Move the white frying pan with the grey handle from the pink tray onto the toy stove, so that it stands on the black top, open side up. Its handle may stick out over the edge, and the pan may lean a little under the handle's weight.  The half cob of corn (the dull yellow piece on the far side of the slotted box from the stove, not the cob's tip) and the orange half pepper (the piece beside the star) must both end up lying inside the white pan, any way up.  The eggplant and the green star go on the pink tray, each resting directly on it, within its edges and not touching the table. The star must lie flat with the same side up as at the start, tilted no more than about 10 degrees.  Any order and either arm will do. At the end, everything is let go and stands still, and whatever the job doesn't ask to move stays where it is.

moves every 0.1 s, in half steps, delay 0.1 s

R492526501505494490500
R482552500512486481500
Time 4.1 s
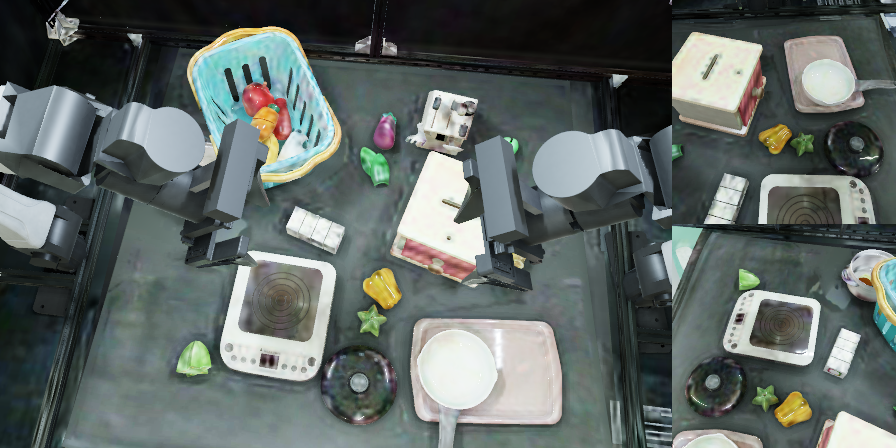C569 R539656299428569496496501600074 L480658305575565489486500401074

R472590502521470460500
R466618503529456442500
R472628504530444430500
R484628503526436426500
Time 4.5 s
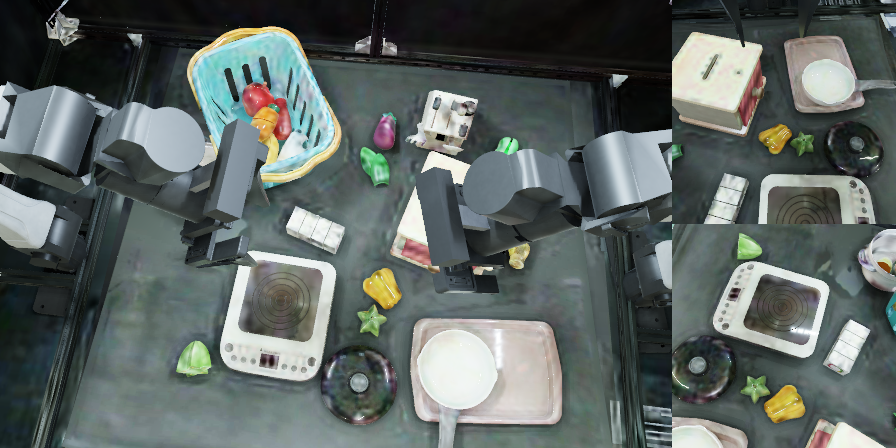C569 R530671300445583496480492598074 L480658305575565489486500401074

R496614500520438431500
R504602498513442439500
R512582499508454451500
R514566497503464462500
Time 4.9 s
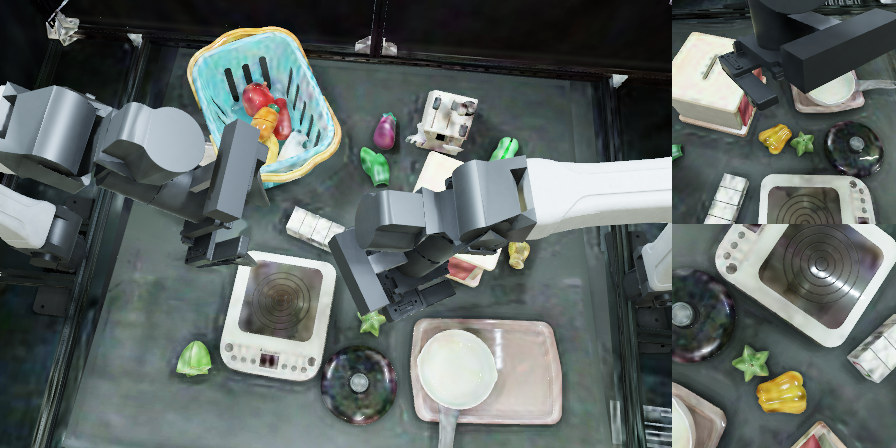C569 R525686301470595493456493590074 L480658305575565489486500401074

R518540496500476474500
R520522496500486482500
R518512496499492488500
R514512495499494490500
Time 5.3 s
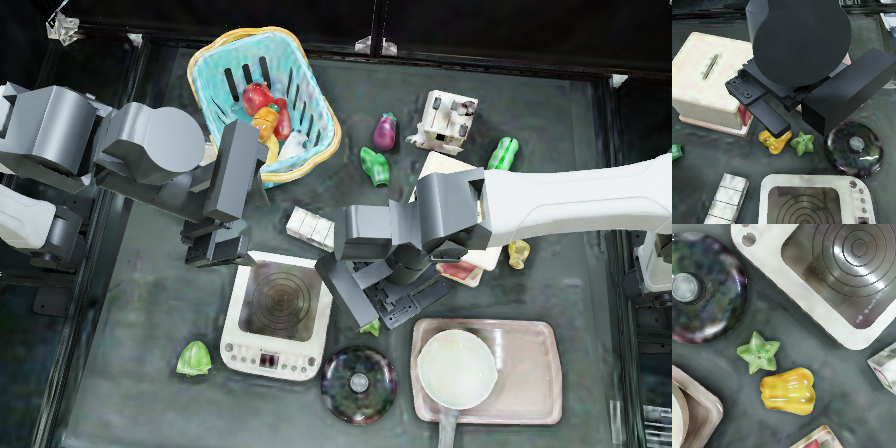C569 R526691301480598492446496584074 L480658305575565489486500401074

R514512495499496490500
R515512493499496490500
R512512495499496490500
R508512495501498492500
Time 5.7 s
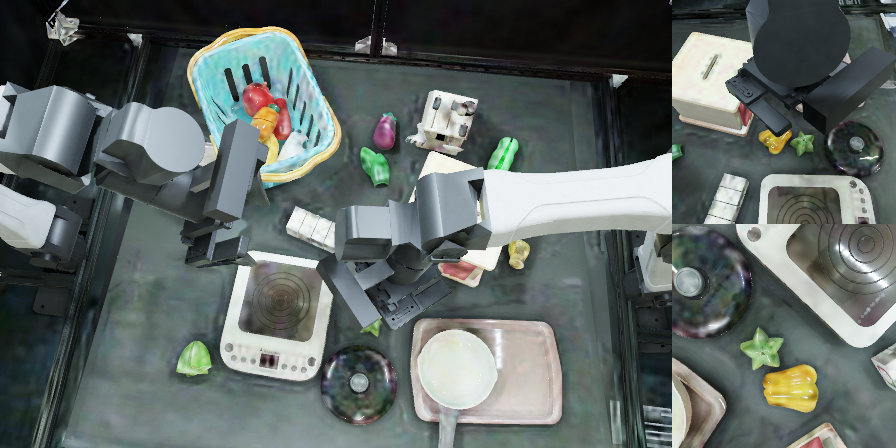C569 R527691301482598491445498584074 L480658305575565489486500401074

R504508496
hold
hold
hold
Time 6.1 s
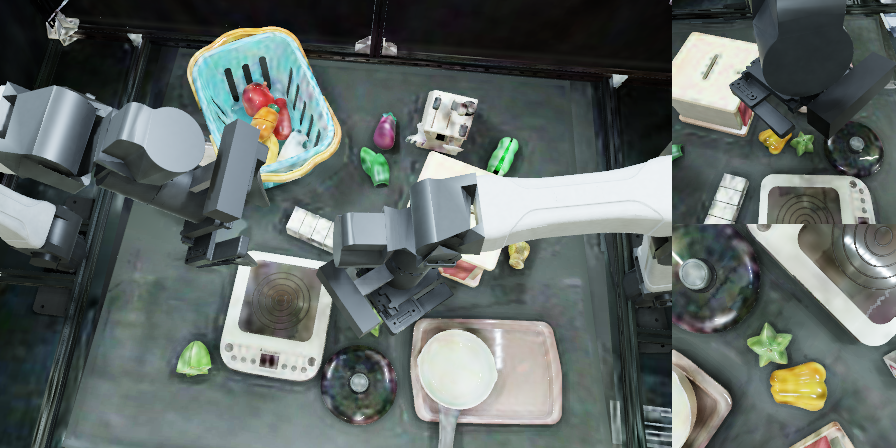C569 R528692300485599491444499583074 L480658305575565489486500401074

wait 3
R492522501
R486546501500500502500
R477580510
R470610520500504500500
R470616518
R469606513
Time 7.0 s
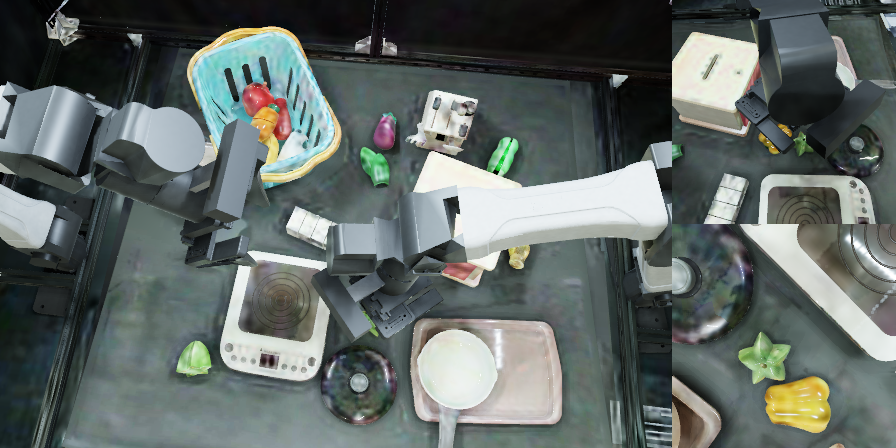C569 R525705300488599491444500583074 L480658305575565489486500401074

R473578510499500506500
R475556506499500508500
R481534506499500508500
R489524507
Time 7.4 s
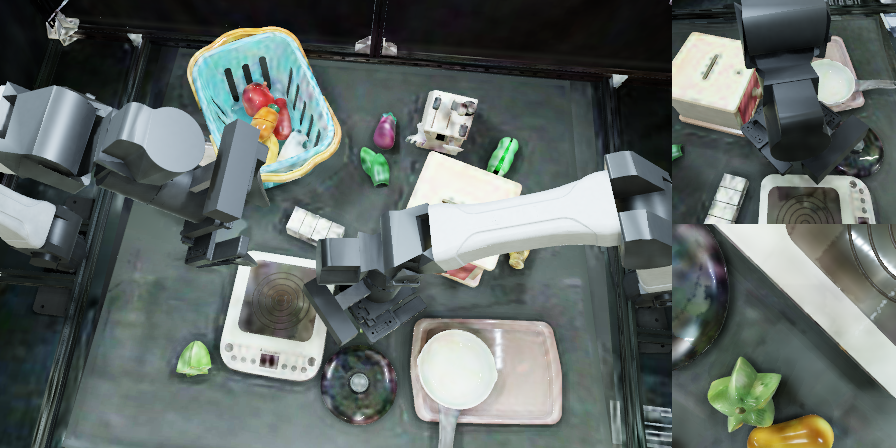C569 R522714301486599491444500583074 L480658305575565489486500401074

R498518506500500502495
R501516506500500500495
R505516506500500500492
R505516506500500498492
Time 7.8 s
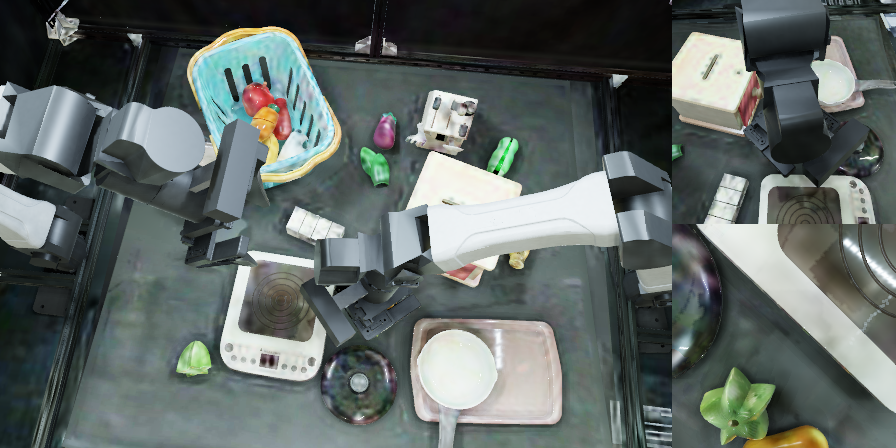C569 R521715301484598491444499583066 L480658305575565489486500401074

R505514506500500498492
R501506506500500500492
R501506506500500500495
R501506506500500500495
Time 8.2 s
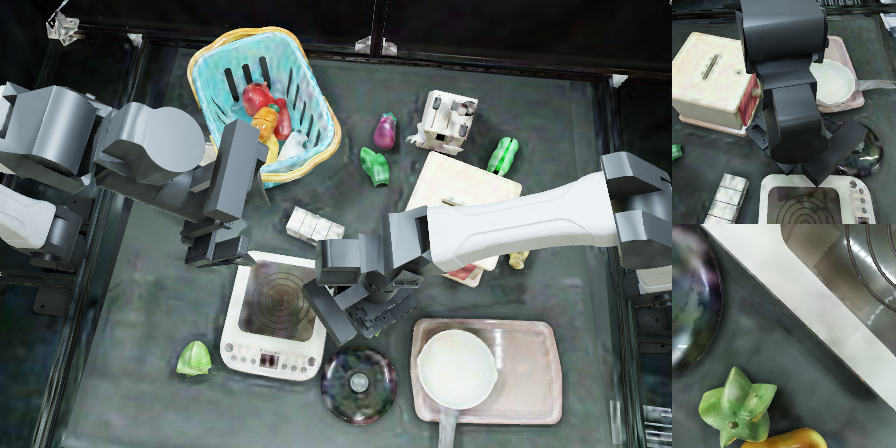C569 R522716301485598491444499583057 L480658305575565489486500401074

R501506506500500500492
R501506506500500500495
R502506504500500500495
R501506506500502500495
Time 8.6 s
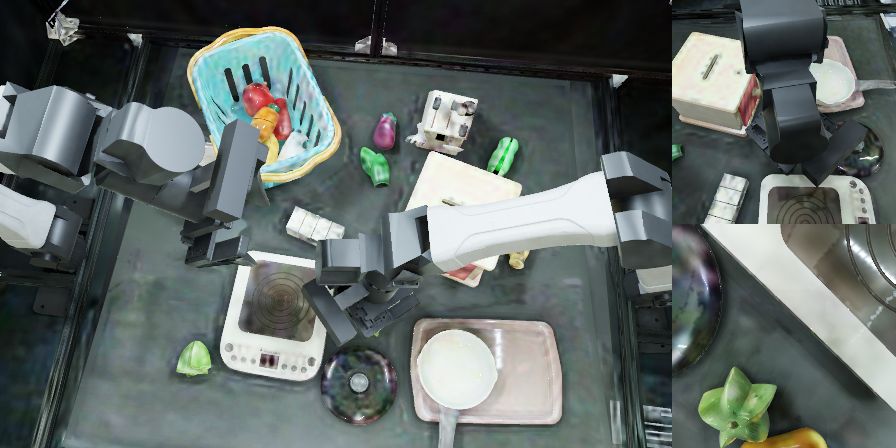C569 R522716301485598491444499583056 L480658305575565489486500401074

R502506504500502500506
R502506504
R502506504
R502506504
R506486502
R512466501500500500500
R527434488500492500500
R542404475500486500500
R571380442500468500500
R590370411500452502500
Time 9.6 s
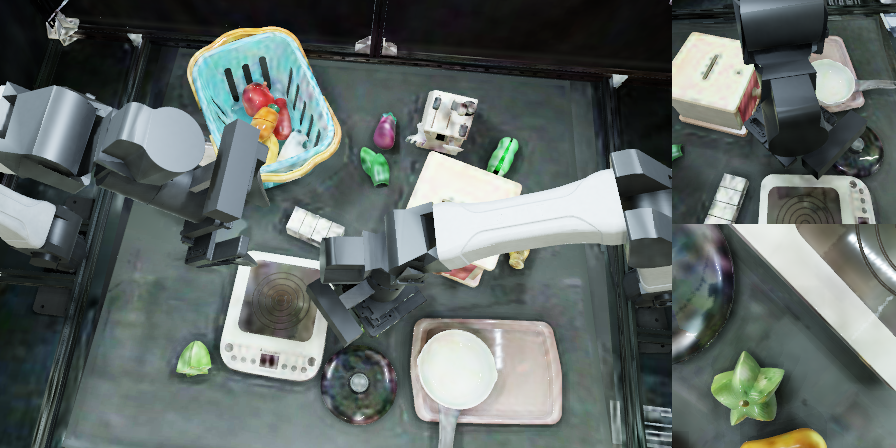C569 R526709300486599491441499580056 L480658305575565489486500401074

R609398377500432502500
R622434366500424498500
R607490377501428494500
R581526392501436494500
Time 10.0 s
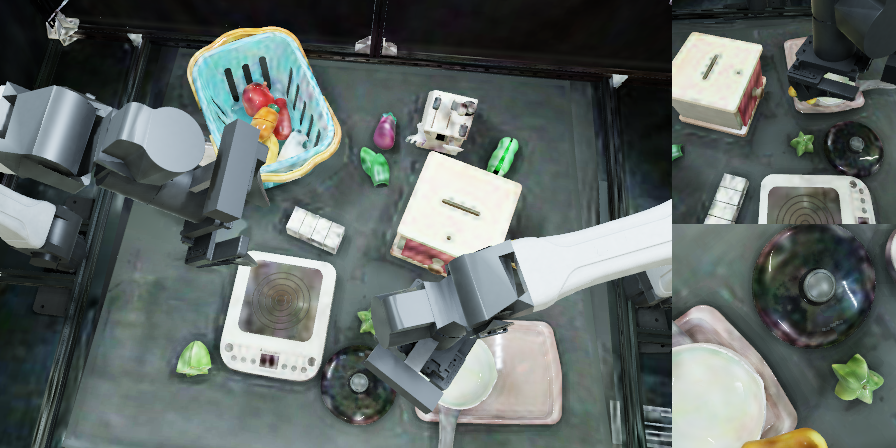C569 R541698279489598486415498553056 L480658305575565489486500401074

R540554425498456498500
R506564448496474506500
R481556468495488510500
R472548478495494510500
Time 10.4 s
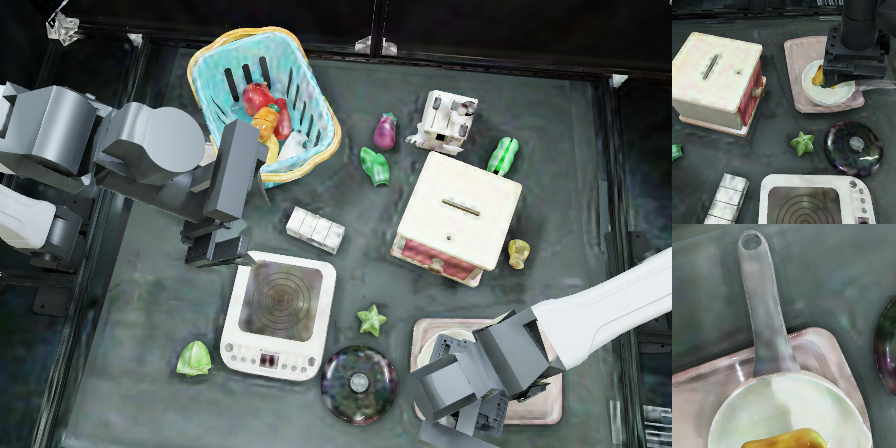C569 R548709270497599486407502536056 L480658305575565489486500401074

R475522482495498510500
R483504487495498508500
R489492489498498506514
R495492490498498504510
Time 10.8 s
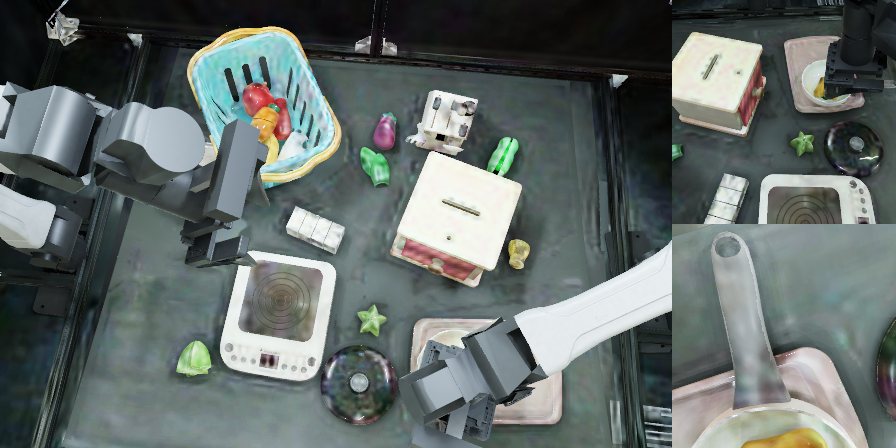C569 R546713269494599485406500535060 L480658305575565489486500401074

R499492492498498502506
R499492492
R499492494
R499492494
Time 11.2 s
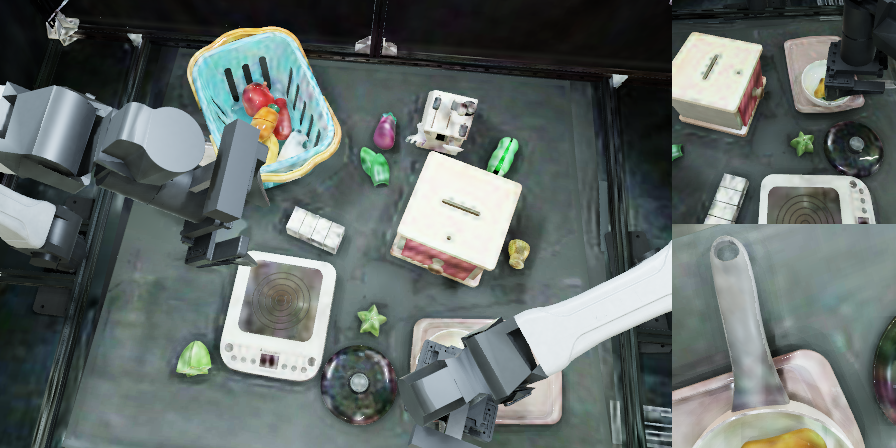C569 R545713269494599485406500535065 L480658305575565489486500401074

R499492494
R499492494
R499492494
R498492496
R496492496
R498494498
R500496500
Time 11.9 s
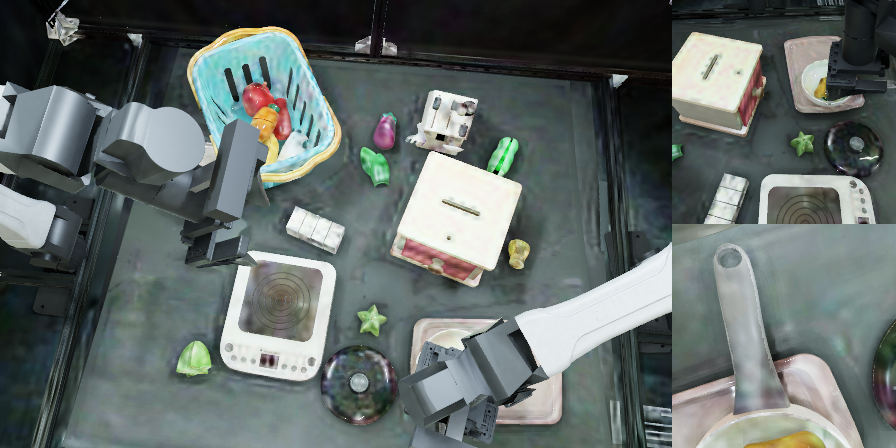C569 R545713268493598484406499535065 L480658305575565489486500401074

hold
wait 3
R502480504500504502500
R499464506500506504500
R505438512499516508500
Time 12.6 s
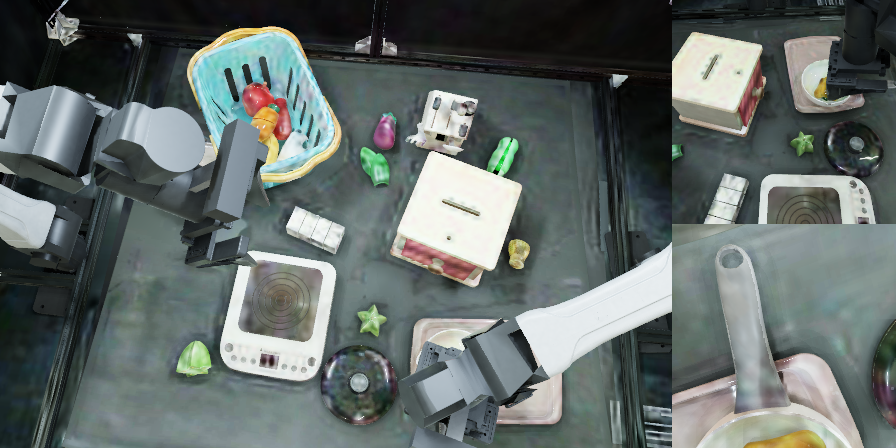C569 R546712269494599484406500535065 L480658305575565489486500401074

R508420521497524512500
R538418549495546518500
R564426574492562521500
R592462600488582523500
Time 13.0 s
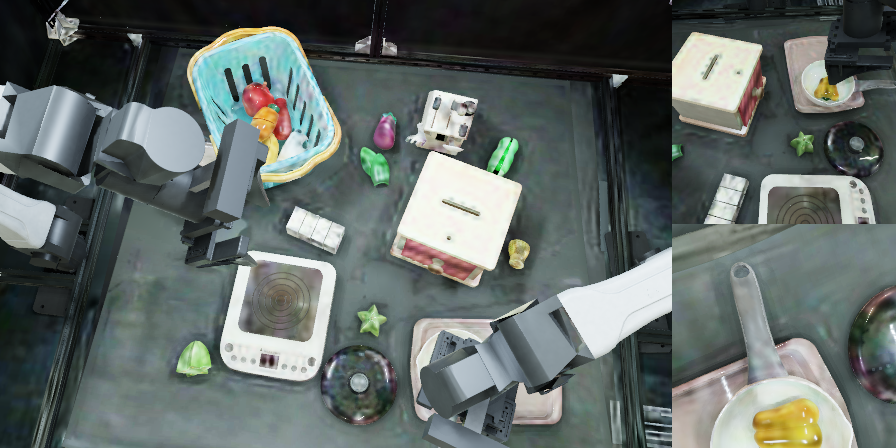C569 R550698272482596480412493547065 L480658305575565489486500401074

R599496609486592525500
R590522602482598527495
R577530593479600530495
R561530587477602534494
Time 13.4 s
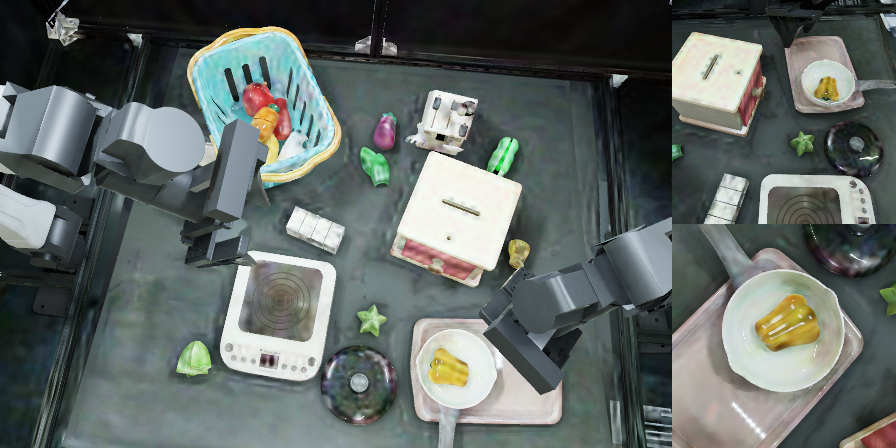C569 R570697288461591484442490581056 L480658305575565489486500401074

R557530587477602534500
R553534585479600530500
R555538583482598525500
R548540572487586517500
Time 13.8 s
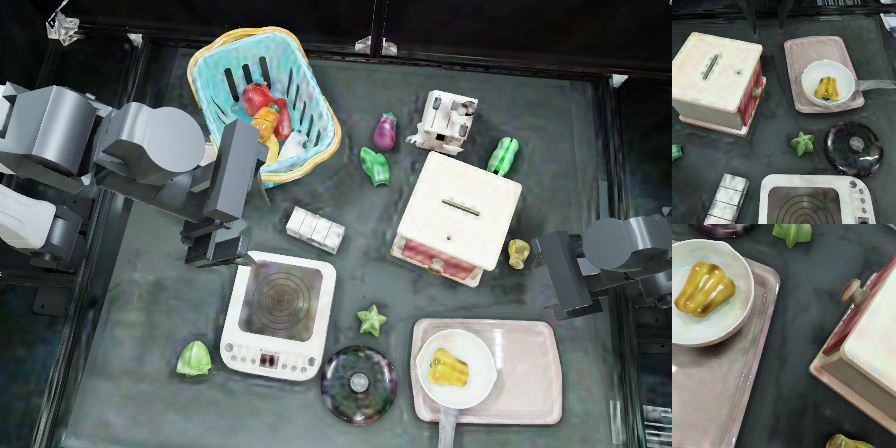C569 R580700302439579498490494599059 L480658305575565489486500401074

R549540566489576509500
R542536550492558501500
R537536539494546496500
R526530522497528492500
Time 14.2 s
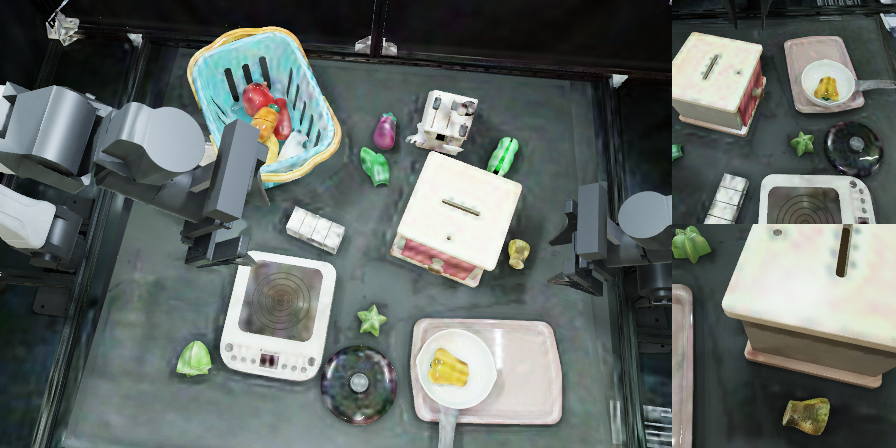C569 R585702310434573515522500598059 L480658305575565489486500401074

R519526514499518492500
R515524509499512492500
R513524509499510492500
R513524509499510490500
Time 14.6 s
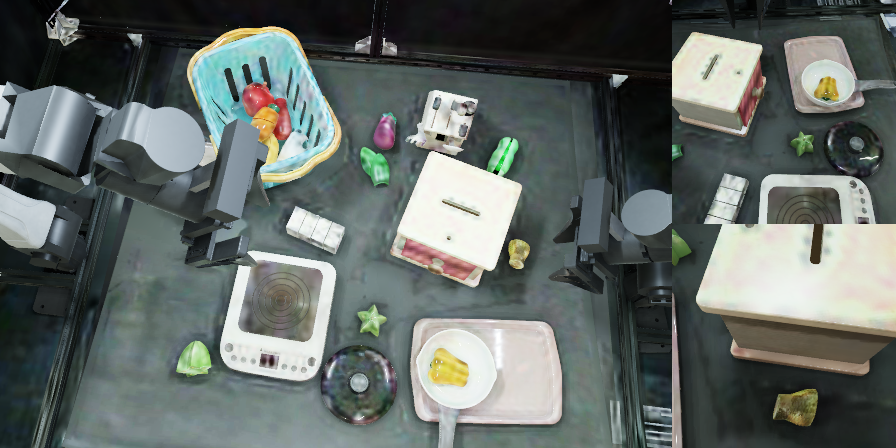C569 R586702311434573517526501597059 L480658305575565489486500401074

R513524507499508490500
R510518505501506492500
R508512505501506494500
R504506504
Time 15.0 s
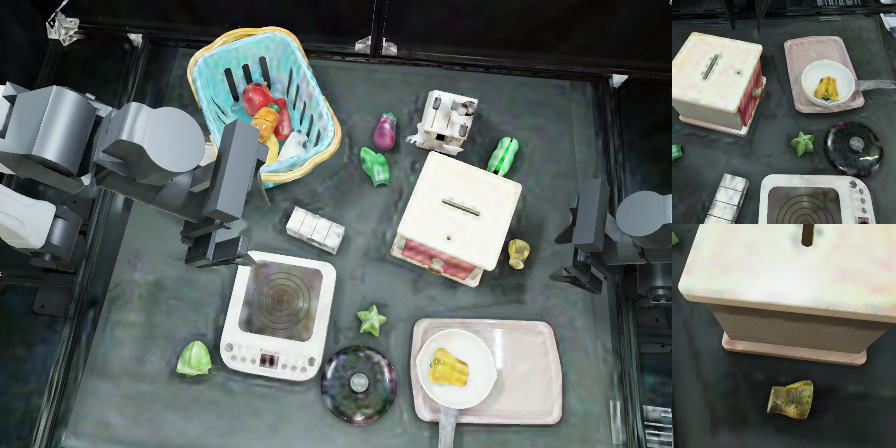C569 R587705311437575518528500596059 L480658305575565489486500401074

hold
hold
hold
hold
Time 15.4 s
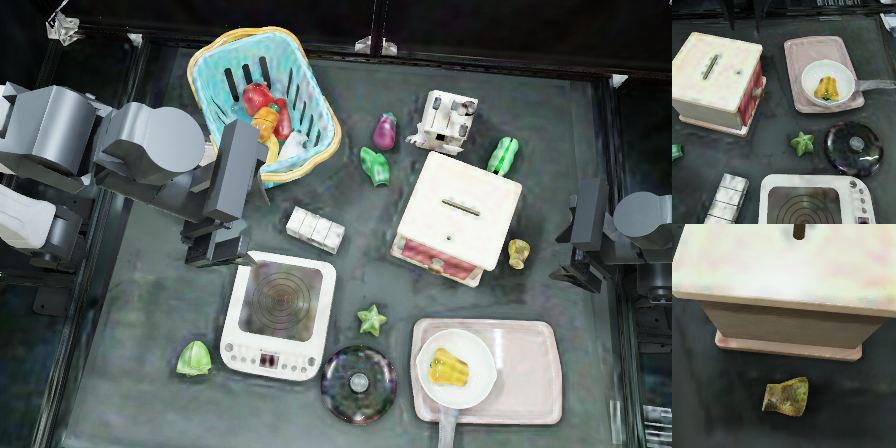C569 R587705312438576520530500595059 L480658305575565489486500401074

R486506503
R473514508500502502500
R449520514500508502500
R428518522501512508500
R422514522503510514500
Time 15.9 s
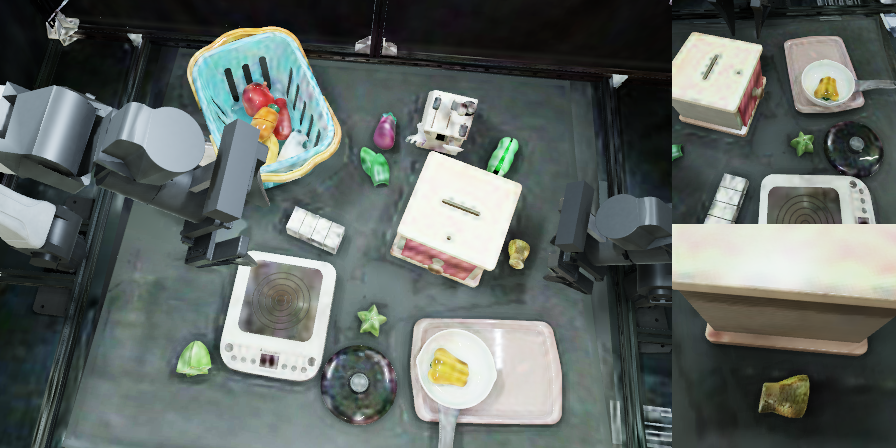C569 R585711313445581520532498595059 L480658305575565489486500401074

R426514520504508520500
R438508517504504522500
R449502514504504520500
R457490510502502520500
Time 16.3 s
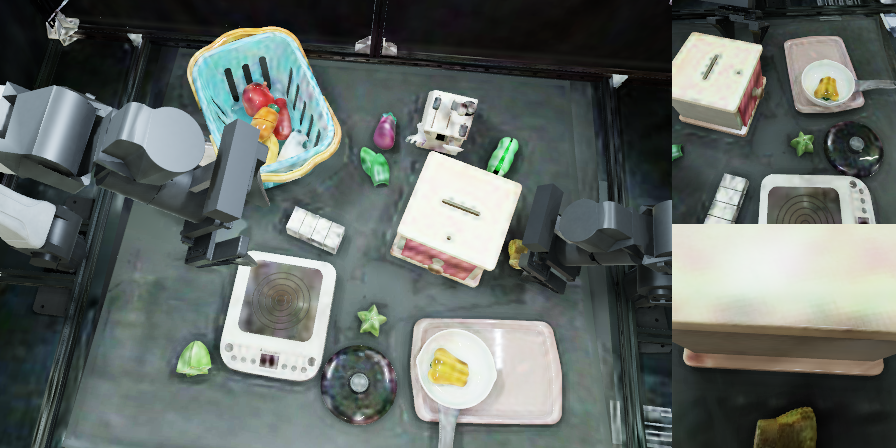C569 R580717314446581522535498594059 L480658305575565489486500401074

R465486509503502516500
R469484507503500516495
R477486506501500512495
R482488504501500510490
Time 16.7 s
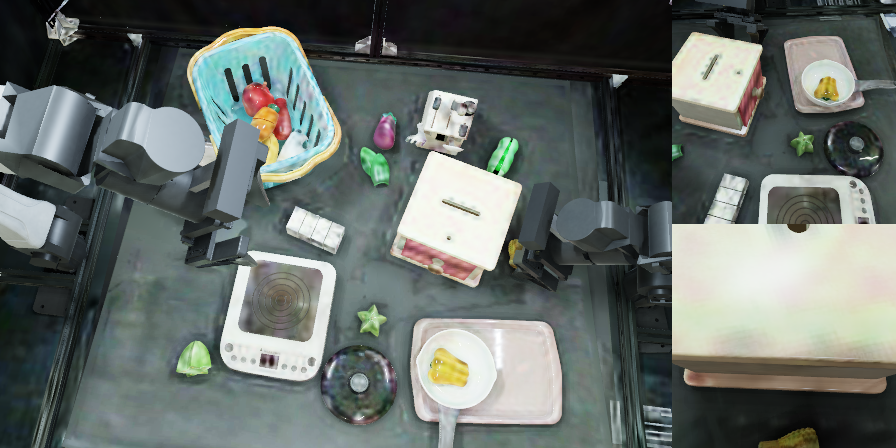C569 R578717315443579523536499593053 L480658305575565489486500401074

R484490503501500508490
R486492501501498506490
R492494501502498504490
R496496500500498502490
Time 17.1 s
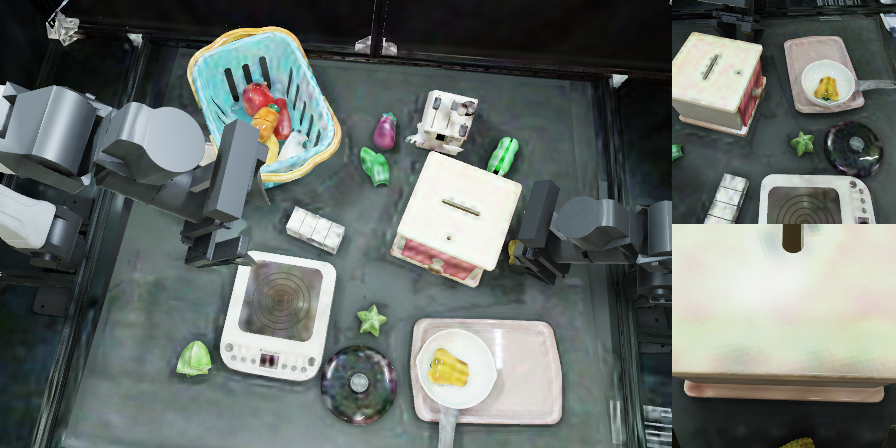C569 R576716316441577524536499593032 L480658305575565489486500401074

R498498498500500502490
R500498498500500500490
R500498498500500500495
R500500500500500500490
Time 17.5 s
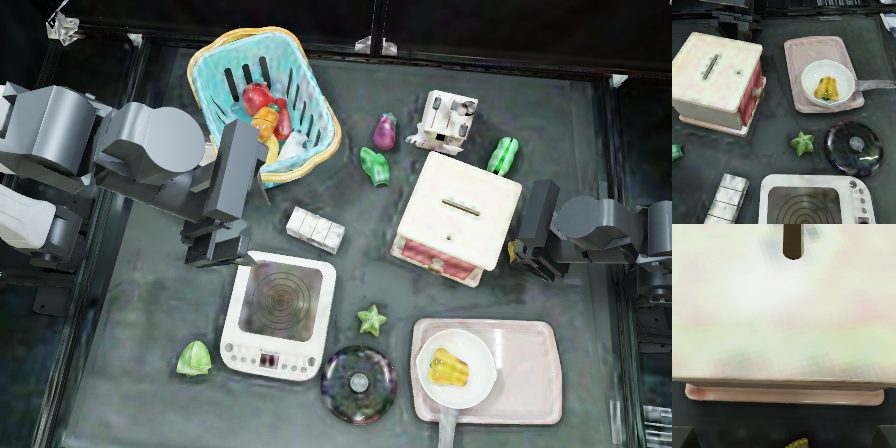C569 R576715316440577524536500593030 L480658305575565489486500401074

R500500500500500500495
R500500500500500500495
R500500500500500500495
R500500500500500500505
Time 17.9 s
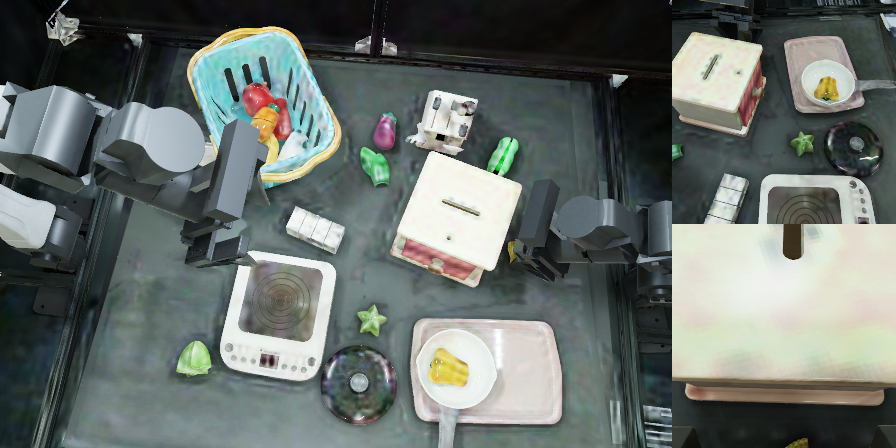C569 R576715316440577524536500593030 L480658305575565489486500401074

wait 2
R499476494500496500500
R495454488500492500500
R482424452500466500500
R468404421500442500500
R461414394500418498500
R462436384501406492500
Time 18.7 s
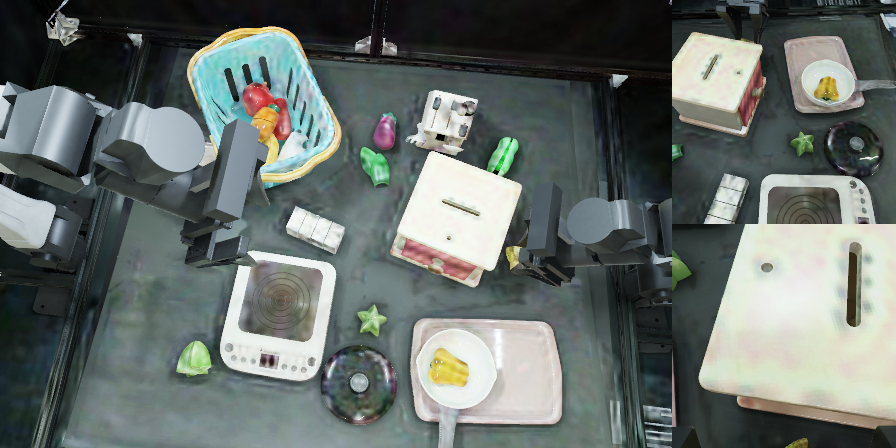C569 R569701306432573510514500599030 L480658305575565489486500401074

R456462374503400488500
R449474367503396488500
R433492368502402496500
R418504373498410504500
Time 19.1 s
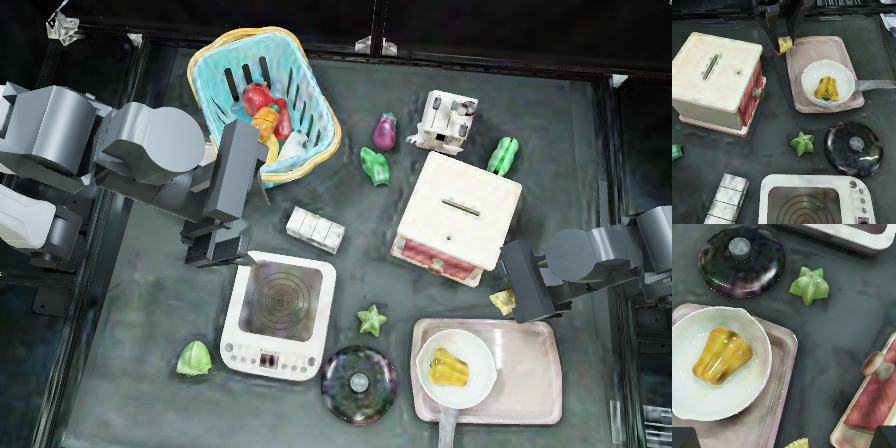C569 R561699287443579479464500593030 L480658305575565489486500401074

R428532404495432512500
R442556431495450514500
R465552463495470514500
R482550480497482512500
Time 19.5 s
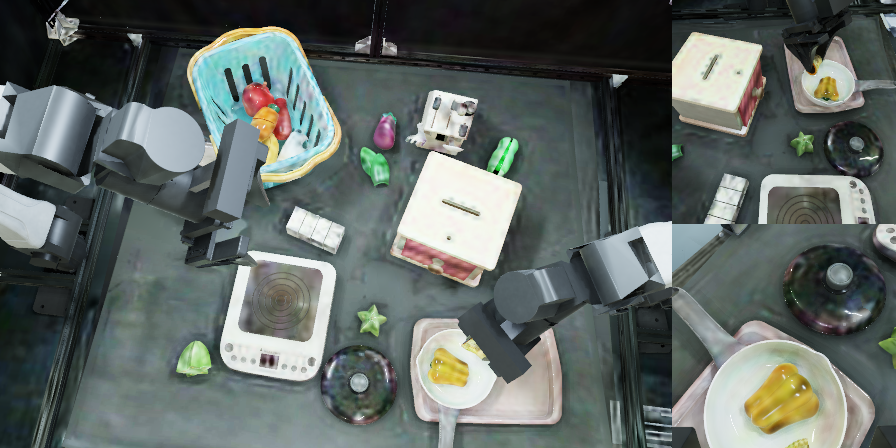C569 R553707276451579463441500580030 L480658305575565489486500401074

R489526487497488510500
R487508489497492508500
R487498489498494506514
R491500489498494504510
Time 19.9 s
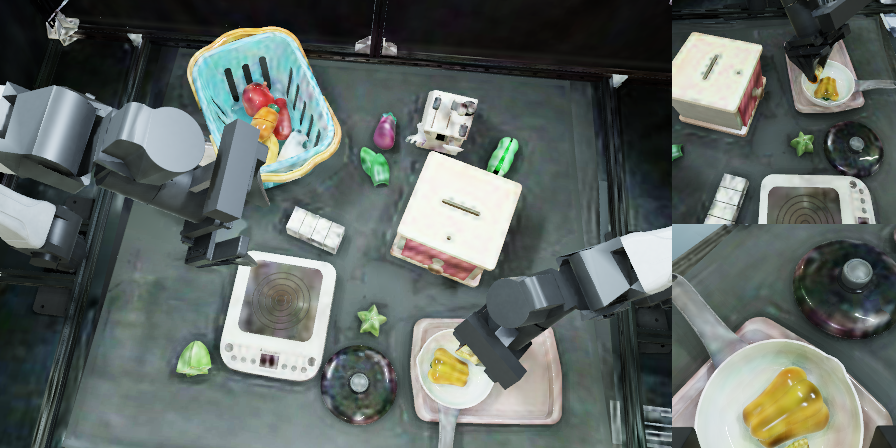C569 R552711275449577461438499579033 L480658305575565489486500401074

R495502492498494502506
R497502492
R501502494
R500502496
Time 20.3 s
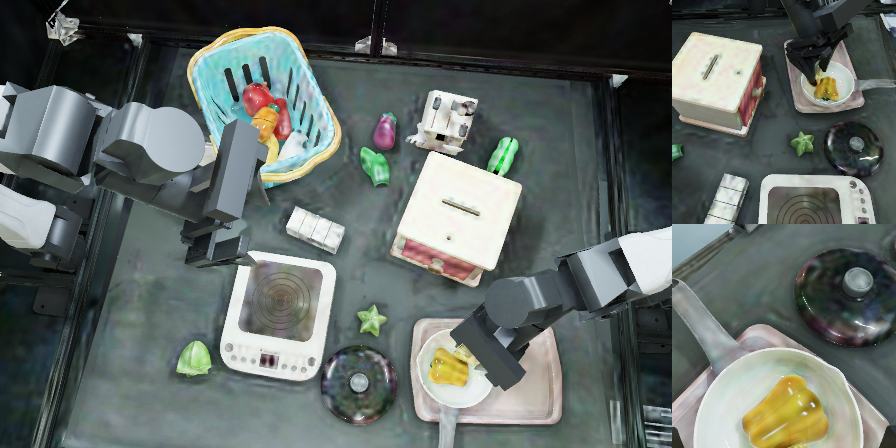C569 R552711275449576460437499578038 L480658305575565489486500401074

hold
hold
hold
hold
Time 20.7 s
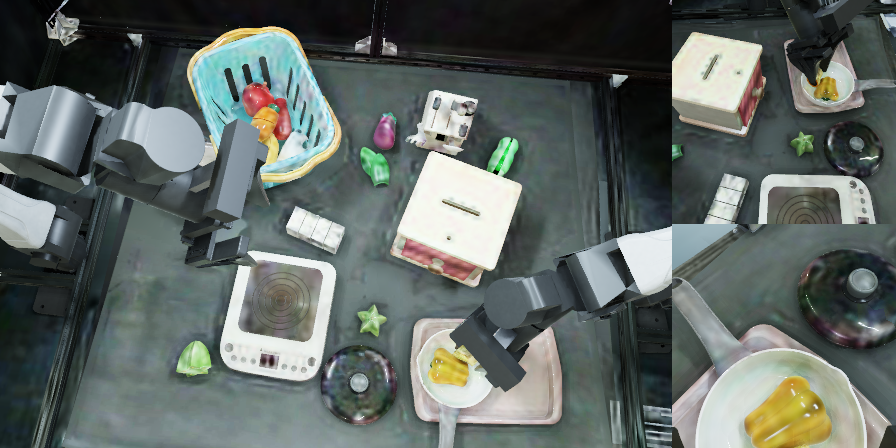C569 R552711274450576459436499577038 L480658305575565489486500401074

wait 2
R494486496 L497508530502494504500
R489472491 L495514560503488506500
R483464489498494500500 L490528616507480517500
R479460488498492500500 L481542651510478525500
R485470493490472503500 L476554669509484537500
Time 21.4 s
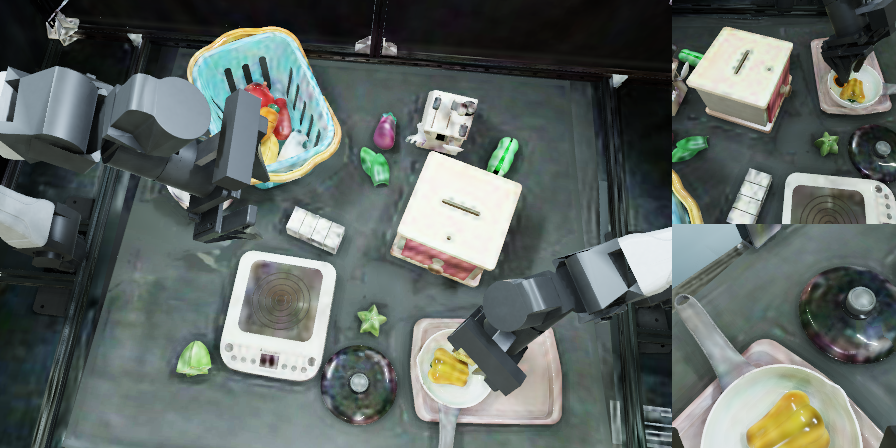C569 R548706272449574457434498575038 L480659321574568500499502400074

R490478495482454504500 L476560667504492543500
R497484492473432510508 L477558659498498542500
R496484482466418517508 L475556652493502538500
R505478468464418521500 L475546628490504529500
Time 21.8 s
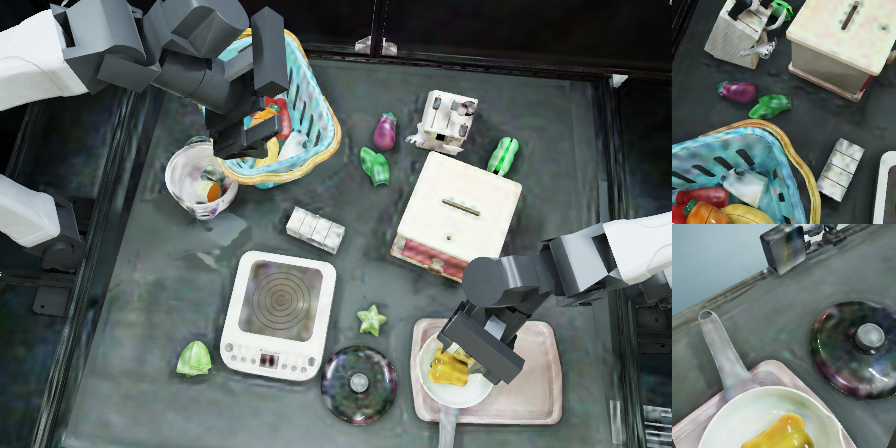C569 R545705272459567438418502557047 L477667352558580510512504401074

R515474463466424521500 L479540611488504523500
R521472466472440518500 L482530573491506515500
R518474473477454514500 L488524549491506511500
R515482485485472509500 L490516519493506507500
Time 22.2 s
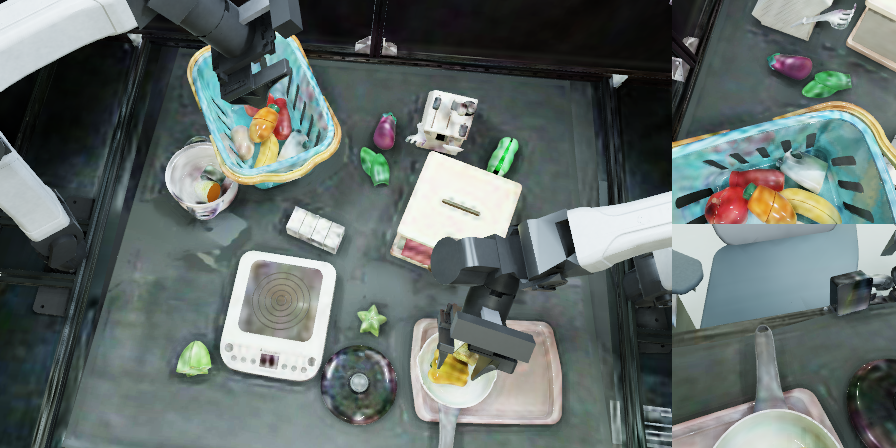C569 R546703267478554419404500526047 L474671369551585509514502401074

R510488495492486503500 L496512504494506505500
R508490501496494500500 L498510496494506503500
R504492504 L498510496494504503500
R502492504 L500508498494504503500
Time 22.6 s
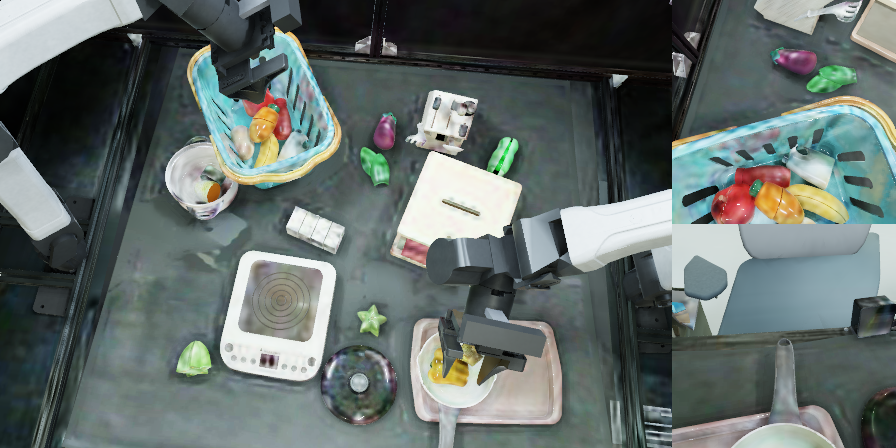C569 R547702266482551416402498520047 L474671370551586508513501401074

R499492506 L500510500496502504500
R499494506 L498510500
R500498504 L496508500
L496506500
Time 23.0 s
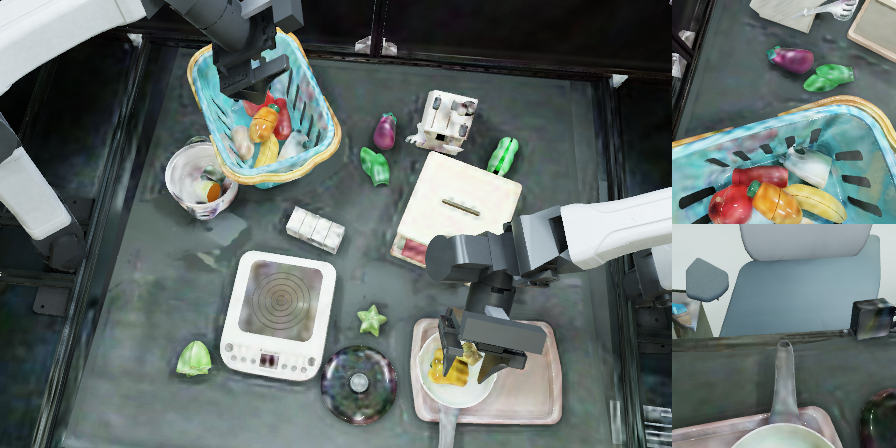C569 R547701266482551416402499520047 L474672370550586506512500401074

L498504500
hold
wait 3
R492492473
R485484445500498500500
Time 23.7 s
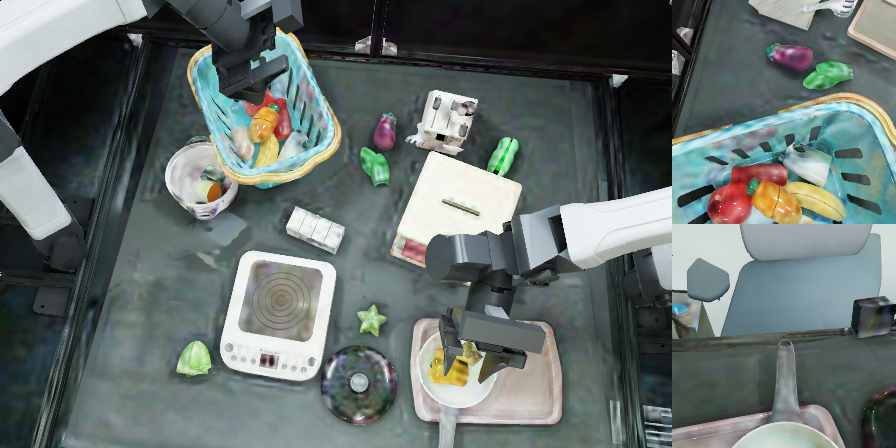C569 R547701266482551416402500521047 L474672370549587506512500401074

R471494411500502502500
R461508390500506504500
R460538408502512504500
R459558434502514504500
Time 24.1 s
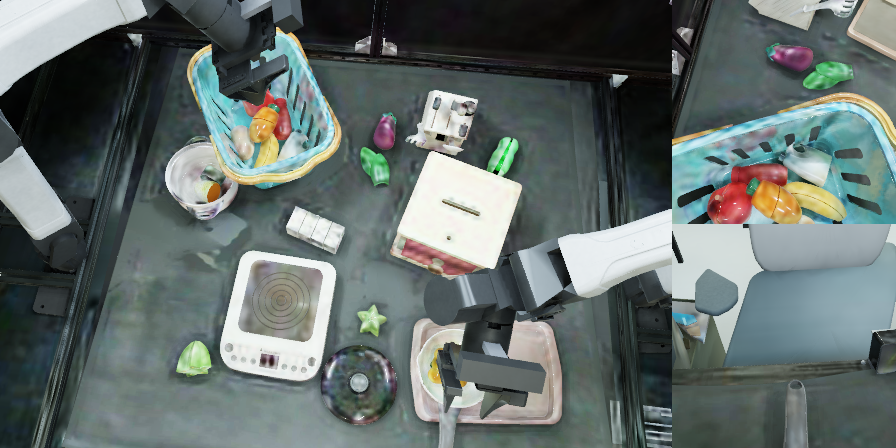C569 R546701252487549414401501516047 L474672370549587506512500401074

R467562463502514504500
R478560478504510504500
R483536489503508506500
R489518493501506506500
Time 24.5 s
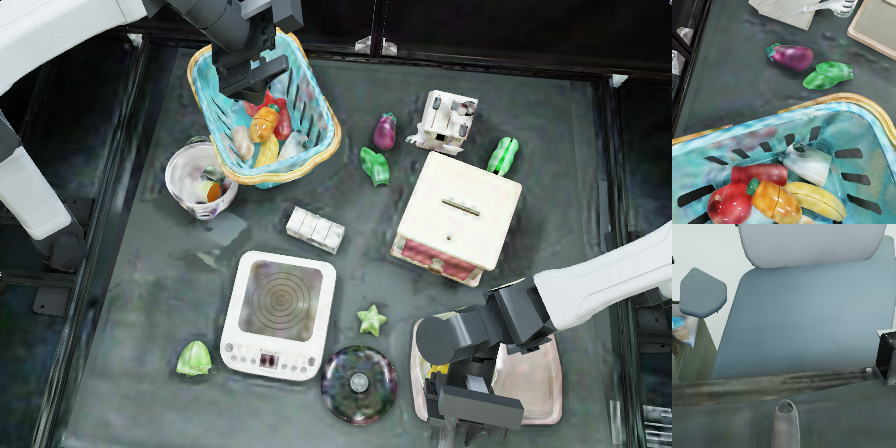C569 R542710245484550415402501519047 L474672370549587506512500401074

R494508498501504506495
R500510500502504502495
R504514502504504500492
R506514502504504500492
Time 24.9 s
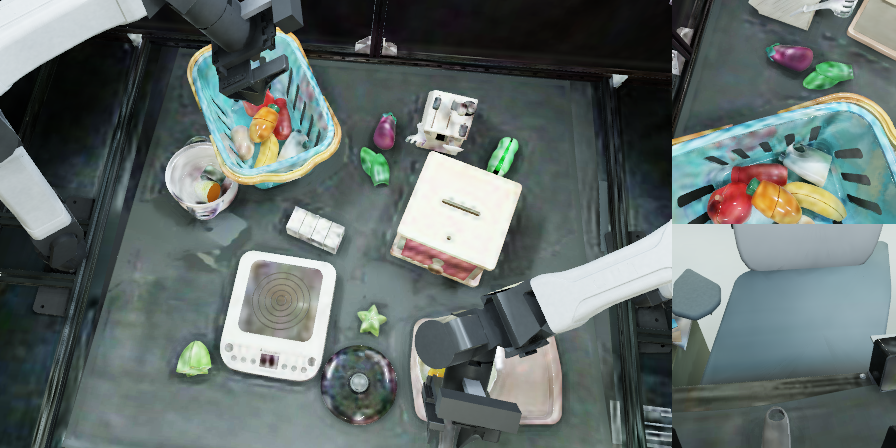C569 R541709244482549414402499520040 L474672370549587506512500401074

R506512501504504500495
R504508500502502500492
R498500498500500502492
R496496500500500502492
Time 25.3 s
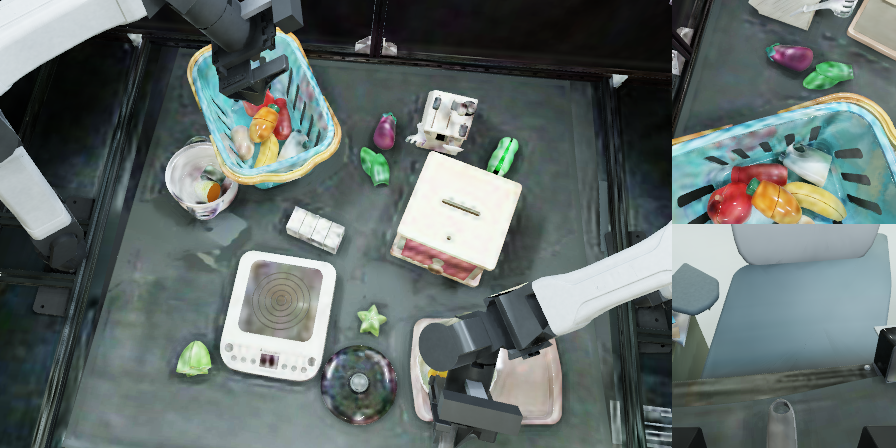C569 R542711244482550416402500521021 L474672370549587506512500401074

R498498500500500502492
R500498500500500500492
R500498500500500500492
R500498500500500500495
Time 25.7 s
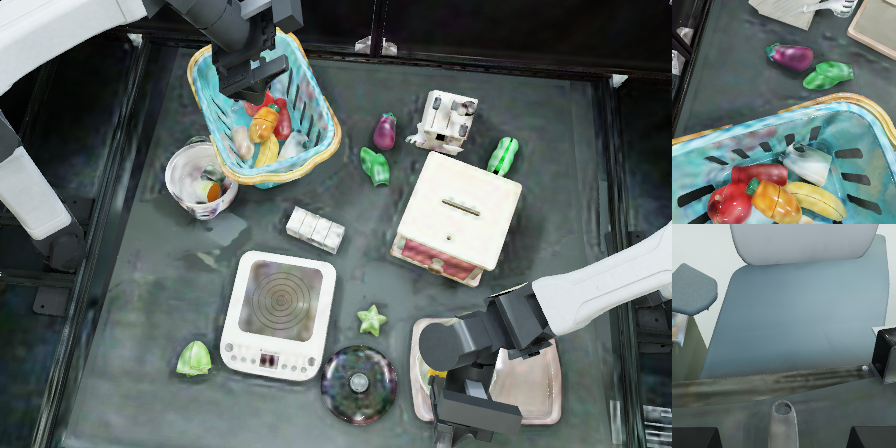C569 R541711244481550416402499521020 L474672370549587506512500401074

R500498500500500500495
R500498500500500500506
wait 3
R500478500
R502460502500504500500
R481430514500512500500
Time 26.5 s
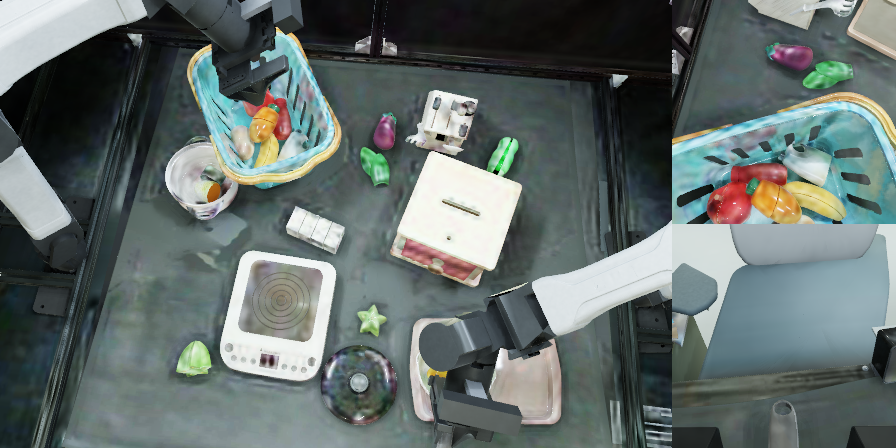C569 R542711245481551416402500522020 L474673370549587506512500401074

R456402524498520502500
R408398544498534504500
R374410566498544504500
R357440582500556498500
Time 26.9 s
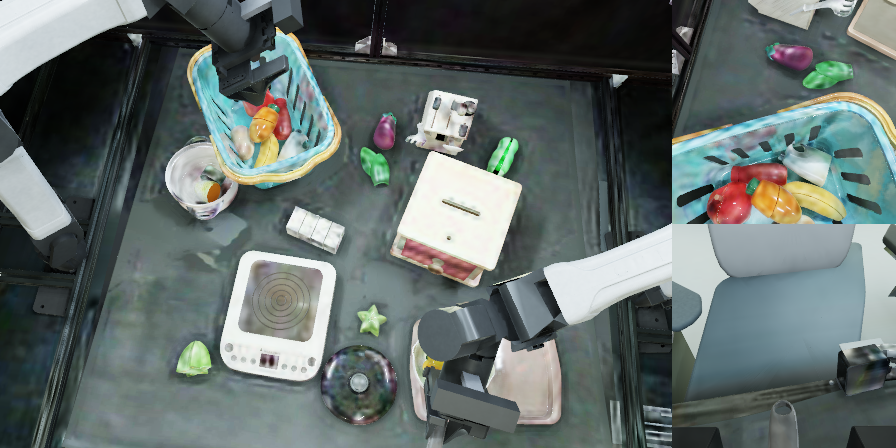C569 R534699247472549417405497531020 L474673370549587506512500401074

R352468586501560494500
R352494584499564488500
R350502584499568490500
R342496587496570496500
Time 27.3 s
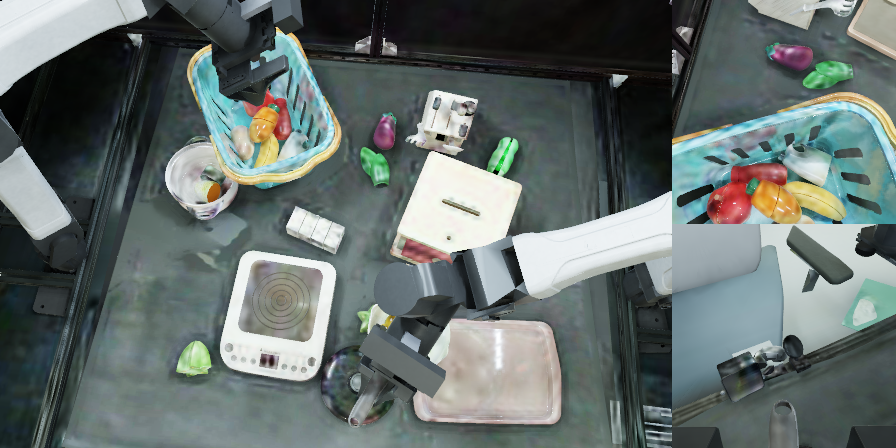C569 R508694261447550432421499561020 L474673370549587506512500401074

R334486588498572502500
R330484590498570504500
R330488592498568504500
R340502591496560504500
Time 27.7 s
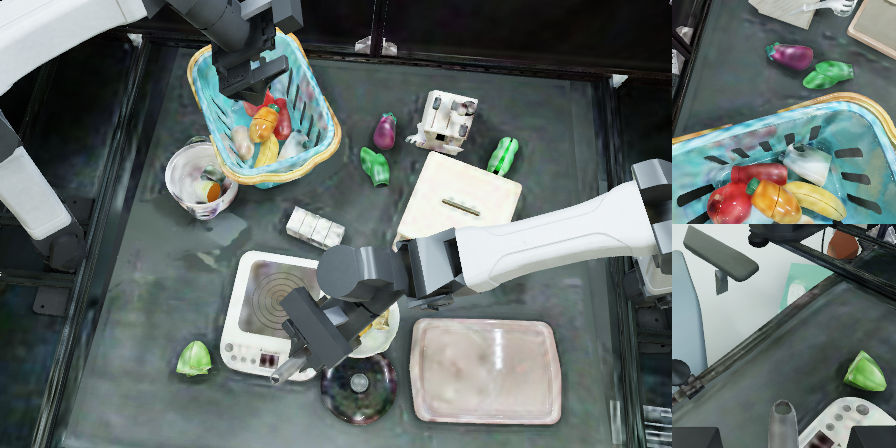C569 R482693273427550453445498584020 L474673370549587506512500401074

R356516590496554500500
R387538581498544496500
R412552569499534492500
R450558548499522492500
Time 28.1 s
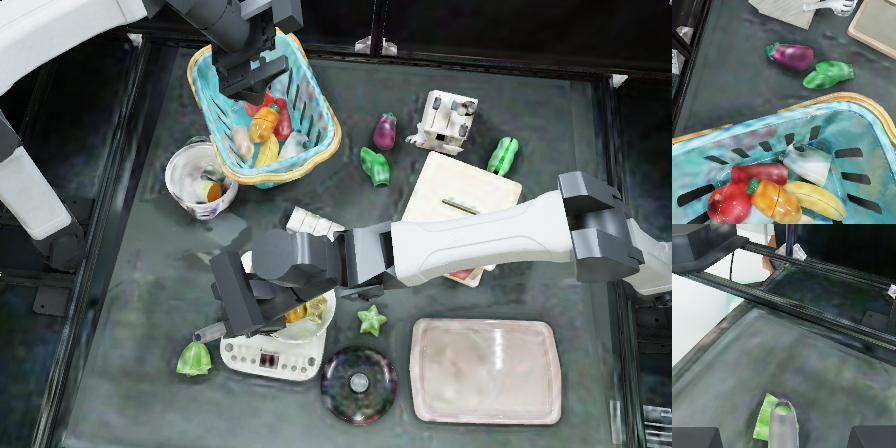C569 R460695284416546470466498594020 L474673370549587506512500401074

R471558532499512492500
R490540521499506492500
R491518515
R493502513498502500523
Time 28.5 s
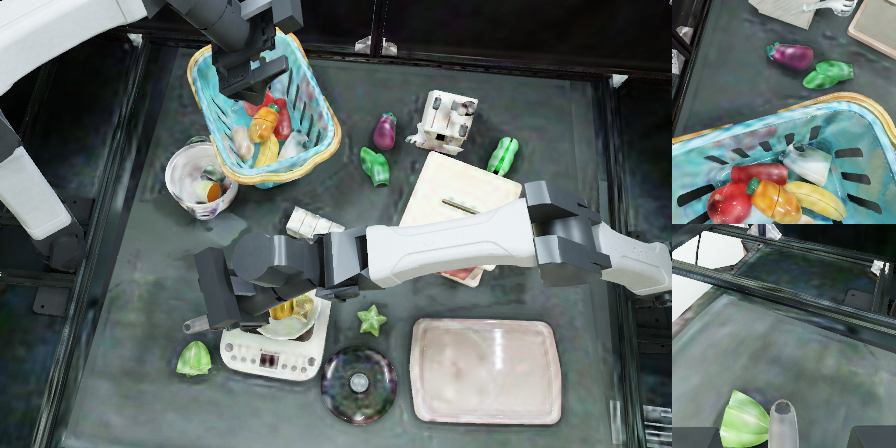C569 R457703286417550474469499595020 L474673370549587506512500401074

R491494513498502502523
R493496513500502502515
R493496513
R493500513
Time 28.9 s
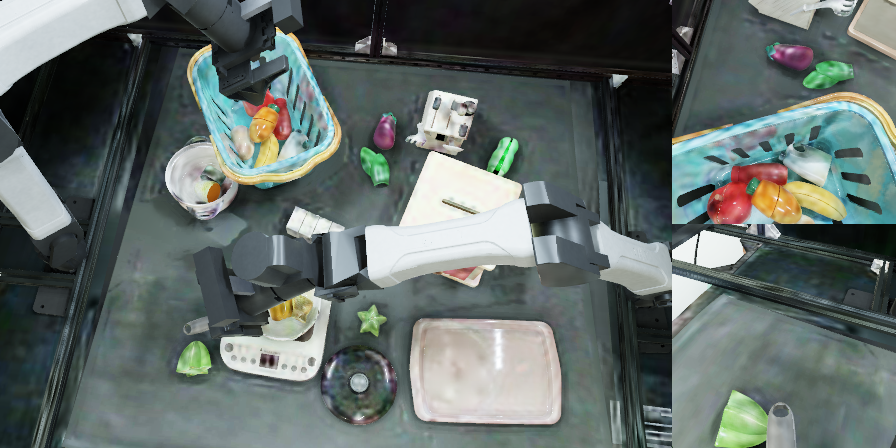C569 R457702286417549474470499595043 L474673370549587506512500401074

R495502510
R498508504
R502514498
R502514494
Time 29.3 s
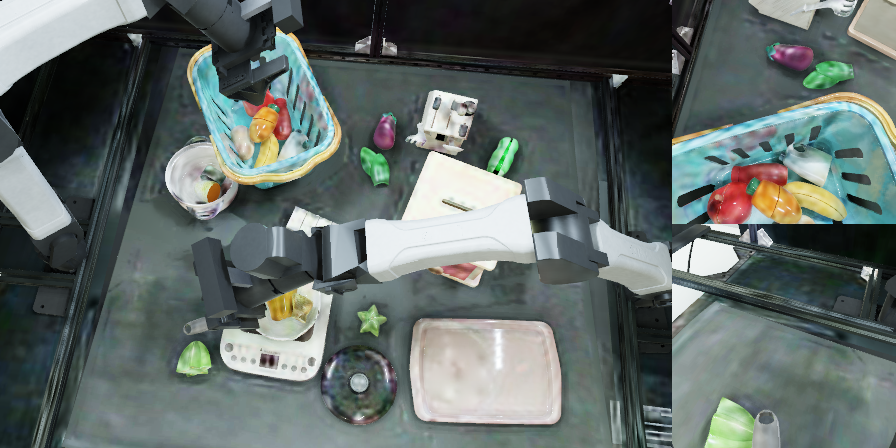C569 R456701288416548475471499596043 L474673370549587506512500401074

R502510494
R502506496
R502502496
hold
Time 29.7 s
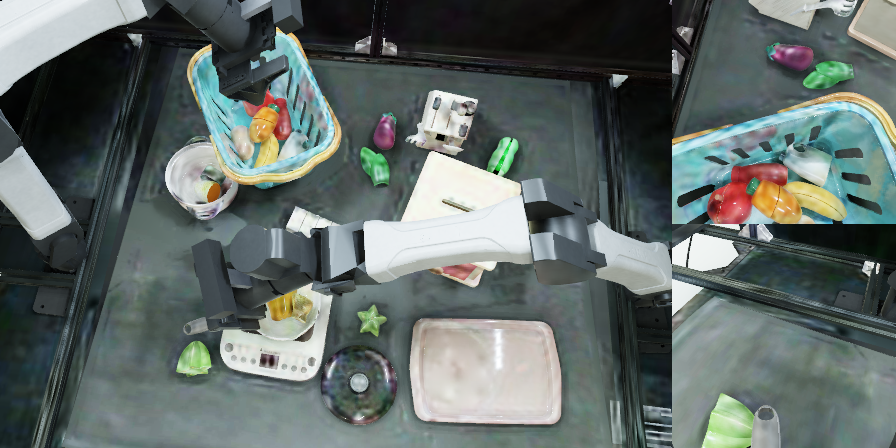C569 R456702288416549475471499596043 L474673370549587506512500401074

hold
R512480503
R522462506500502498500
R545438510501502494500
R567412512503502490500
R605392515508500481500
R633384519512500473500
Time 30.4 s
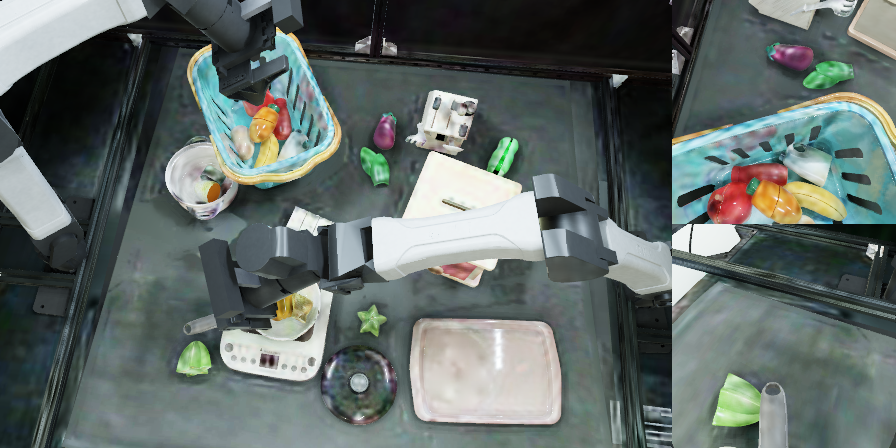C569 R462700289420554475471501596043 L474673370549587506512500401074

R661418520517496461511
R679464517522494450511
R691516514523492438518
R700548513524490430510
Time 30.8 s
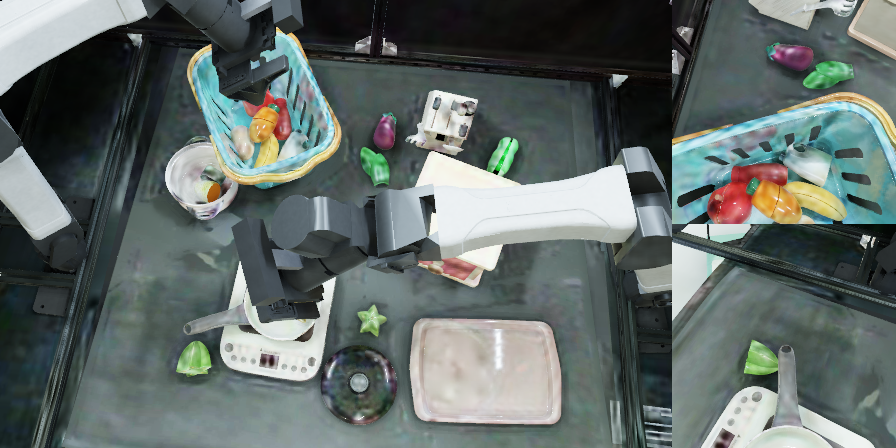C569 R484685292430568479470498595059 L474673370549587506512500401074

R698558509524488432509
R692552502521486438500
R665534500518486453500
R638518502515486465500
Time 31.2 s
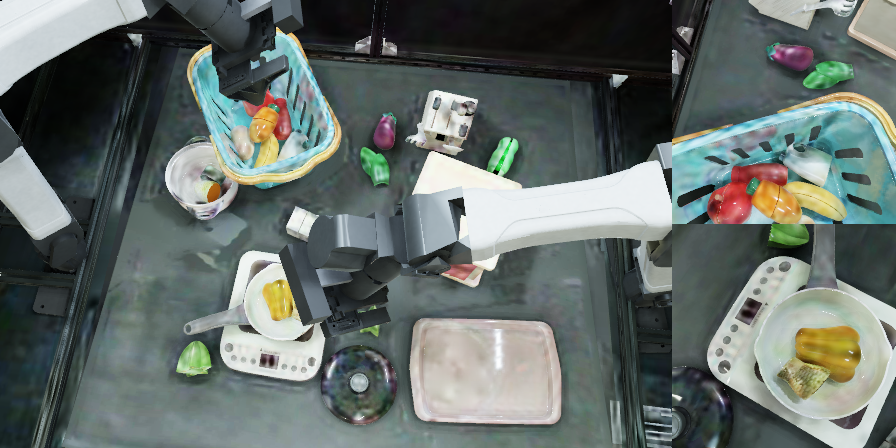C569 R508696292455588483465500594067 L474673370549587506512500401074

R600506502510490481500
R574498502507492489500
R544488502504494496500
R524482500504494502500
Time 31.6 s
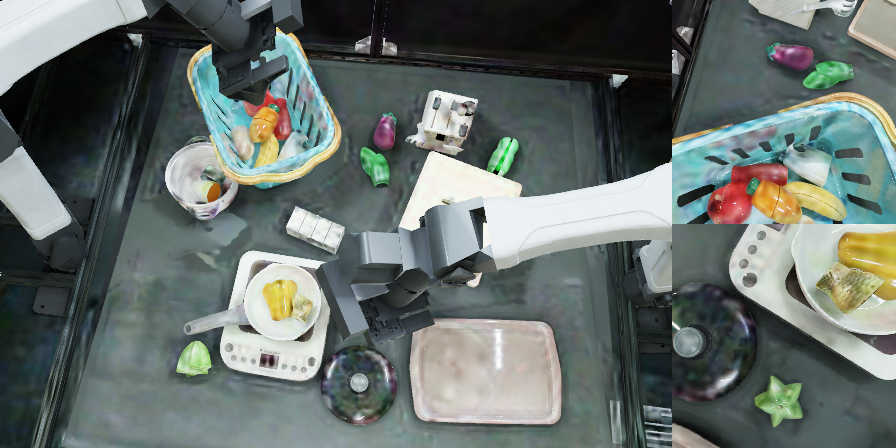C569 R524701292469594485462502592067 L474673370549587506512500401074

R514480499504496504500
R512478499504496504500
R510478499502496504500
R510478499502496504500
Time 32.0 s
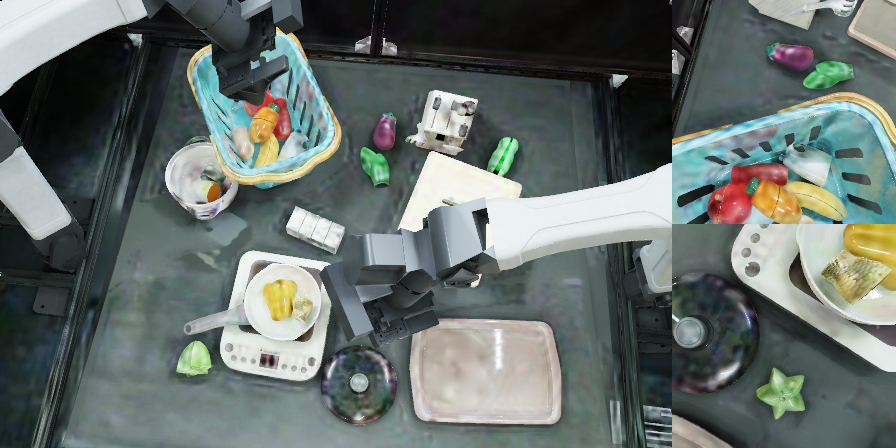C569 R524701292469594486461501592067 L474673370549587506512500401074

R510480499
R508488499
R506500499
R506506501
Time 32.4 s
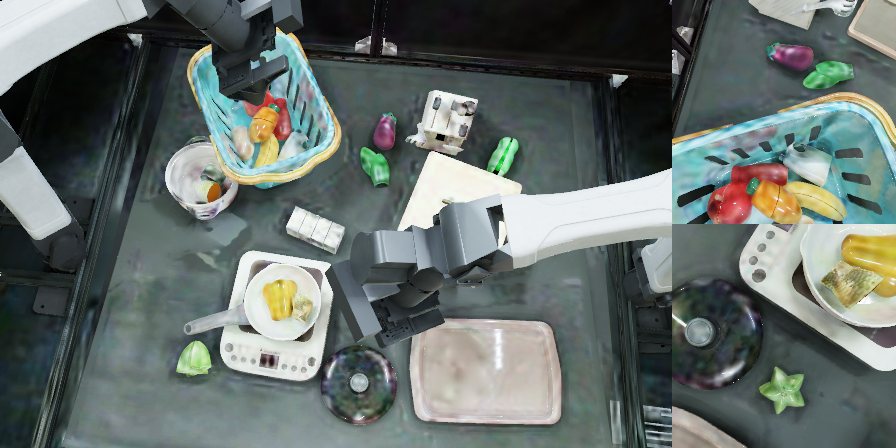C569 R525697292467593486460499591067 L474673370549587506512500401074

R504506500
R502506500
R500504500
hold
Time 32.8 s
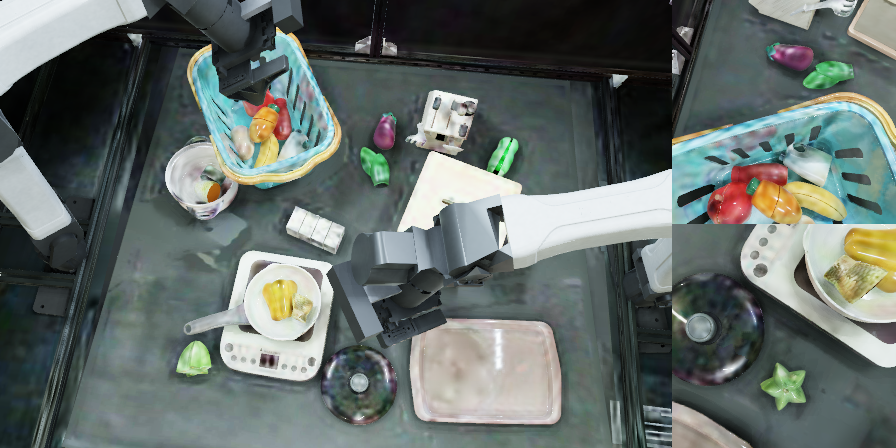C569 R526698292468594486459500591067 L474673370549587506512500401074

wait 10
R486518499
R476532496
R457554488
R441566481
R442562477499502508500
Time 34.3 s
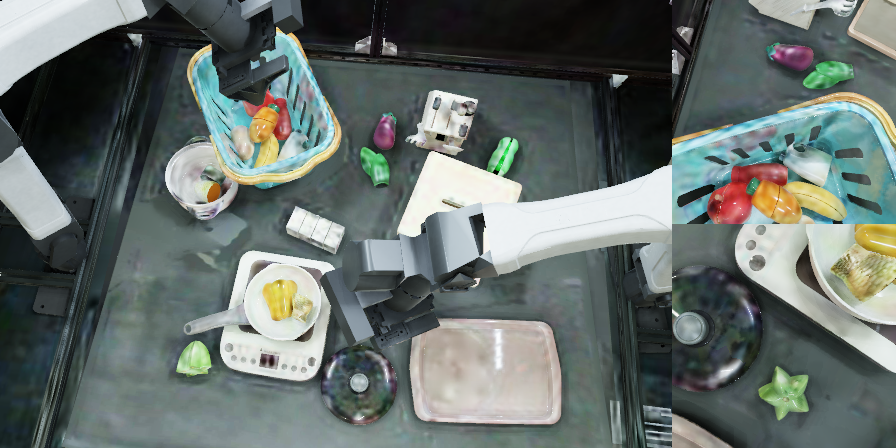C569 R524707291473595486459501591067 L474673370549587506512500401074

R444552479499502512500
R451530484499502516500
R461524491499502514500
R472516494499504510500
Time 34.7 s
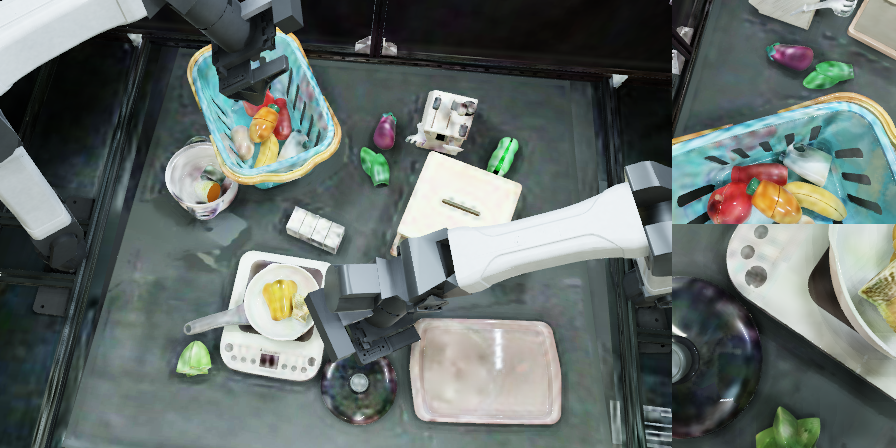C569 R519714289471595486458500591067 L474673370549587506512500401074

R482512496498504506500
R488508497498502504495
R490504497498502504495
R492504497498502504490
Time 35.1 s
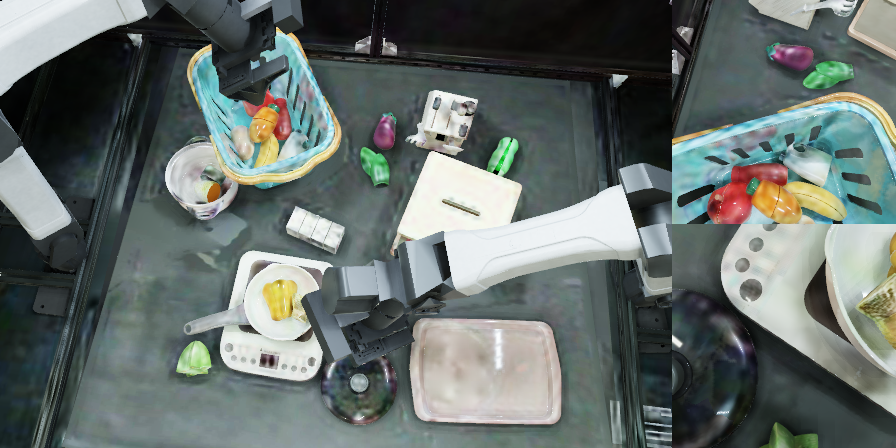C569 R517715289469594486458500591059 L474673370549587506512500401074

R492504497498502502490
R494504498498502502495
R494502498500502502490
R496500500500502502490
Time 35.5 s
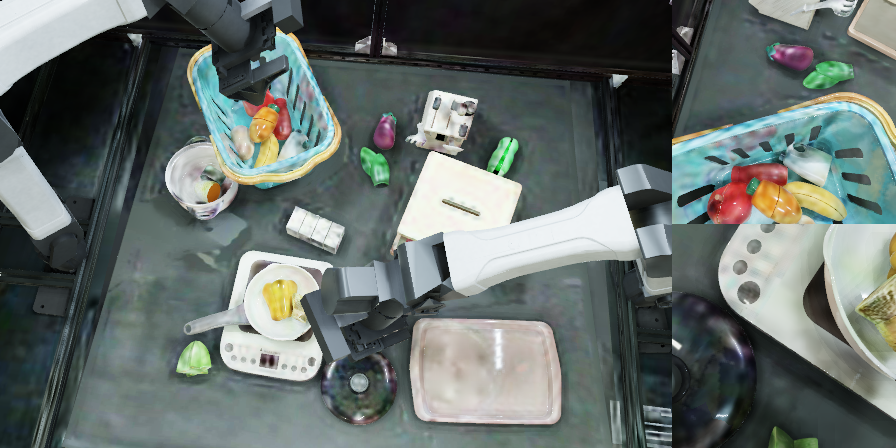C569 R517716288468594486459500591046 L474673370549587506512500401074

R498500500500500500490
R500500500500500500490
R500500500500500500495
R500500500500500500490
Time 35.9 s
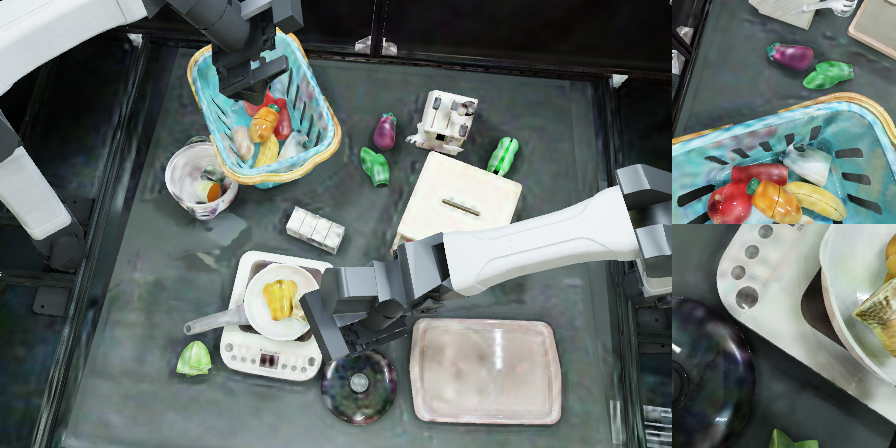C569 R516716288468594486460500591040 L474673370549587506512500401074

R500500500500500500495
R500500500500500500495
R500500500500500500495
R500500500500500500505
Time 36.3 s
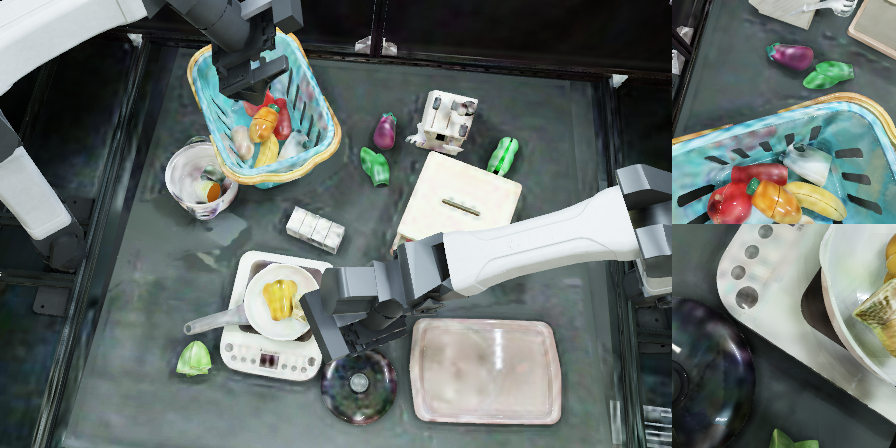C569 R516716288468594486460500591040 L474673370549587506512500401074

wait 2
R504478498 L480500504500496500500
R506458497 L459500509500492500500
R539430485500494500500 L437500513500486500500
R568402474500488500500 L424488518502482496500
R610402457500480504500 L437480515504486494500
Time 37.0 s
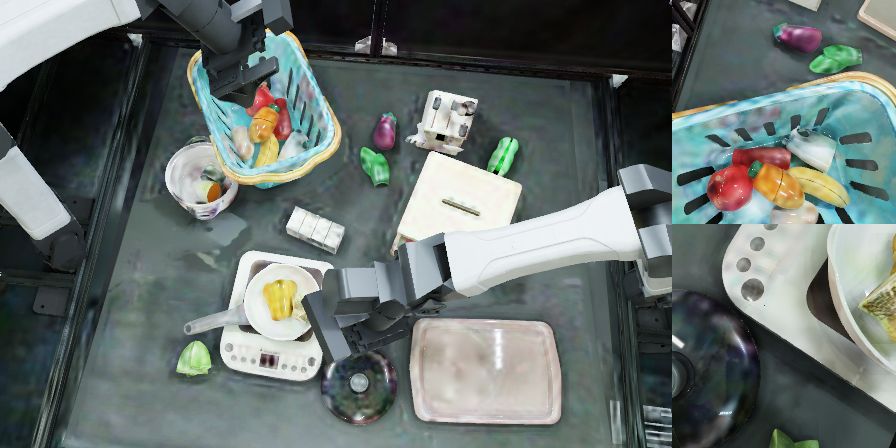C569 R520713287470594486458500591040 L466675371546588507519498402074

R641418450500474504500 L453478510505490492500
R663458447500470500500 L475484506504496494500
R663488449502466498500 L488490501
R654510453502462498500 L496492500
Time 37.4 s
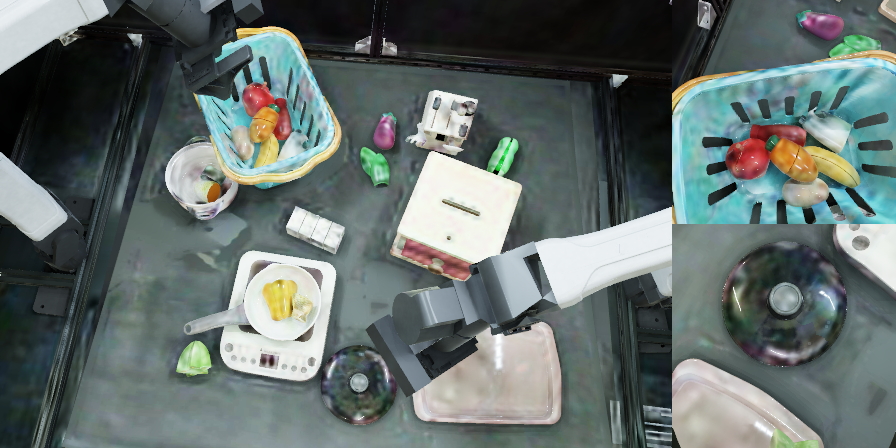C569 R545704278472594481445500584040 L460674373547588511524499403074

R642518454500460502500 L498490500
R608526461497462508500 L498490500
R581532467495468510500 L498490500
R538532477495478512500 L498492498
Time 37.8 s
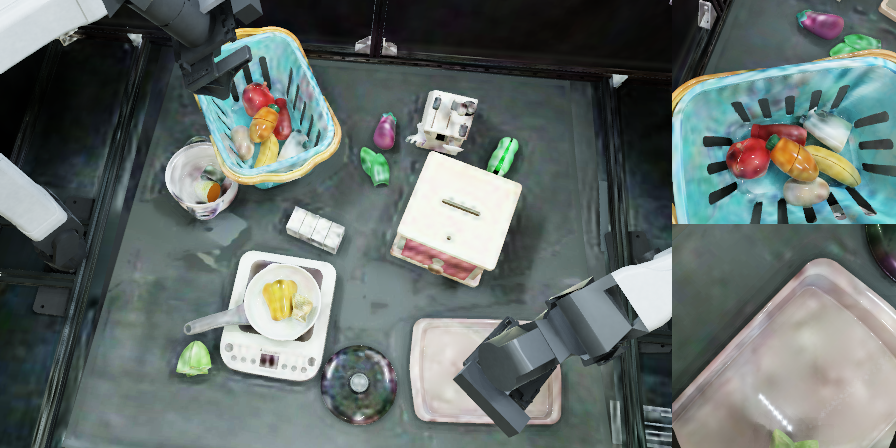C569 R569711272480596478429501571040 L460673373548587511523500403074

R512530481495486512500 L500496498
R489512485493492513500
R483498487493494513500
R487496491495496510518
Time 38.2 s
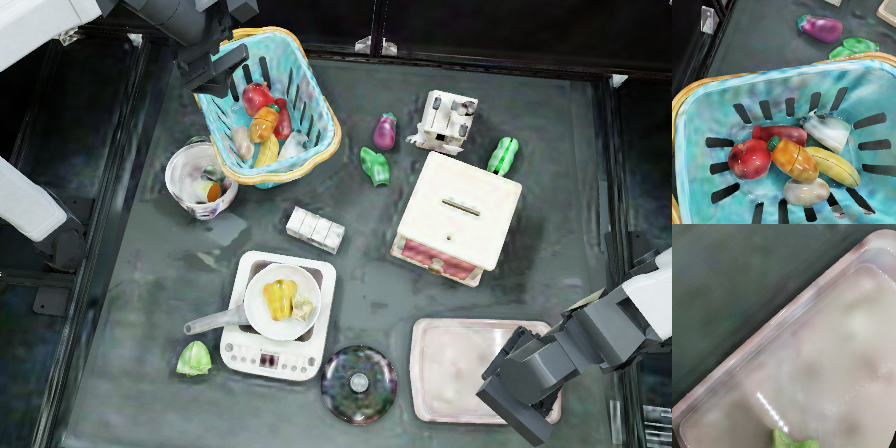C569 R571715270479595476426500568040 L460672372549586512523500403074

R492496495498496506518
R496494498498496504512
R498494498498496504500
R500494498
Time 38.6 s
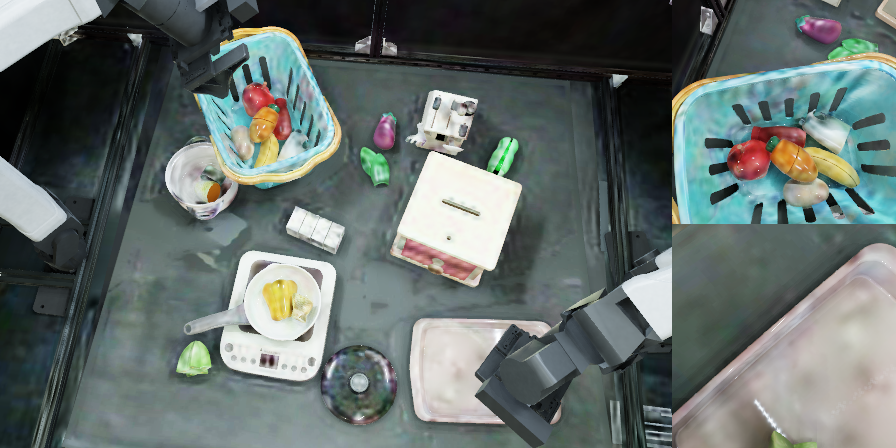C569 R570716270477594476426500567058 L460672372549586512523500403074

R500494498
R498494498
R500494498
hold
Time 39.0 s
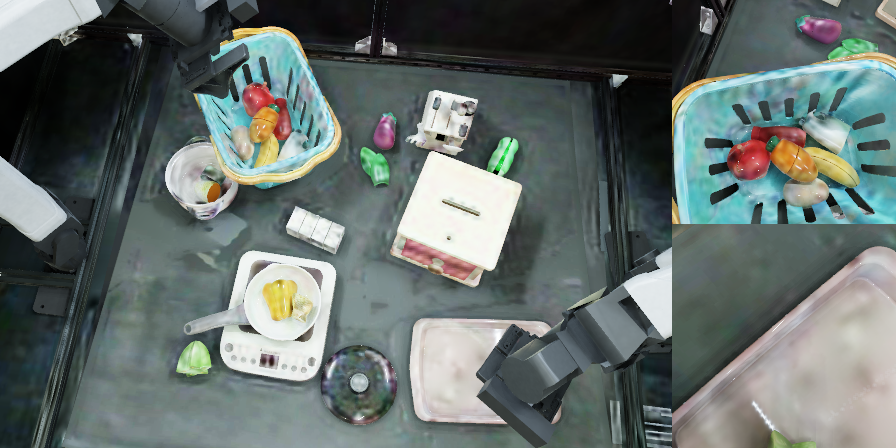C569 R570715270477594475425499566058 L460672372549586512523500403074

hold
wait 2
R500478500
R500456502
R489420511500510498500
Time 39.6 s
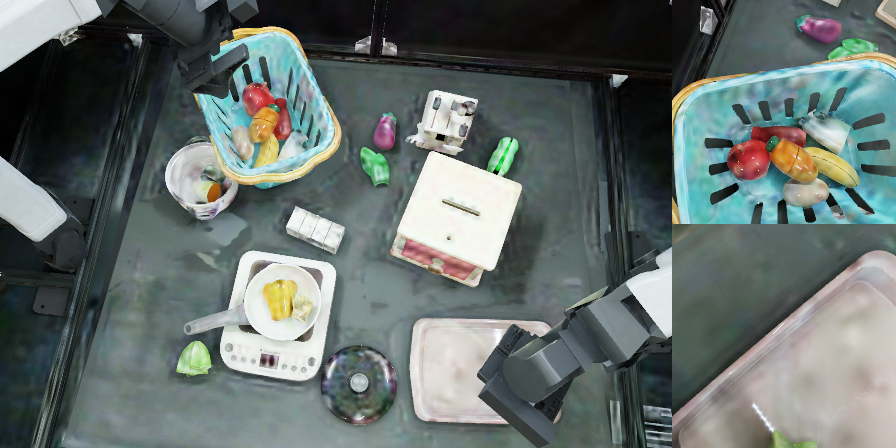C569 R570714270477594475425499566058 L460672372549586512523500403074

R474394518500518500500
R452382544502546496500
R440384573503572488500
R436408595506592480500
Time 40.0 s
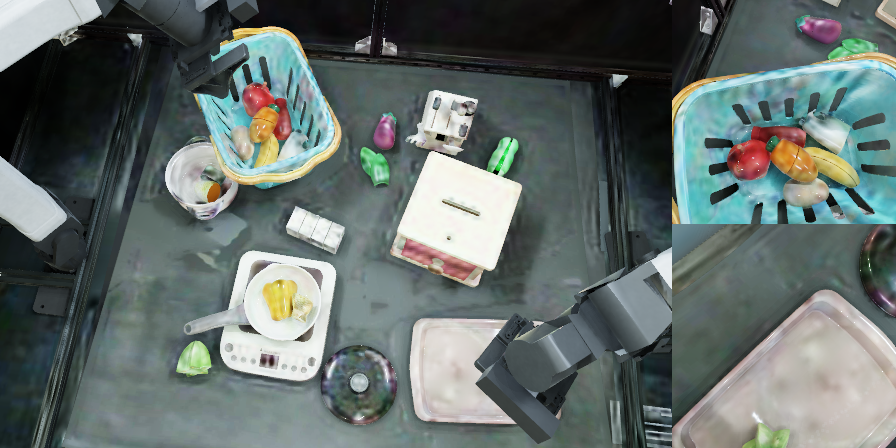C569 R561694272469592475436499577058 L460672372549586512523500403074

R435434601506600474500
R443462604506602472500
R443470604504604474500
R441476605504606478495
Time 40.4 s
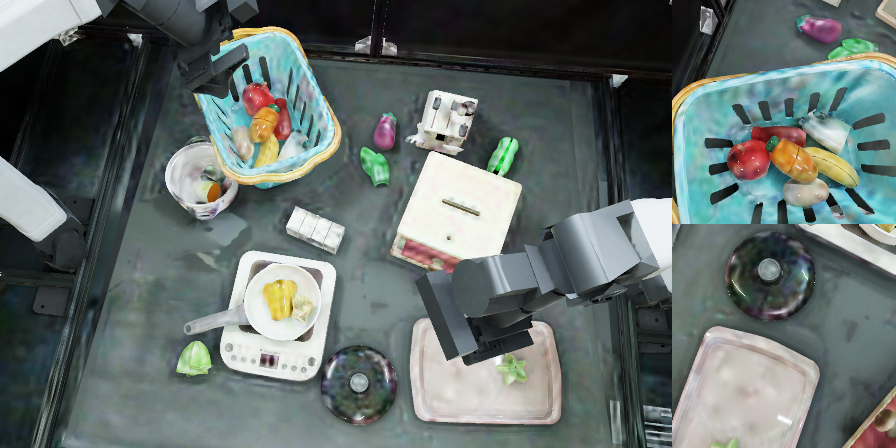C569 R548684285467594488474503597058 L460672372549586512523500403074

R435476605504608482495
R435484609503608484494
R436490611503610486500
R442498616503610486495
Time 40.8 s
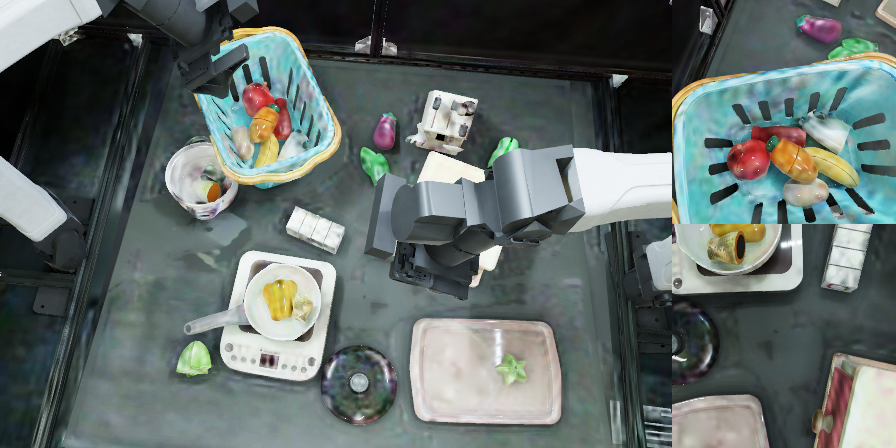C569 R533679303470595506532504595047 L460673372549587511523500403074

R448504620503610488500
R459516627505610490495
R469526634505610490495
R482538637507608491500
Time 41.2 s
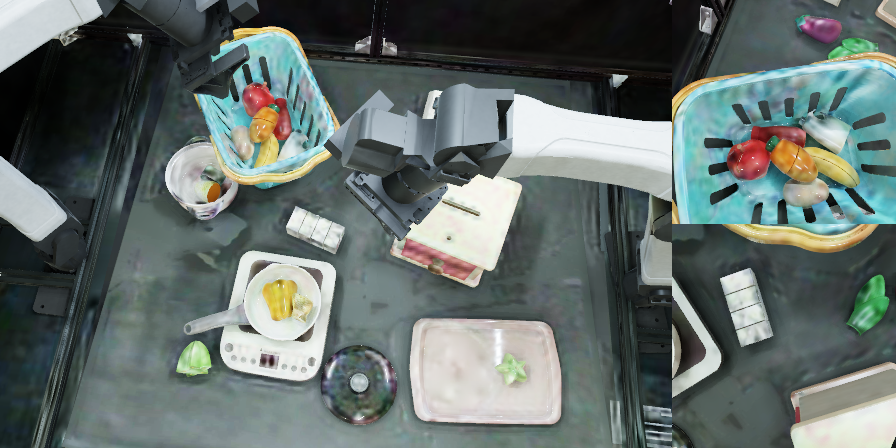C569 R523680322478596519575504566039 L460673372549587511523500403074

R488546640507604493500
R502556641508600495500
R506562643510596497500
R509558629510584497500
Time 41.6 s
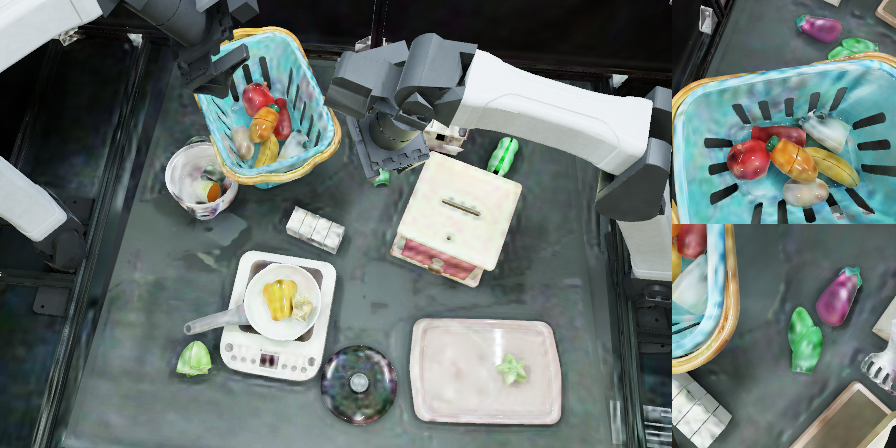C569 R521686340490596528596502528041 L460673372549587511523500403074

R506554615510570499500
R507542587508552499500
R506534567508538499500
R502522544506526499500
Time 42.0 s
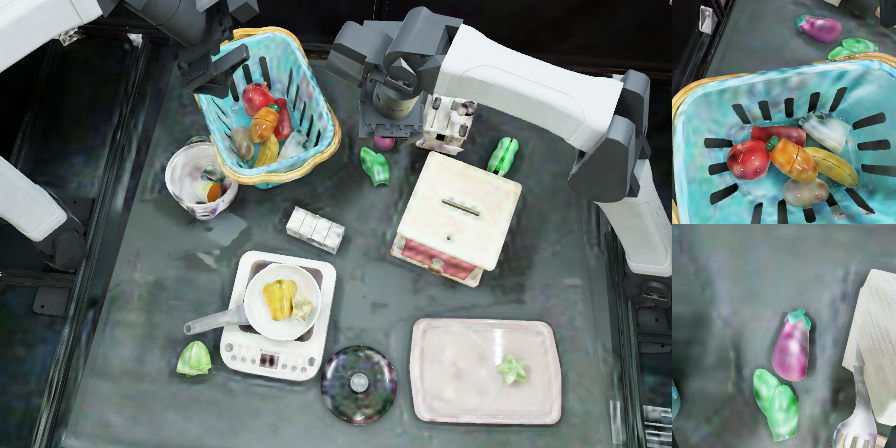C569 R522694356501595532600501494041 L460673372549587511523500403074

R499514530506516499500
R500512524506512499500
R502512520504510496500
R502512520504508496500
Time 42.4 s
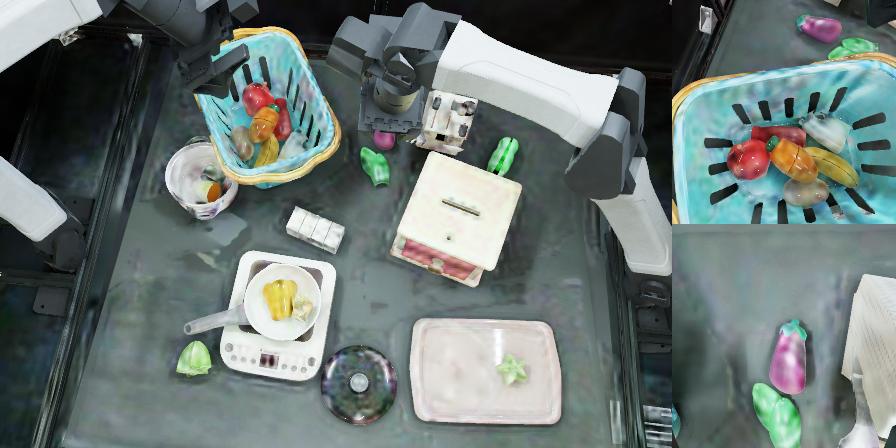C569 R522694358501595533600502490041 L460673372549587511523500403074

R502512520504508496500
R505512516502506496500
R507510513502504496500
R505504506
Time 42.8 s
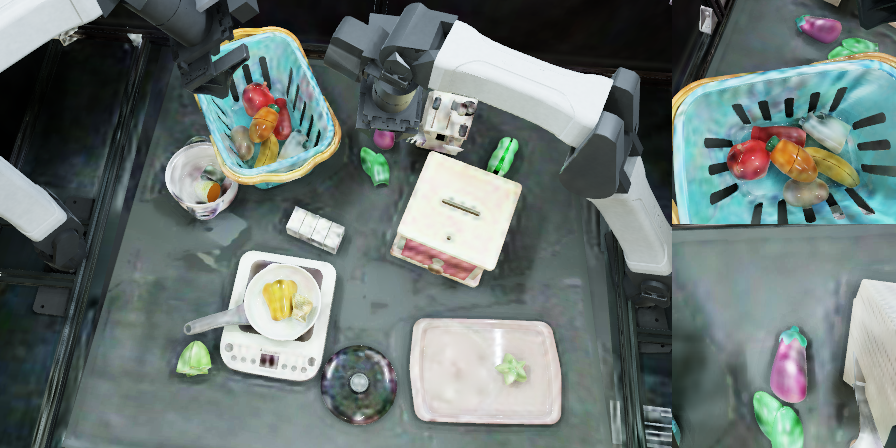C569 R522695360503594534599501488041 L460673372549587511523500403074

hold
hold
hold
hold
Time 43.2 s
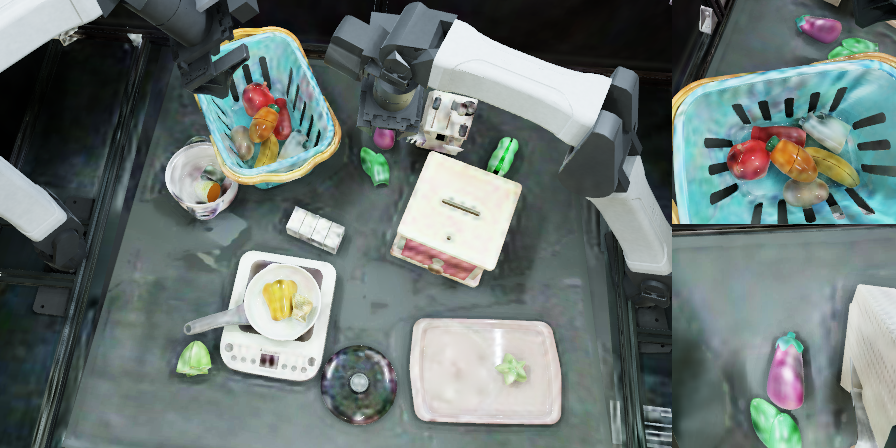C569 R522695361504594535599501487041 L460673372549587511523500403074

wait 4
R491512513
R481524531498496500500
R491538555500494500500
R510548573498494498500
R524556572
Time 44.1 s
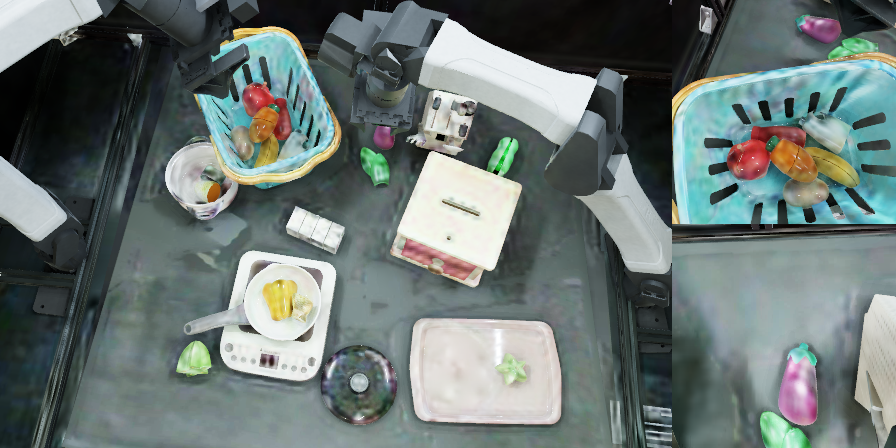C569 R521699367504594535599500488041 L460673372549587511523500403074

R521564566498498502500
R508572543498498502500
R496570528
R482556523501498508500
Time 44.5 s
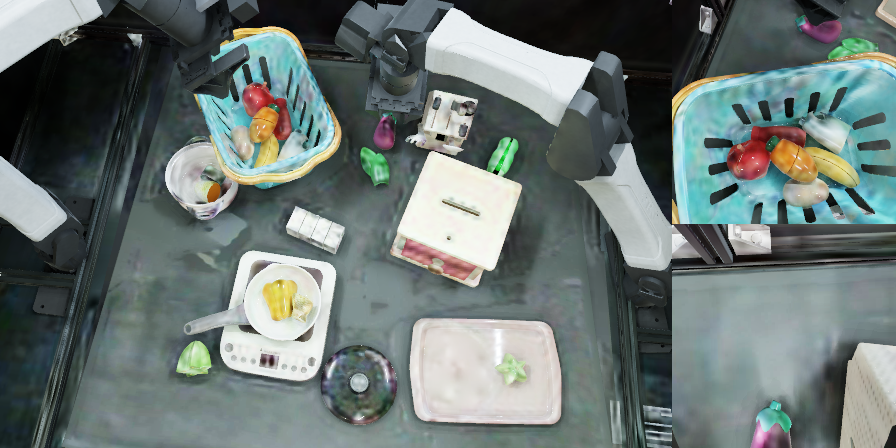C569 R528709376508594534599497485041 L460673372549587511523500403074

R481554516501498508500
R481538510501496508500
R484526505499496506500
R486516503499496506495
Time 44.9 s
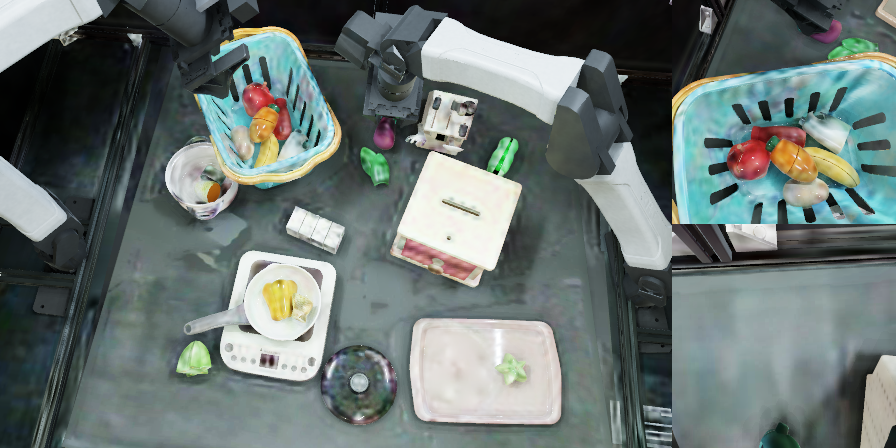C569 R526714377507593535599498485041 L460673372549587511523500403074

R488512503499496506495
R490512501498496504493
R492510499498496504493
R494508499498498502493
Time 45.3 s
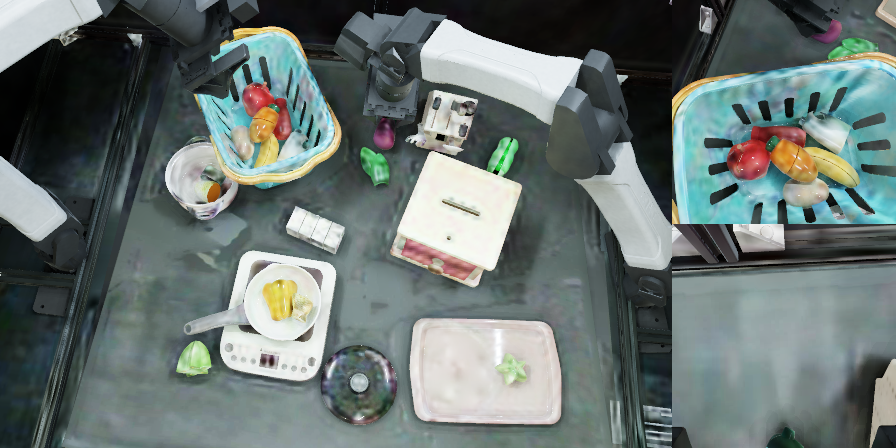C569 R525715377505593535599500486028 L460673372549587511523500403074

R496508500498498502493
R500508498498500500495
R500508498498500500495
R502508498498500500493
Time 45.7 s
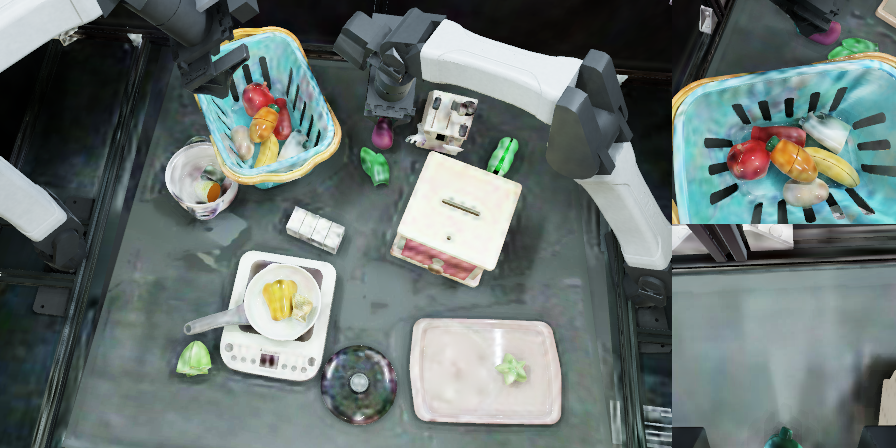C569 R524715377504593535599501487026 L460673372549587511523500403074

R502508498498500500495
R502508498498502500495
R502508498498502500506
R502506500
R502508498
R502506500
R502506500
R502488498
R500470496498500498500
R495450488498498498500
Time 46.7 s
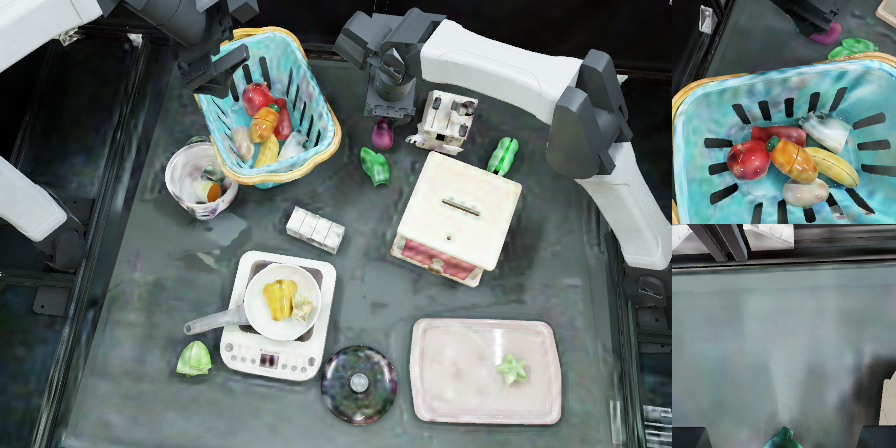C569 R524715377503594535599501487025 L460673372549587511523500403074

R494430481500496498500
R489412461500492498500
R489404443500488498500
R481410412500480496500
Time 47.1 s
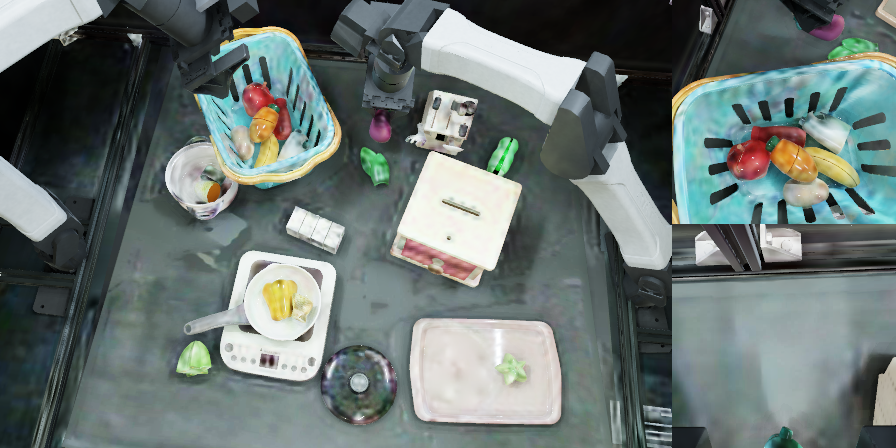C569 R522705376501594535599503489025 L460673372549587511523500403074

R479418390499476494500
R480424374499472494500
R479418372502470500500
R485424370502470502500
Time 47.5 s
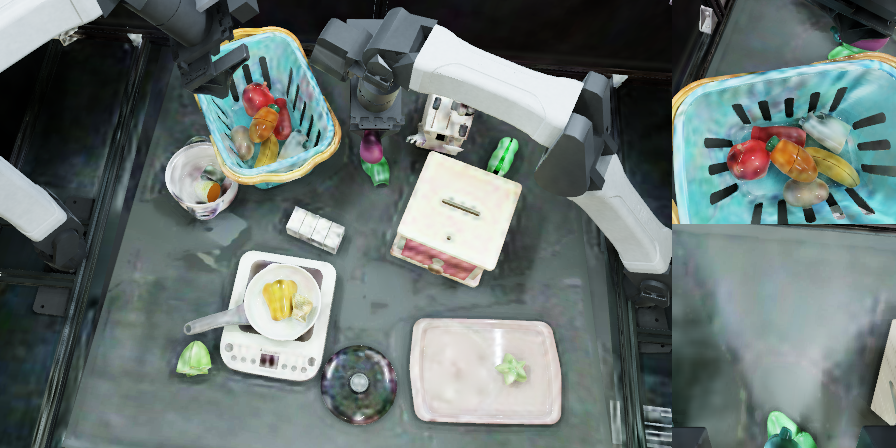C569 R516701358500594533600499504025 L460673372549587511523500403074

R489422371504468504500
R490428357503464506500
R491436343503460506500
R500448335503458506500
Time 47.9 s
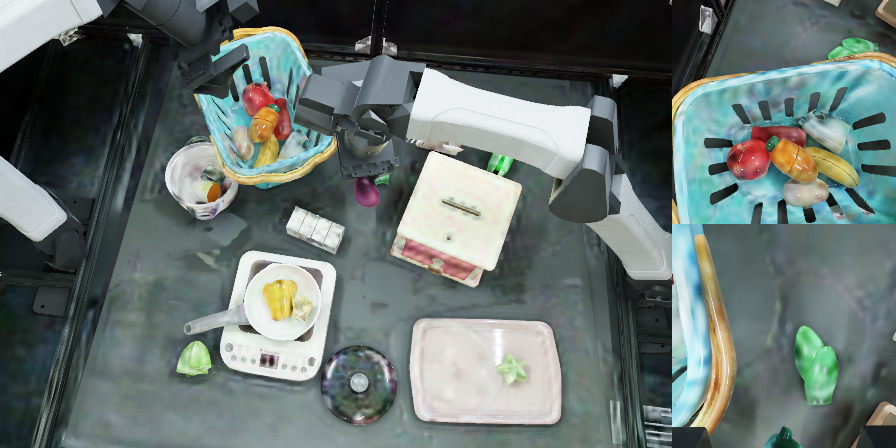C569 R514697335496595532597497523025 L460673372549587511523500403074

R502454336503458510500
R519462341503458512500
R531464346503458514500
R549468352503458516500
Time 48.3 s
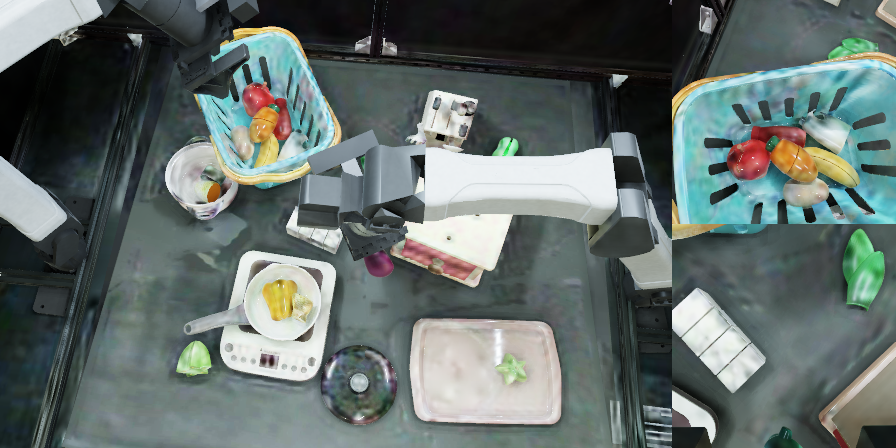C569 R518698307492595530588494546025 L460673372549587511523500403074

R558472354500458518500
R572484364500458520500
R577492372498458520500
R578508386496460520500
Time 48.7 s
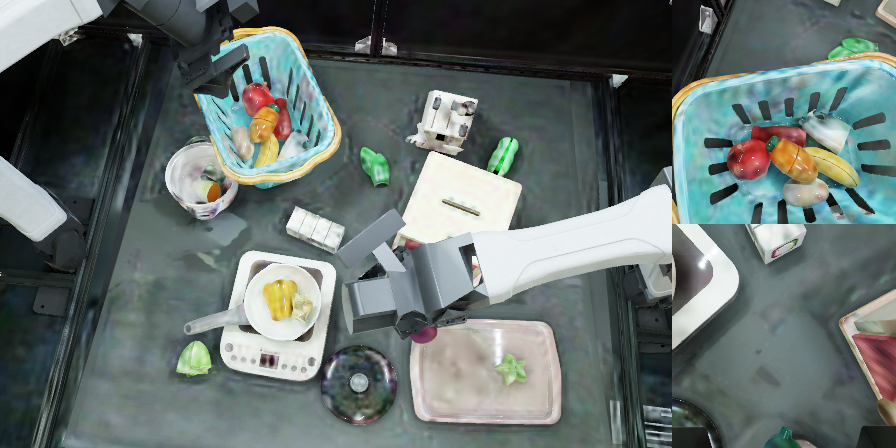C569 R533702284485595527574493567025 L460673372549587511523500403074

R573520396496460520500
R555532422494470520500
R539538441494476520500
R509528465494488520500
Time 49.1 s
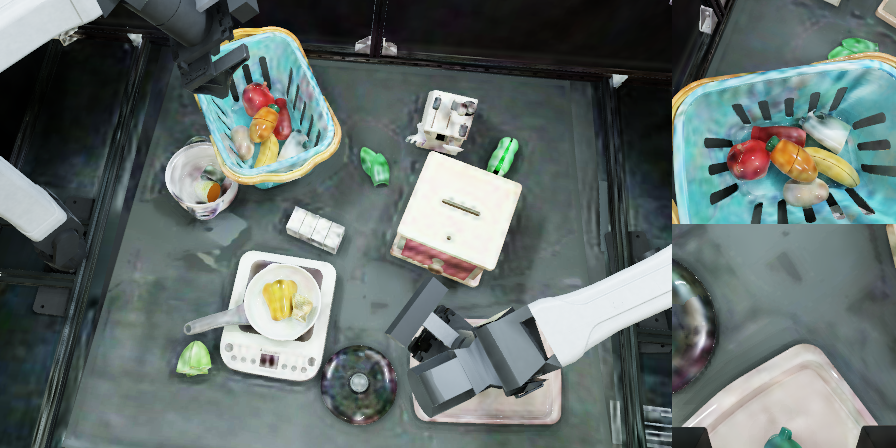C569 R548710272481595523560493579025 L460673372549587511523500403074

R490516479494496520500
R477496486492498519500
R477496488495500516500
R477496488495500514519
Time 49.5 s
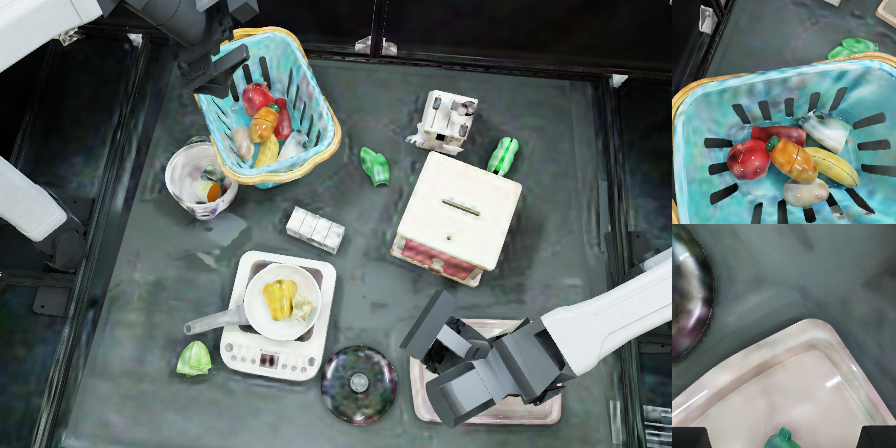C569 R551714270477595521557496582025 L460673372549587511523500403074

R477496488497500514519
R481494490497502512512
R489490493499502508500
R494488496
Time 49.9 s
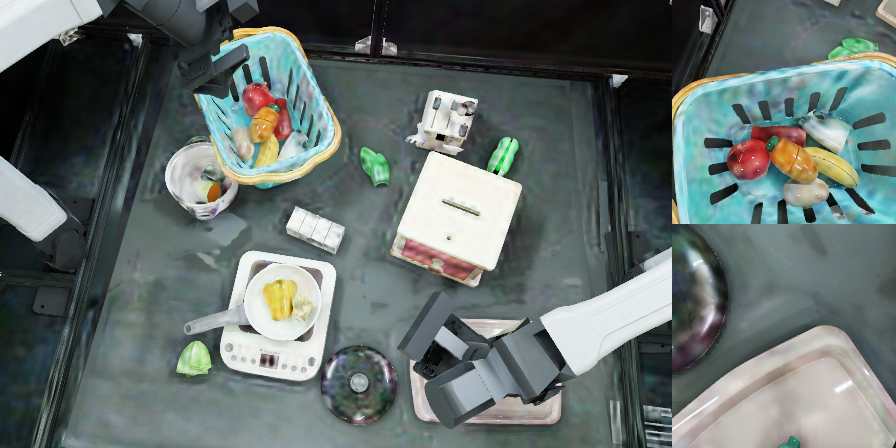C569 R548715269473594519557500582044 L460673372549587511523500403074

R496490500
R498490500
R498490502
R498490502
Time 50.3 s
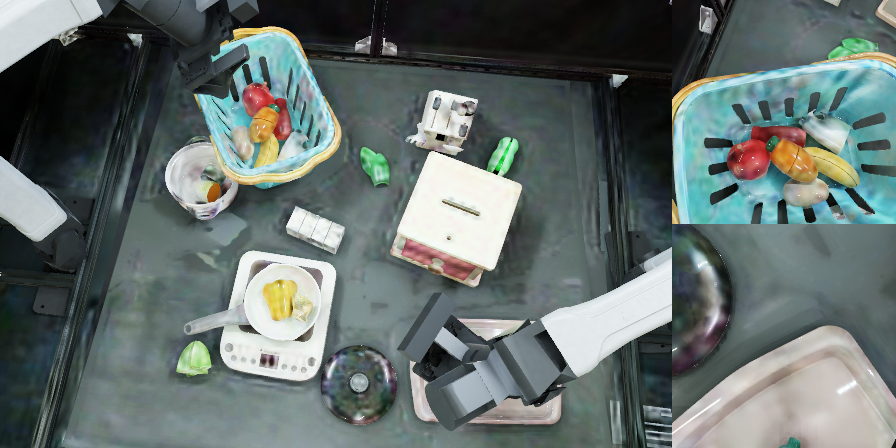C569 R548715268473594520558500582044 L460673372549587511523500403074

R498490502
R498490502
R498490500
R498492500
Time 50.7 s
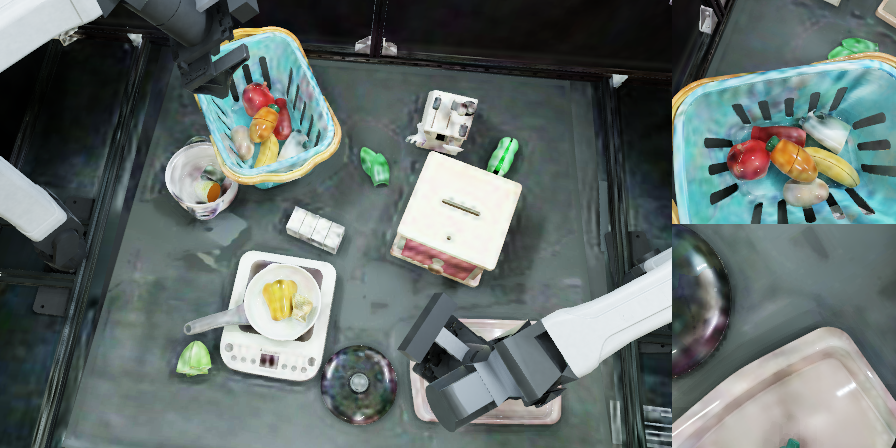C569 R548715269472594521558499581044 L460673372549587511523500403074

R498492500
R498494500
hold
hold
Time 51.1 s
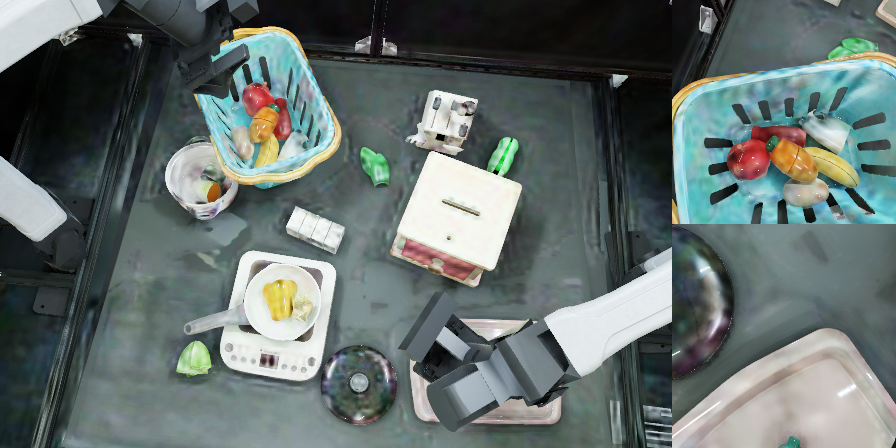C569 R548714269471594520558500581044 L460673372549587511523500403074

hold
R500478502
R500454504
R503420506
R509400509
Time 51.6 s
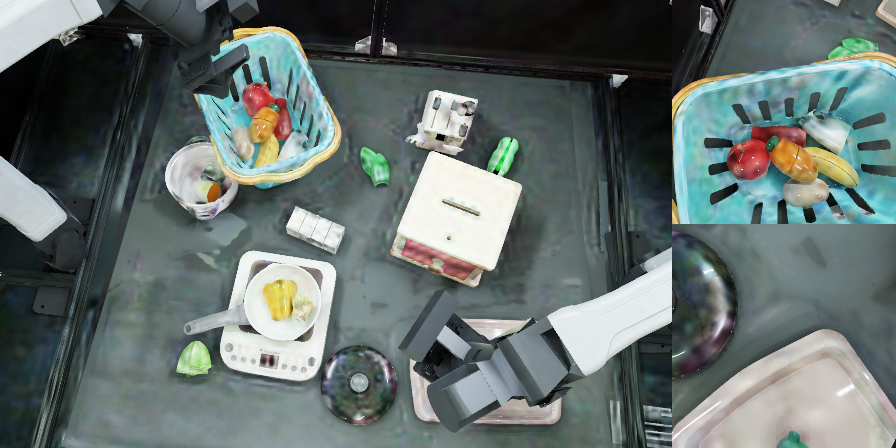C569 R547708268470593520558501581044 L460673372549587511523500403074

R537402519
R564414527503500492500
R576446532505500488500
R570468532505500486500
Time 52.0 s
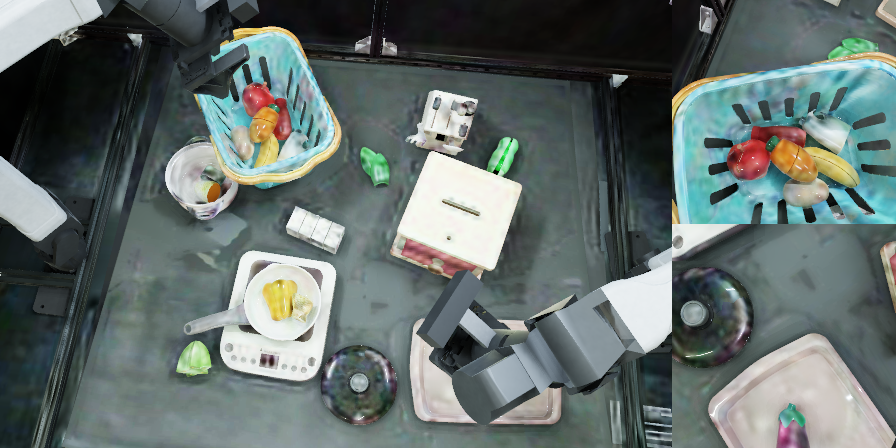C569 R551691270467593518558505581044 L460673372549587511523500403074

R545490518505500488500
R529506510505500490500
R516512503503498492500
R510514501502500494500
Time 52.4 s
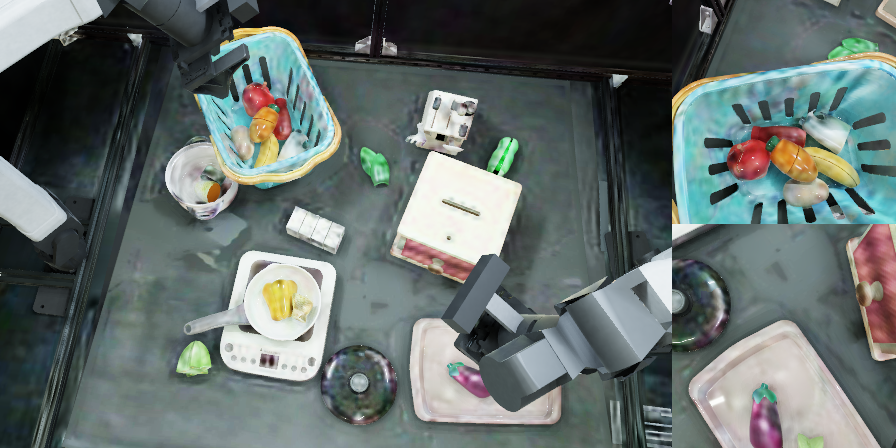C569 R556688273469593519558502581044 L460673372549587511523500403074

R508512501
R508512501
R508512501
R506512502
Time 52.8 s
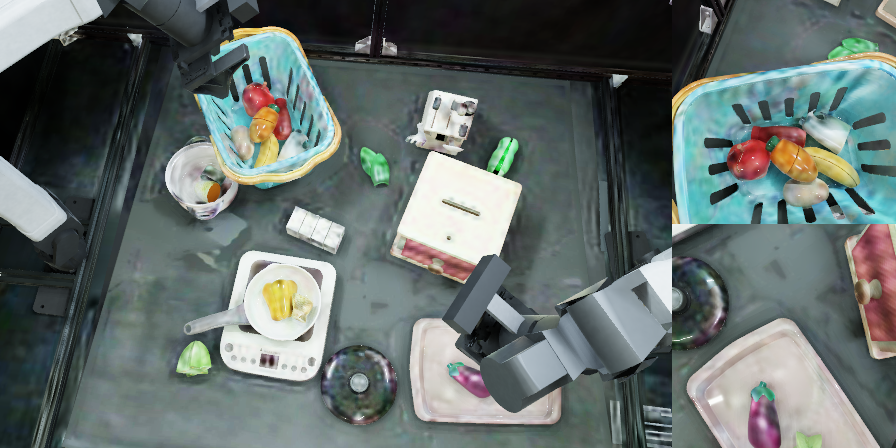C569 R556688272470593519558502581044 L460673372549587511523500403074

R506512502
R504510502
R502506500
R500504500
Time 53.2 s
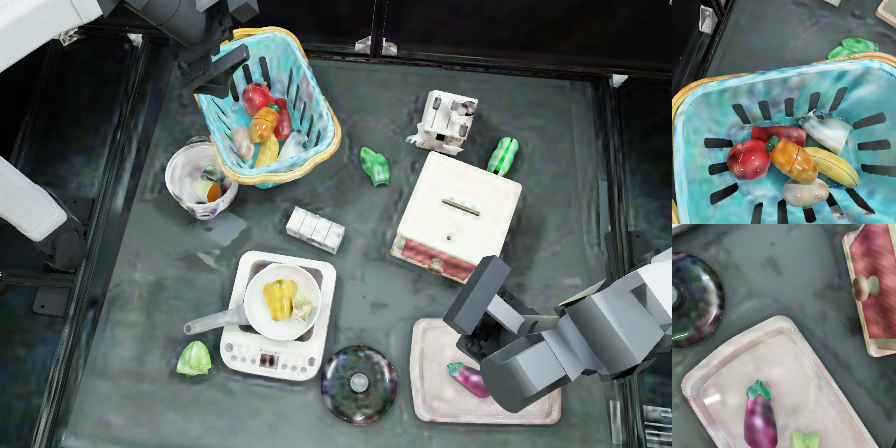C569 R557689273471594520558501581044 L460673372549587511523500403074

R500504500
R500504500
hold
hold
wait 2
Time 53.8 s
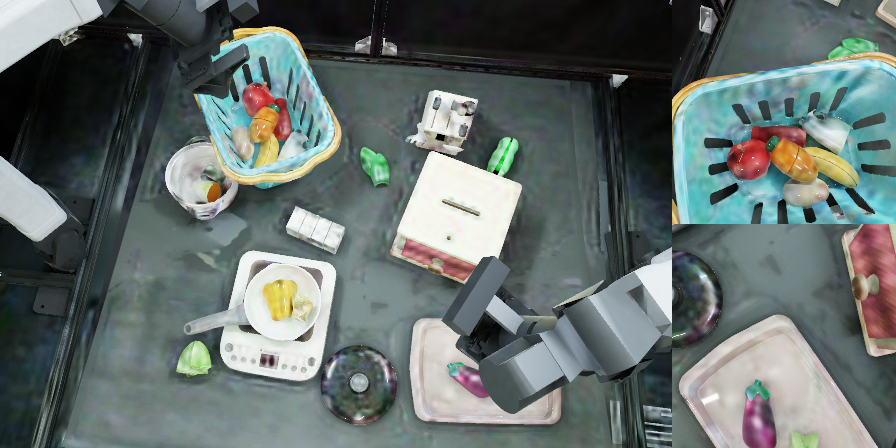C569 R557689273472594520558500581044 L460673372549587511523500403074

hold
hold
hold
hold
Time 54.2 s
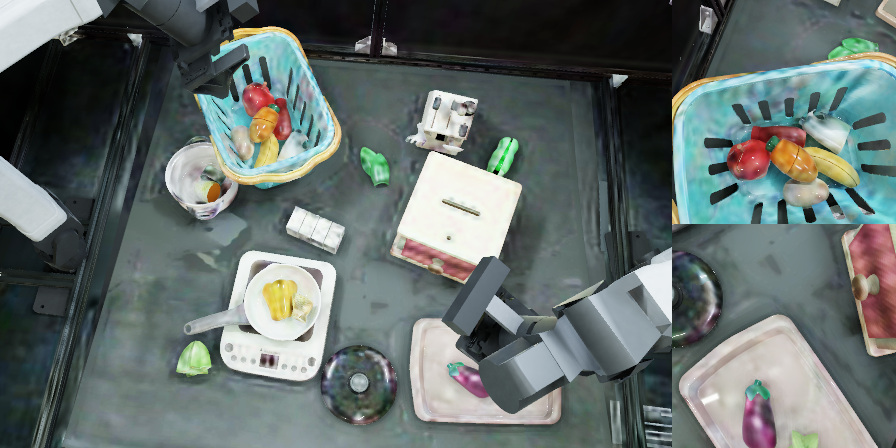C569 R557689273472594520558500581044 L460673372549587511523500403074

hold
hold
hold
hold
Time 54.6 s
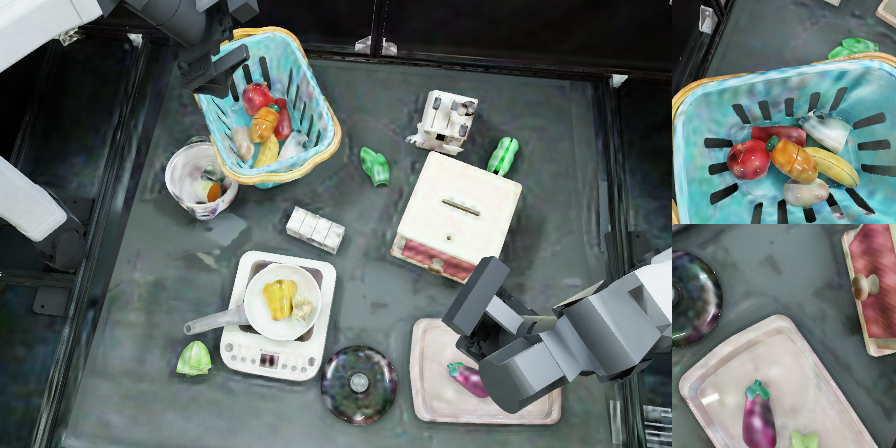C569 R557689273472594520558500581044 L460673372549587511523500403074

hold
hold
hold
hold
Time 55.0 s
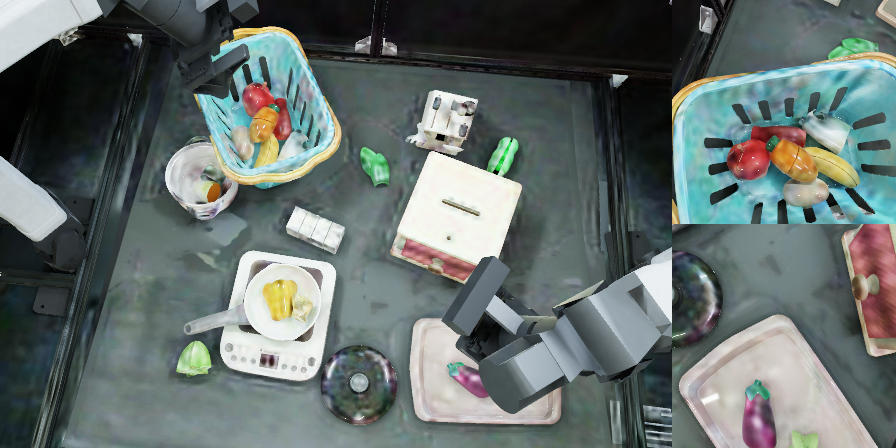C569 R557689273472594520558500581044 L460673372549587511523500403074

done
